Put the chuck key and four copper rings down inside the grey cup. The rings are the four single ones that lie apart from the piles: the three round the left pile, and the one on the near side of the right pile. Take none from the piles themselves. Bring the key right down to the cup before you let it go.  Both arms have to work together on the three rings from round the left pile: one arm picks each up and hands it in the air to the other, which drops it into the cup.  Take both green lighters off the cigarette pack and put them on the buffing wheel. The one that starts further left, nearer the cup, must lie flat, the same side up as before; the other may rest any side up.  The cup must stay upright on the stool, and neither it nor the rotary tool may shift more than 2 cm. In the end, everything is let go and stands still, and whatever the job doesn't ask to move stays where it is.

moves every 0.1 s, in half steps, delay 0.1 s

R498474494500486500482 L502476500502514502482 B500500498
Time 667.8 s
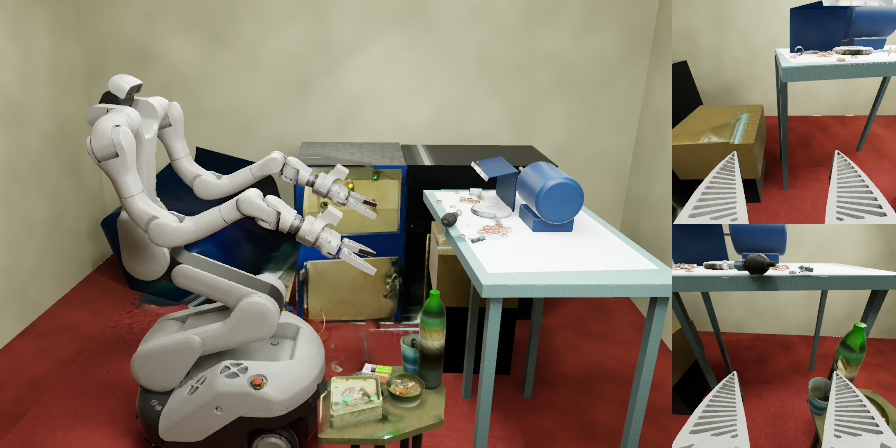C520 R528679654589546495495498400119e374654671 L536675767590543493492501400119e381653790 E500530

R495450490500472498482 L504452500504528504481
R494432474498468498473 L507434510506530506473
R492432472498468500481 L507432512506530506482
R490424471498470500473 L507428512504530506474
R488422471498470500482 L503428516506530508482
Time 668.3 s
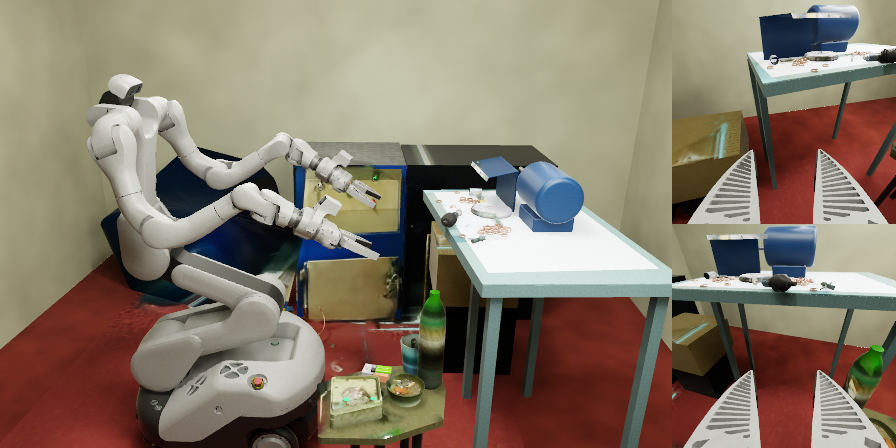C520 R526667654587546518521499402073e377651653 L536664765584547472468502405073e389643804 E500530

R484418469498468502474 L499420516506530508473
R480412467498468502482 L499414520506528508482
R478406467496470502489 L495408520507528510490
R476404473496470502500 L493400520505528510500
R476400473498472500500 L493392524504524508500
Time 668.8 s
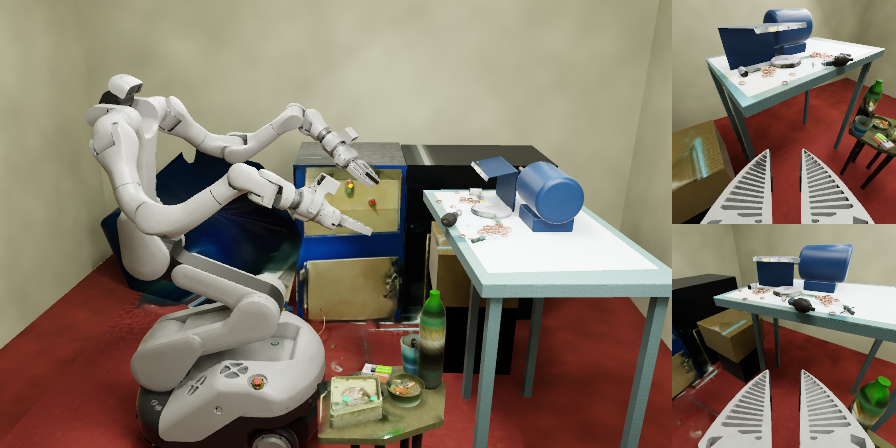C520 R520648649576549543549500413038e384638631 L534647765567557452441501419038e400619820 E500530

R474398471498472500500 L493386522504524506500
R487436481498484500500 L499422516502514502500
R501466484 L509454516
R500494500 L502492502
R500498504
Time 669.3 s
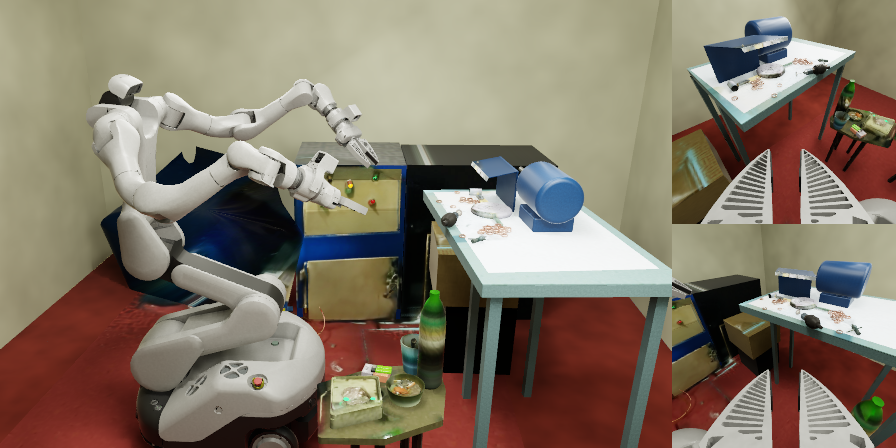C520 R516633645569550553561499421037e388625621 L532631768558561445431500427037e406598824 E500530

R500498504
R500498504
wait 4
B505500500
B510500499
B515501499
B519501499
B520501499
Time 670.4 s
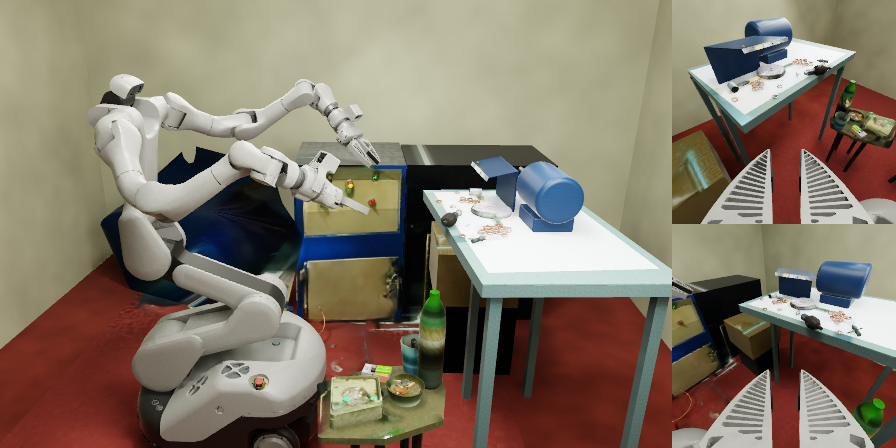C520 R518633645568550553562500421037e390624621 L534631767558561445431500428037e407598824 E500530

B521501498
B521502498
B521502498
B521502499
B521502499
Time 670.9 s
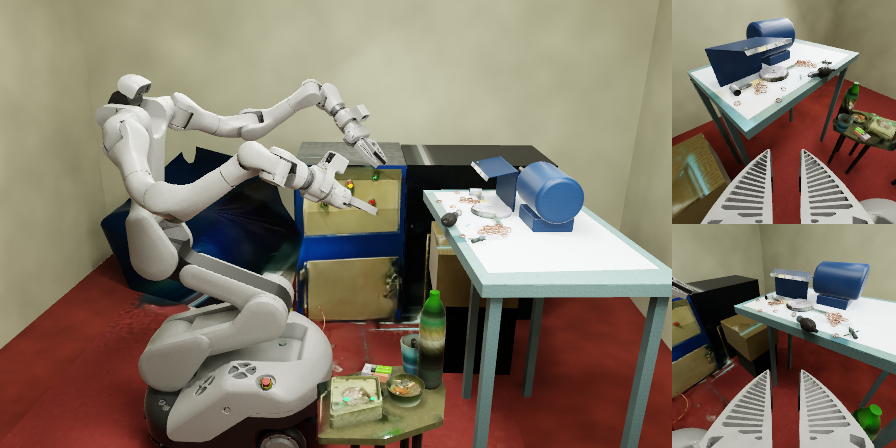C520 R524633644569550553561500421037e395624621 L540631767557561445431500428037e414598823 E500530

B521502499
B521503498
B521503498
B521503498
B521503498
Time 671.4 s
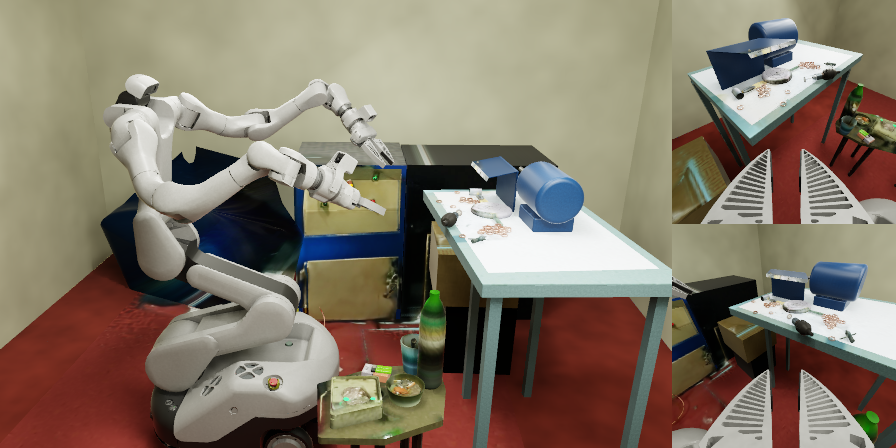C520 R529633644569550553561500421037e401624621 L546631766557561445430500428037e420598823 E500530

B521503499
B521503499
B521503498
B521503498
B521503498
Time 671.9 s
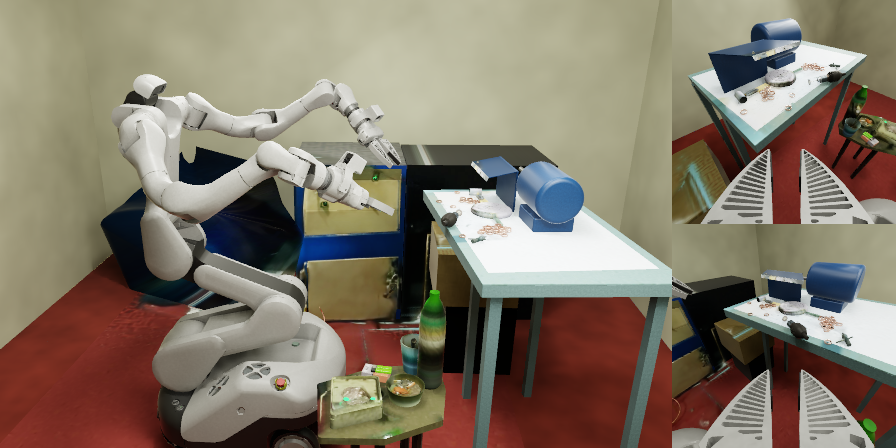C520 R535633643569550553561500421037e407624621 L553631765557561445430500428037e427598823 E500530

B521503499
B521503499
B521503499
B521503498
B521503498
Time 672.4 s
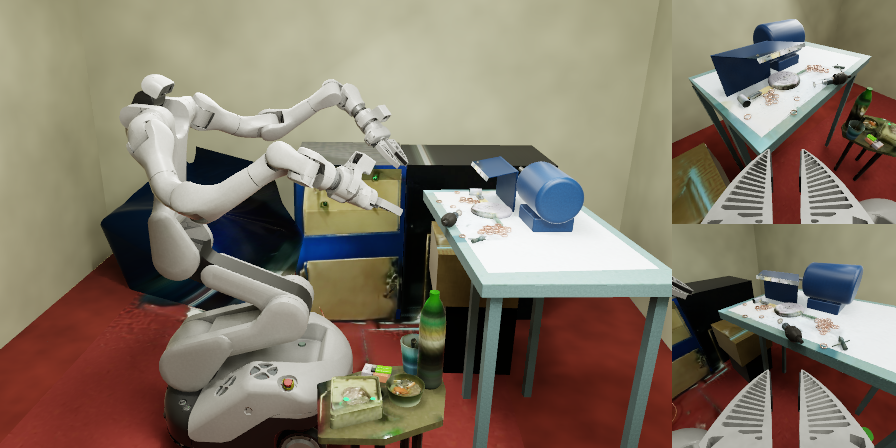C520 R541633643569550552561500420037e413624621 L559631765557561444430500429037e433598823 E500530

B521503498
B520503499
B520503499
B520503499
B521503498
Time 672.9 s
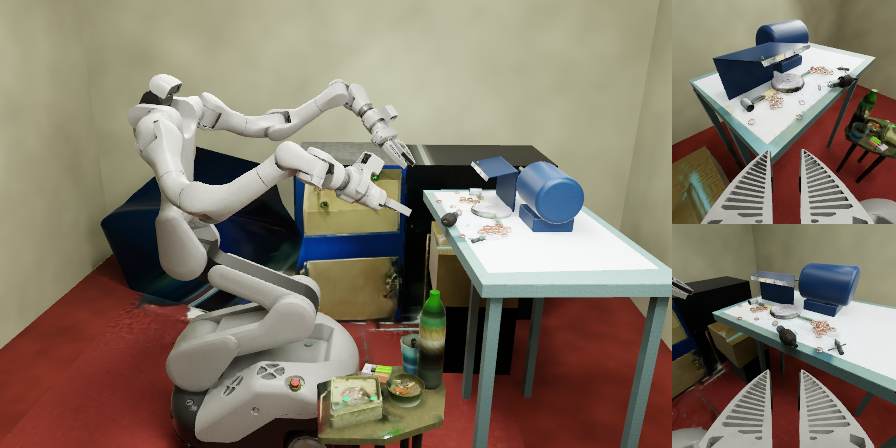C520 R547633642569550552560500420037e418624621 L565631764557561444430500429037e439598823 E500530

B521503498
B521504498
B521504498
B521504499
B521503499
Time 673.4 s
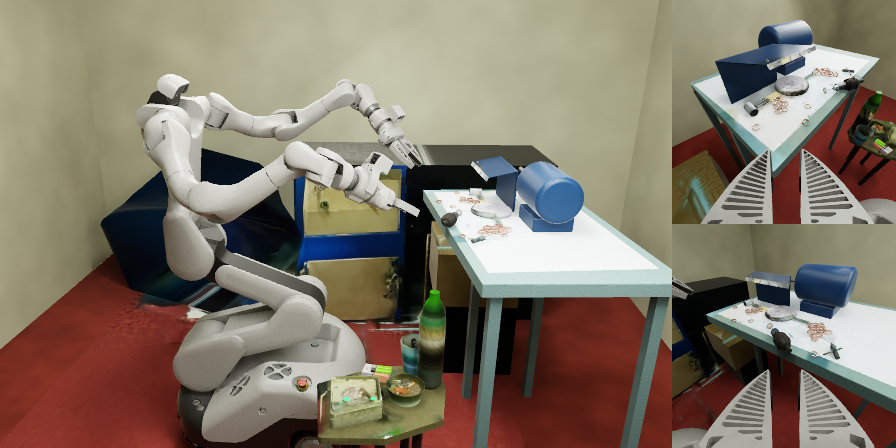C520 R552633641570550552560500420037e424624621 L571631763556561444429500429037e446598822 E500530

B521503498
B521503498
B521503498
B521503498
B521503499
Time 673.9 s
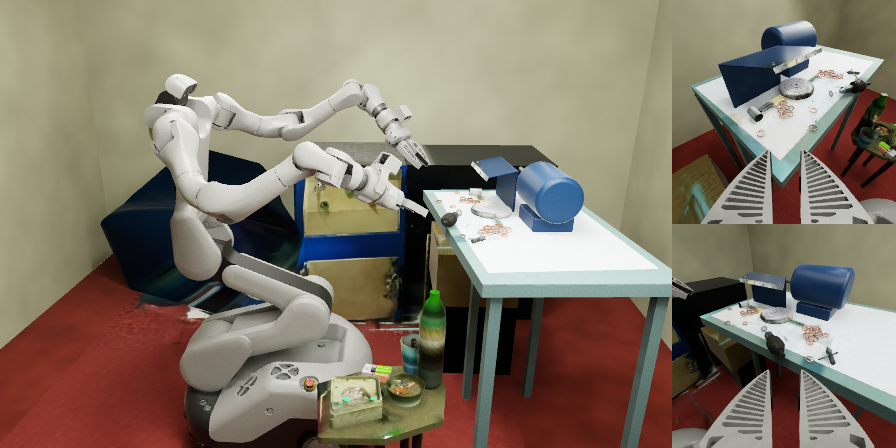C520 R558633641570550552560500420037e430624620 L578631763556561444429500430037e452598822 E500530

B521503499
B521503499
B521503498
B521503498
B521503498
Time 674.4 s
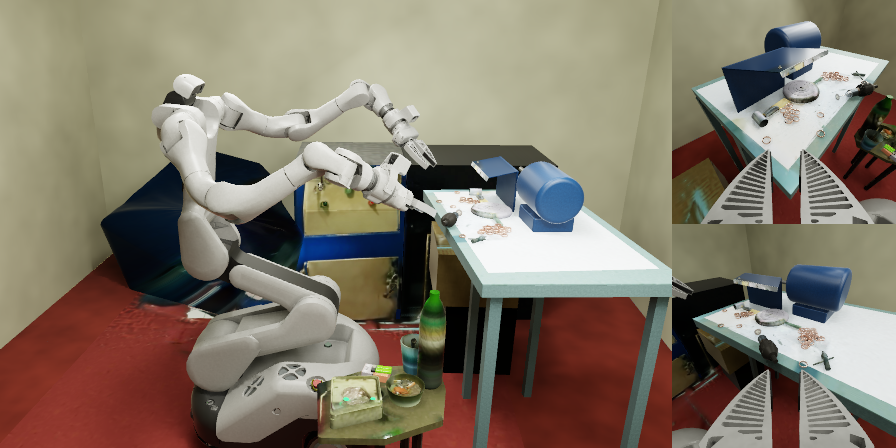C520 R564633640570550551559500420037e436624620 L584631762556561444429500430037e459598822 E500530

B521503498
B521503498
B521503499
B520503499
B520503499
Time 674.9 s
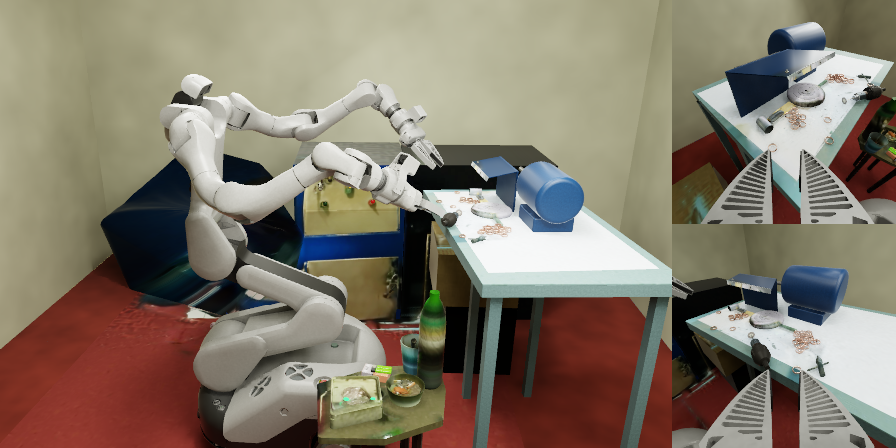C520 R570633640570550551559500419037e441624620 L590631761556561443429500430037e465598822 E500530

B520503498
B521503498
B521503498
B521503498
B516503499
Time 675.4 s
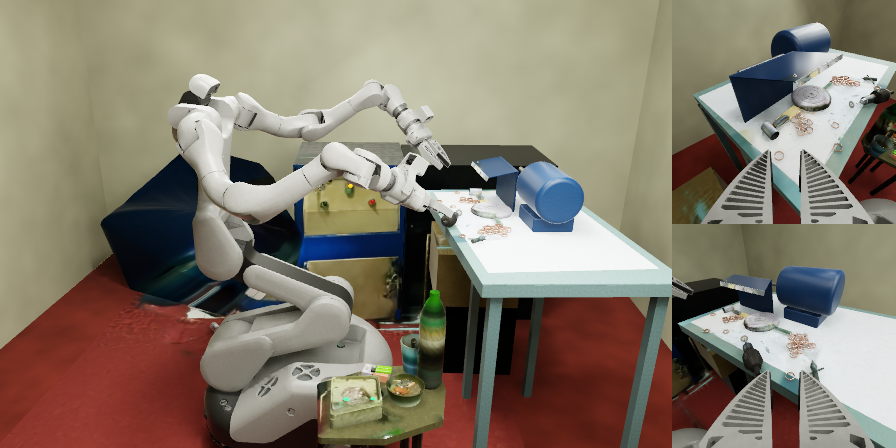C520 R576633639570550551559500419037e447624620 L596631761555561443428500430037e471598821 E500530

B511503500
B506503500
hold
hold
hold
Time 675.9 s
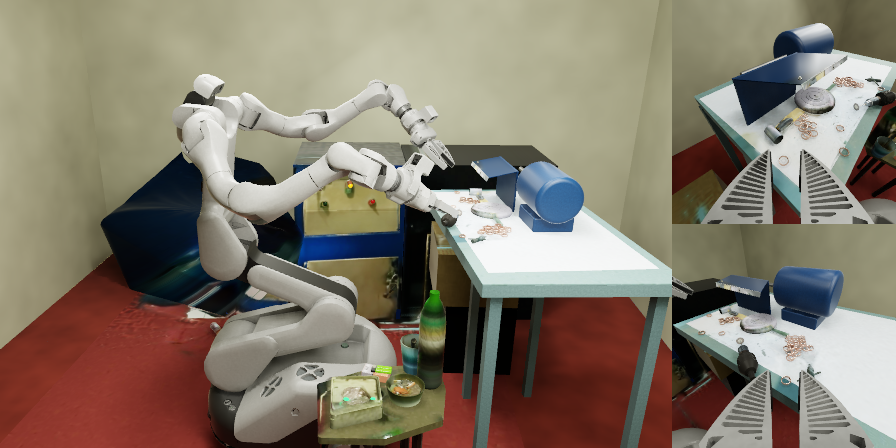C520 R578633639570550551559500419037e449626621 L599631760555561443428500430037e475597821 E500530

hold
R503510506502512496500 L509516493504504504500
R505522514503526492500 L519534488509508507500
R500546524505530493500 L529536485511510507500
R499552528508528495500 L533538483511510507500
R502550524506528495500 L528538481506506503500
R506546518504524496500 L520534482
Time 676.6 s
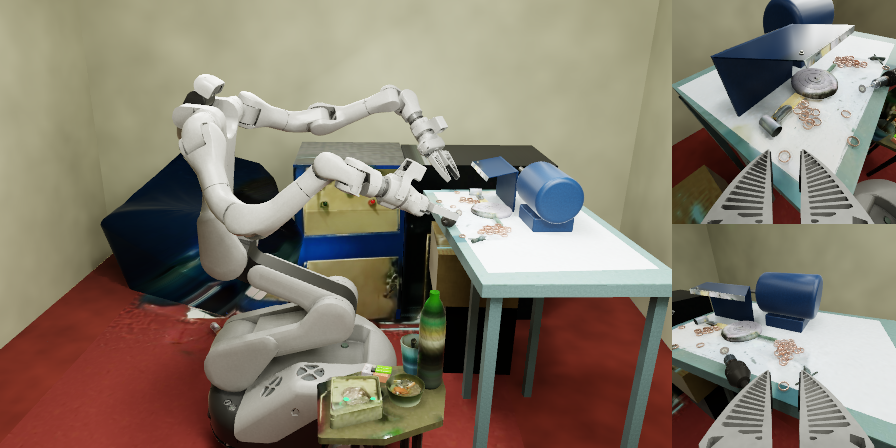C520 R581637642584542535539498408037e444639630 L604642757547569444423500436037e482590813 E500530

R503538514504520496500 L515538489502502502500e512486479
R500524502504512498500 L508528495e509482487
R504522502502506500500 L508496501
R512522495500506500500 L504494502
R512522497
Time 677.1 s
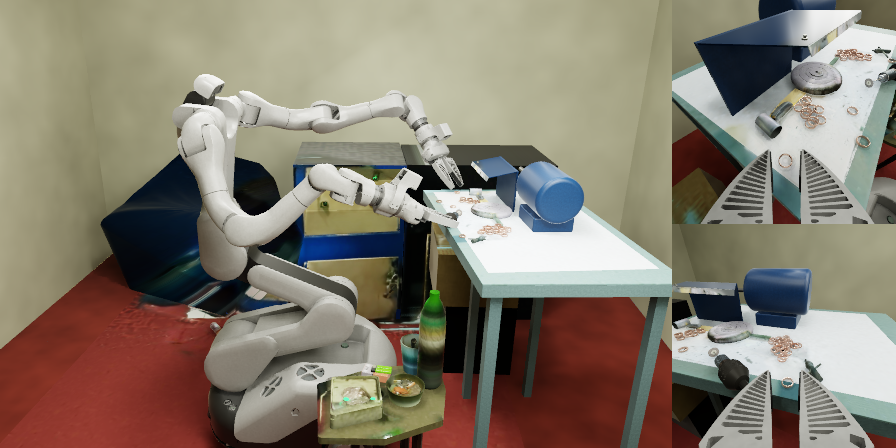C520 R582643645588539526529499404037e440648641 L606647755545570444422500437037e485587808 E500530

R510522499500504500500
R508518497
R508518499500504500500
R508518497
R506518499500504500500 Le497490506
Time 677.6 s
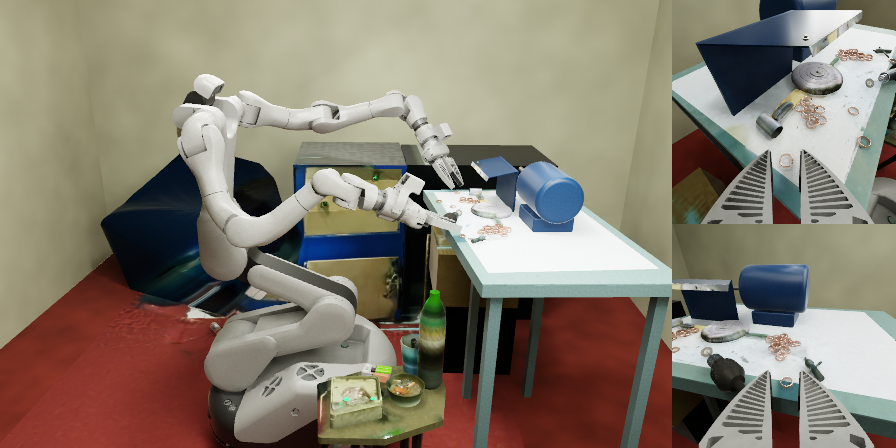C520 R585646646589538524527499404037e440649644 L606647755545570444422500437037e485587808 E500530

R506514497 Le497488506
R502512498e493502495 L503494508
R499508494e493500493
R499506492 L498504498
R500506496 L498506500
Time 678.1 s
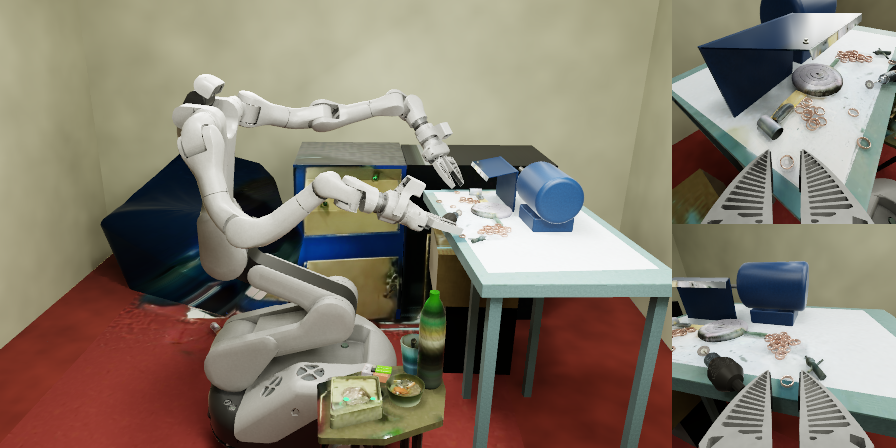C520 R586648646590538523525500403037e440650645 L607647755546569444422500437037e484586809 E500530

R500504496 L498504500
R500504496
R500502496
hold
hold
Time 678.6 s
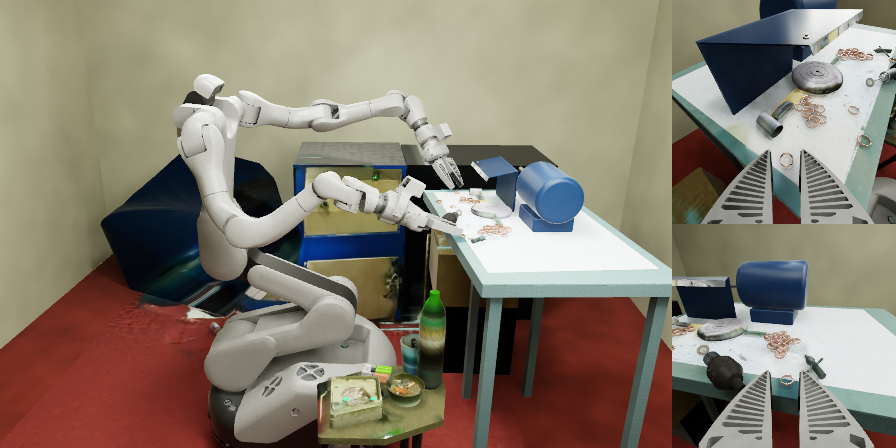C520 R586649646590538523525500403037e440650645 L606648755545570444422500437037e484586809 E500530

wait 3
R506504501 L502508496
R512508503498502500500 L505514493
R515508505 L505516491
R515502507 L503514492
R513502505 L501510494
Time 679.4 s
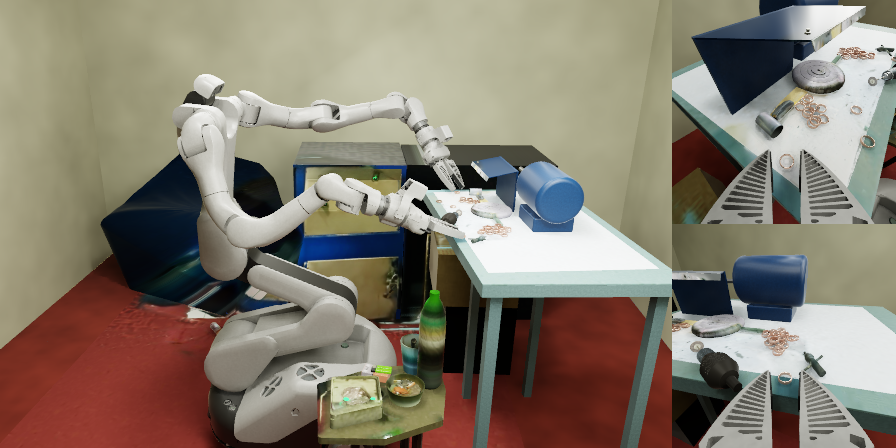C520 R587651646590539522524498403037e440650645 L607649754545570444423500437037e485586807 E500530

R511502505 L502512496
R511504505 L502514498
R509506505 L500514498
R506508503 L500514498
R504506504 L500512498
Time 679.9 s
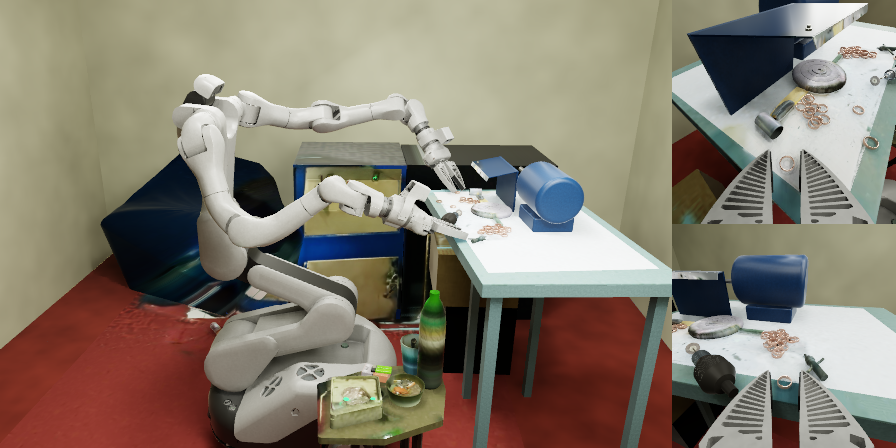C520 R590652646590538522524498403037e441649646 L608651753546569444423500437037e485586806 E500530

R502506504 L498508498
R500506502 L498506500
R500506502 L498506500
R500506502 L498506502
R500506502 L498506502
R500506502 L498506502
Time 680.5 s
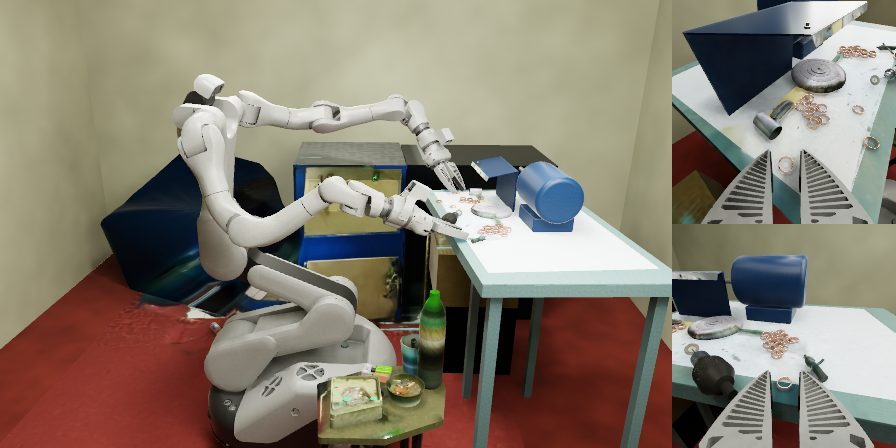C520 R590652646590538522524498403037e441649646 L608651753546569444422500437037e485586806 E500530

R500506502 L500504502
R500506502
R500506502
R500506502
R500506502502500502478 L500504502502500500478
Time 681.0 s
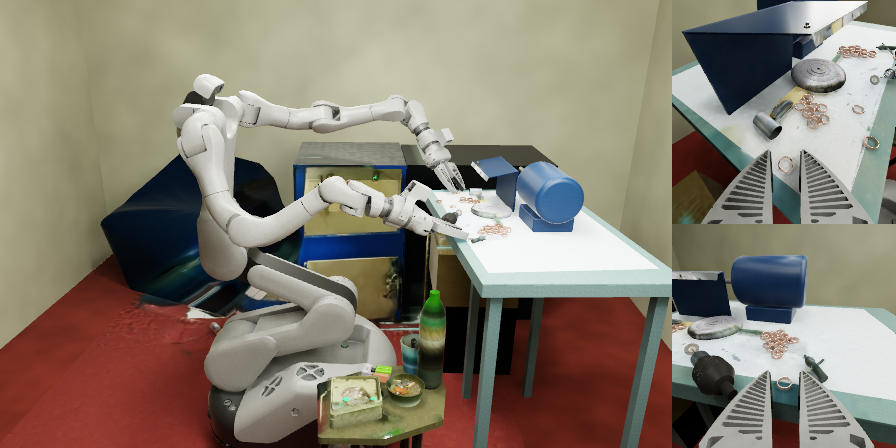C520 R590652646590538522524498403037e441649646 L608651753546569444422500437037e485586806 E500530

R500506502502500502478 L500504502502500500478
R500506500500500502492 L498504502500500500493
R500506498
R500506498
R498506500
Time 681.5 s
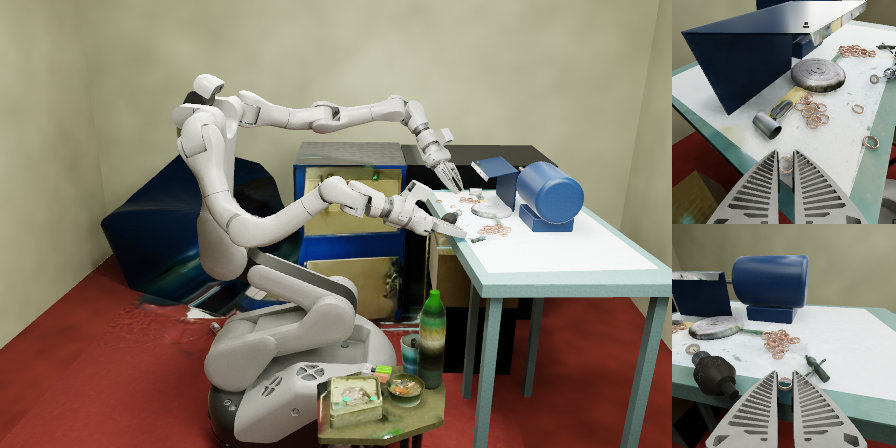C520 R590652647590538522524499403018e441649646 L608651753546569444422501437018e485587807 E500530

R492498499500502502506 L498494502
R485490495 L496488504
R475474494 L493472509
R467462489 L491458509
R478474496 L497466506
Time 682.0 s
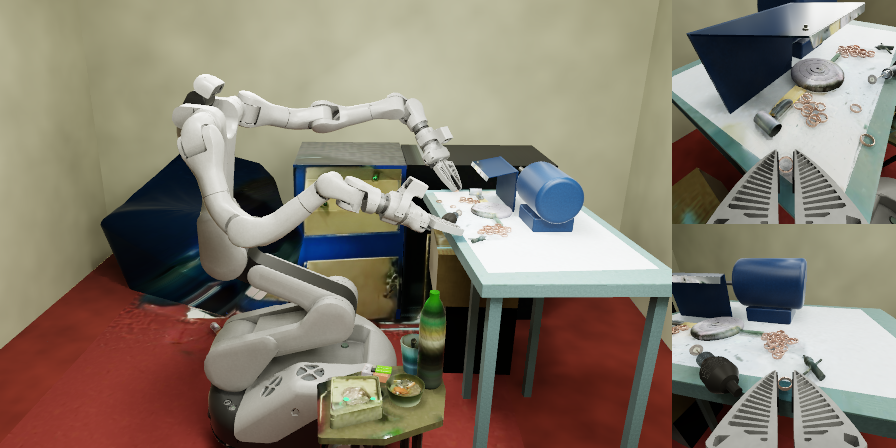C520 R587648646590538520523498403018e440649646 L606649754545570444422500437018e485586808 E500530

R492494501 L502482502
R496502502 L502490498
R498500502 L502492496
L500492496
R498498504 L500492496
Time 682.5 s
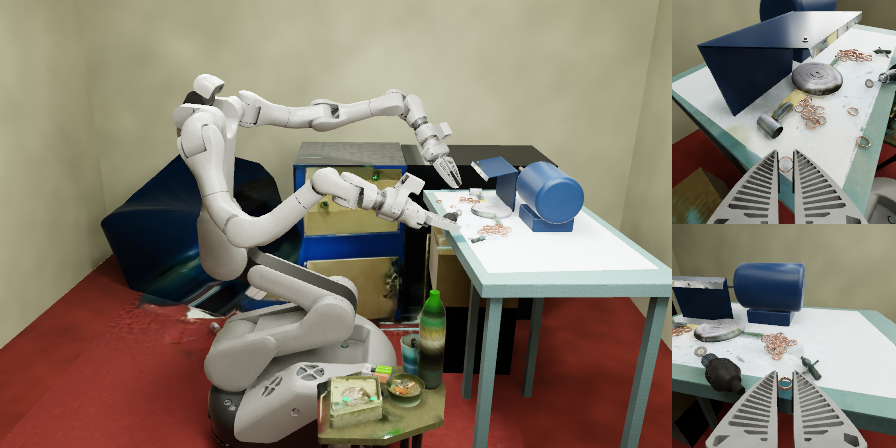C520 R585647645590538520523498403018e440649645 L606647755545570444422500437018e484585809 E500530

L500494498
hold
L500498500500500500507
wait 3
R485488495500498500500 L499478494
R469476489498496502500 L499458488
R460490480493494507500 L495454468
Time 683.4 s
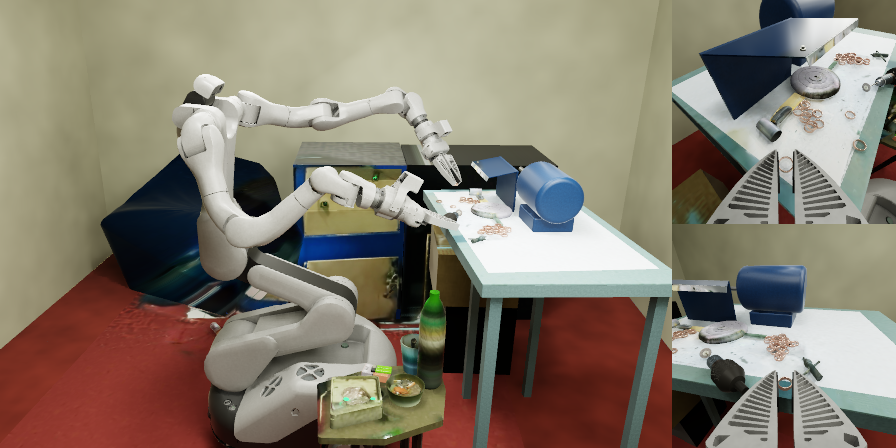C520 R583645645590539522524499403018e439649643 L606643754545569444422500437018e484584809 E500530

R457510476487492509500 L490462455502502500500
R457534468483488514500 L489476447502504500500
R457552468482486518500 L489484445
R469548475483490514500 L490494459500504500500
R474552478485492513500 L490498459
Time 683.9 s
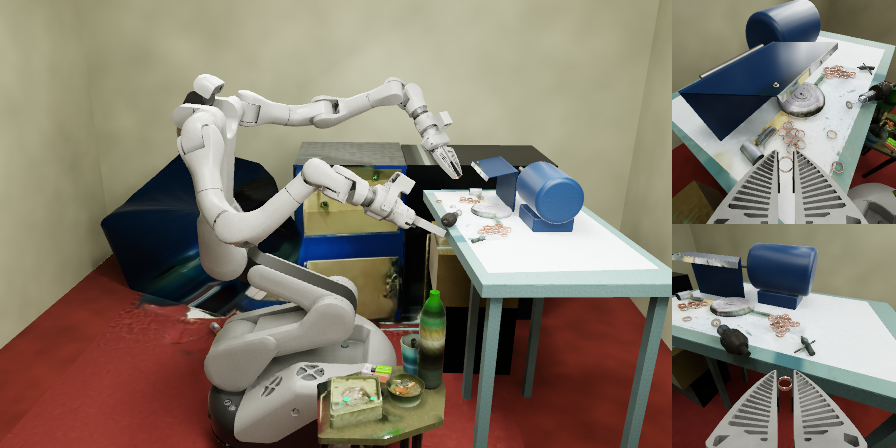C520 R573649639583550525534491406018e436645630 L604635743545570444421501439018e485582807 E500530

R472564481483490516500 L489500453
R474560478483490516500e484476455 L487502451500504500500
R478560478483492516500e488476461 L485506451e503500492
R480562478483492516500 L487508451e505500489
R482554484487494513500 L490502461502502500500
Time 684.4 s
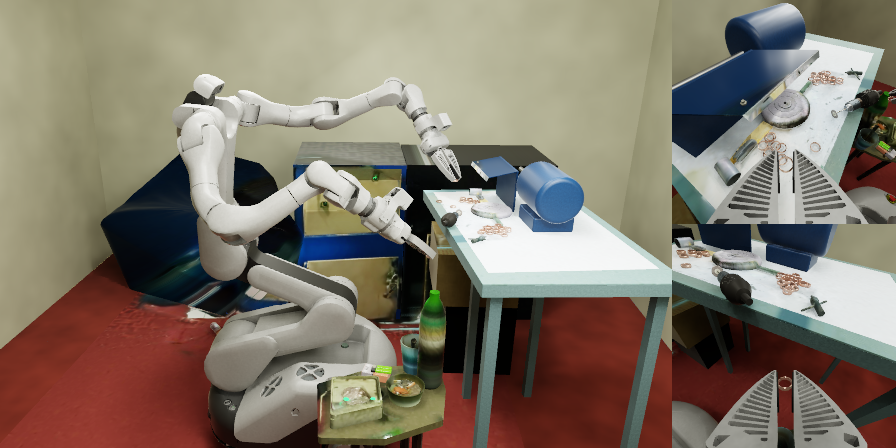C520 R565665635572565525543486411018e432640621 L601635732543569442420501440018e486583804 E500530

R486554481485496513500 L488502455
R486564481483494516500 L487504449500504500500
R488554479485496513500 L487506451
R492552479485498513500 L485510453
R490562483485498515500 L483510449
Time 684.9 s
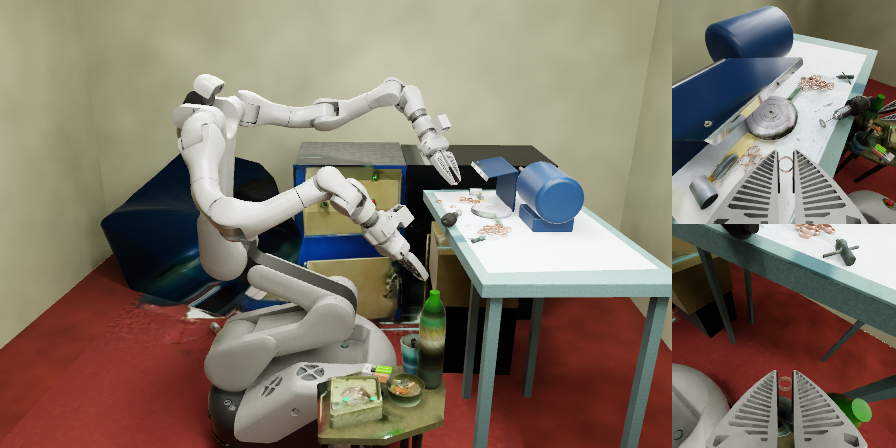C520 R561681633561577520550483415018e433637618 L598634721543570442419502442018e488584801 E500530

R492554483487500513500 L483512453500504502500
R494556482485502513500 L483512453
R494564482483502516500 L485510449
R499554486485502513500 L485508451498502500500
R502552484485504513500 L489508471
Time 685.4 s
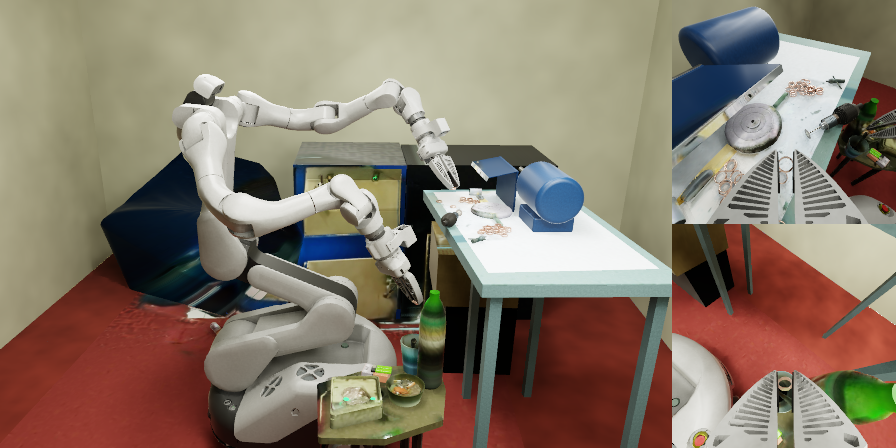C520 R557698630549586510552480417018e438635620 L595635710542570442418502443018e489586797 E500530

R502556484485506513500 L495508490
R505546485487506511500 L498506498
R507528489490502505500 L498506498
R509522491494502503500 L498506498
R507528491494502503500 L498504498e500490502
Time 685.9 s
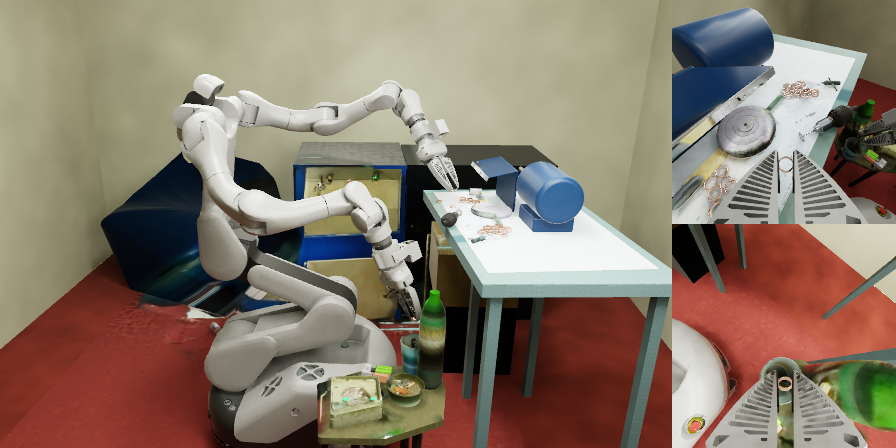C520 R557710627540592501551478417018e445635626 L594636708541569441417501444018e489587796 E500530

R510524495 Le500488502
R510520495 L507494505
R507516493494500499500 L502496500
R503516494
R500520496e504498502
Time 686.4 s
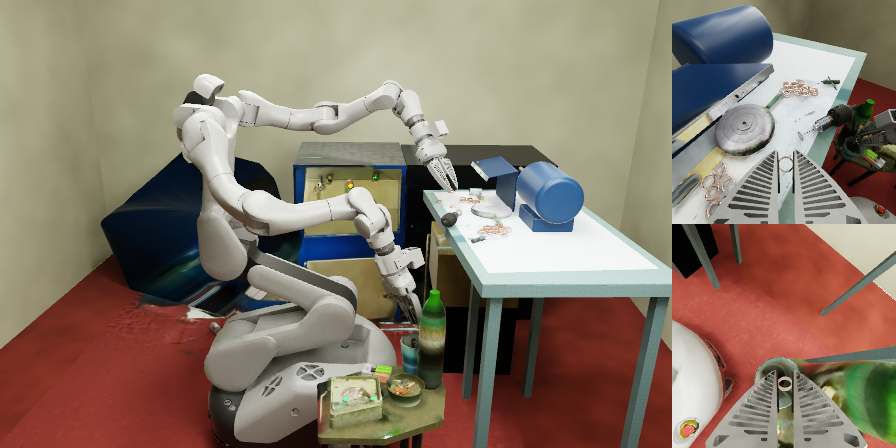C520 R558714626540592498550476417018e446636628 L594636708541569441417500444018e489586796 E500530

R499520494496500502500e506496501
R505512491
R510506495
R506504499
R504500500
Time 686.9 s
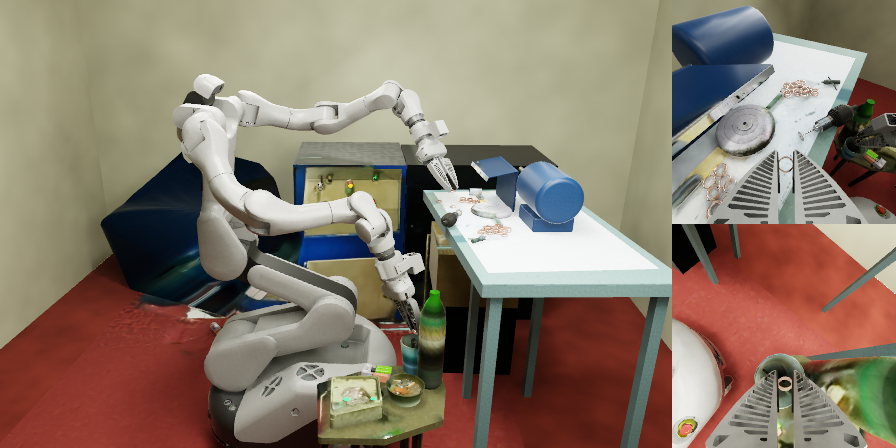C520 R558718625538592497550477417018e447636629 L594636708541569441417501444018e489586797 E500530

R504500498
R504500498
R504500498
R504500498
R504500498
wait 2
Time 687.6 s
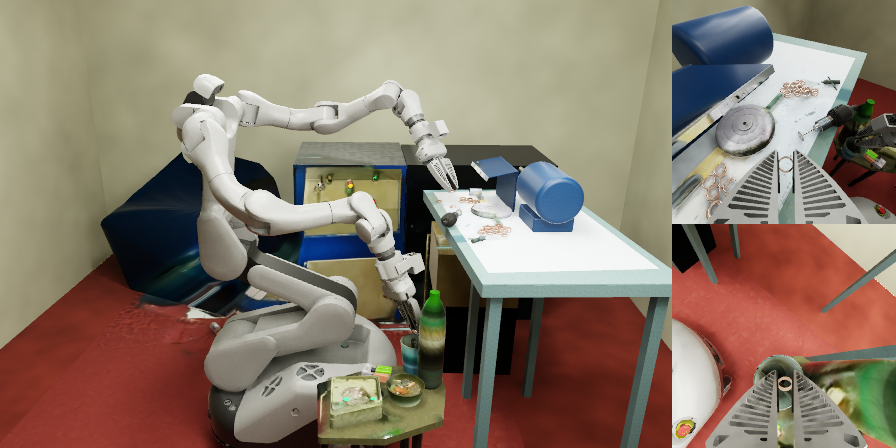C520 R558718625539592497551476417018e447636629 L594636708541569441417501444018e489586797 E500530

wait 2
R502516502
R504532504
R502542504
R500548504
R498542504
R498536504
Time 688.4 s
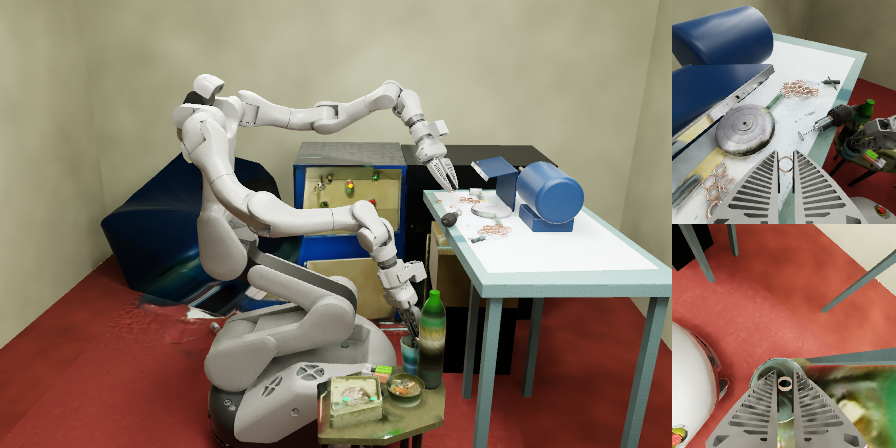C520 R560726625539592496550475417018e448638633 L594636708541569441417501444018e489586797 E500530

R498528502
R496522502
R496514500500500502514
R496508500500500502509
hold
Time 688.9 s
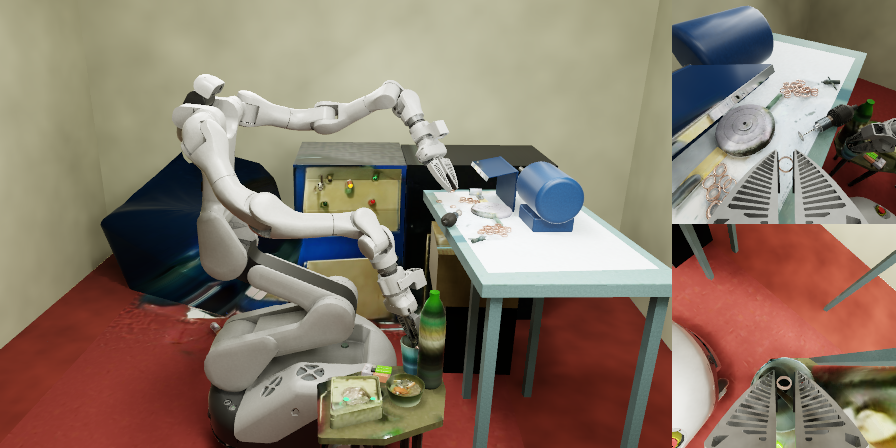C520 R560731625539592496551475417025e448639635 L594636708541569441417501444018e489586797 E500530

hold
hold
hold
R494472503
R490442503
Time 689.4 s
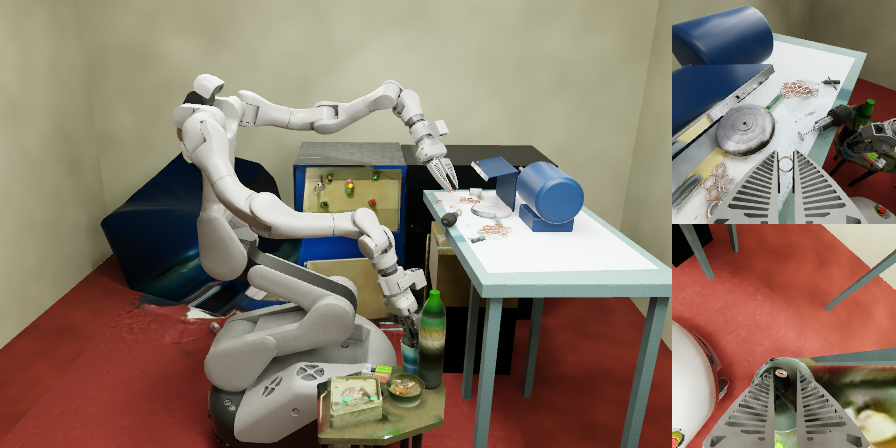C520 R560730626539592496551475418027e448638634 L594636708541569441417501444018e489586797 E500530

R488426501504498498500
R492418505508496495500
R494424521515490488500
R498430538523484484500
R497436549524482482500
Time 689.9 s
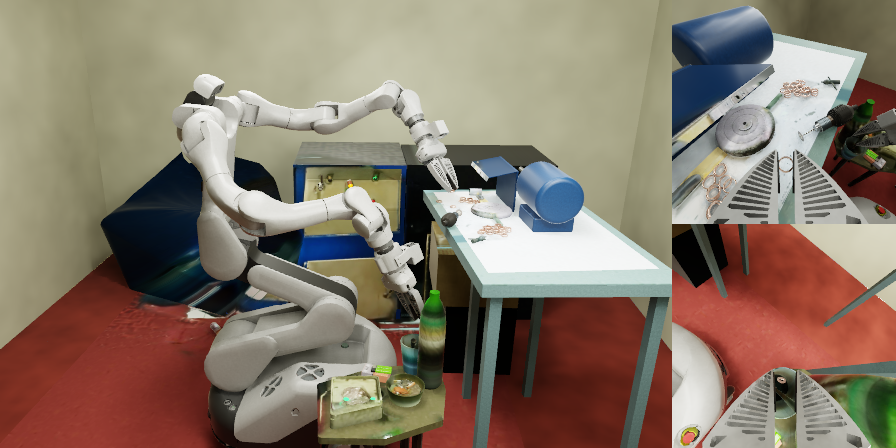C520 R560710631545589507555478419027e443636625 L594636708541569441417501444018e489586797 E500530

R501434554524484480500
R502436562524486480500
R502438566524488480500
R503438568524490480500
R505438568524492480500
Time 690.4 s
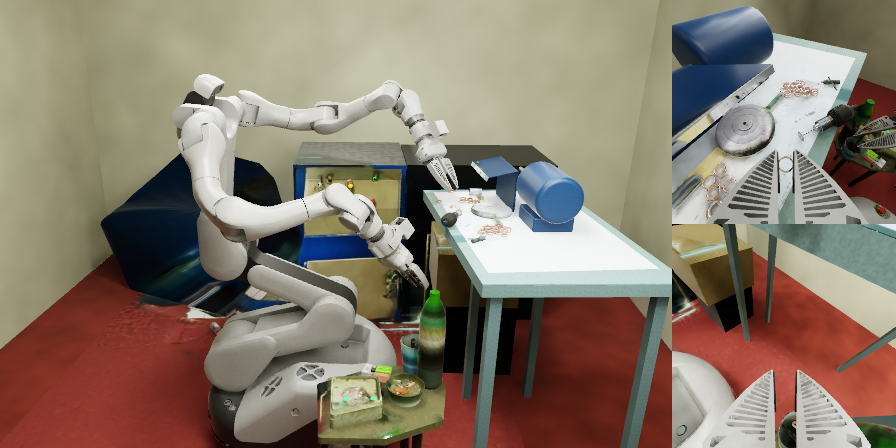C520 R563690647559574532561484423027e433638619 L594636708541569441417501444018e489586797 E500530

R509436571524494478500
R509436573526496477500
R507436576526498477510
R509436573526500477510
R509434575526500477506
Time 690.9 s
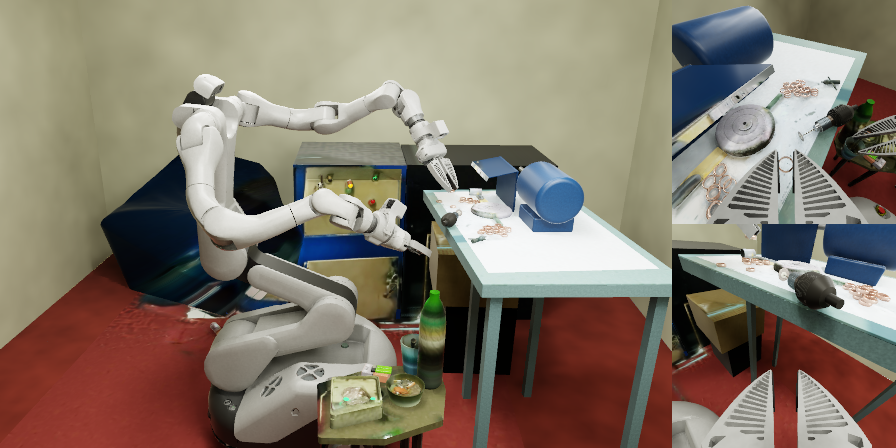C520 R567672664571551548561487422032e425645623 L594636708541569441417501444018e489586797 E500530

R511432575528500477500
R513430575528502477500
R515430573528504477500
R517430573530504477500
R521430572532504477500
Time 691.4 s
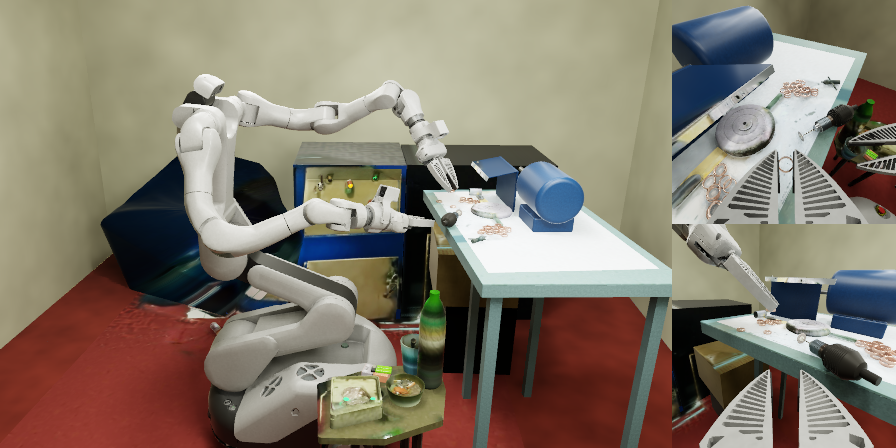C520 R571654683580523555558492419035e421654635 L594636708541569441417501444018e489586797 E500530

R527448566526504481500
R527468554519502488500
R528474537513502491500
R518478520507502493500
R519488514
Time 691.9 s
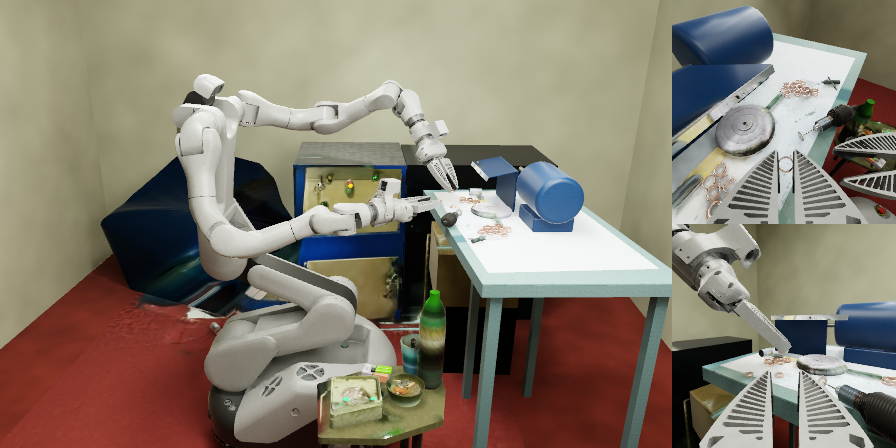C520 R576643697583502556556499417035e423658648 L594636708541569441417501444018e489586797 E500530

R523496514
R523494512
R521494510502502498500
R517496508
R515498507
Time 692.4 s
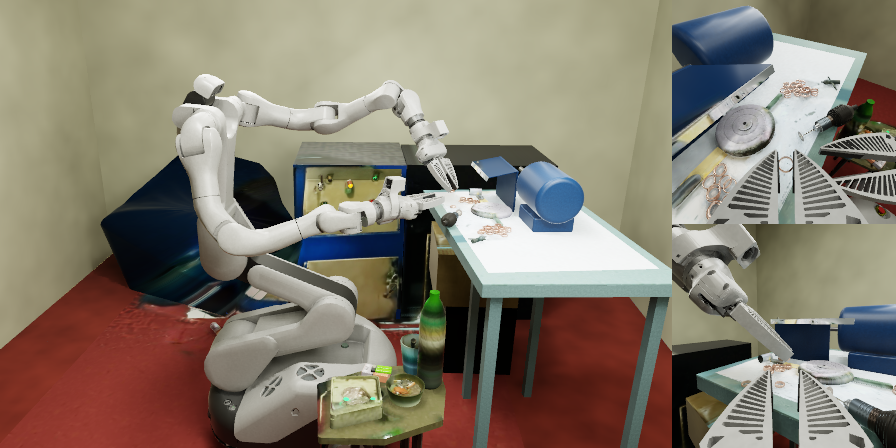C520 R581642701583500556556499417035e427657651 L594636708541569441417501444018e489586797 E500530

R515498505
R513498505
R513498507
R510498503
R506498499
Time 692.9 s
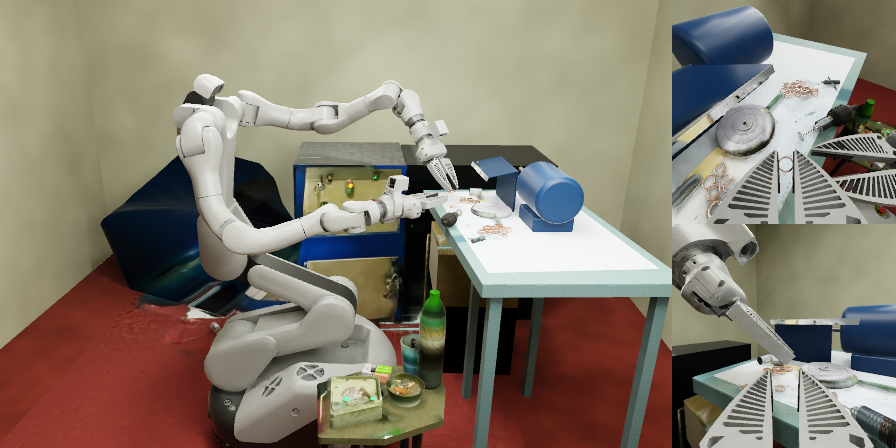C520 R584642703583500556556499417035e429657652 L594636708541569441417501444018e489586797 E500530

hold
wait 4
R513496511
R524494518
R524490518
R515492511
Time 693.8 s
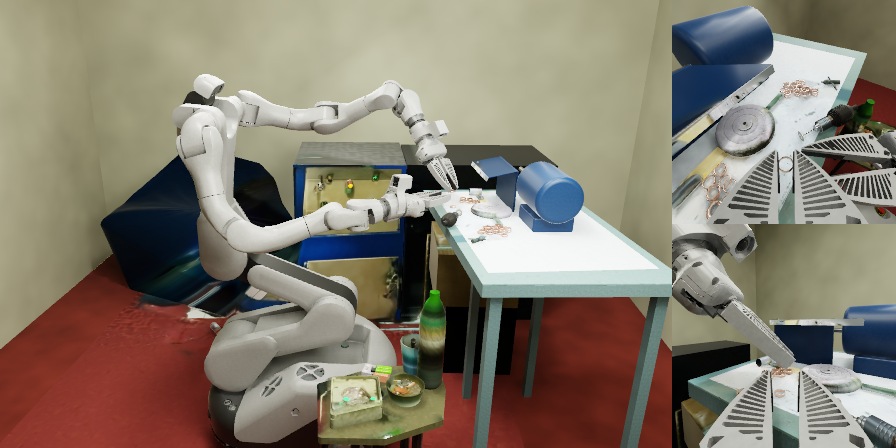C520 R587641705583500556556499417035e432656654 L594636708541569441417501444018e489586797 E500530

R513496509
R513500509
R513498509
R513498507
R513498507
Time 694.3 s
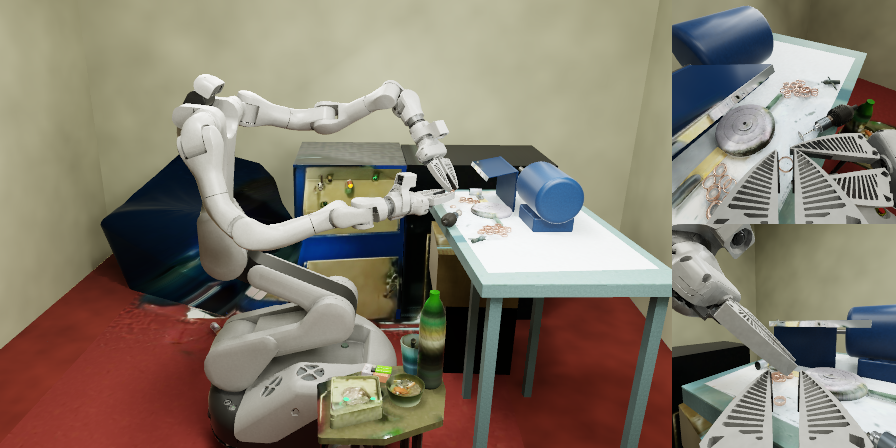C520 R590641707583500556556499417035e435655656 L594636708541569441417501444018e489586797 E500530

R511498507
R509498505
R506500503
R504500502502500500479
R502500500502500500479
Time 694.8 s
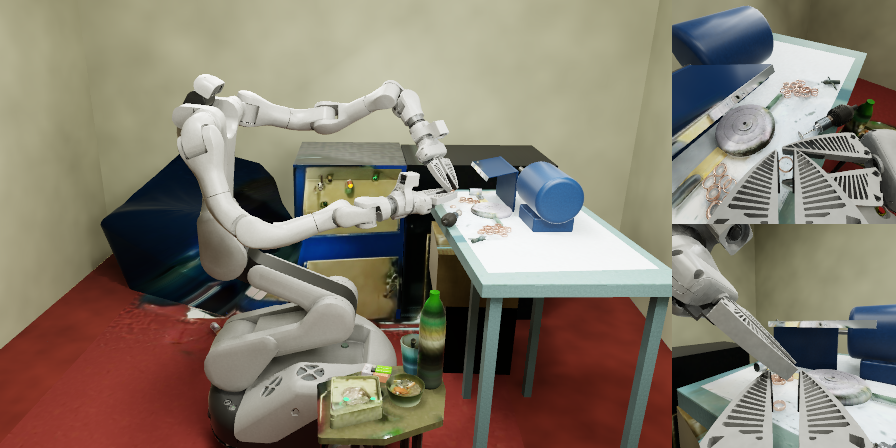C520 R592641709583500555555499417029e437654657 L594636708541569441417501444018e489586797 E500530

R500500500500500500492
hold
hold
hold
R500500500500500500506
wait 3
L500502500500500500519
L500502500500500500519
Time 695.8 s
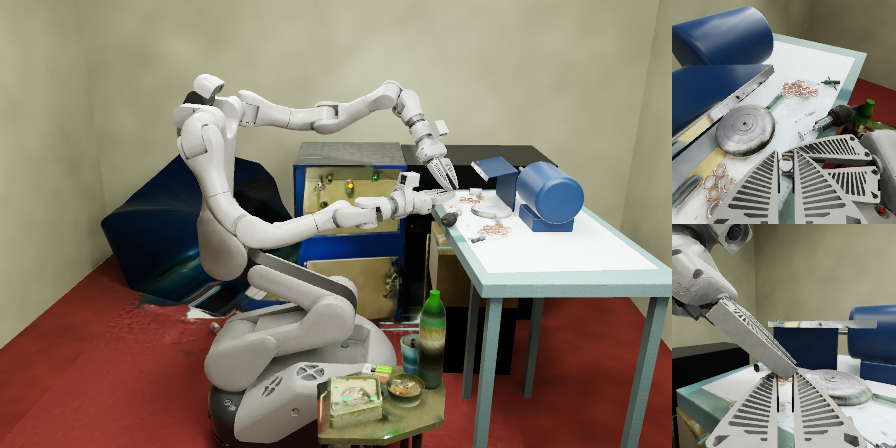C520 R592640709583500555555499417019e437654657 L594636708541569441417501444022e489585797 E500530

L500502500500500500510
hold
L500502500
L502502500
L500484500
L500464500
R476500482 L490472523
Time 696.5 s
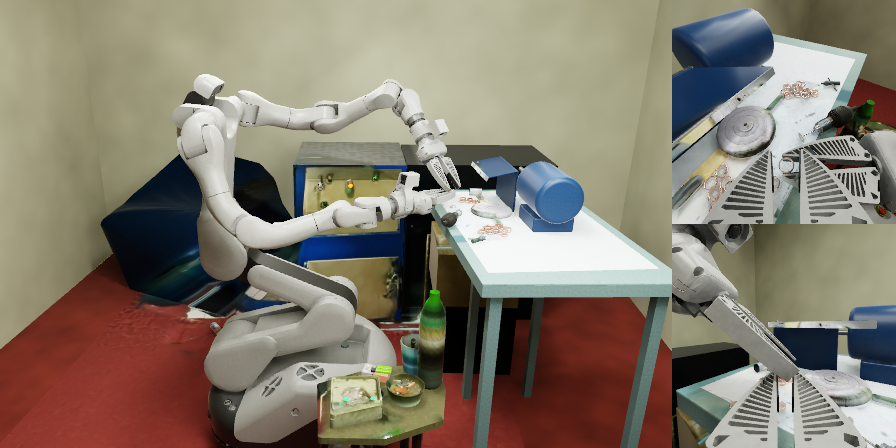C520 R592640709583500555555499417019e437654657 L594634708541569441417501444035e489585797 E500530

R451500467 L481490548500500502500
R461508472 L486504542
R463522469497498506500 L488510537
R455522454493498509500 L482510540
R453524454491498509500 L482512542
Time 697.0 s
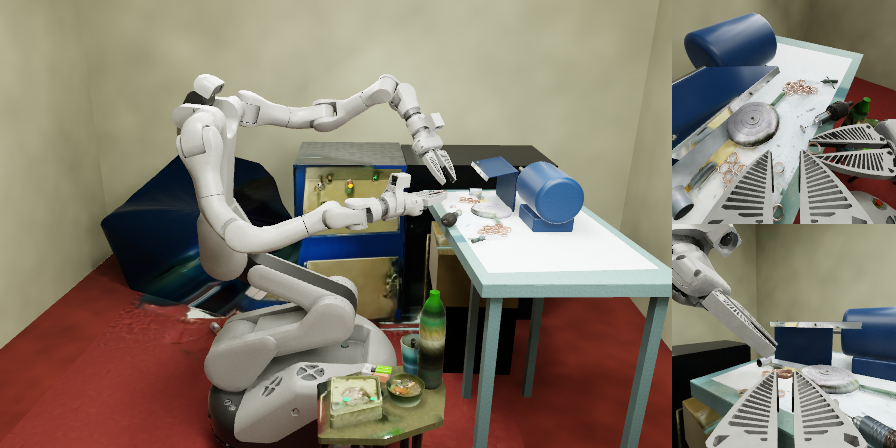C520 R584641702583502556556498417019e430656651 L591632716541569441417501444035e486585804 E500530

R458532456489496513500 L484518540e484502538
R461538448487494515500 L484522540e482502538
R464540443485494515500 L491518547
R470546445484496518500 L491526535
R476548444484496518500 L493534527
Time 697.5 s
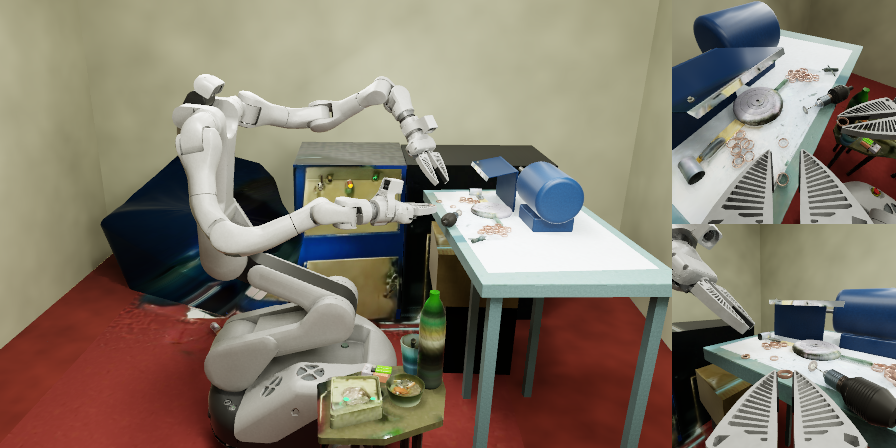C520 R574649690580518558559496420019e425654639 L587636726541570441417500444035e482587813 E500530

R478546444484496518500 L492536523
R486544443484498518500 L497536510
R490546443484500518500 L502538500
R491546445484500518500 L504538496
R491552449482500520500 L502524498
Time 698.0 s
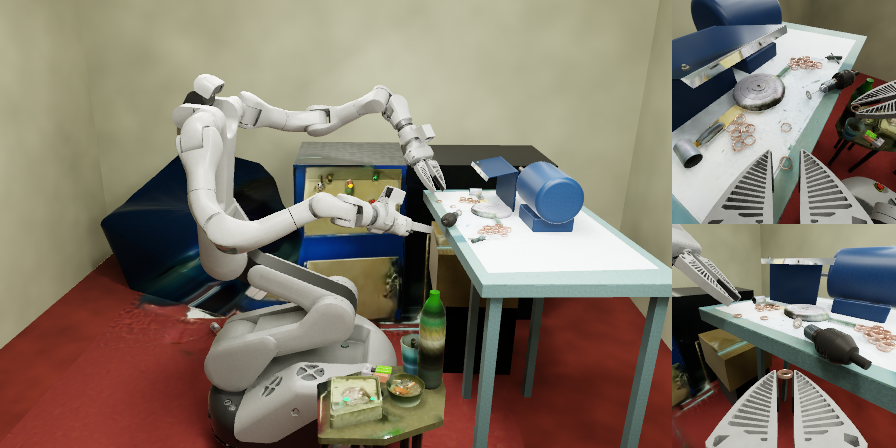C520 R570661676574538555562494422019e427649629 L586645729541570441417500444035e480592816 E500530

R495552446482502518500 L500510500
R495548446482504518500
R493550446482504518500 Le500488504
R493548444482504518500 Le500488504
R493548444484506518500 L506492503
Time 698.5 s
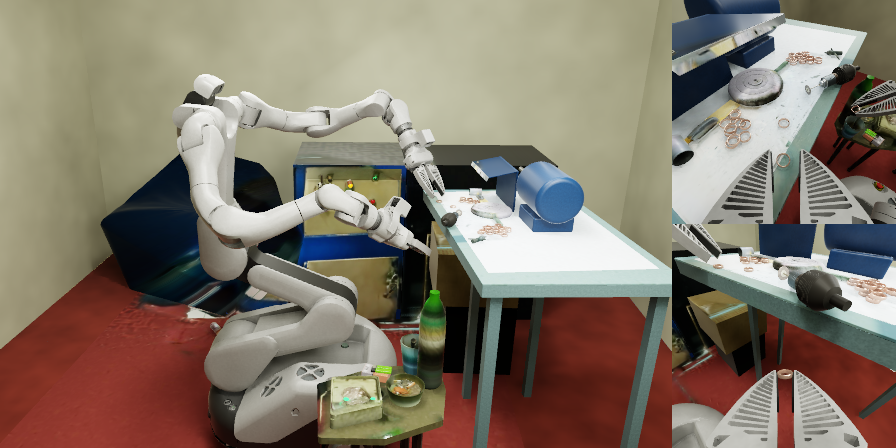C520 R567675664567559546561492422019e431643623 L586648728540570441417500444035e480592816 E500530

R493546446483506516500
R493548446482506518500
R493546446482508518500
R493540446481508516500
R491546449481508516500
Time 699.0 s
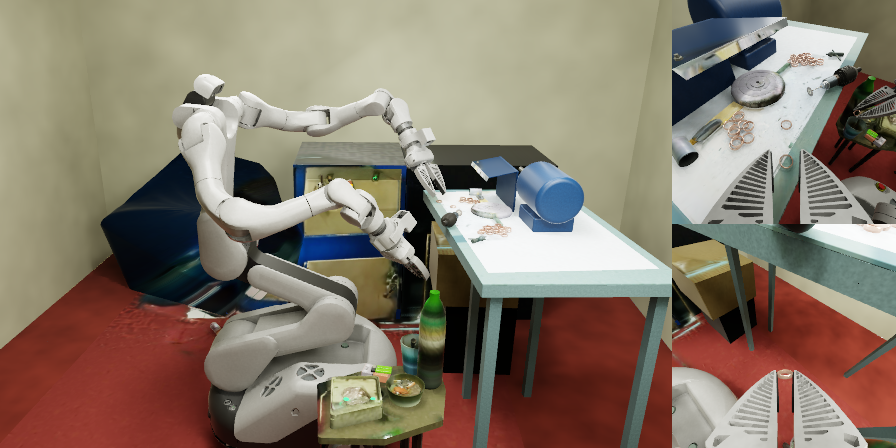C520 R564689651558575531559488420019e436638621 L586647729540570441417500444035e480592816 E500530

R491544449483508516500
R491544449483508516500
R489546451483508516500
R490544455483508516500 Le498488504
R490544455483508514500 Le498486504
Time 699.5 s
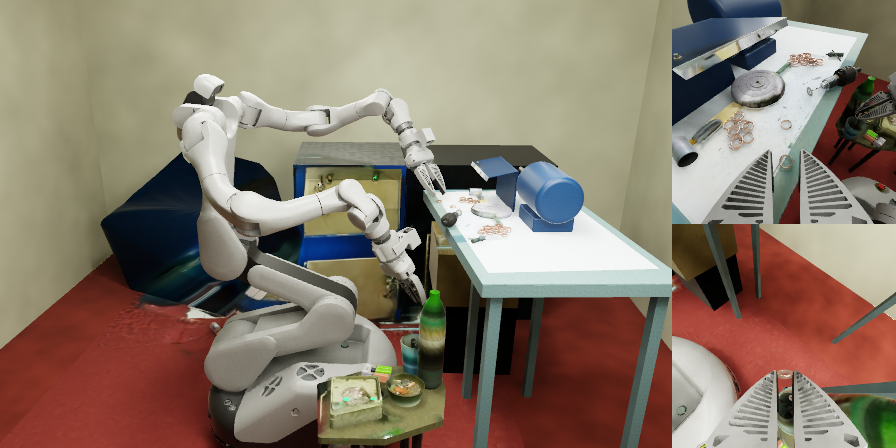C520 R561703637548587514555483418019e442635623 L586647728540570441417500444035e480591816 E500530

R492544457483508514500 L505494506
R490548457483508514500
R497550464487508511500
R499552472491506509500
R501538486494502505500 L498504498
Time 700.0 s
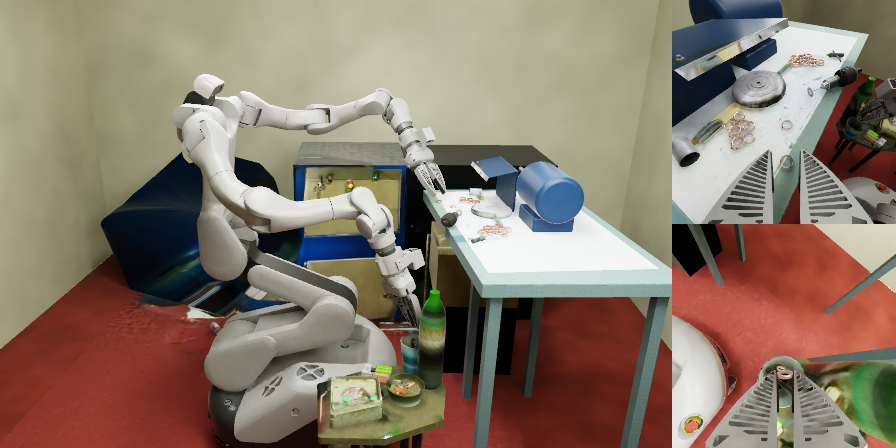C520 R557717626537593499552478417019e448634627 L587647729541570441417500444035e480590816 E500530

R508530497
R508534501
R506534503
R503530506
R500526504
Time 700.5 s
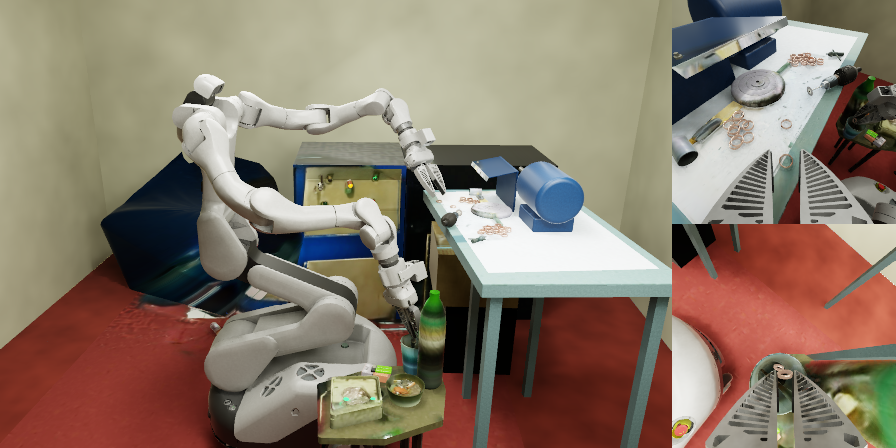C520 R559724624536593497551477417019e450635631 L586647729540570441417500444035e480590817 E500530

R500522504 Le500488502
R500520504 Le500488504
R500518504 L507492505
R500518502
R500518502
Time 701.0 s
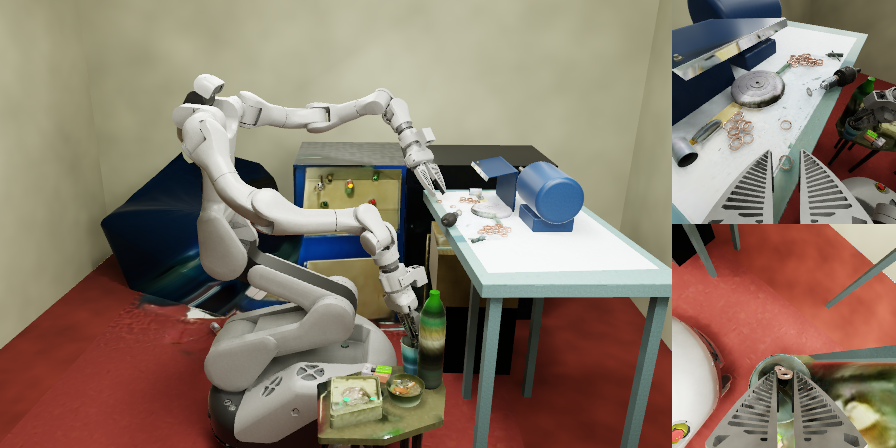C520 R559728625536593497551477417019e450636633 L586647729540570441417500444035e480588817 E500530

R500514504
R500508504500500500514
R500506502500500500508
R498504502
R500504502
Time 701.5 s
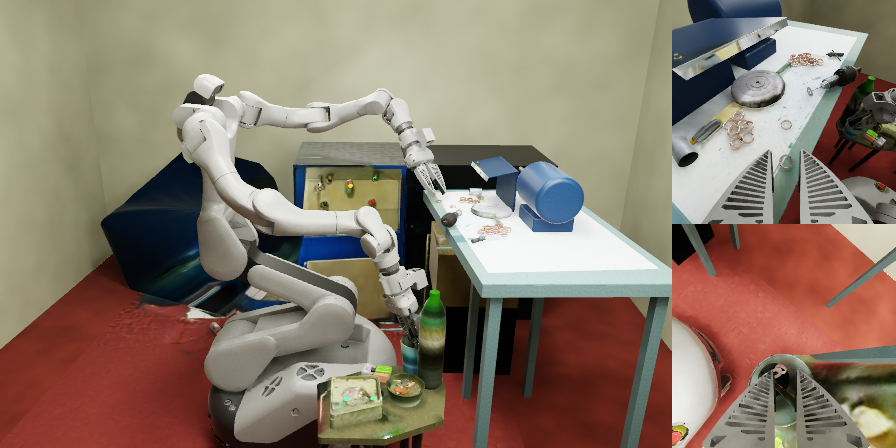C520 R559730625536593497551477417027e450636634 L587647729540570441417500444035e480588817 E500530

hold
hold
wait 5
R496470500 L502510496
R492440501 L503520494
R488426501 L501524492
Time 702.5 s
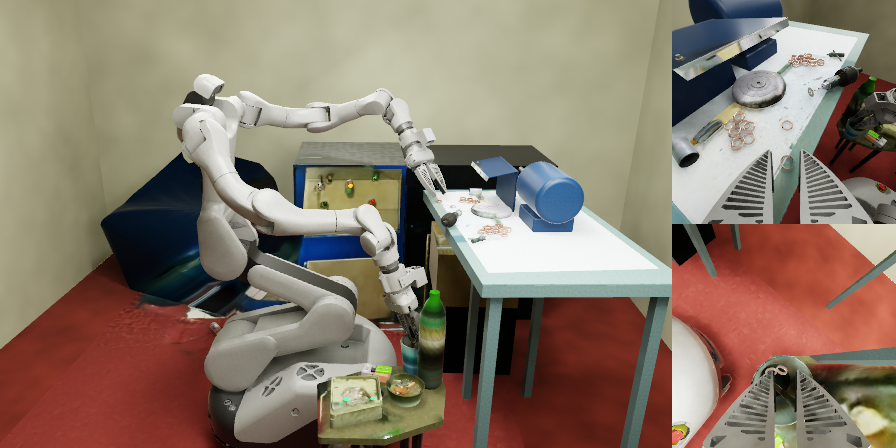C520 R559727625536593497552477418027e450636633 L587647728541569441417501444035e480588817 E500530

R492424503504500498500 L501522494
R498450504 L500514498
R502458518510498495500 L500512500
R504448538517496490500 L500512500
R502450538517494488500 L502510500
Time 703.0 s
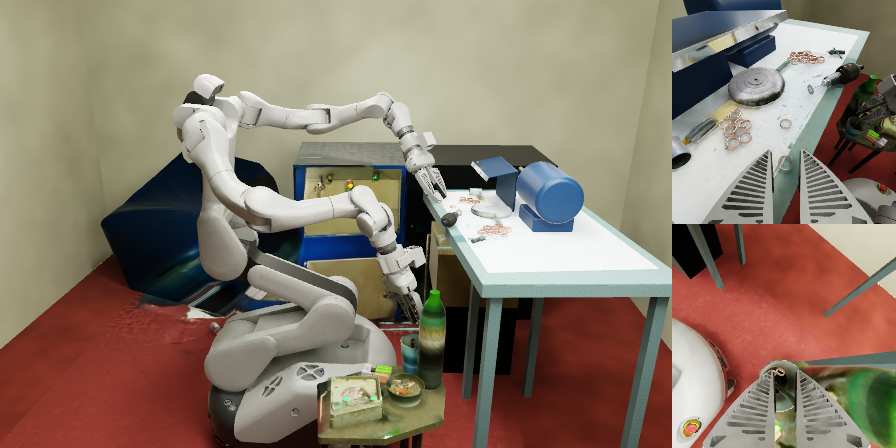C520 R559712628540592501552479417027e447634626 L587650727540569440417500444035e480590816 E500530

R500458542517494488500 L502510500
R505454550519492486500 L500508500
R504458546517492486500 L500508500
R502458546517492486500 L500508502502500500479
R505454550519492484500 L500506502502500500479
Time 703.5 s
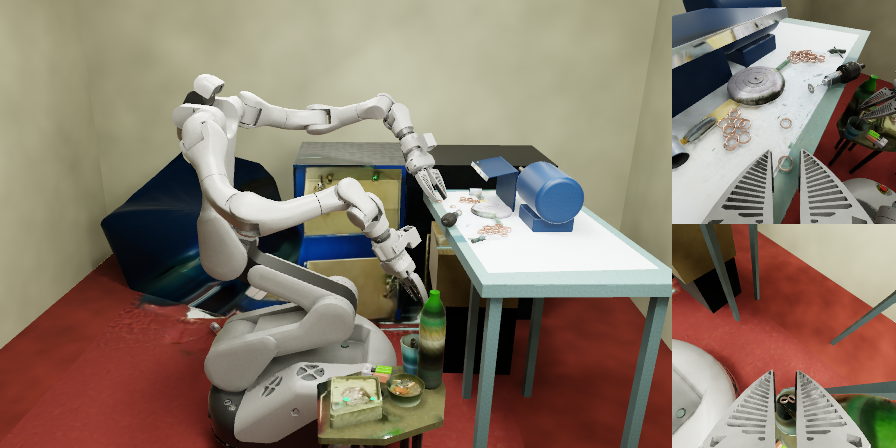C520 R562699639551584518555484418027e440636622 L587651727540569440417500444028e480590816 E500530

R504458546517494486500 L500506502502500500493
R503460548517494486500 L500506502
R507454554521492484500 L500504500
R505458554519492484500 L500504500
R504450562520492482500 L496482504500500500507
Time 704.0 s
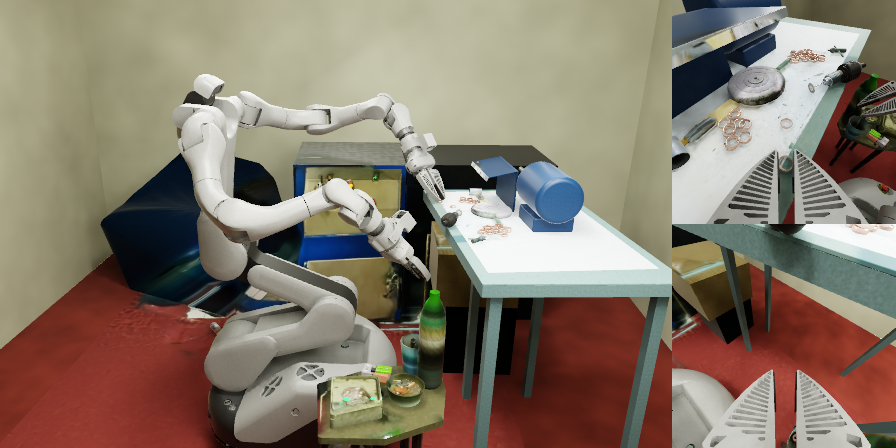C520 R565686651561572533557488419027e434639621 L588651727541570441417501444018e480590815 E500530

R507436574524490478500 L493460507
R505442570524492478510 L498452496
R504450560520494480510 L502452484
R501458554519496484506 L502460478e511468487
R503454552518498482500 L505468469e514470479
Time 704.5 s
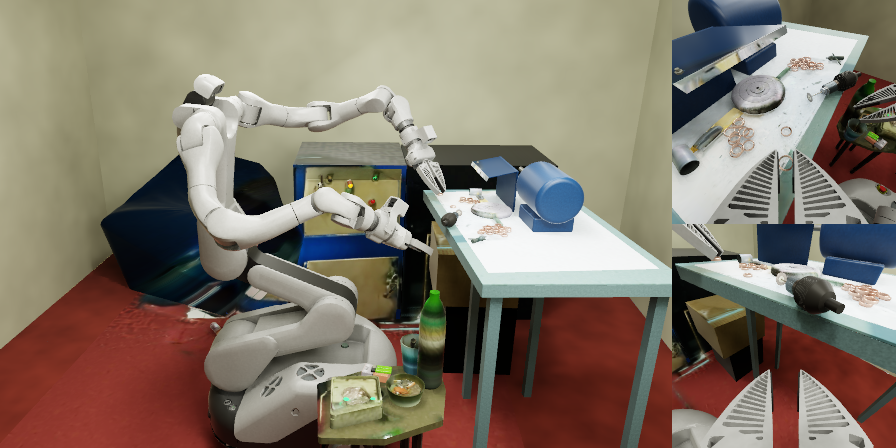C520 R567671665571552548560491421035e427646625 L587644726541570441417501444018e481586815 E500530

R503448556518498480500 L517464466
R501454554519498484500e480520520 L512470463
R505452552519500484500 L512478461
R509446549518502480500 L516484458
R507450550518500482500 L514488460
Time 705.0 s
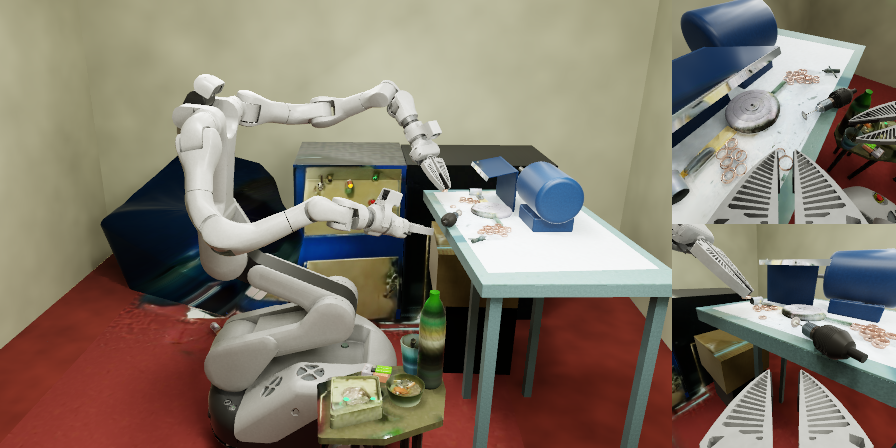C520 R569659678578532554559493420035e423651631 L590639717540570441417500444018e485581808 E500530

R509454551519502484500 L514488460
R517450553520502482500 L516488458
R515454553518502482500 L516488458
R521462552517502486500 L510488475
R525468552515500488500 L505490489
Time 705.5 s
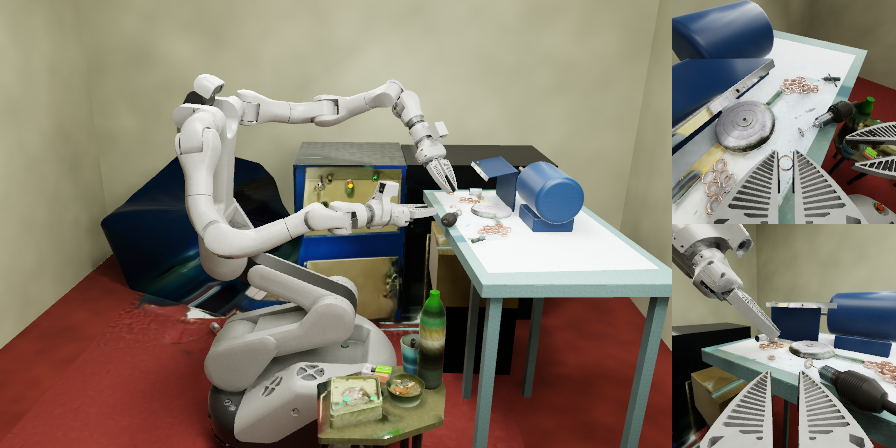C520 R573647690582510556556497417035e421657641 L593638708540570441417500444018e488579799 E500530

R526468544511500489500 L504492498
R521474528507502491500 L502494500
R520484522504500496500 L502494500
R522490522 L502494500e500486500
R522490518502500498500 L502494500e500486500
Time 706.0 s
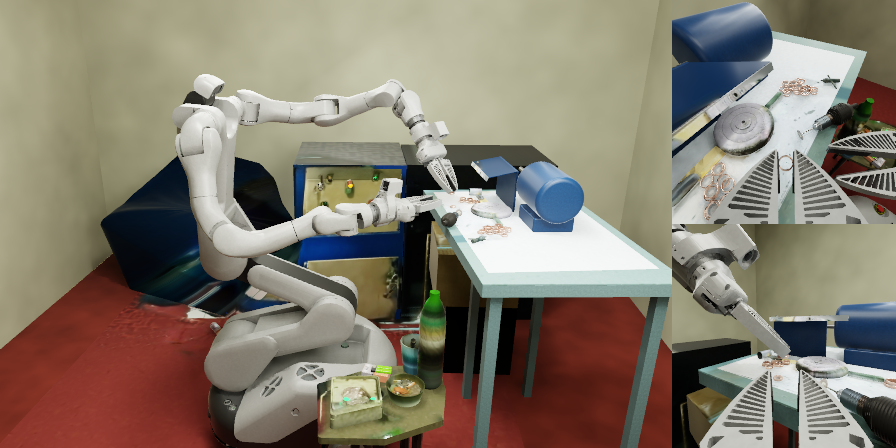C520 R579643698583501556556499417035e424658649 L593638707540570441417500444018e488578798 E500530

R517490514 L504490502
R513492513
R511492513 L498504500
R511494513
R513494511
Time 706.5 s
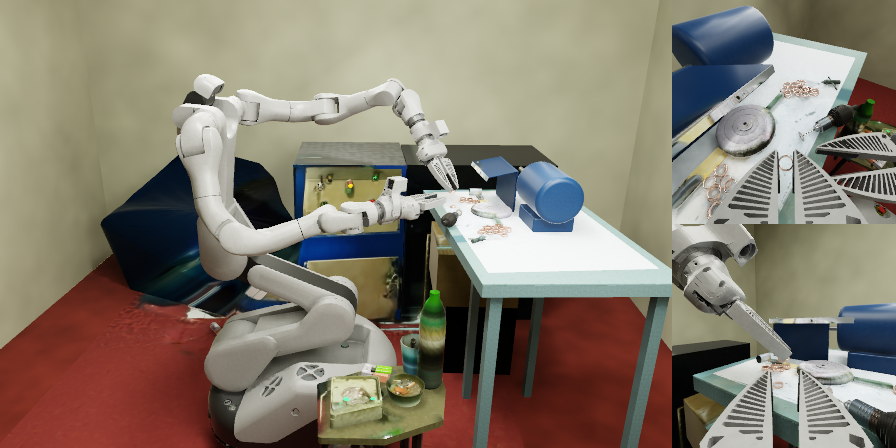C520 R582642701583500555555499417035e428657651 L594637708541570441417501444018e488577798 E500530

R513492511
R507492509502500498500
R503494506
R500498504
hold
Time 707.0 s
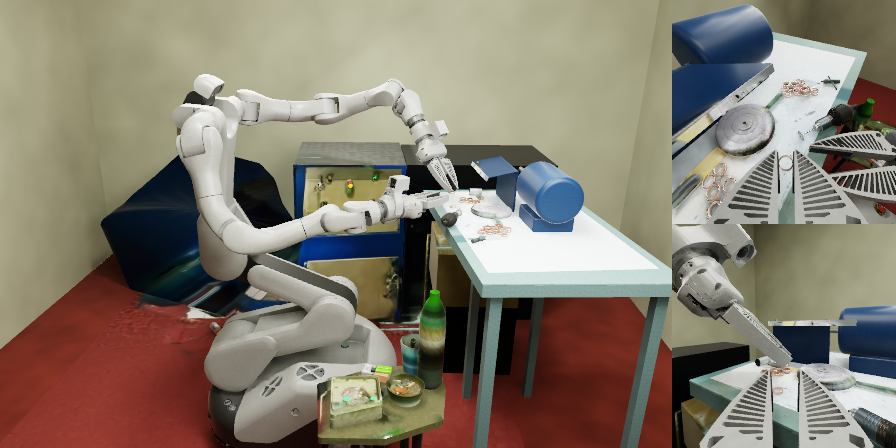C520 R584641702583499555555500417035e429657652 L594637708541570441417501444018e488577798 E500530

hold
hold
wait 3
R513498511
R524496518
R528490515
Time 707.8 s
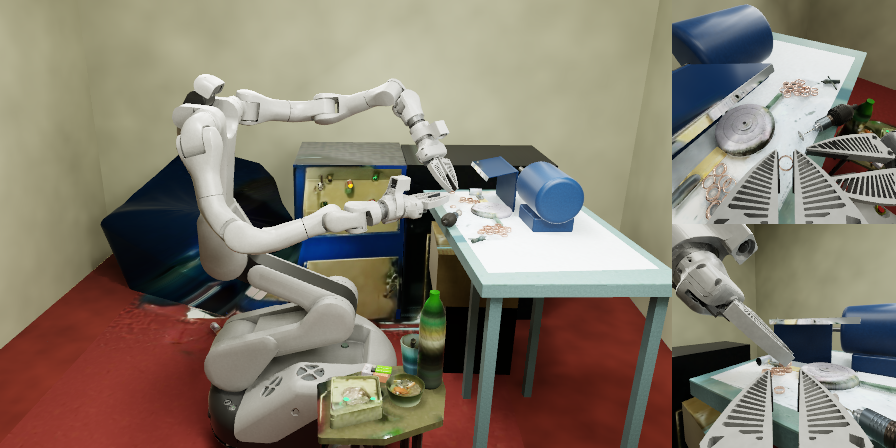C520 R586642704583500555555500417035e430656653 L594637708541570441417501444018e488577798 E500530

R517490506
R515494507
R515498509
R515496509
R513496507
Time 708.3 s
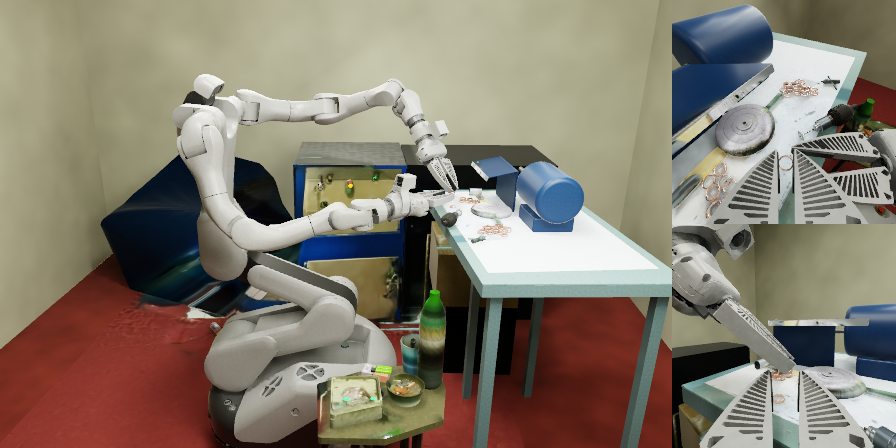C520 R590641707583499555555500417035e435655655 L594637708541570441417501444018e488577798 E500530

R513496507
R513498505
R510496503
R506498503
R504498502500500500479
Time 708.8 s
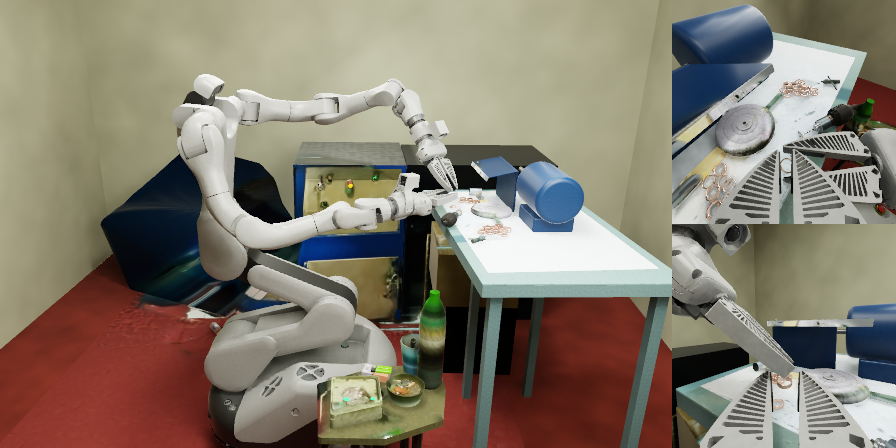C520 R592641708583499555555500417035e437654657 L594637708541570441417501444014e488577798 E500530

R502498500500500500479
R500498500500500500492
hold
hold
hold
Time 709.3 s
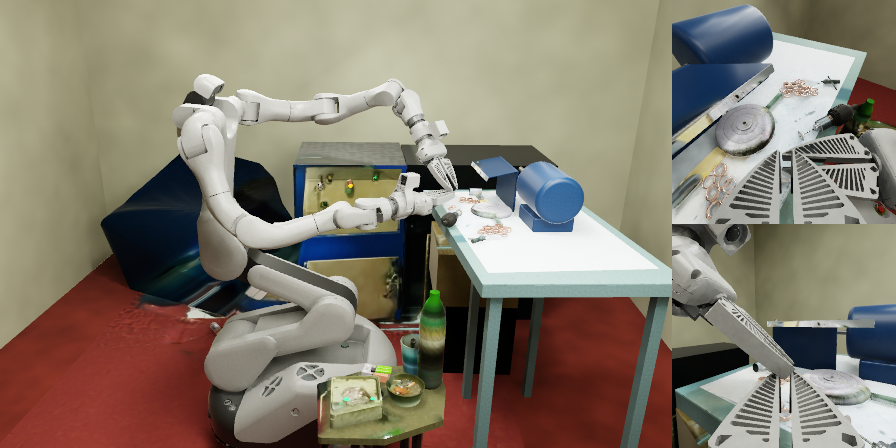C520 R593641708583499555555500417012e437654656 L594637708541570441417501444014e488577798 E500530

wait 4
R489502491500500500524 L500500500500500500516
R476504484500500500524 L500500500500500500516
R467508473500500502512 L500500500500500500508
R463510469
R470510477 L502508522500512500500
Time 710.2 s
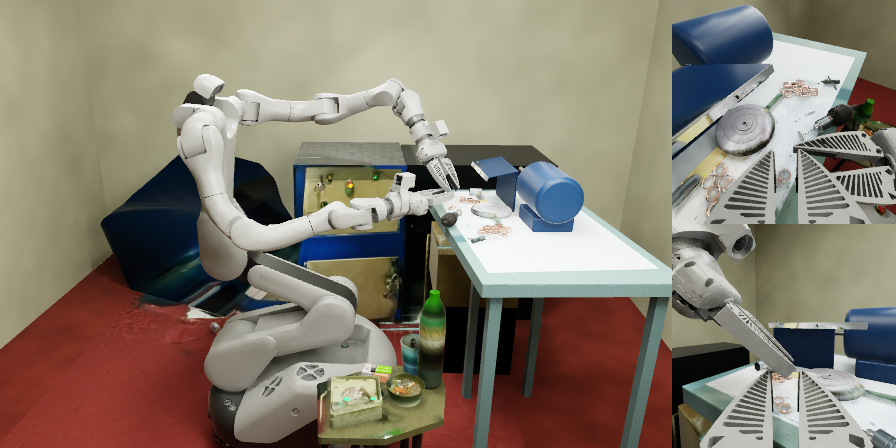C520 R588640705583499555555499417034e434655654 L594637708541570441417501444028e488577799 E500530

R479510486 L504514540500522500500
R487506491 L514502541500514498500
R495502492 L513506529500508498500
R498502496 L508520521502510500500
R498502496 L508522517502510500500
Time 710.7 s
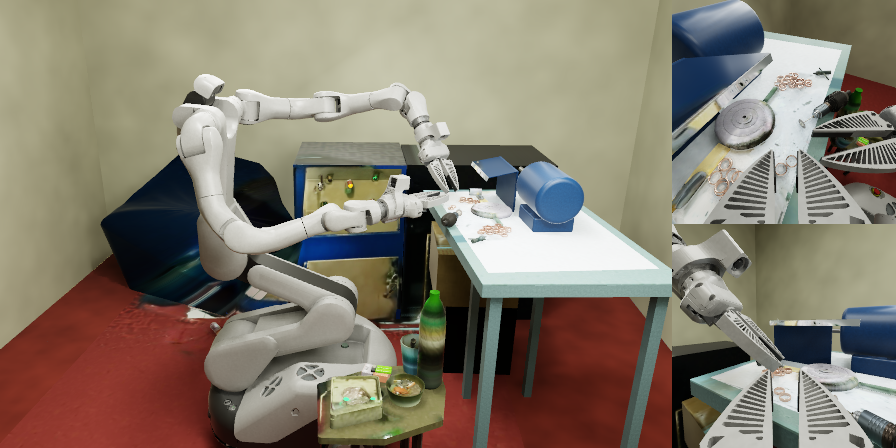C520 R585641703583500555555499417035e430657652 L594640714532570436411500455028e488574798 E500530

R498502496 L507514505
R500500496 L506516499
L502518500
L500522500
L502522500
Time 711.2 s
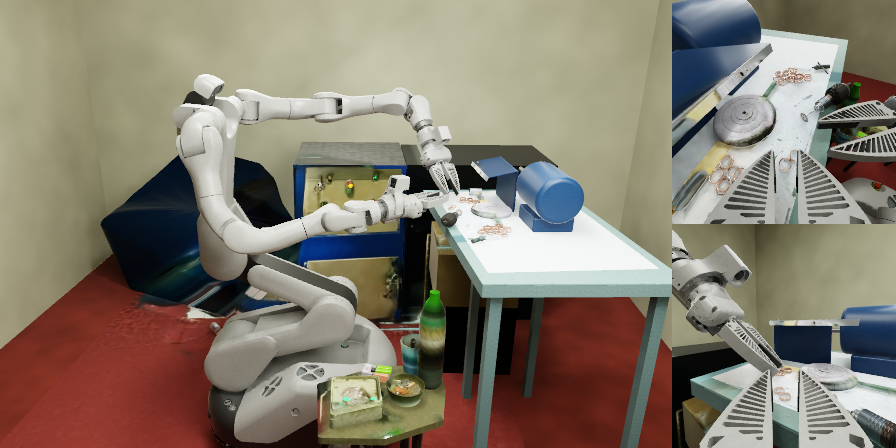C520 R584641703583500556556499417035e430657652 L595643715530569435409500458028e489575795 E500530

L504522500500502500500
L502522502
L500516502
L498510502
L498508502
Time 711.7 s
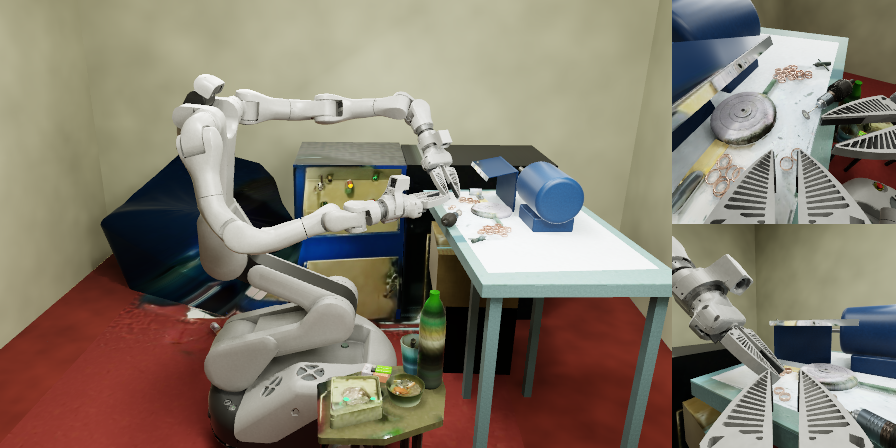C520 R584641703583500556556499417035e430657652 L596646714530569434409501459028e489576794 E500530

L498508502
L498508502
L498508504
L500506502
hold
hold
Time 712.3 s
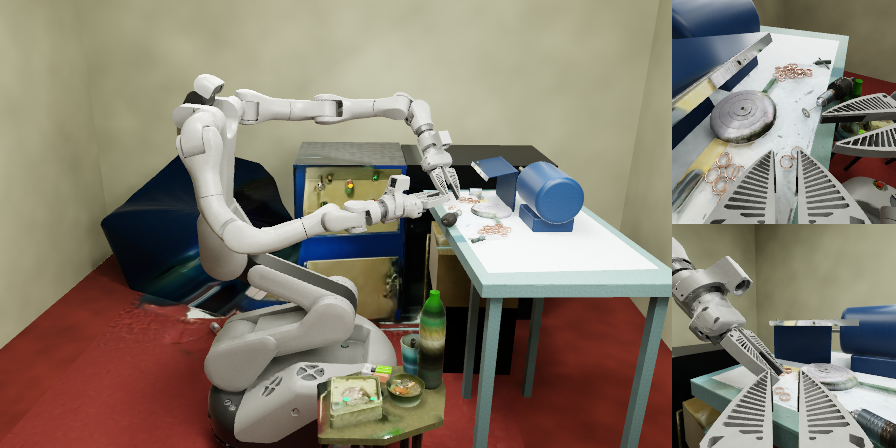C520 R584641703583500556556499417035e430657652 L596647715530569434409501459028e489576794 E500530

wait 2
L500508500
L500514498
L500512498
L502510498
L504512498
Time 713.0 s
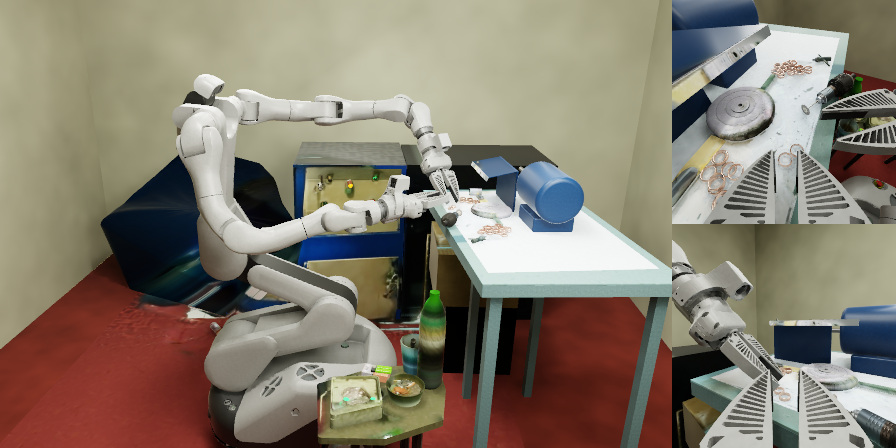C520 R584641703583500556556500417035e430657652 L595649714530570435409500459028e490577793 E500530

L504508498
L502508498
L502508498
L504506496
L505502493
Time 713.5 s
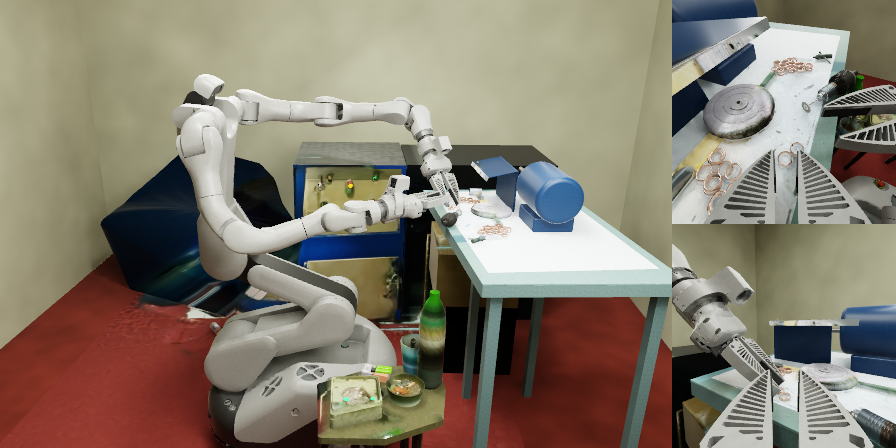C520 R584641703583500556556500417035e430657652 L596651714530569434409500459028e490578793 E500530

L504502496
L502502496
hold
hold
hold
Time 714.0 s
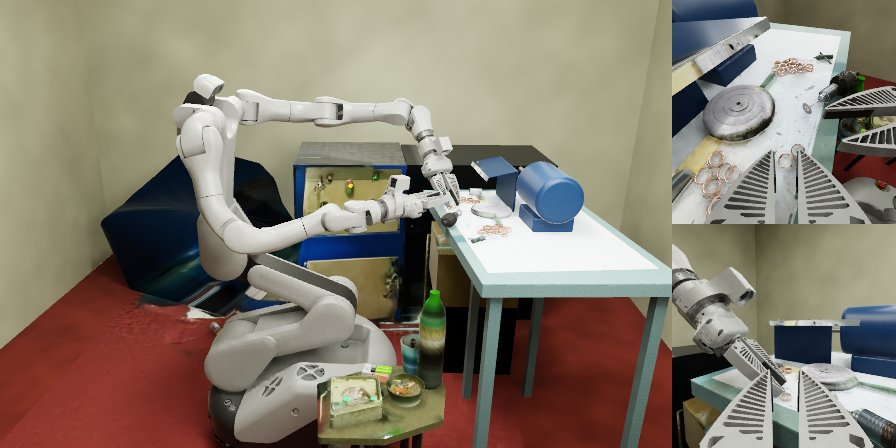C520 R584641703583500556556500417035e430657652 L596651713530569434409500459028e490578791 E500530

hold
L502500500
L502498498
hold
L502502498
L502502500502500500486
L500500500502500500486
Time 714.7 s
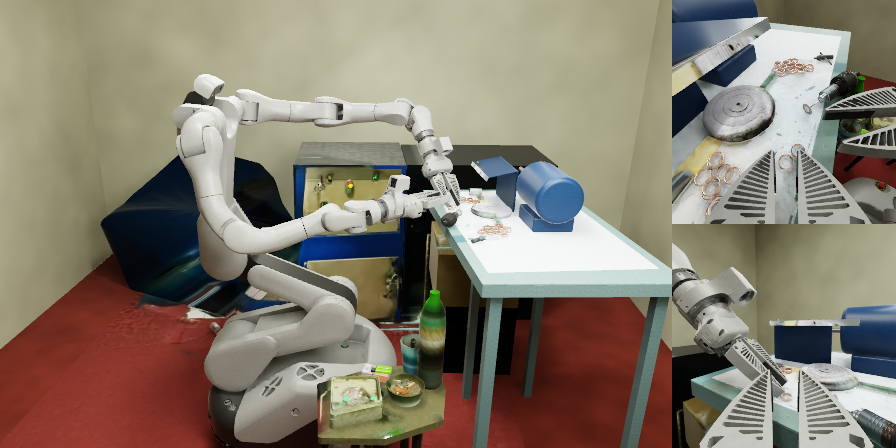C520 R584641703583500556556500417035e430657652 L596651713530569434409500459025e490578791 E500530

L500500500500500500494
hold
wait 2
L502500502500500500507
hold
L499478506
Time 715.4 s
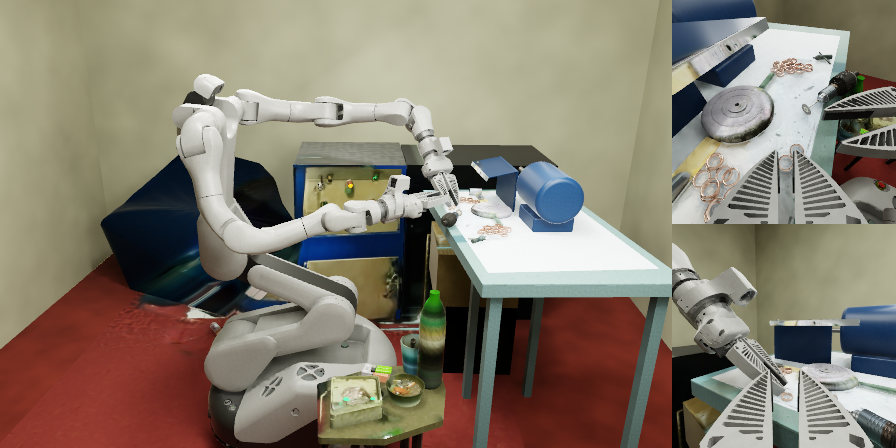C520 R584641703583500556556500417035e430657652 L596651713529569434409500459018e490578791 E500530

L495458511502496500500
L492442497500490500500
L490438483498484500500
L489448471500480500500
L488456463500476500500
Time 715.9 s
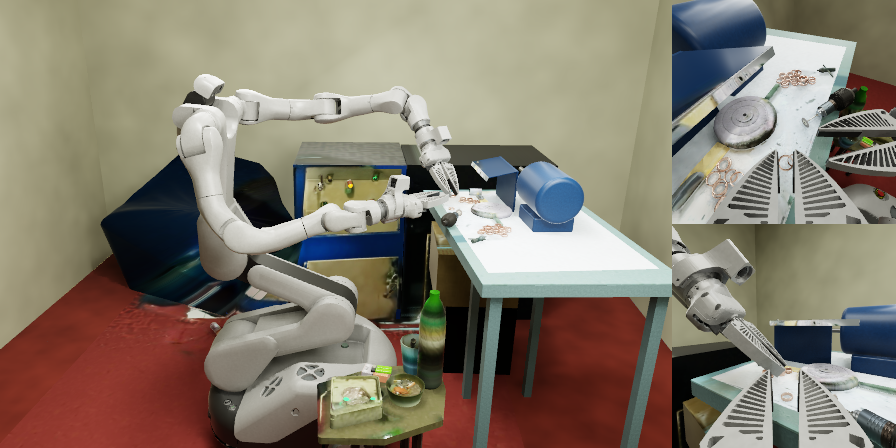C520 R584641703583500556556500417035e430657652 L595641712536570438413501451018e489576797 E500530

L485482473500486502500
L487504489
L496502496
L496500496
L496500496
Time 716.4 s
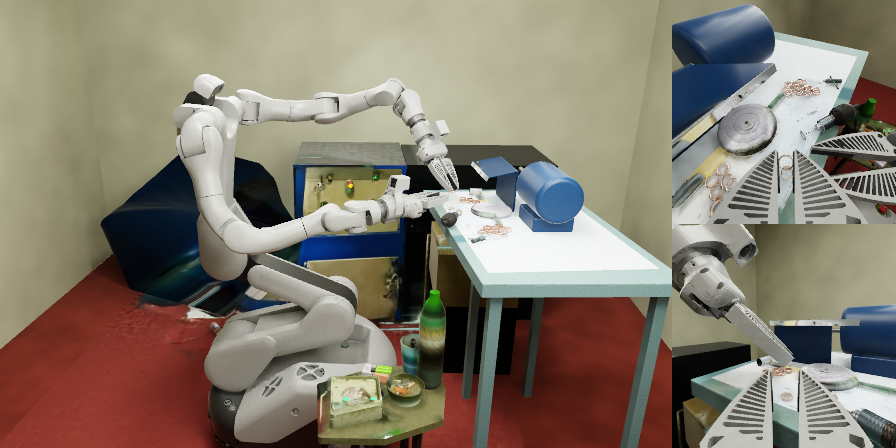C520 R584641703583500556556500417035e430657652 L594637708541570441417501444018e488576798 E500530

L496500496
hold
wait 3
R513500509
R524498516
R526492522
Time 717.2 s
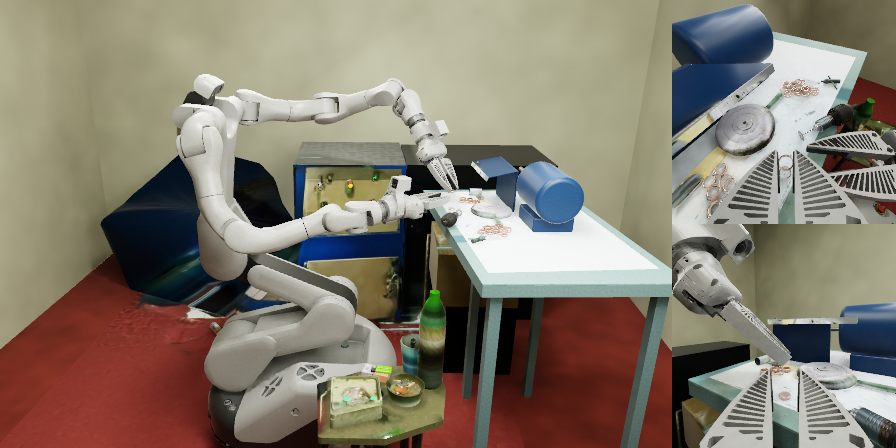C520 R586642703583500555555500417035e431656653 L594637708541570441417501444018e488576798 E500530

R517490514
R513492513
R513496515
R513494515
R513494513
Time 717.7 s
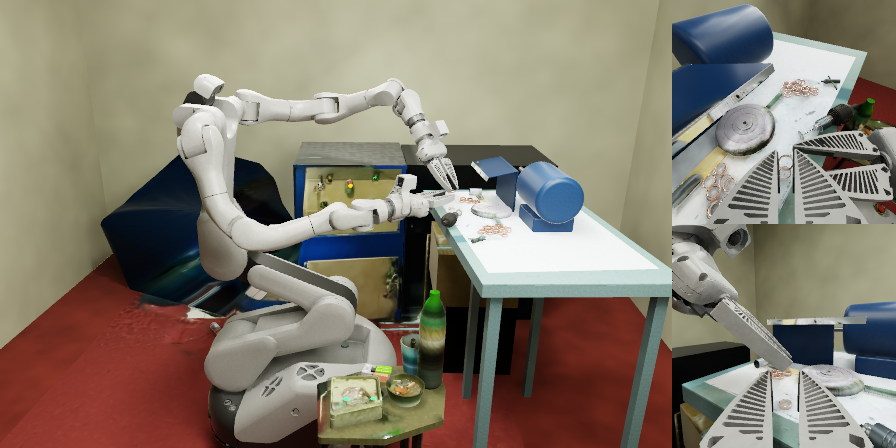C520 R590642706583500556556501417035e435655655 L594637708541570441417501444018e488576798 E500530

R513494513
R511494513
R509494511500500498495
R507496509500500498495
R505496508
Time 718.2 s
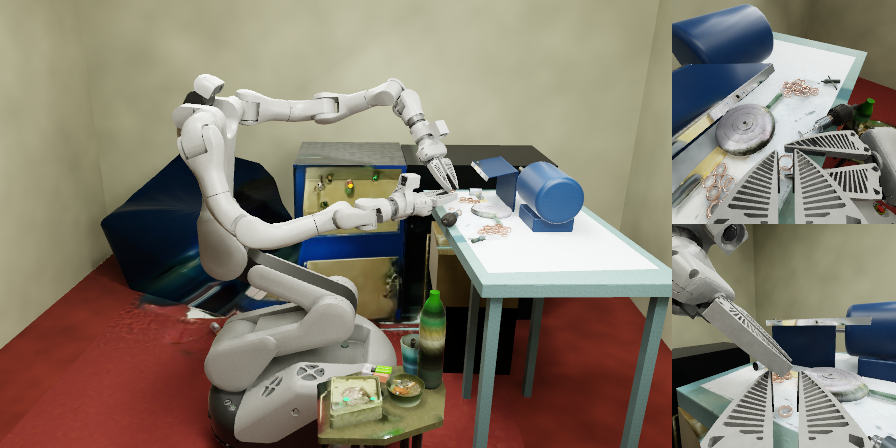C520 R592641707583500556556501417032e437654656 L594637708541570441417501444018e488576798 E500530

R503496506
R501496506
R499496506
R499496506
R500498504
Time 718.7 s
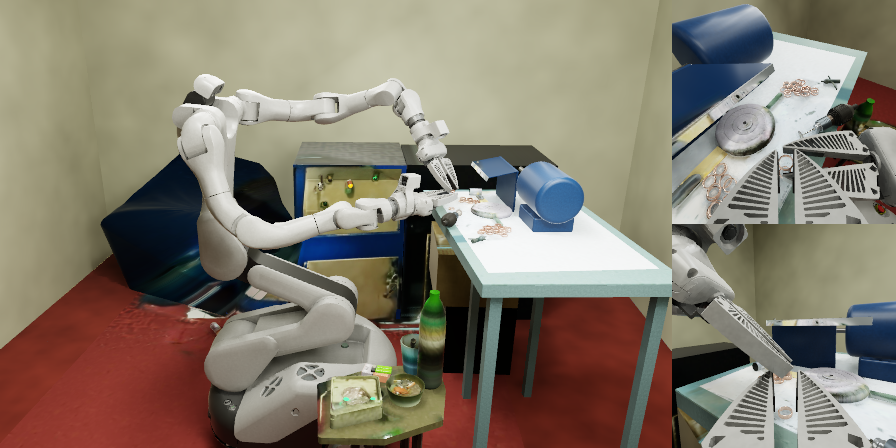C520 R593641708583500556556500417030e438653656 L594637708541570441417501444018e488576798 E500530

hold
hold
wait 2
R500500502500500500495
R500500502500500500495
R500500502500500500494
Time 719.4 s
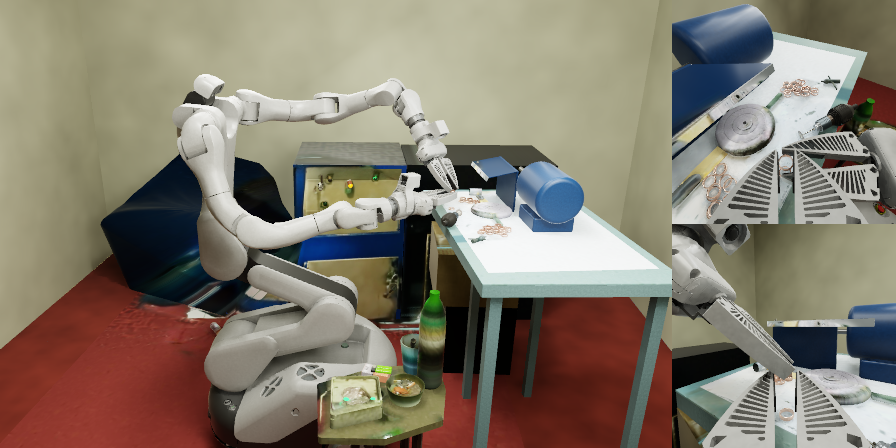C520 R593641708583499556556500417026e438654657 L594637708541570441417501444018e488576798 E500530

hold
hold
hold
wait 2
R500500500500500500493
R500500500500500500493
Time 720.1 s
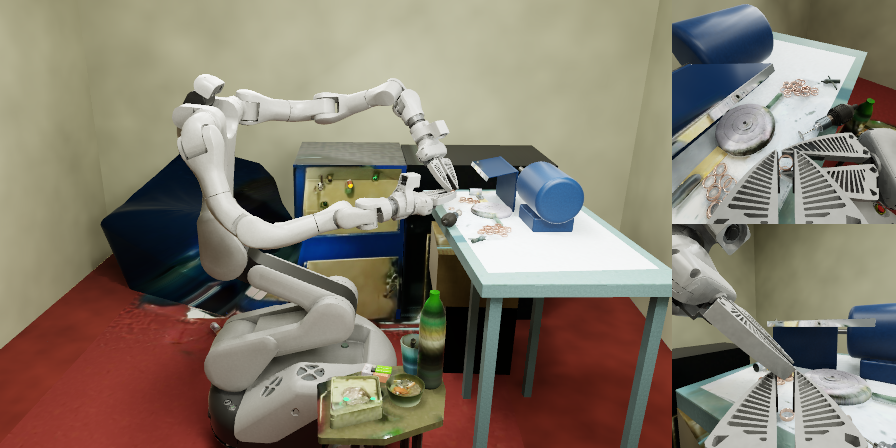C520 R593641709583499556556500417020e438654657 L594637708541570441417501444018e488576798 E500530

hold
hold
hold
R500500500500500500506
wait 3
L502500500500500500518
L502500500500500500518
L500500500500500500511
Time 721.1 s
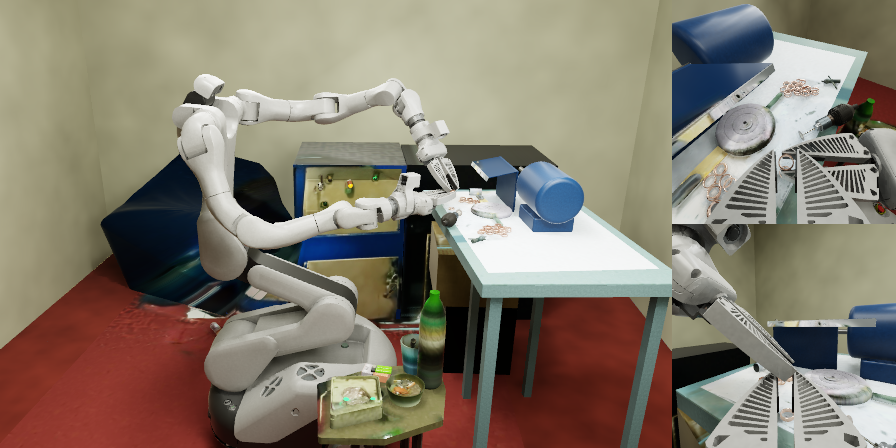C520 R593641709583499556556500417019e438654657 L594637708541570441417500444029e488576798 E500530

hold
hold
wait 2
L500482500
L500464500
R476500482 L502470498
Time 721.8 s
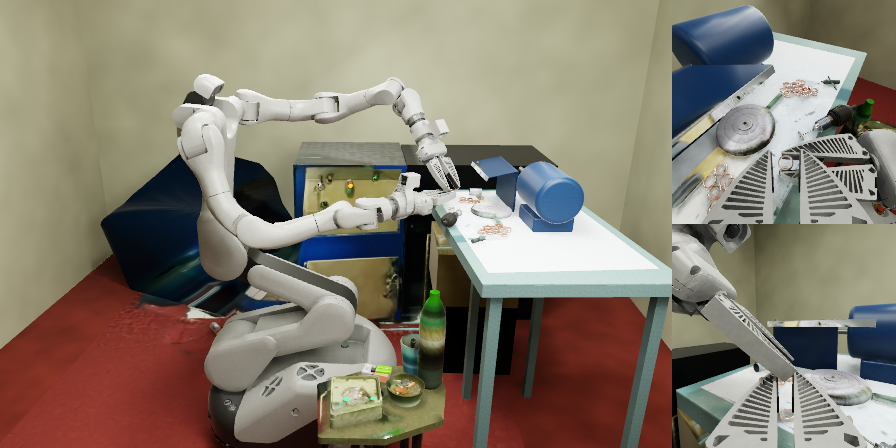C520 R593641709583499556556500417019e437654656 L594635708540570441417500444035e488576798 E500530

R450502465 L502488500
R461512470
R461524472495498507500 L499516506500496500500
R454522456493496509500 L495530513500492500500
R453524452491498509500 L491540513500492502500
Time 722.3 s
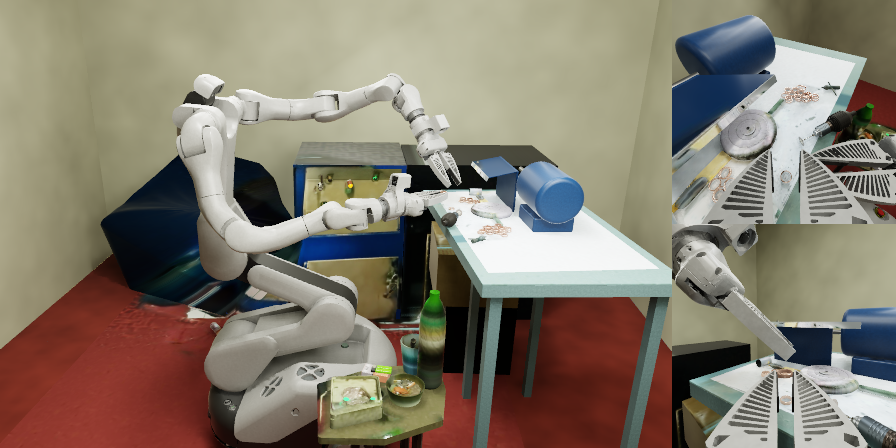C520 R584640702583501556556498417019e430656651 L594633708542569441418501442035e488575799 E500530

R457536454489496513500 L491542511502494502500
R459542450486494517500 L495542507500494502500
R462542443484494518500 L494540505500494502500
R469544445484496518500 L498542500e499512506
R475550444484496518500 L502538496e500506502
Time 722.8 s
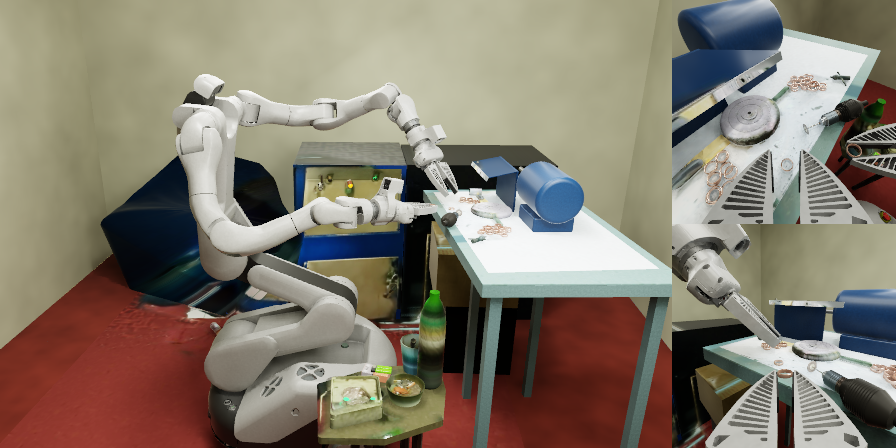C520 R574648689580518558559495420019e425654638 L593642710545570444422500438035e487583802 E500530

R477550446484496520500 L510524497
R484548443484498520500 L508512497
R488546443484498520500 L504510500
R489548445484498520500 L504504502
R491552449482500518500 L504502502
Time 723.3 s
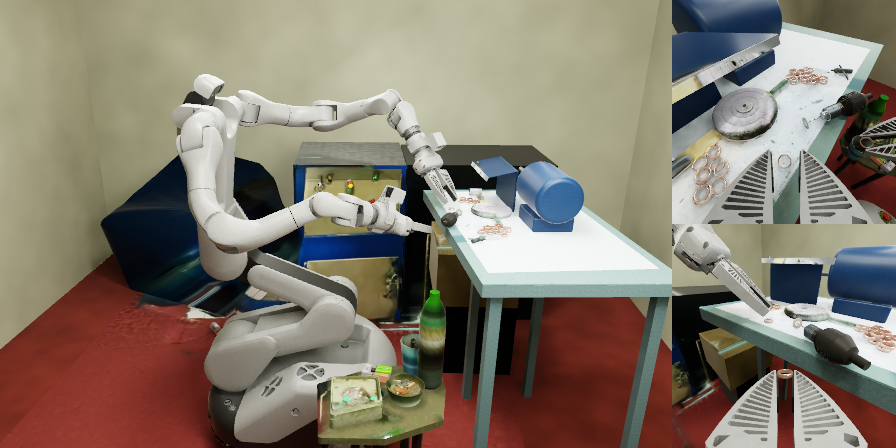C520 R570661676573539556562494422019e427648628 L593646709544570444422500438035e487584801 E500530

R493554446482504518500 L504502502
R491552447484504520500 L504502502
R491552447482504520500 Le499490506
R493552444482506518500 Le499488506
R493548446484506518500 L506488501
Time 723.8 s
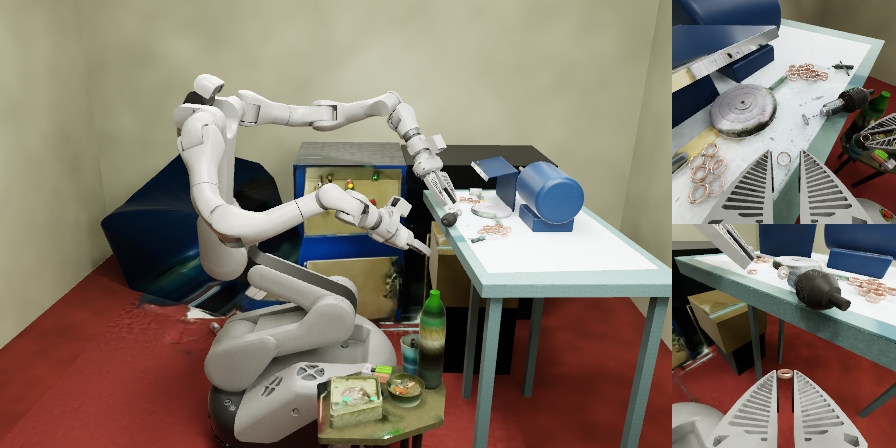C520 R567675663567559546561491421019e431642623 L593648709544570445422500438035e487584801 E500530

R489550447482506518500
R491548445482506518500
R491548447484506518500
R491546445484508518500
R489546447482508518500
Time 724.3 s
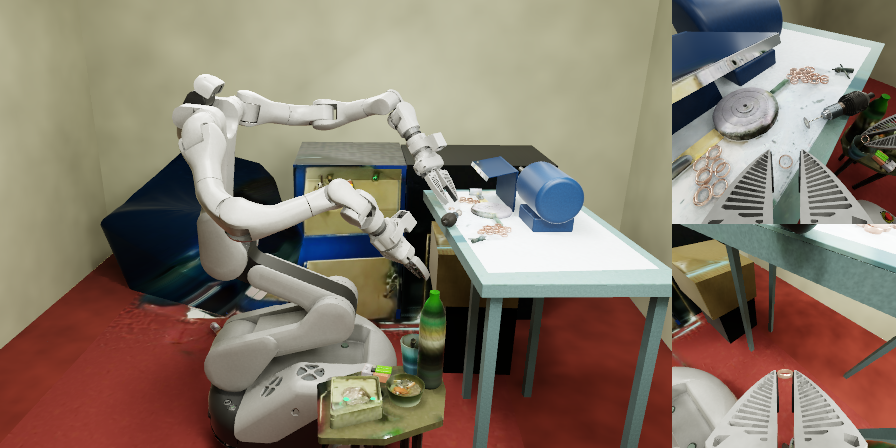C520 R565689651558575532559488420019e436638621 L593647709545570444422500438035e487583801 E500530

R489544449481508516500
R489544449483510516500
R487548449483510516500
R489546451483508516500 Le499490506
R489546451483508516500 Le499490506
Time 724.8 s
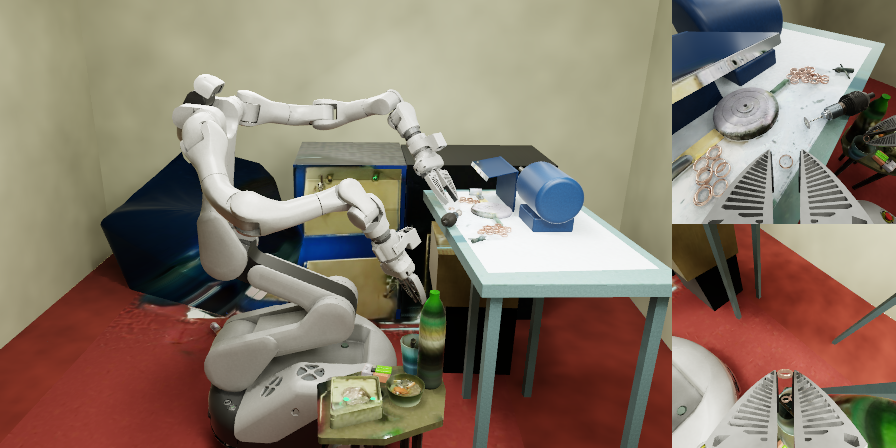C520 R561703637548587514555483418019e442635622 L593647709544570444422500438035e487582801 E500530

R490546455483510516500 L504494504
R488548457485508515500
R493554465487506511500 L498504500
R495552472491506509500 L498504500
R499538488494504505500 L498504500
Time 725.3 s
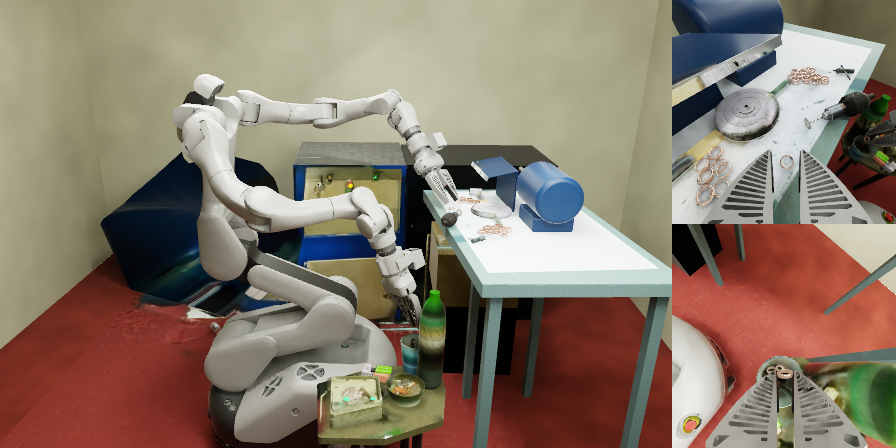C520 R557717626537593498552478418019e448633627 L594647709545570444422500437035e487581802 E500530

R506532497
R506536501
R500538502
R498532502
R498528502
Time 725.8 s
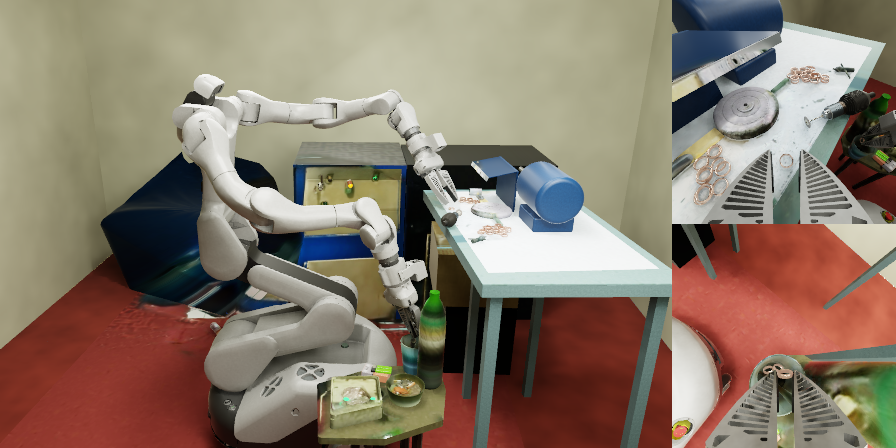C520 R559724625536593496551477417019e450635631 L593647709545570444422500437035e487581802 E500530

R498524502
R498520502 Le498490504
R498520502 Le498488504
R498520502 L504494504
R498518502
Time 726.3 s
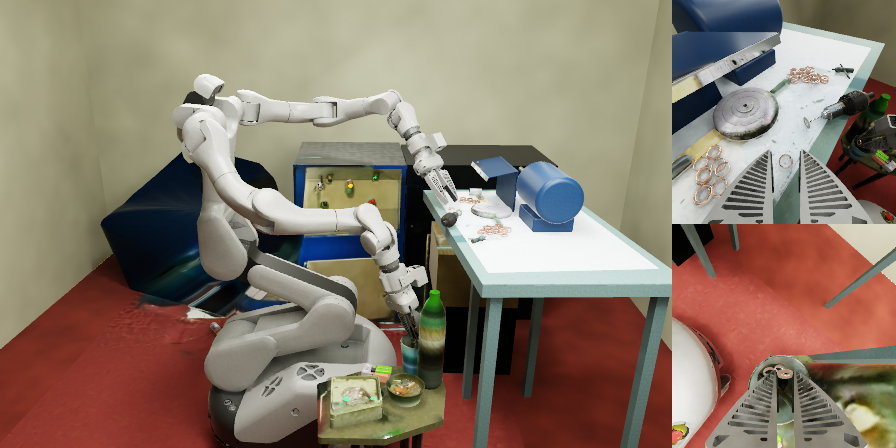C520 R560728625536593496551477417019e450636633 L593647709545570444422500438035e487580802 E500530

R496514500
R496510500500500502514
R496506500500500502508
hold
hold
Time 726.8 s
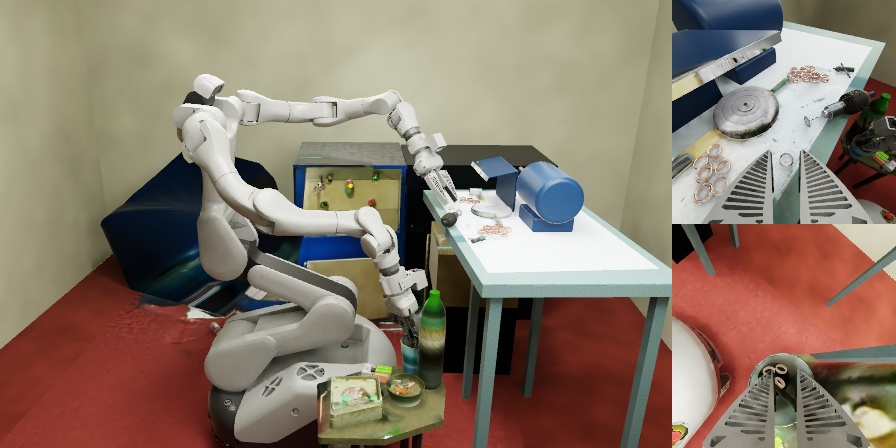C520 R559731624535593496551477417027e451636634 L593647709545570445422500437035e487580802 E500530

hold
hold
hold
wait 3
R496472500 L504508496
R492442501 L505518491500498498500
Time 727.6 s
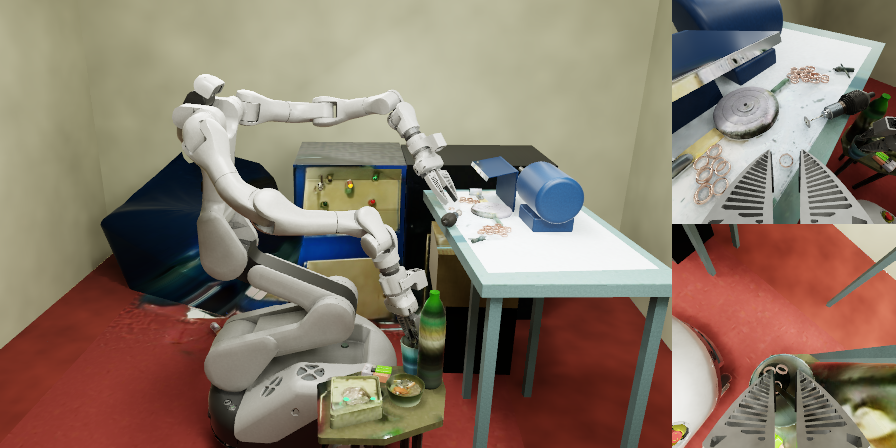C520 R559730625535593496552477417027e451636634 L593647709545570444422500437035e487580802 E500530

R492428499502500498500 L505520491
R494424501 L499522492
R494454499 L500514496
R502458516509498493500 L500512500
R505448536517496488500 L500512500
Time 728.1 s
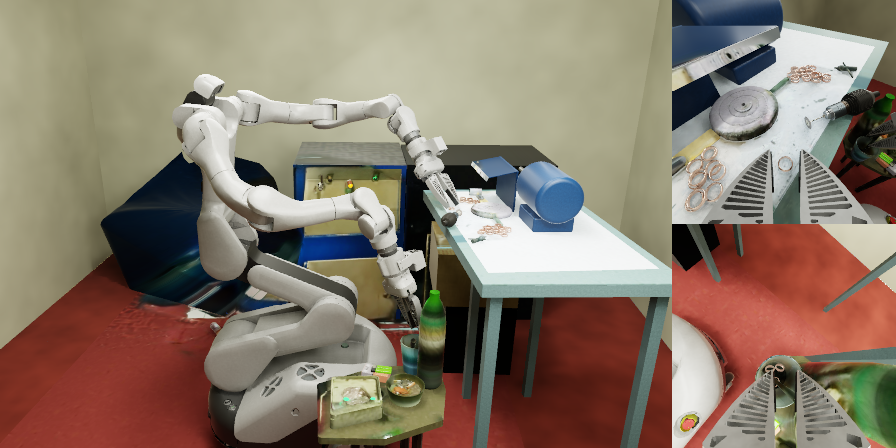C520 R558715627538593498552477418027e448633627 L594650708546569444422501437035e488582801 E500530

R501456536517494488500 L502512500
R502458540517494486500 L502512502
R504456544519494486500 L500510502
R502460542517492486500 L500510502
R504458542517492486500 L500508502500500502479
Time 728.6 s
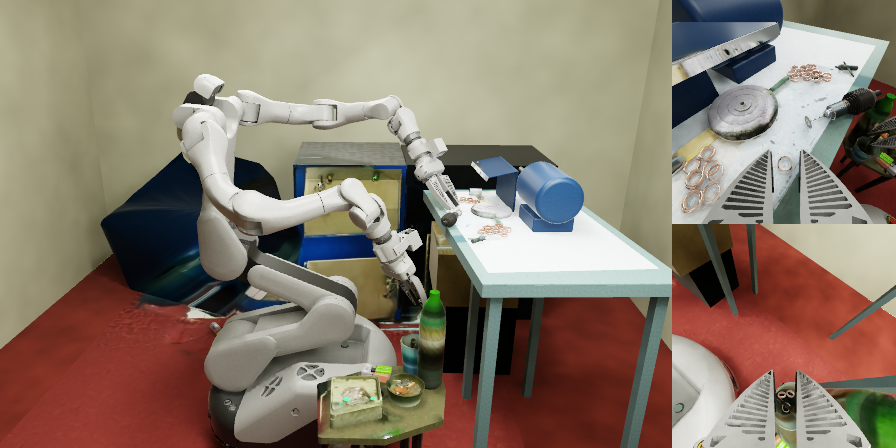C520 R561701638549586515554483418027e442635622 L594651707546569444422501437035e488582801 E500530

R504456546519492486500 L500506502500500502479
R504460544519494486500 L502506502502500500493
R502462546519494484500 L502504502
R505458548519494484500 L500504502
R504462546517494486500 L500504504
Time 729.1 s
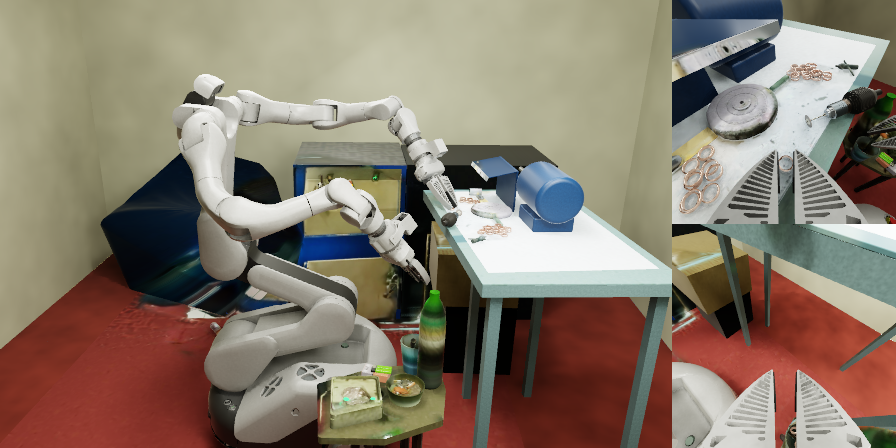C520 R564688649559574531558488419027e435638621 L595651707546569444422500437018e488582800 E500530

R507458548517494484500 L497490506500500500507
R507454552518494482500 L495476509
R503458548517496484500 L495468509
R503458548517496484510 L496460502498504500500
R505454552518496482510 L498460498498506502500
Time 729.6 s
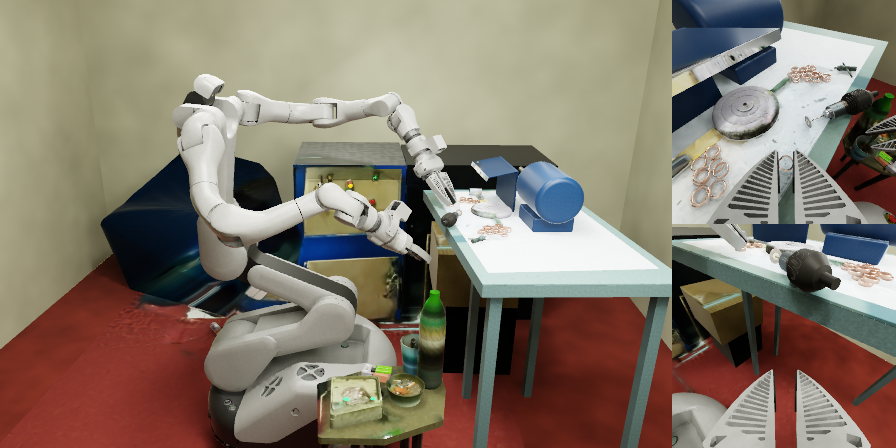C520 R566676661567559544561491421029e430642622 L593648708545570444422501438018e487580801 E500530

R505456548518498482506 L502460502500506500500
R505456548518500482500 L504458498500508498500
R505452550518500482500 L503458494500508498500
R503454548518500482500 L505456491500508498500
R506454546518502482500 L503472494
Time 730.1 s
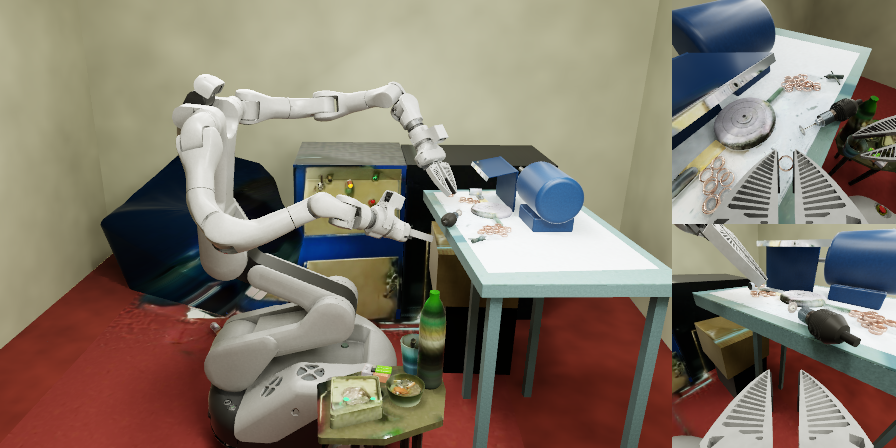C520 R568664674575540553561492421035e425649628 L593639708541570442418500443018e488574800 E500530

R509452547520502482500 L504484496
R508452545518502482500 L502494498
R512454545518504482500 L502496498
R517452547520504482500 L502496498
R514460545519504484500
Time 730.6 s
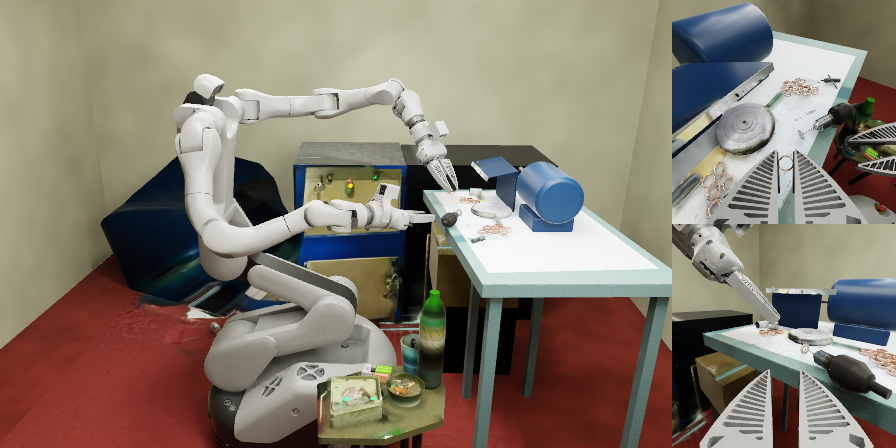C520 R571651686580518557558495419035e421655637 L594637708541570441417501444018e488572798 E500530

R523468546515504489500
R528472543513504491500
R530470535513504489500
R520478522509502491500
R520488516
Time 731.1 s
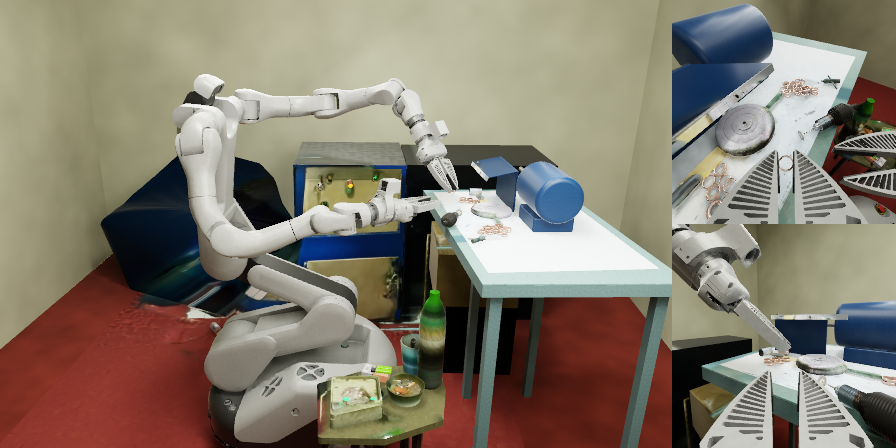C520 R577643697583502556556499417035e423658647 L594637708541570441417501444018e488572798 E500530

R523492514
R523494512
R521494508
R517496506502502498500
R515496505
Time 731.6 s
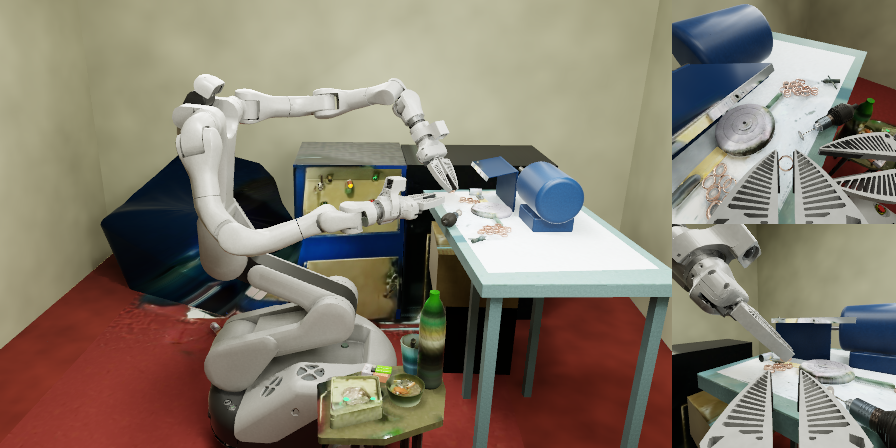C520 R581642701583501556556499417035e427657650 L594637708541570441417501444018e488572798 E500530

R513498505
R513496505
R513498505
R510498501
R506498497
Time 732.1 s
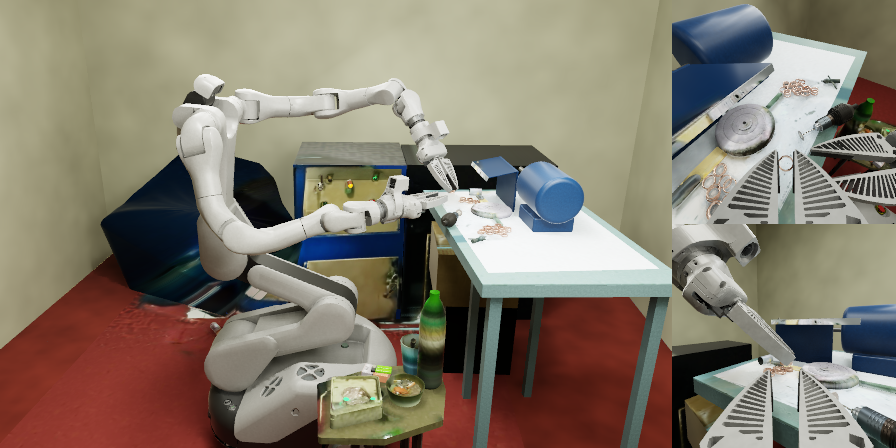C520 R584642703583500556556499417035e429657652 L594637708541570441417501444018e488572798 E500530

R504498496
hold
hold
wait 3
R513500509
R524498518
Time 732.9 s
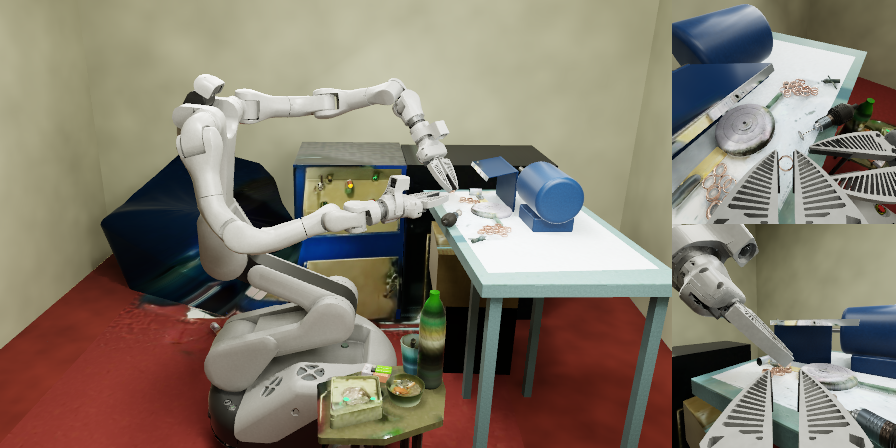C520 R585642703583500556556499417035e430656652 L594637708541570441417501444018e488572798 E500530

R524494520
R515492511
R513496509
R513500511
R513498511
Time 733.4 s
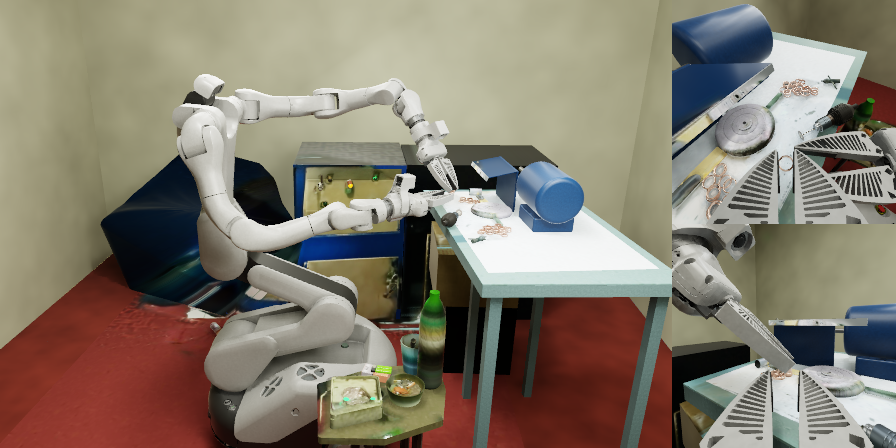C520 R589641706583500556556499417035e434655655 L594637708541570441417501444018e488572798 E500530

R513496509
R511498509
R511498509
R509498507502500500495
R507498505502500500495
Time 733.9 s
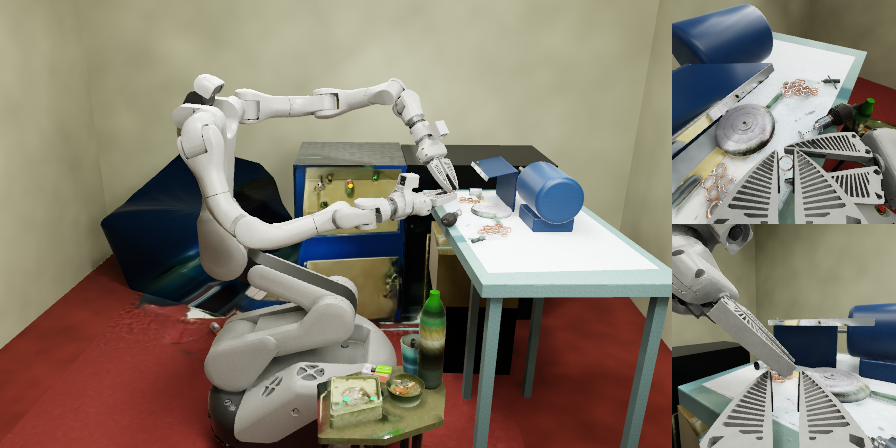C520 R592641708583500556556499417034e437654656 L594637708541570441417501444018e488572798 E500530

R502500504
hold
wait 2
R500500500500500500495
R500500500500500500495
hold
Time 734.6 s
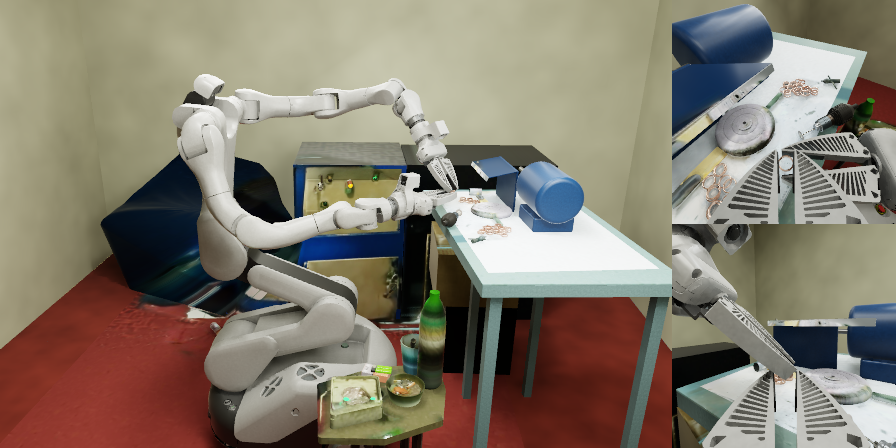C520 R593641709583500556556500417026e437654657 L594637708541570441417501444018e488572798 E500530

hold
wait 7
R500500500500500500489
R500500500500500500489
R500500500500500500495
hold
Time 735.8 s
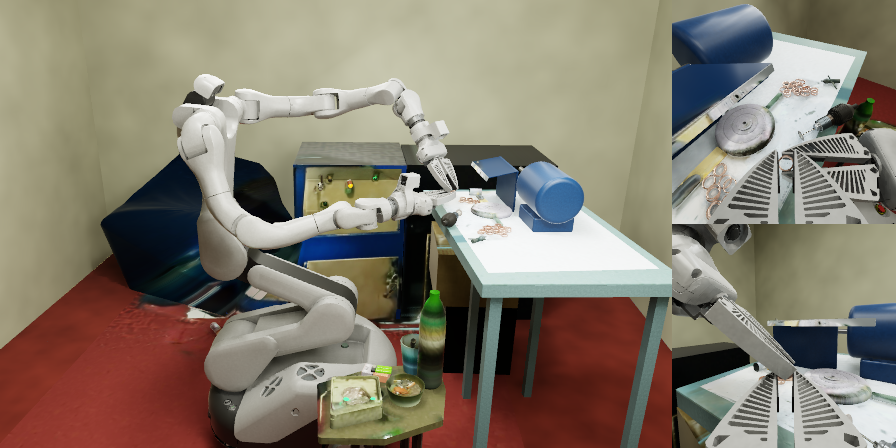C520 R593641709583500556556500417019e437654657 L594637708541570441417501444018e488572798 E500530

hold
R500500500500500500506
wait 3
L500500500500500500518
L500500500500500500518
L500500500500500500511
hold
hold
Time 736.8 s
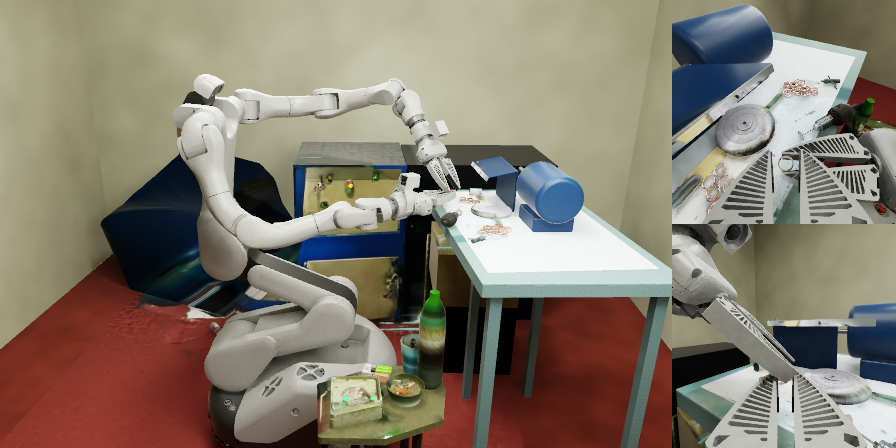C520 R593641709583500556556500417019e437654657 L594637708541570441417501444035e488571799 E500530

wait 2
L500482500
L500464500
R476502482 L494470523
R451502467 L488484547
R463510469 L492496539
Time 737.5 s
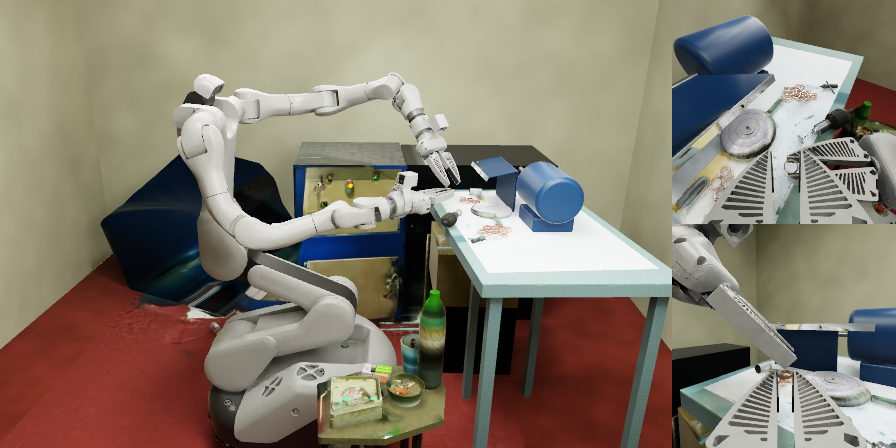C520 R590639707583498556556499417019e435654655 L593631710541570441417501444035e487569800 E500530

R463522467495498507500 L493496533
R455522454493498509500 L487496533
R453526452491498509500 L490494537
R457536452487496513500 L490494537
R461540446486494517500 L488494539
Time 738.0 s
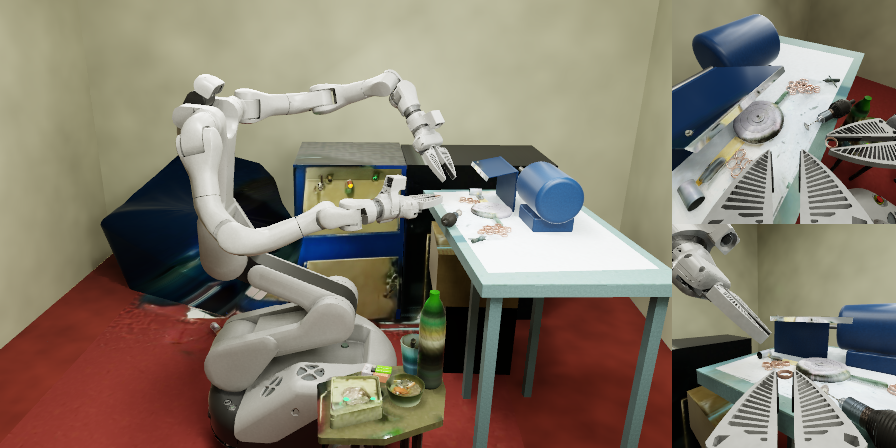C520 R579643698582506557557497418019e427656646 L592630719541570441417502444035e484569807 E500530

R462540443485494515500 L488494539
R470546443484496518500 L488496539
R476552442482496520500 L488496539
R480546442482496518500 L490494539
R486544441484498518500 L494496523
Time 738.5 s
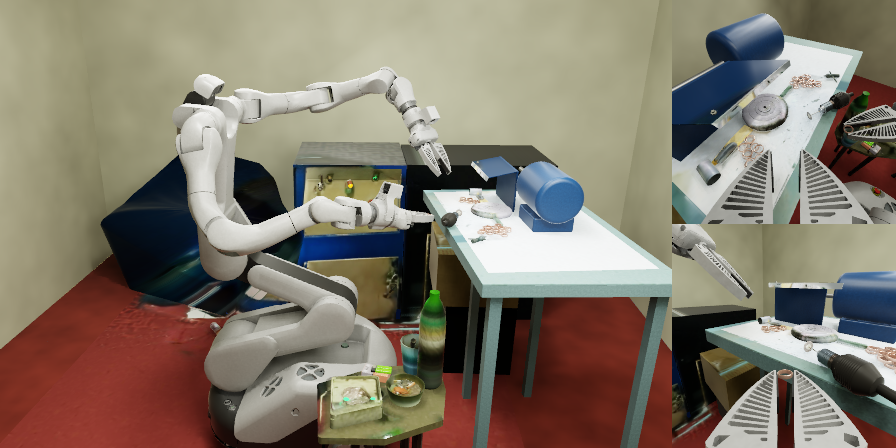C520 R571654685577526558561494421019e425652634 L589628729541570441417501444035e480569814 E500530

R490548441484500520500 L499500508
R490548443484500520500
R491550447482502520500
R492552442482504520500
R495550444482502518500
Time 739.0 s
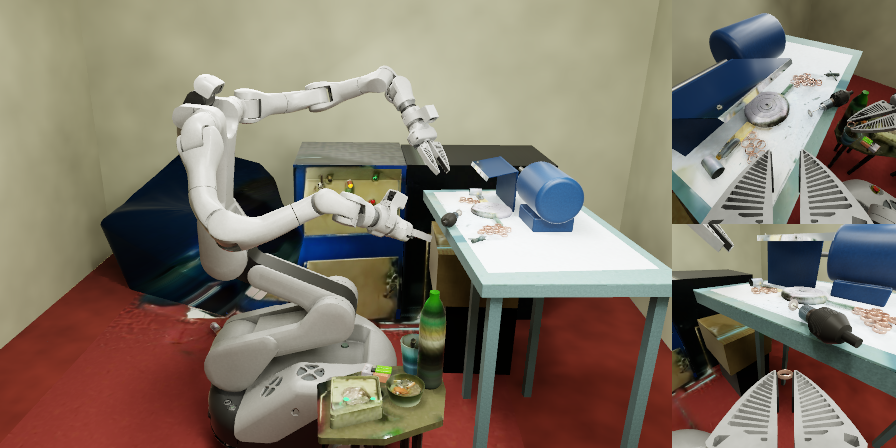C520 R569667671571547553562493422019e428646626 L589628731541570441417501444035e479568815 E500530

R495552444482504518500
R494550442482506518500
R493550444482506518500
R490548443482508518500
R490546443482508518500
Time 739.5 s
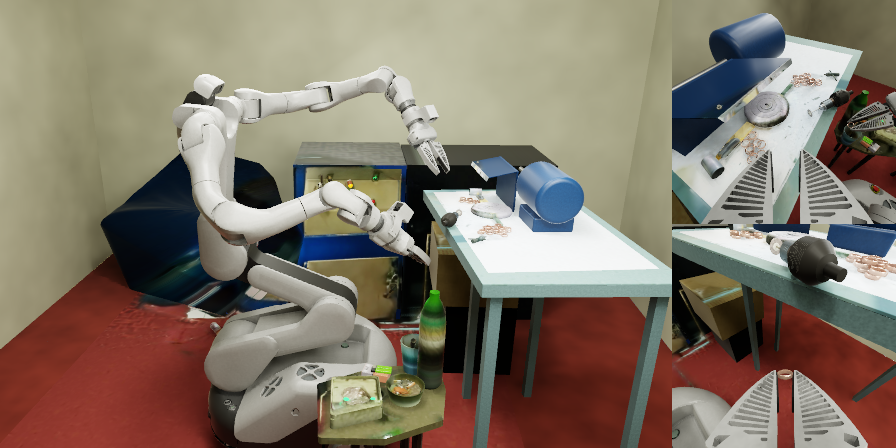C520 R566681659563566541561490421019e433640622 L589628731541570441417501444035e479568815 E500530

R491546445482508518500
R493546444481508516500
R491546445481508516500
R489546445483508516500
R491544445483510516500
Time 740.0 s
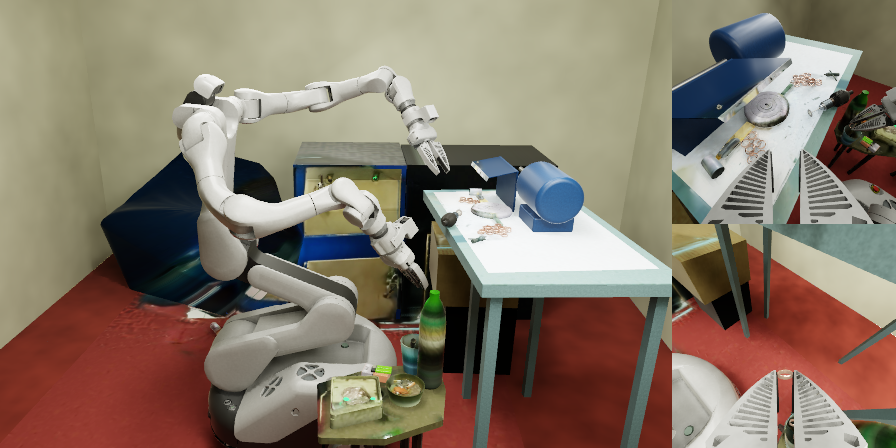C520 R563695646554580525558486420019e439636621 L589628731541570441417501444035e479568815 E500530

R489546445482510518500
R489544451483508516500
R491542453483508514500
R487548453483510516500
R490546455485510513500
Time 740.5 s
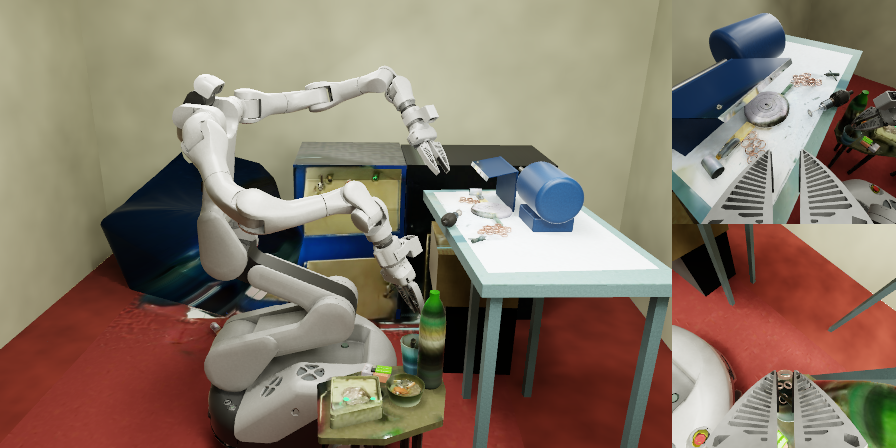C520 R559708632543590507554481418019e444634624 L589628731541570441417501444035e479568815 E500530

R494550462487508511500
R497554470489506509500
R500536484494504505500
R506530495
R508534497
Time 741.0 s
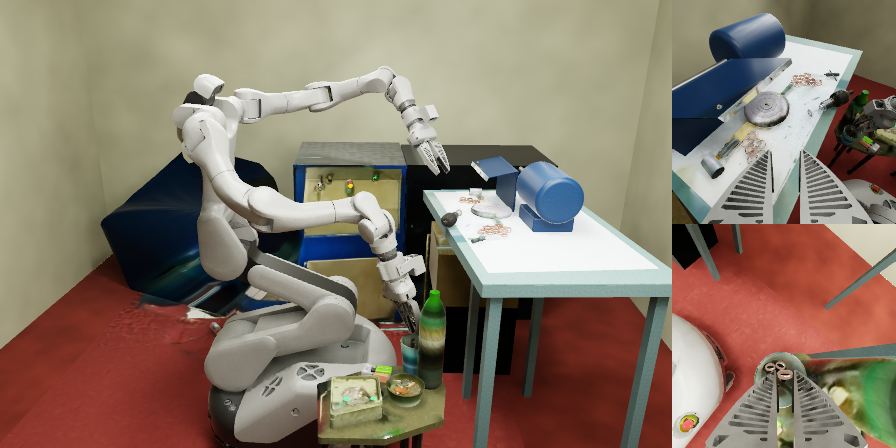C520 R558720625536593497551478417019e449634629 L589628731541570441417501444035e479568815 E500530

R504536500
R500532502
R500526502
R500522500
R498518498
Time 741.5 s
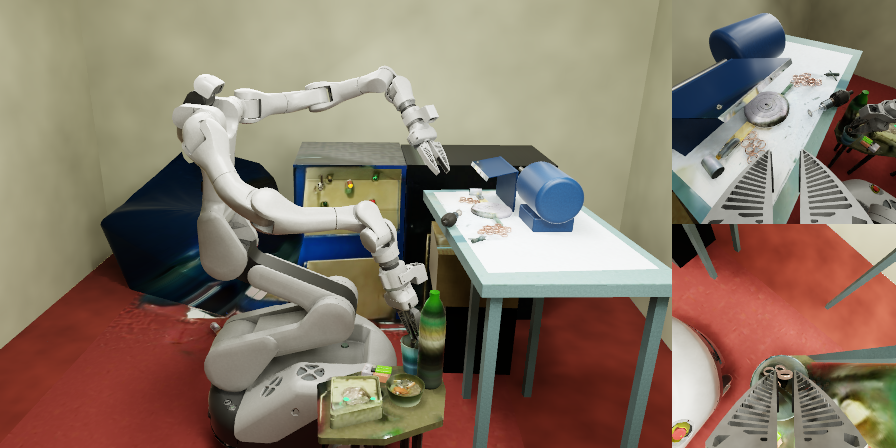C520 R559726625536593497551477417019e450636632 L589628731541570441417501444035e479568815 E500530

R498518500
R498518500
R500518500
R498514498
R498508500500500500514
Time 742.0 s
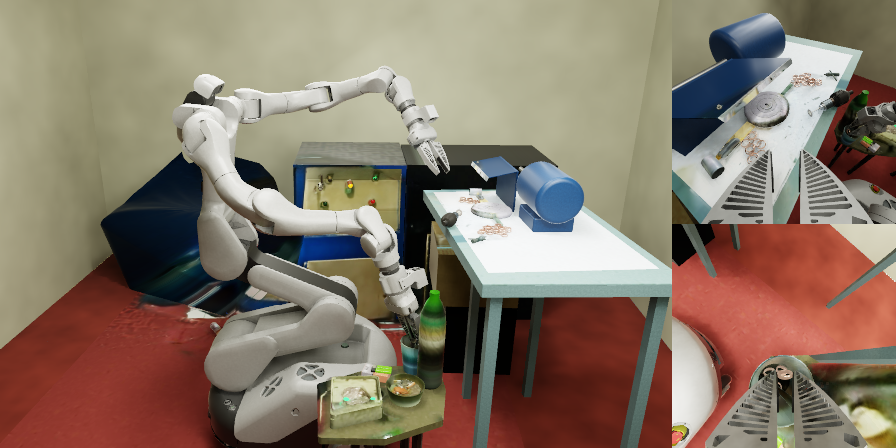C520 R559730625536593497551477417019e450636634 L589628731541570441417501444035e479568815 E500530

R498504498500500500508
hold
hold
hold
hold
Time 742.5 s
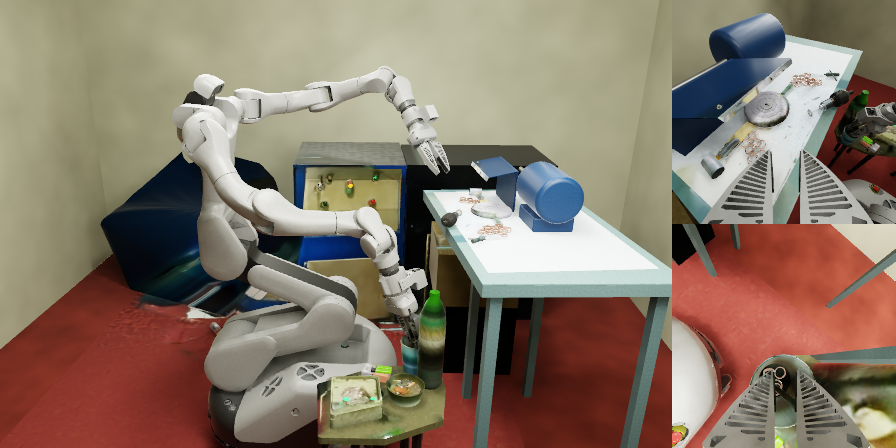C520 R559731625536593497551477417027e450637634 L589628731541570441417501444035e479568815 E500530

hold
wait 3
R496468500
R492436501
R488418505502498500500
R489412511506498499500
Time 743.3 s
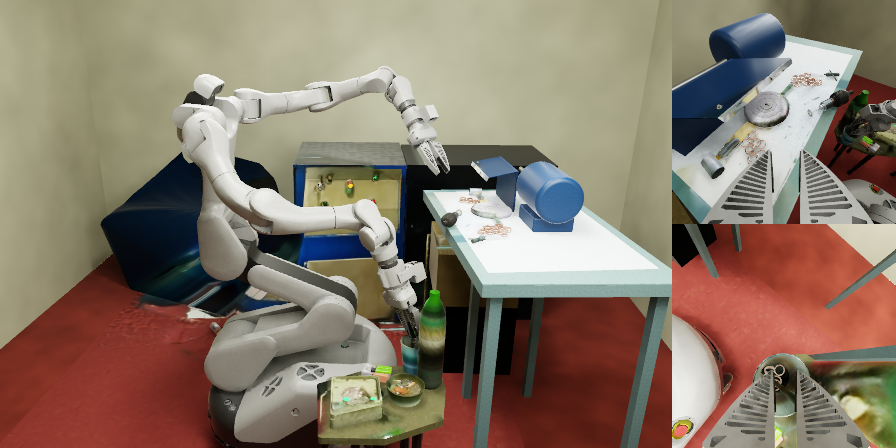C520 R558723625536593497552477418027e449635630 L589628731541570441417501444035e479568815 E500530

R492402519516494496500
R496394522524490494500
R503390510525490490500
R510390503525492490500
R514396495523494490500
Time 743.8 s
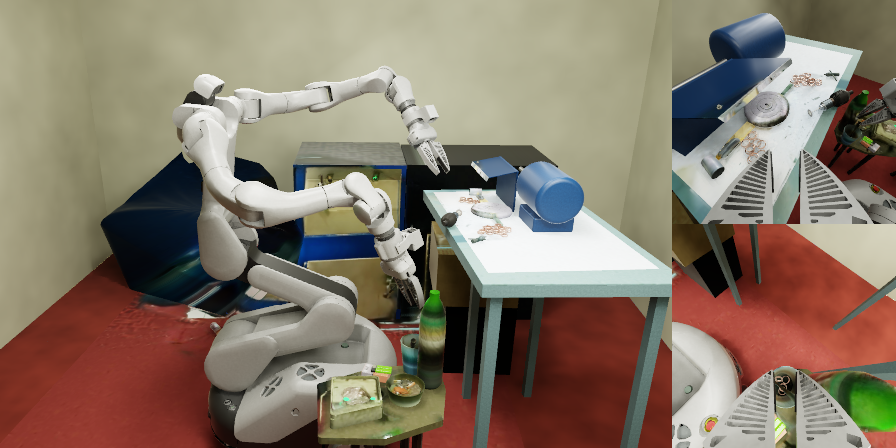C520 R557697630541590516557488419027e445628618 L589628731541570441417501444035e479568815 E500530

R521392492521494486500
R529392489521496484500
R533396489521496484500
R539396490522496482495
R545396492522498480495
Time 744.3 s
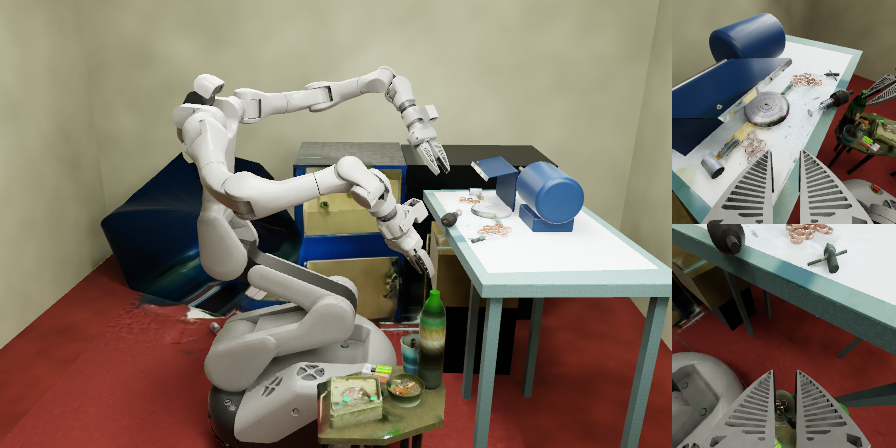C520 R564671628551579534560496420025e444620612 L589628731541570441417501444035e479568815 E500530

R552402495522500478500
R558404500522500476500
R567416512524500474500
R574422519523500472500
R566452522518500478500
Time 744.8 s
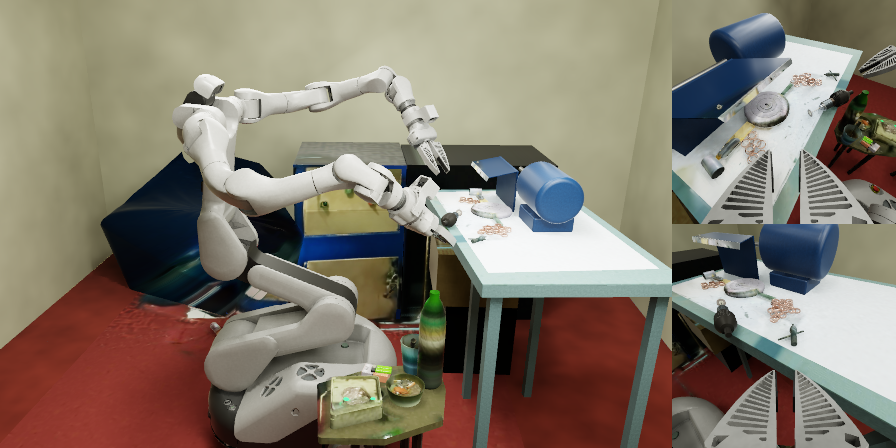C520 R579648626566559547559498419022e448618613 L589628731541570441417501444035e480568815 E500530

R550476523515500485500
R540484522511500487500
R530496519507500493500
R520506518
R515508515
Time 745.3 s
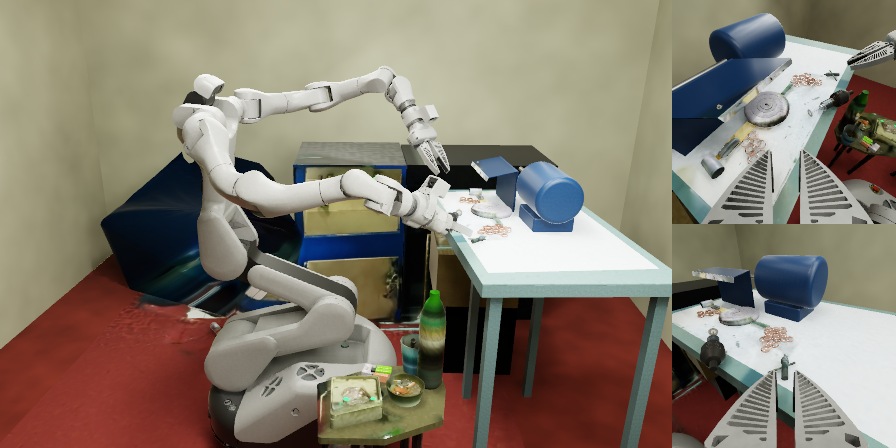C520 R589644629572547551558500419022e453619619 L589628731541570441417501444035e480568815 E500530

R513510513
R513508511500500498500
R511508511e500502502
R509512509
R509506505
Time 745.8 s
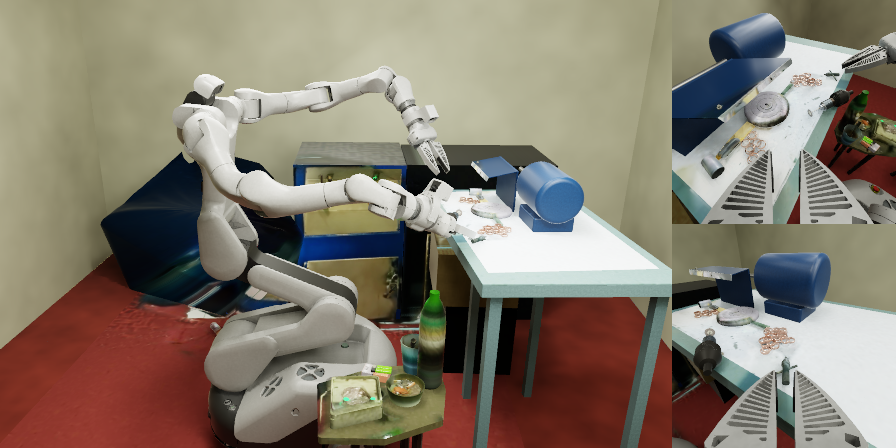C520 R592647632572546551558499419022e454620621 L589628731541570441417501444035e480568815 E500530

R509500505
R505500508
R503498506
R503498506
R503500506
R501500506
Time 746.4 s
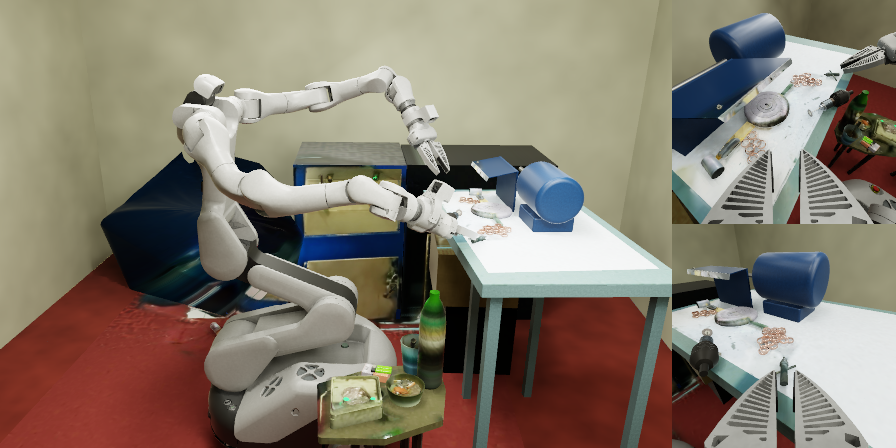C520 R593647632573546551558499419022e455619621 L589628731541570441417501444035e480568815 E500530

hold
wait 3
R507508505502498498500
R513514511
R513516515500496500500
R513514513
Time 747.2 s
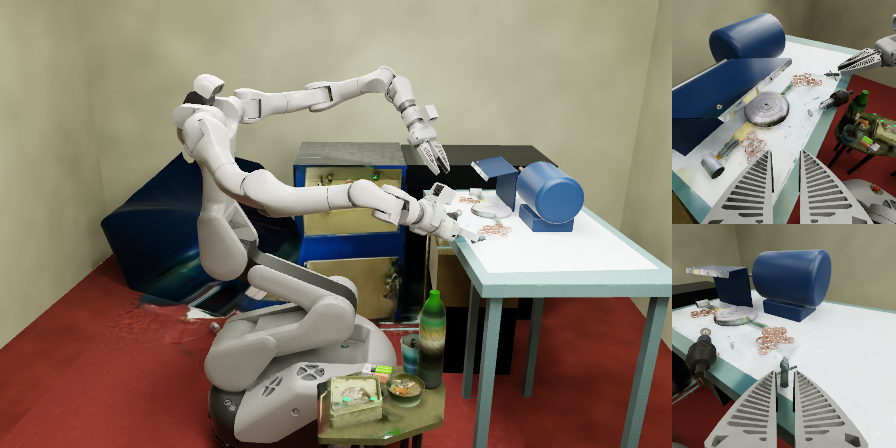C520 R595650633572545552559499419022e456619623 L589628731541570441417501444035e480568815 E500530

R511508509
R507506507
R504506504
R502504504
R500502504500498500485
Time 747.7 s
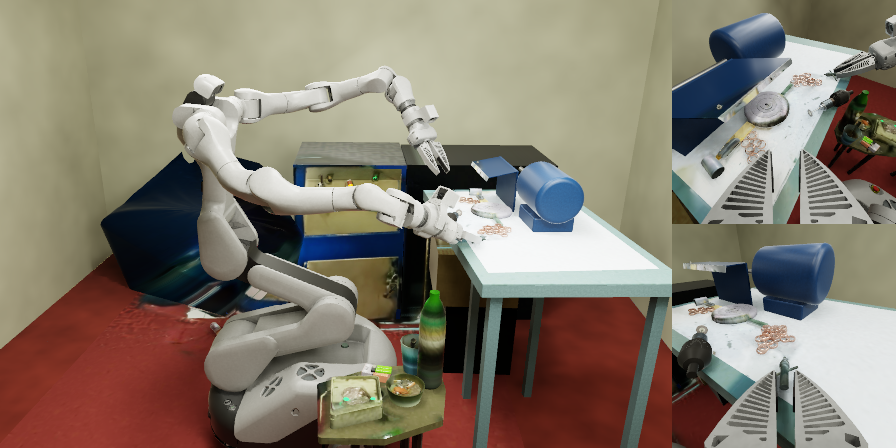C520 R597652635572545553559499419022e459618626 L589628731541570441417501444035e480568815 E500530

R500502502500498500485
hold
hold
hold
R498494500
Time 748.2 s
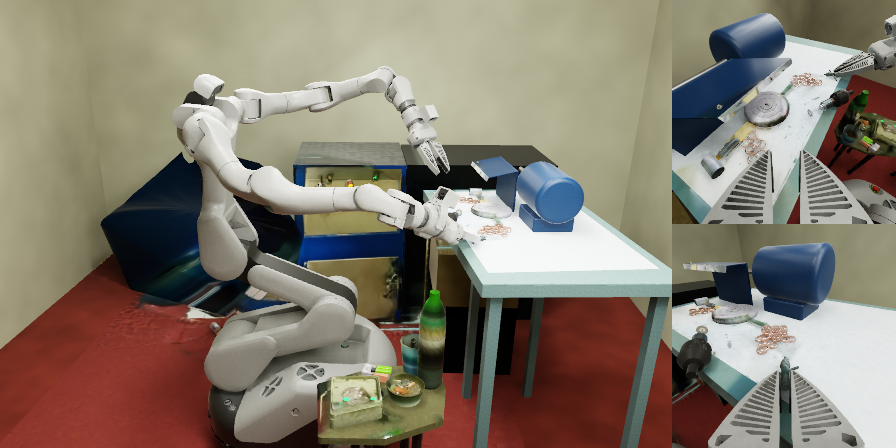C520 R597652635572545553560500420012e460618626 L589628731541570441417501444035e480568815 E500530

R498486500
R500470498
R500460496
R500470496
R500486496
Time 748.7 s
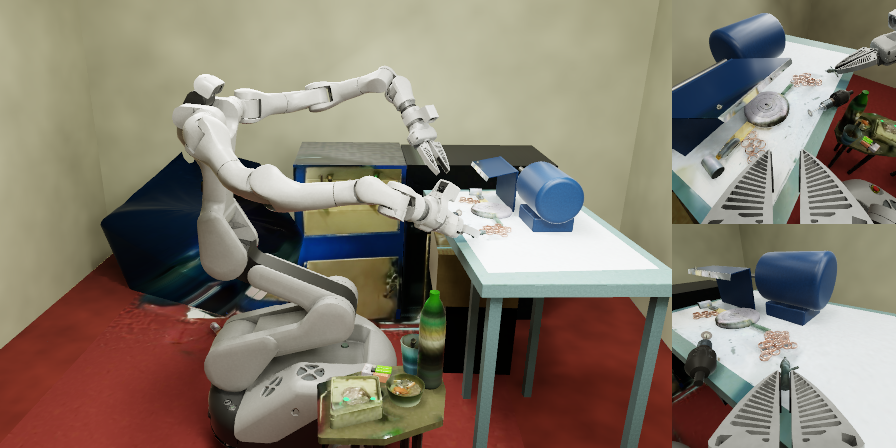C520 R597647636571545553560499420012e460617625 L589628731541570441417501444035e480568815 E500530

R502494496
R502494496
R502494498
R500496500
hold
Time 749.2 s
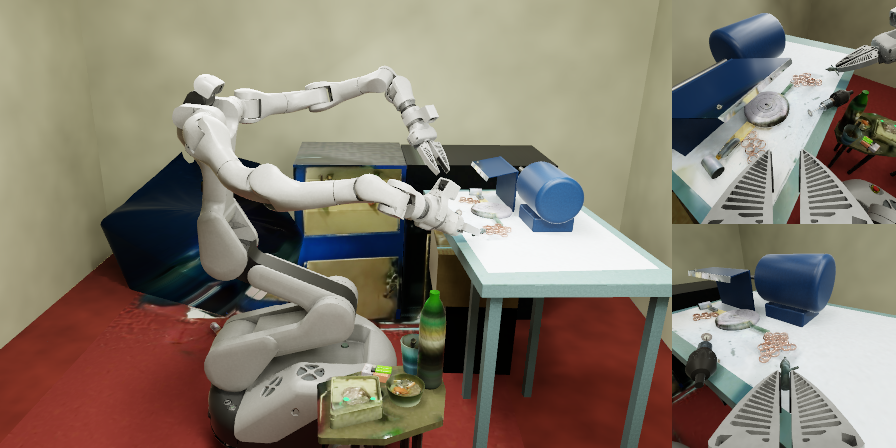C520 R597646635572545553560499420012e460616625 L589628731541570441417501444035e480568815 E500530

hold
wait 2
R494480497498500500490
R488460497496498502490
R467462493492494503490
R451468493486490505490
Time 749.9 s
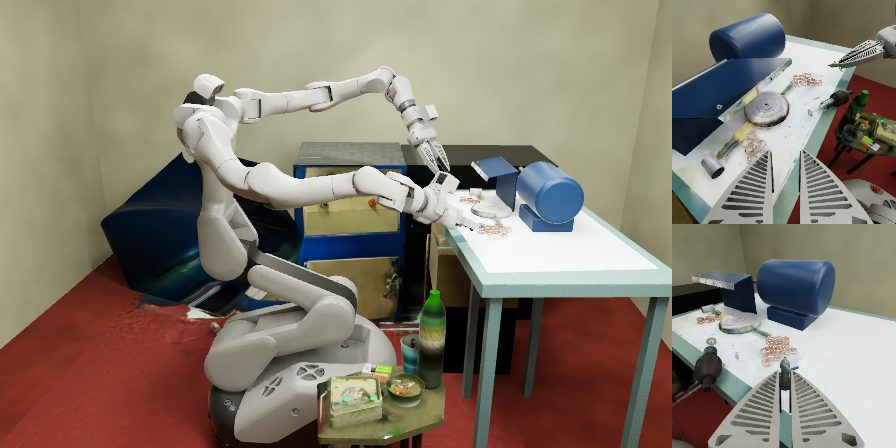C520 R595641635571546554561499421012e459615622 L589628731541570441417501444035e480568815 E500530

R437496488481488510490
R430516485477488510490
R446516485483492508490
R449536487481492510490
R443550487477490512490
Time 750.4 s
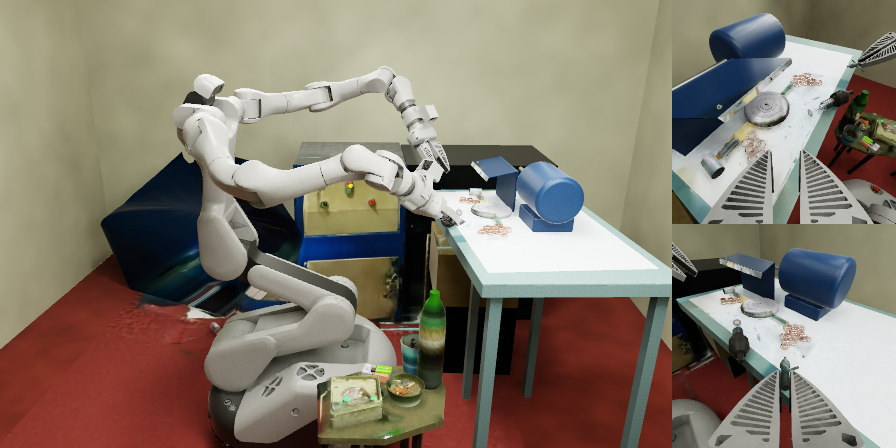C520 R580639633562558553569492428012e452613614 L589628731541570441417501444035e479568815 E500530

R445550487479492510490e464490465
R453558488479492510490e467490469
R460560482477494510490
R469552487477494508490
R471562491477494508490
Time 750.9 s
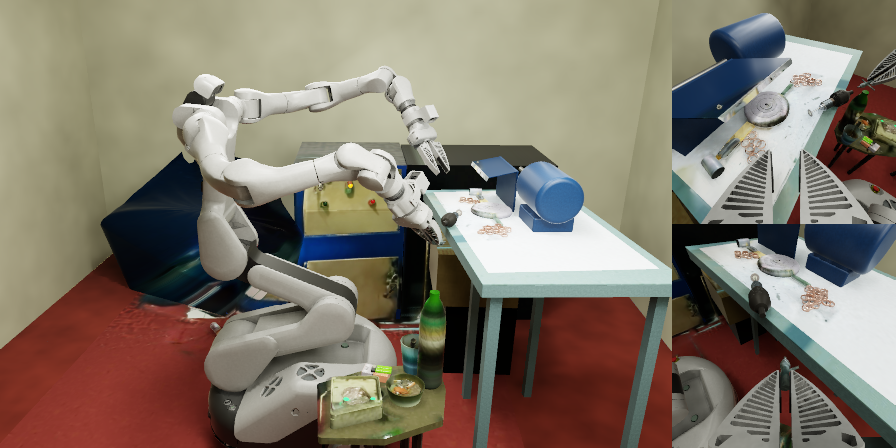C520 R568653631552573545575486435012e445612608 L589628731541570441417501444035e479568815 E500530

R473570493479494508490
R477572490479496510490
R481574490479498510490
R485572495479498508490e498500498
R488568497480496506490e500500500
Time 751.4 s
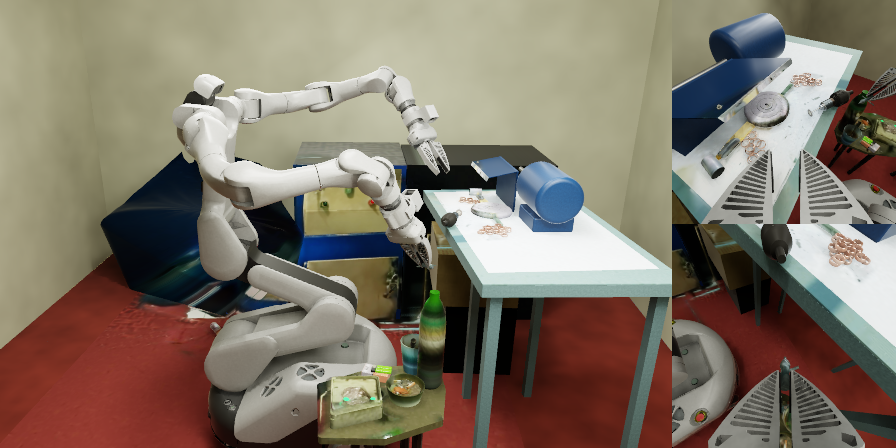C520 R562671629544584532579481441012e443614608 L589628731541570441417501444035e479568815 E500530

R495556492480496504490
R493566491478498506490
R492566499478496506490
R494566499478496506490
R494568499478496506490
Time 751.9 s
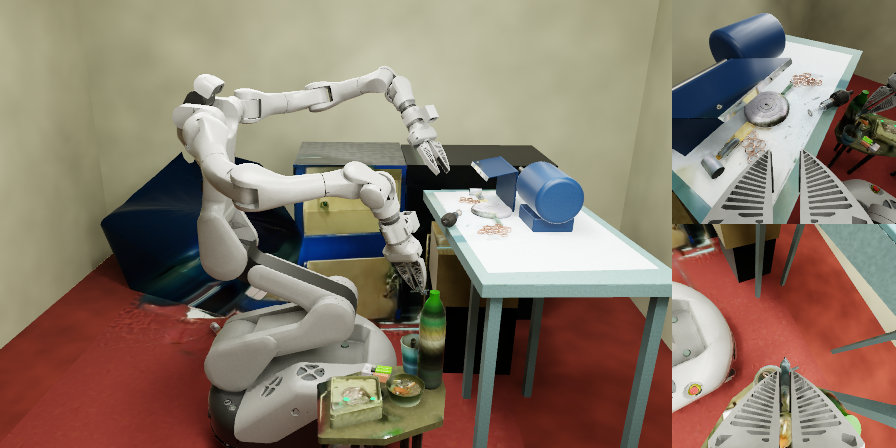C520 R558688628538591517581476447012e444616610 L589628731541570441417501444035e479568815 E500530

R494566499478496506490
R491566495480496504490
R489566495480496504490
R483570494480494506490
R492572499486496505490
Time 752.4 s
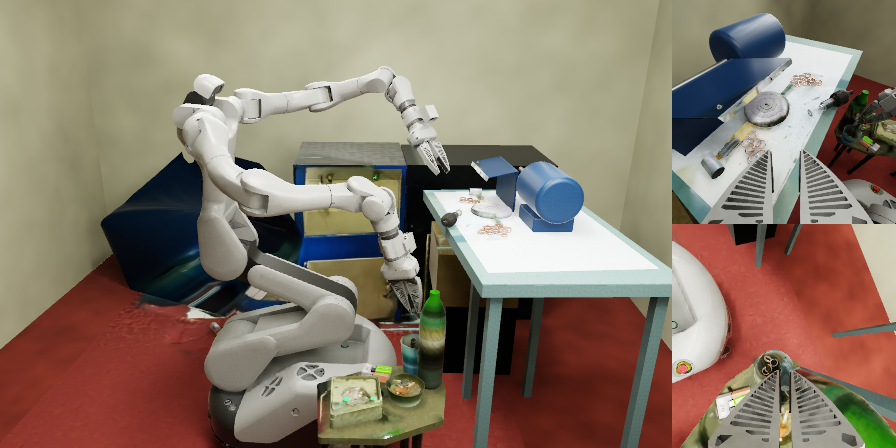C520 R556705626533594502584472454012e446621614 L589628731541570441417501444035e480568815 E500530

R500572498492498503490
R500566502494496501490
R500556502
R502546502
R502538502
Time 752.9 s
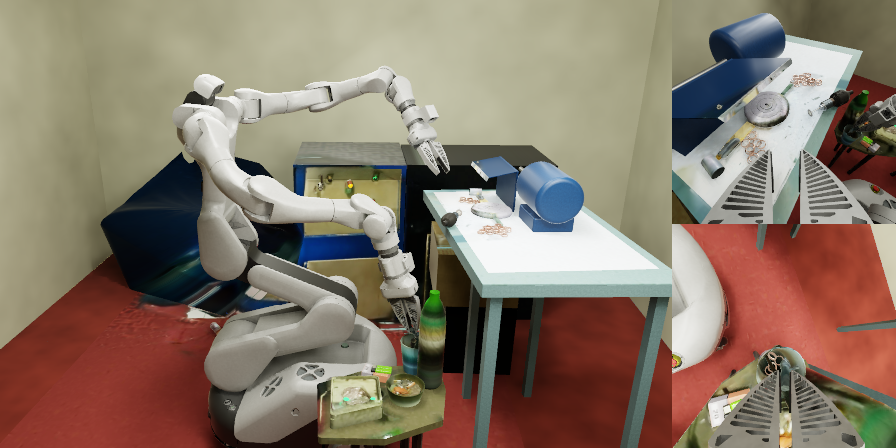C520 R556719625531595497585471457012e448626619 L589628731541570441417501444035e480568815 E500530

R502532504
R502528502
R500522502
R500520502
R500520502
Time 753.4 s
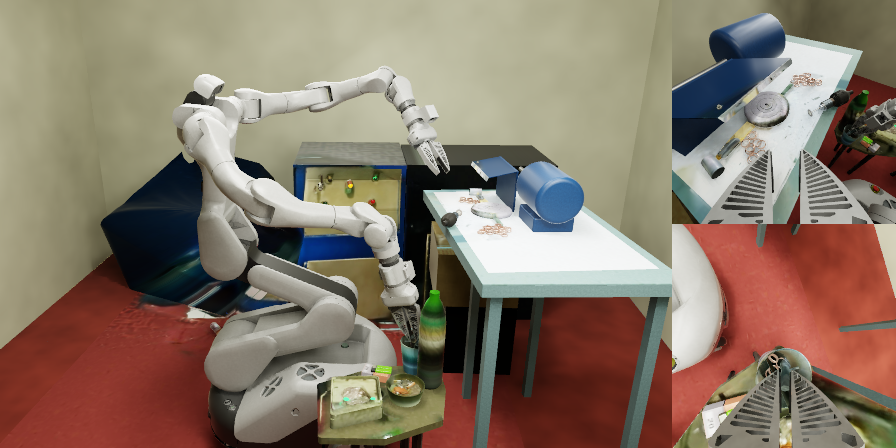C520 R556725625531595497585471457012e448628622 L589628731541570441417501444035e480568815 E500530

R500520502
R502518502
R500514502
R500508502498498500514
R500506502498498500508
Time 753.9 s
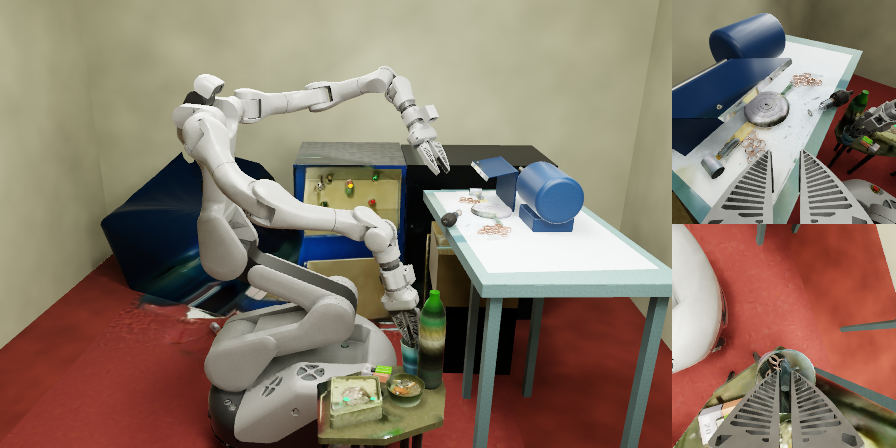C520 R556728625531595497585471457012e449629623 L589628731541570441417501444035e480568815 E500530

R500504502498498500506
hold
hold
hold
hold
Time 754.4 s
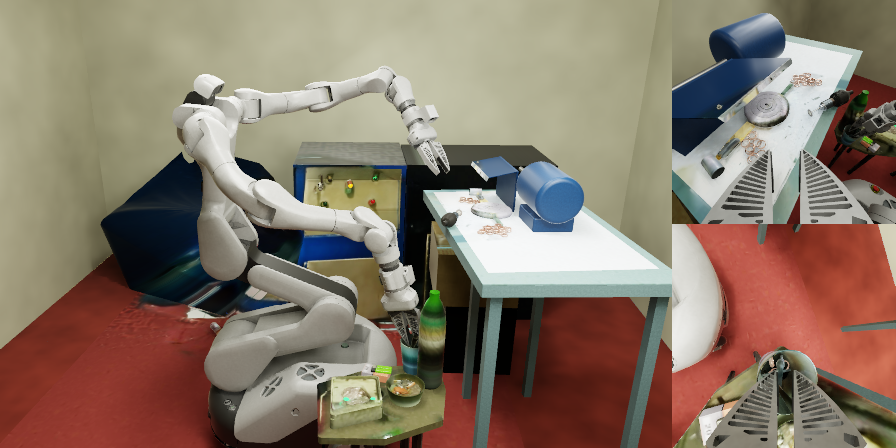C520 R556729626531595497586471457018e449629623 L589628731541570441417501444035e480568815 E500530

hold
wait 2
R498470500
R494438501
R483432494506506499500
R477440492512512499500
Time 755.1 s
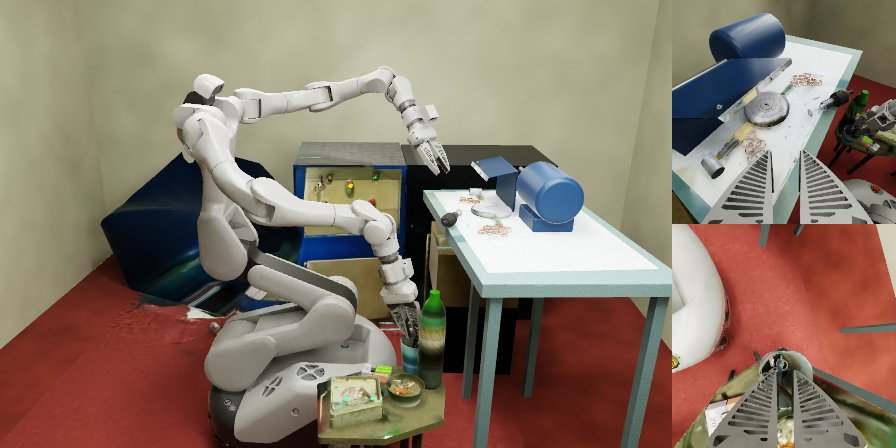C520 R555722627531595497586470458018e447628620 L589628731541570441417501444035e479568815 E500530

R459458492520520500500
R441474492526526499500
R430484483526528498500
R422490479524528496500
R415494474520528494500
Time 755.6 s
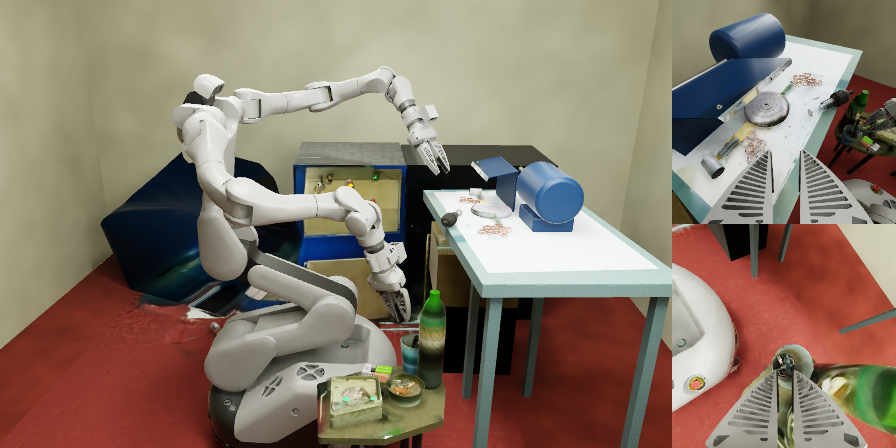C520 R547709626537592511574477437018e435625610 L589628731541570441417501444035e480568815 E500530

R411500470515526492500
R425514475508516495500
R429522473499516490500e404498479
R435508474498522480500e384496485
R424542479496526482500
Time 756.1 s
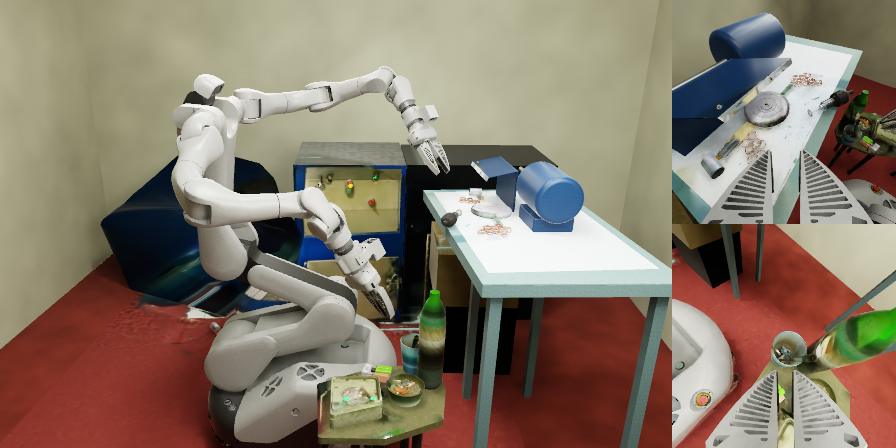C520 R536703620553584510557474422018e412624602 L589628731541570441417501444035e480568815 E500530

R426560483496528482500e389534517
R441570494501528486517
R460570502509530487517
R486550501513532485509
R496542500515532485500
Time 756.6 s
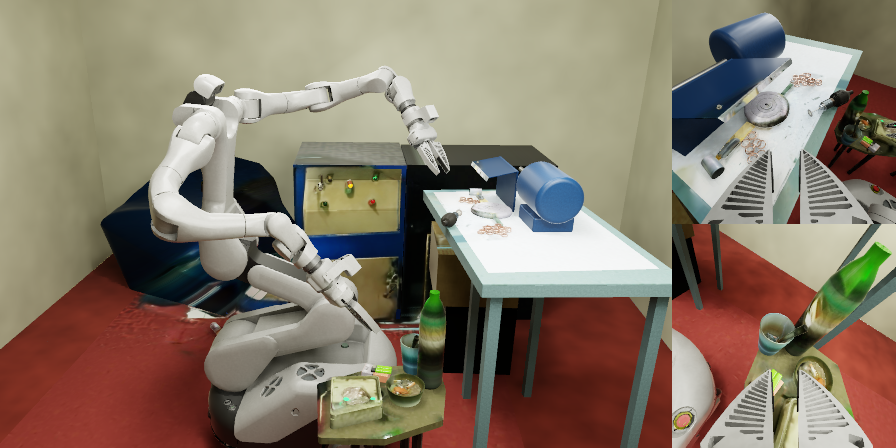C520 R526713615567574494529466410033e391634608 L589628731541570441417501444035e480568815 E500530

R500544502519530486500
R501548506521530488500
R500546504523530490500
R503544506525530490500
R505546506527528489500
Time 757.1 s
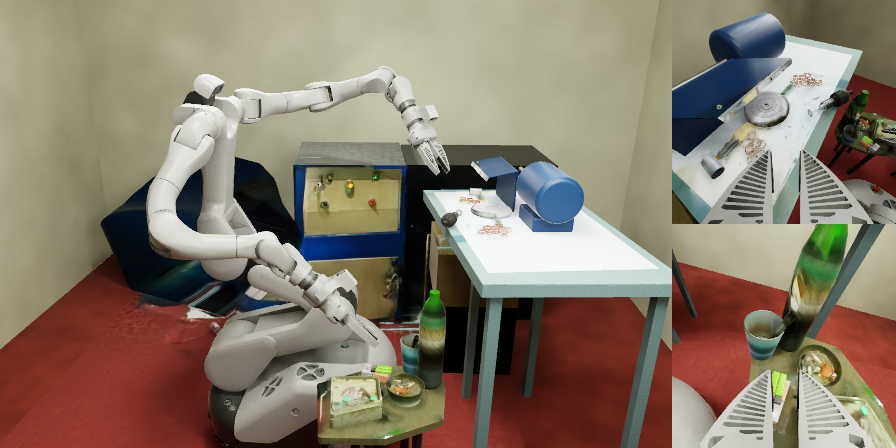C520 R527723615573567486500479402034e384648622 L589628731541570441417501444035e480568815 E500530

R505548510527526489500
R505530508518516494500e500528546
R507524505510508497500e507518531
R512520499506506497500
R512520499506506497500
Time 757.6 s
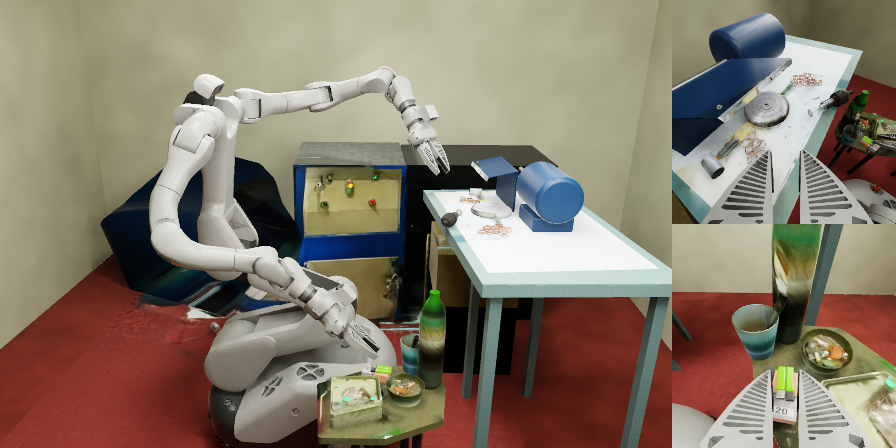C520 R528732616575564484483495402034e384655633 L589628731541570441417501444035e480568815 E500530

R510516503
R508512503
R508510501504502498500
R506512501
R506512503504502500500
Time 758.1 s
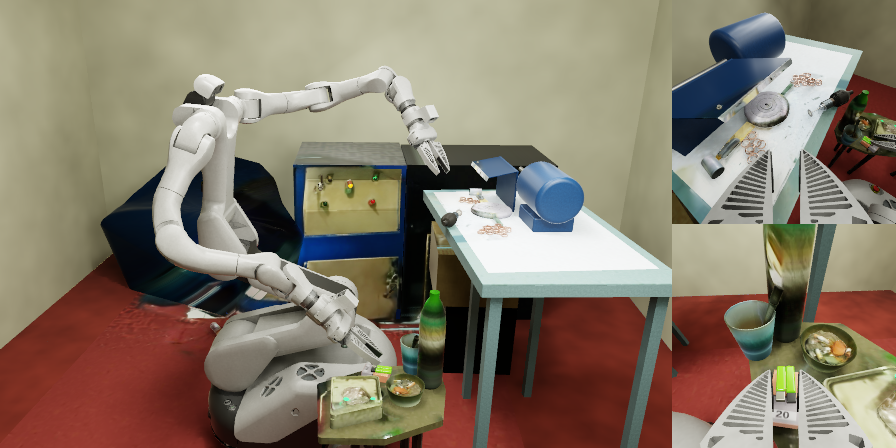C520 R530736615575564483480497402034e386656636 L589628731541570441417501444035e480568815 E500530

R506510503
R504506504
R502502504
R502500504
R502500504
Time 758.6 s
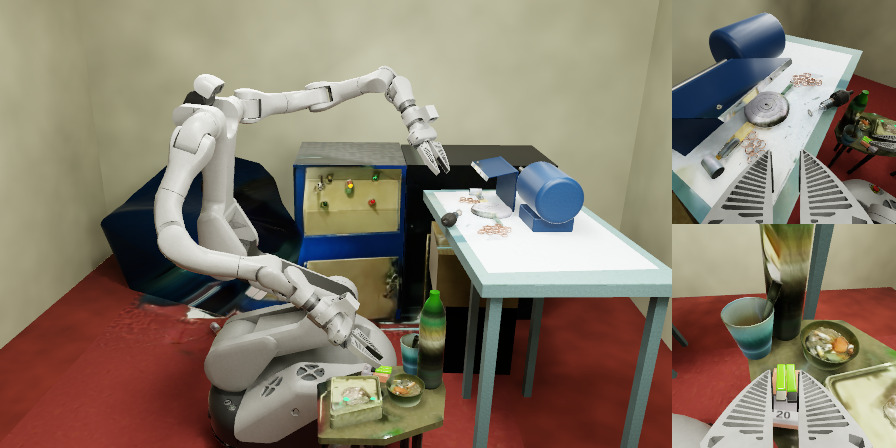C520 R530738615575564483479499402034e387657637 L589628731541570441417501444035e480568815 E500530

hold
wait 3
R502504498
R506508495
R506510495
R508510495
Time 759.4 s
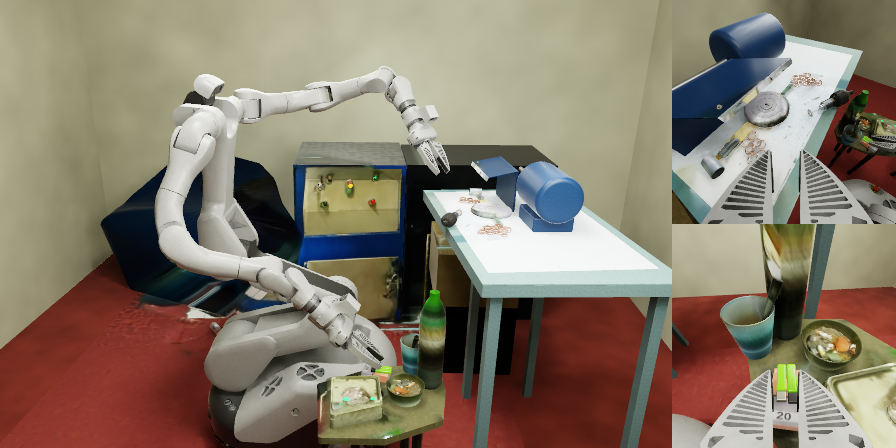C520 R531739615575564484480499402034e388657637 L589628731541570441417501444035e480568815 E500530

R504508498
R506506497
R506510497
R506510495
R506508497
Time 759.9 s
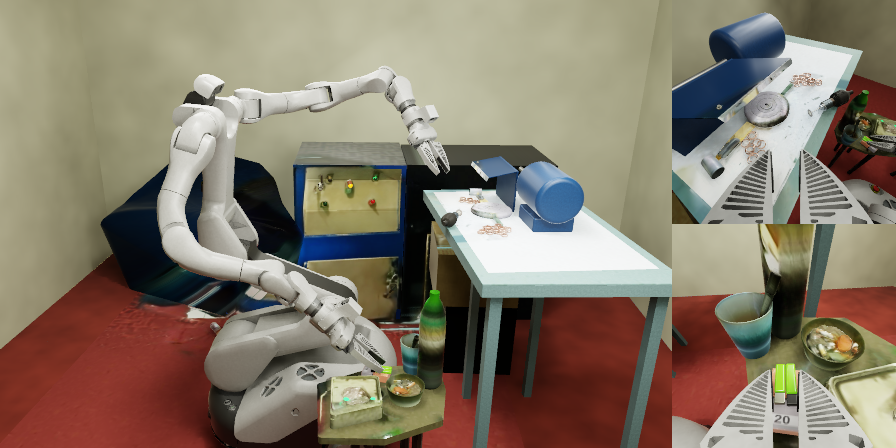C520 R532742614575564484480499402034e390658637 L589628731541570441417501444035e480568815 E500530

R506506497
R504504500
R502504500
R500506500
R500506500
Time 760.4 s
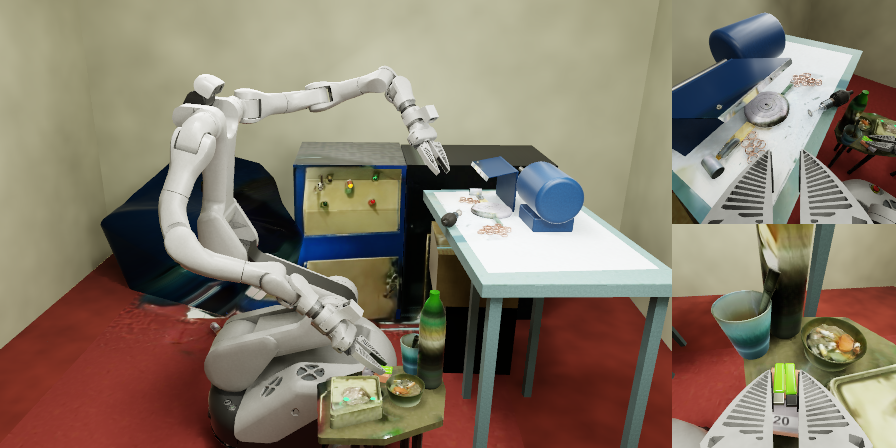C520 R533743614575564484479499402034e391658638 L589628731541570441417501444035e480568815 E500530

R500506500
R500500500
R500500500
hold
hold
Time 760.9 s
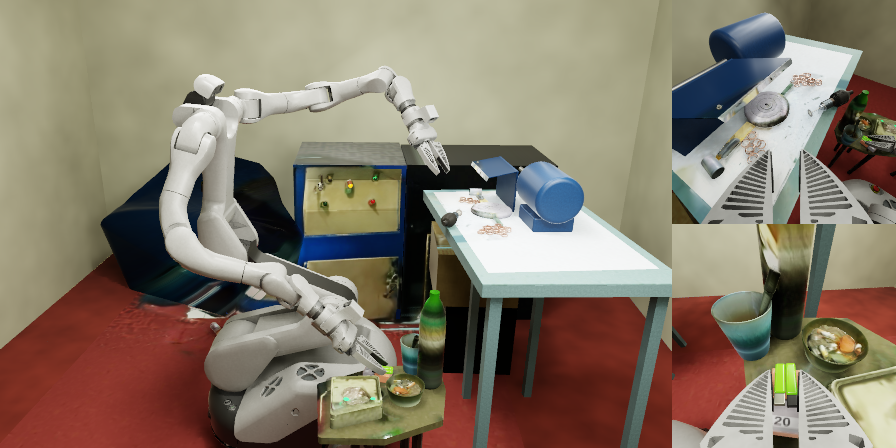C520 R534743614575564484480499402034e391658638 L589628731541570441417501444035e480568815 E500530

R498500498
R496496498
R498496498500500500489
R497498494500502500489
R495500492500502500495
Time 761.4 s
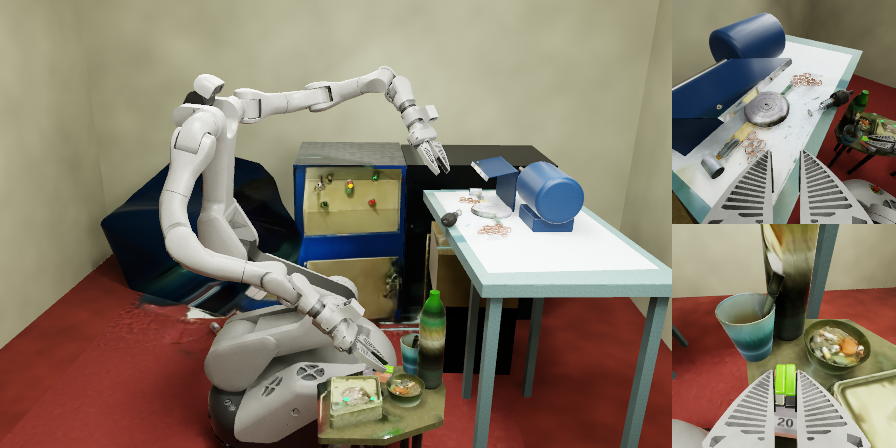C520 R534743615576564484480499402027e391658638 L589628731541570441417501444035e480568815 E500530

R495500494
R497500494
R497500492
R497496494500502500507
R500492496
R500478500
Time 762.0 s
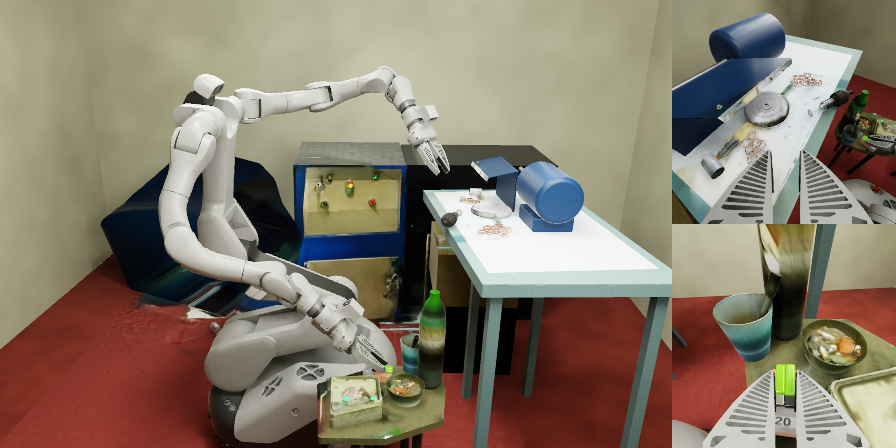C520 R534742614576563484479499402026e391658638 L589628731541570441417501444035e480568815 E500530

R498466498
R496478500
R496496500
R496504500
hold
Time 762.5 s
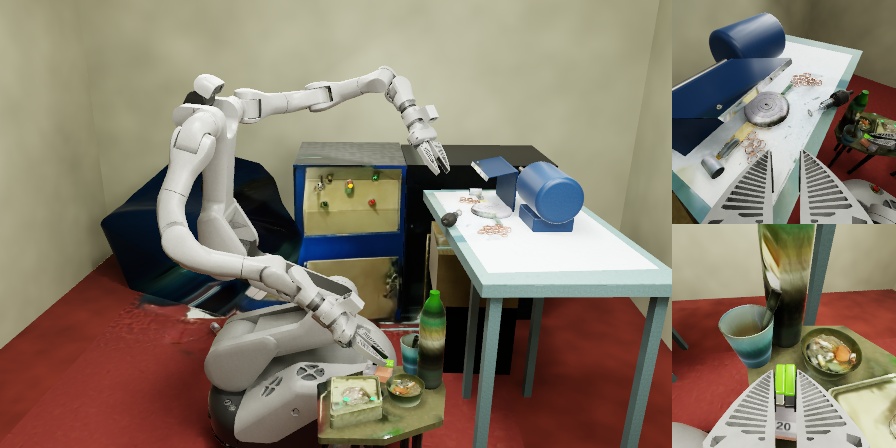C520 R534737614576563483479499402026e390657636 L589628731541570441417501444035e480568815 E500530

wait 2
R498474502
R498444504
R502420520502496502500
R501412536504492502500
R507410548502488500500
R507416556502488500500
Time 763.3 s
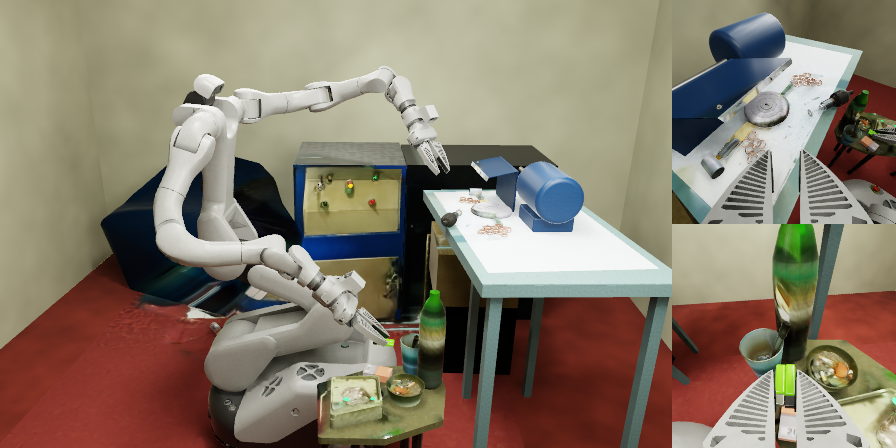C520 R534720619575564487482501402026e389655633 L589628731541570441417501444035e480568815 E500530

R512418561504488498500
R518418565504486496500
R522418564501484494500
R524416564501484494500e531506505
R528418564501484492500e537506506
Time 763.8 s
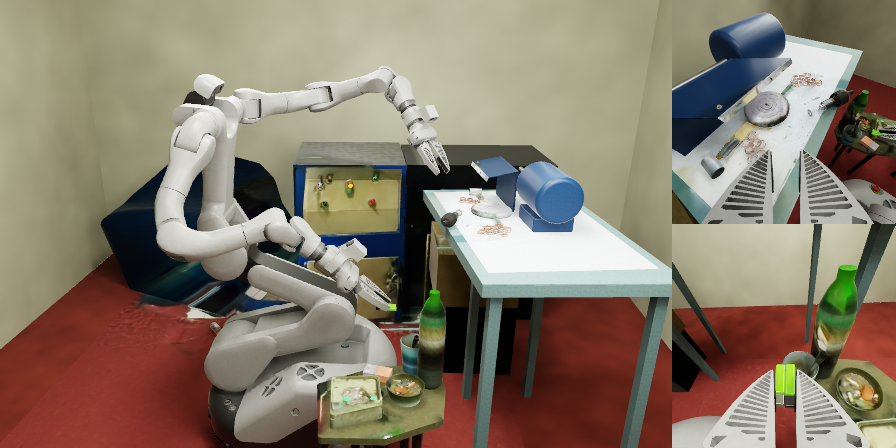C520 R537701635577563498494504400026e392654630 L589628731541570441417501444035e480568815 E500530

R533418571503484490500
R535420573501482490500
R535422573501482490500
R539420571499482490500
R541422572499482490500
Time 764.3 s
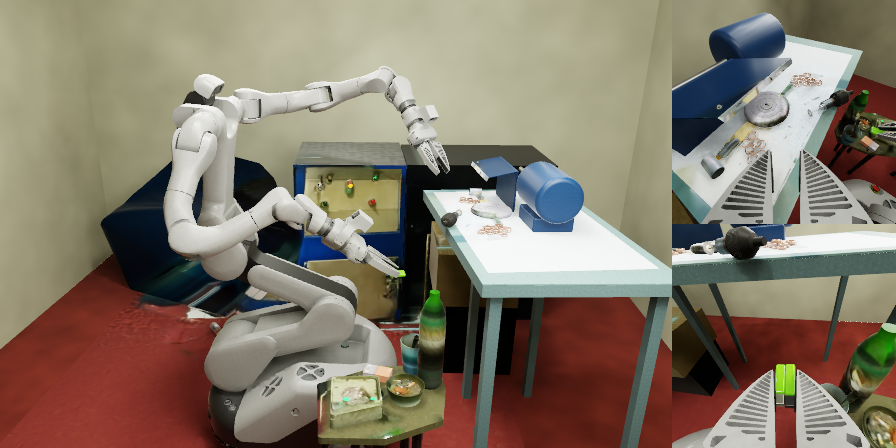C520 R544682651581557510509505401026e402655630 L589628731541570441417501444035e480568815 E500530

R547420568499484488500
R551422565499484488500
R553422565499484490500e571476483
R556422563499484490500e575470483
R565418550497488488500
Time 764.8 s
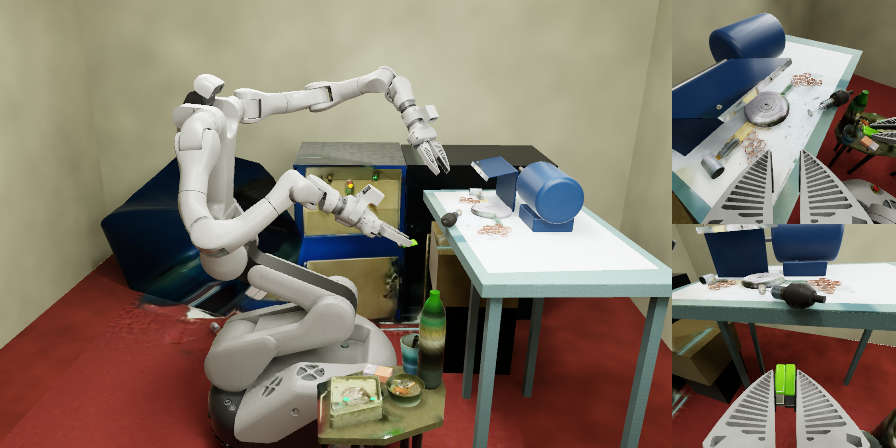C520 R555665669583552522524503403026e418651629 L589628731541570441417501444035e480568815 E500530

R566420556497488488500
R568424558497488490500
R574428555497490492500e591456505
R571436545497492494500e583454506
R569436531497496494500
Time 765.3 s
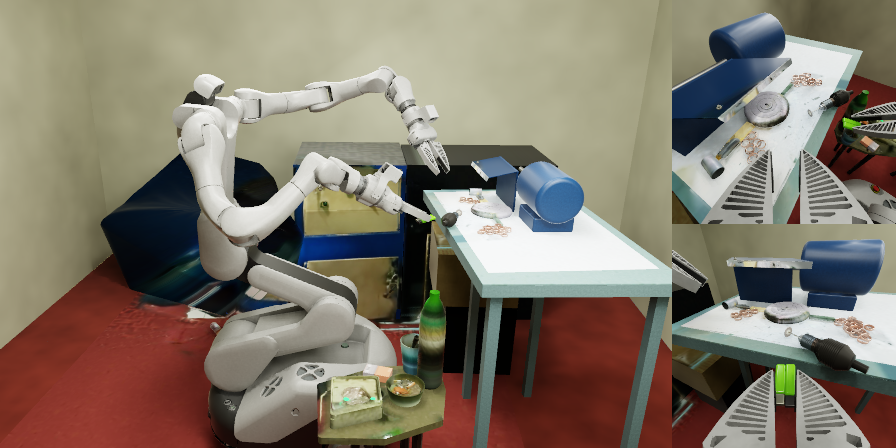C520 R571650683583548529534499406026e437644630 L589628731541570441417501444035e480568815 E500530

R557446533
R558456535498496498500
R563462532496498500500e566448516
R561462530e562446514
R569456523498502500500
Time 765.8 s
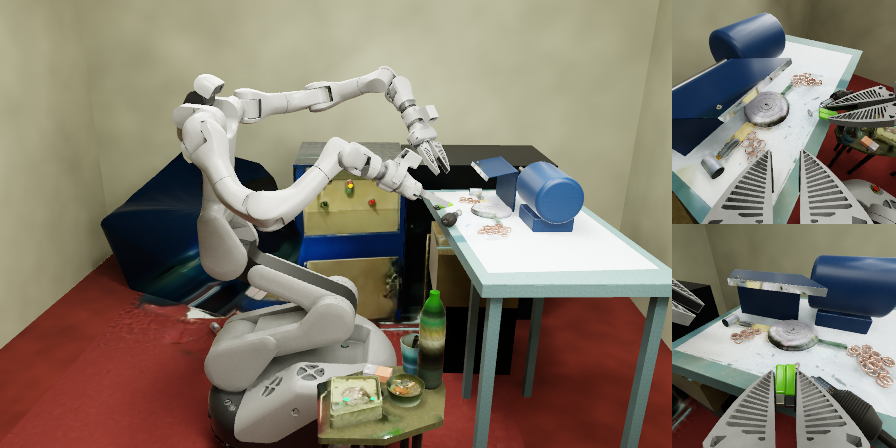C520 R585642691582549530536497407026e453634635 L589628731541570441417501444035e480568815 E500530

R571466527498502504500
R567468528498500504500
R565478526497502508500
R571486523497506510500
R567486526497506508500
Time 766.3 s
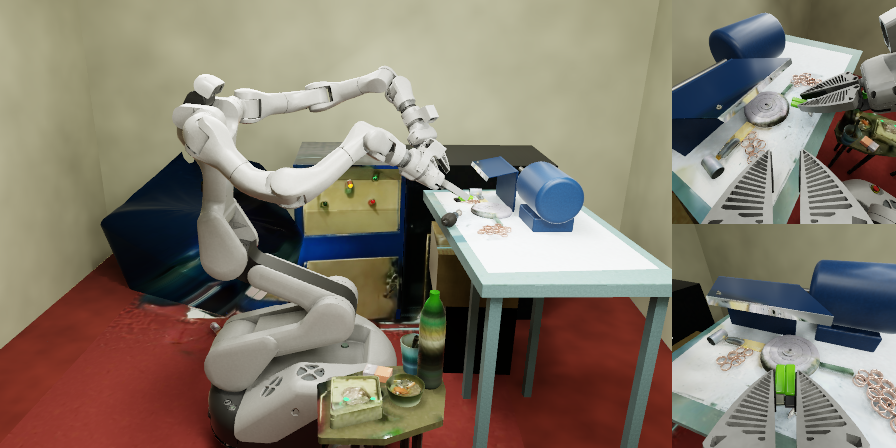C520 R601639695579555526533498406026e468621645 L589628731541570441417501444035e480568815 E500530

R560494522499506510500
R556500519499506510500e535426555
R548500515499506506500
R537488510500504502500
R525498510500502502500
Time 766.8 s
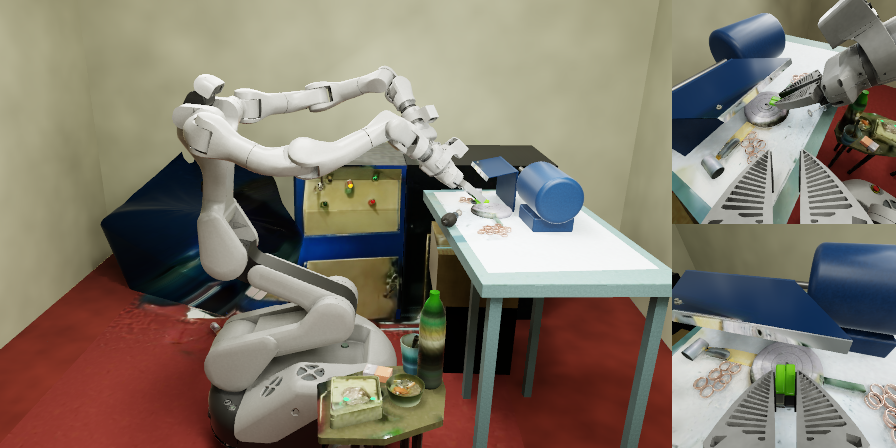C520 R614642698575563521528499404026e477605659 L589628731541570441417501444035e480568815 E500530

R517506506
R513508505
R510508503
R510506503498500500500
R510506503
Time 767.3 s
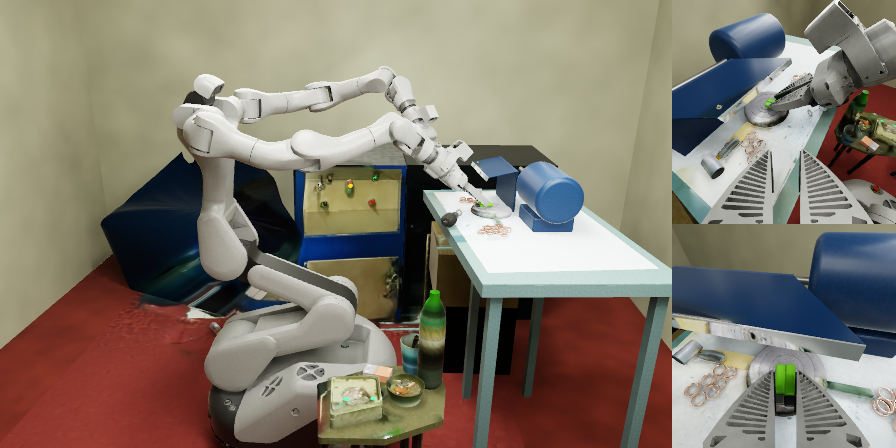C520 R617646699574564520527500404026e478602664 L589628731541570441417501444035e480568815 E500530

R510502503
R508504503
R506500503
R504498502
R504496502
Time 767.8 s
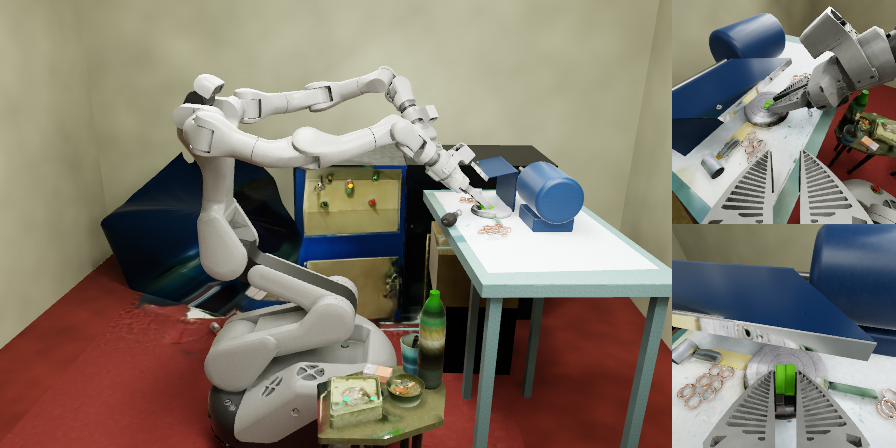C520 R618647699574564520526500404026e478600666 L589628731541570441417501444035e480568815 E500530

R504496502
R502496502
R502496502
hold
hold
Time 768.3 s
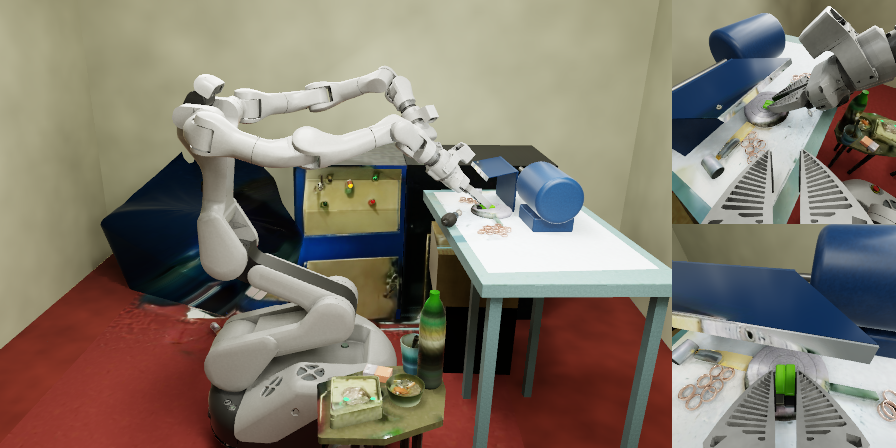C520 R618647699574564520527500404026e478600666 L589628731541570441417501444035e480568815 E500530

hold
hold
R500498500500500500514
R500498500500500500514
R500500500500500500508
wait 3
R494476499
R486452499500498500500
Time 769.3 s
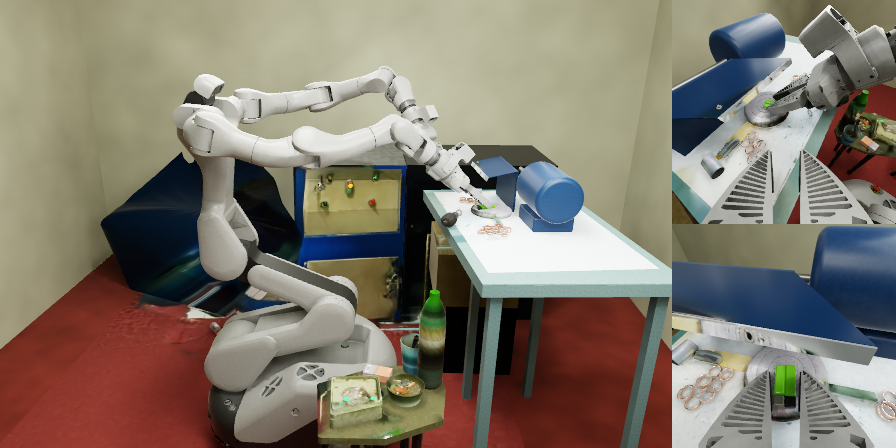C520 R618646699574564520527499404038e478601664 L589628731541570441417501444035e480568815 E500530

R465440491505486493500
R446442483509478487500
R449478469505482489500
R463500475501488494500
R474500484502492498500
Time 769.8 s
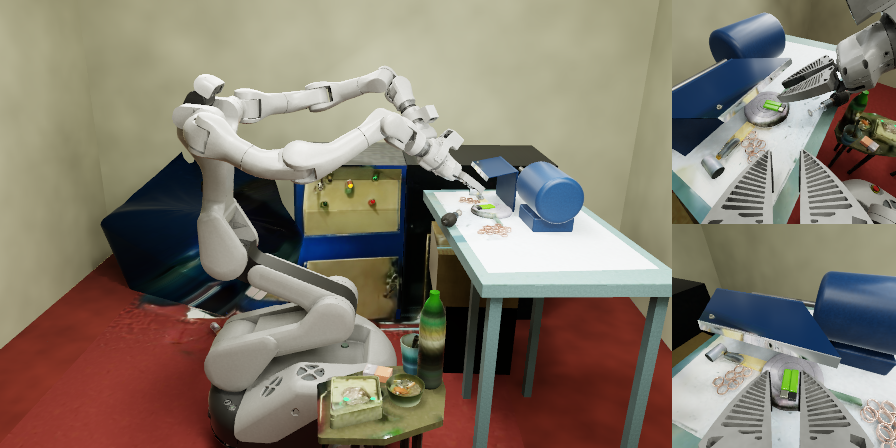C520 R610634698576557532539499408038e475607648 L589628731541570441417501444035e480568815 E500530

R481494490504492498500
R483494494504494496500
R487496493502496496500
R487496493502496498500
R487494493504496498500
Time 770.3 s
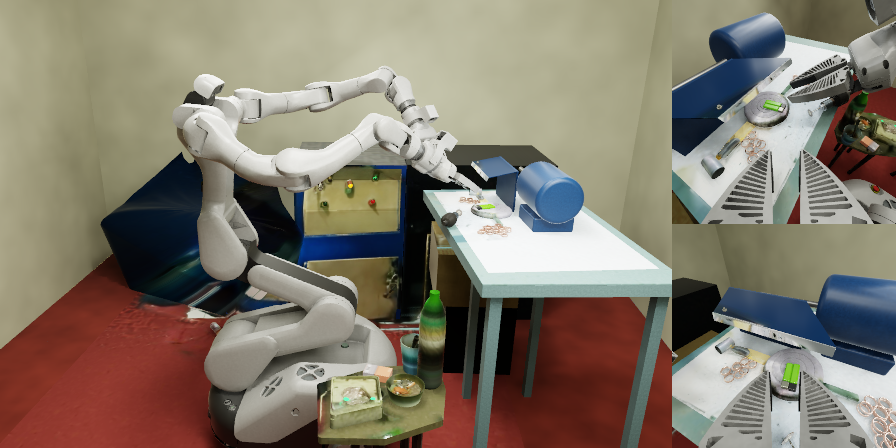C520 R605633696575554537545498411038e471610641 L589628731541570441417501444035e480568815 E500530

R487494495504496498500
R492498497
R498498498
hold
hold
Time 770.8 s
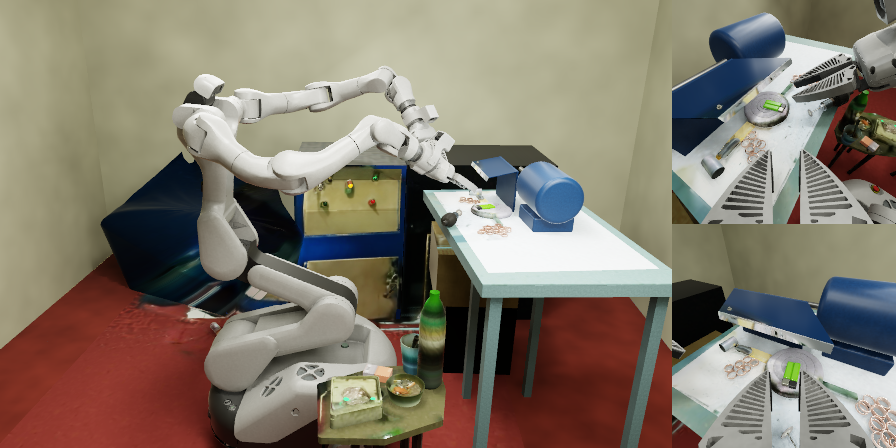C520 R604632695575553539547499412038e470611638 L589628731541570441417501444035e480568815 E500530

hold
hold
hold
hold
hold
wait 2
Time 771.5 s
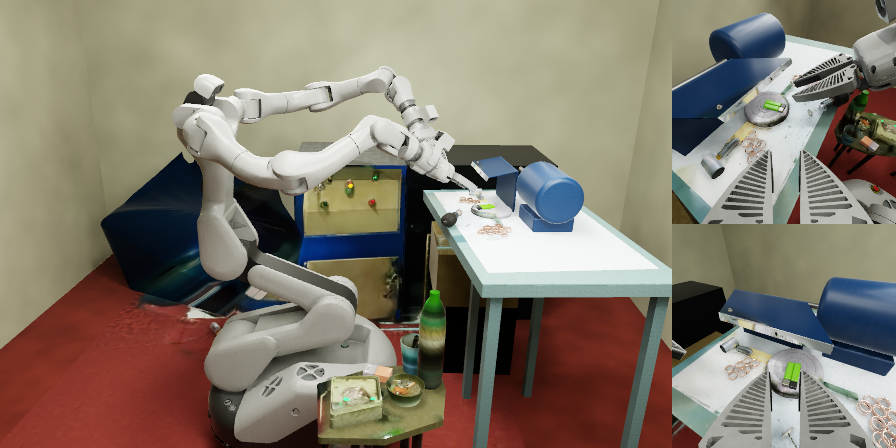C520 R604632696575553539547499412038e470611638 L589628731541570441417501444035e480568815 E500530

hold
hold
hold
hold
hold
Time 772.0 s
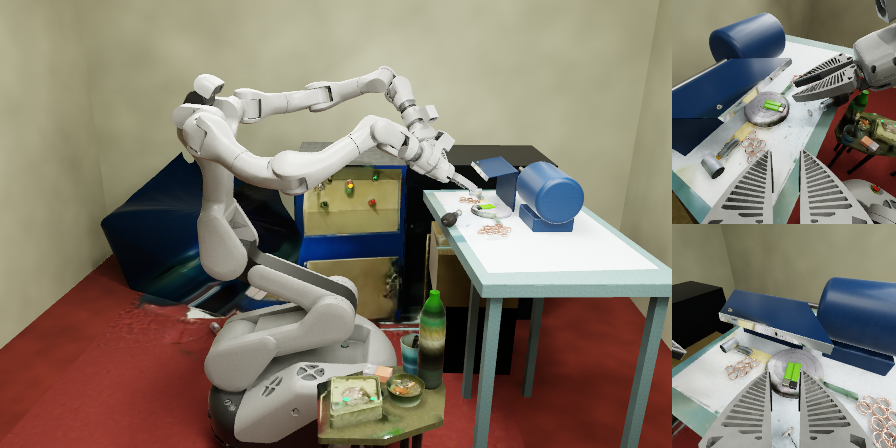C520 R604632696575553539547499412038e470611638 L589628731541570441417501444035e480568815 E500530

hold
hold
hold
hold
hold
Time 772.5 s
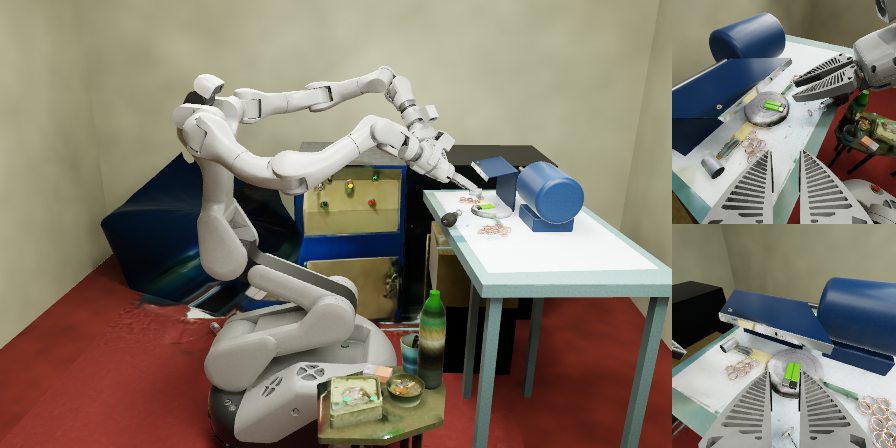C520 R604632696575553539547499412038e470611638 L589628731541570441417501444035e480568815 E500530

done
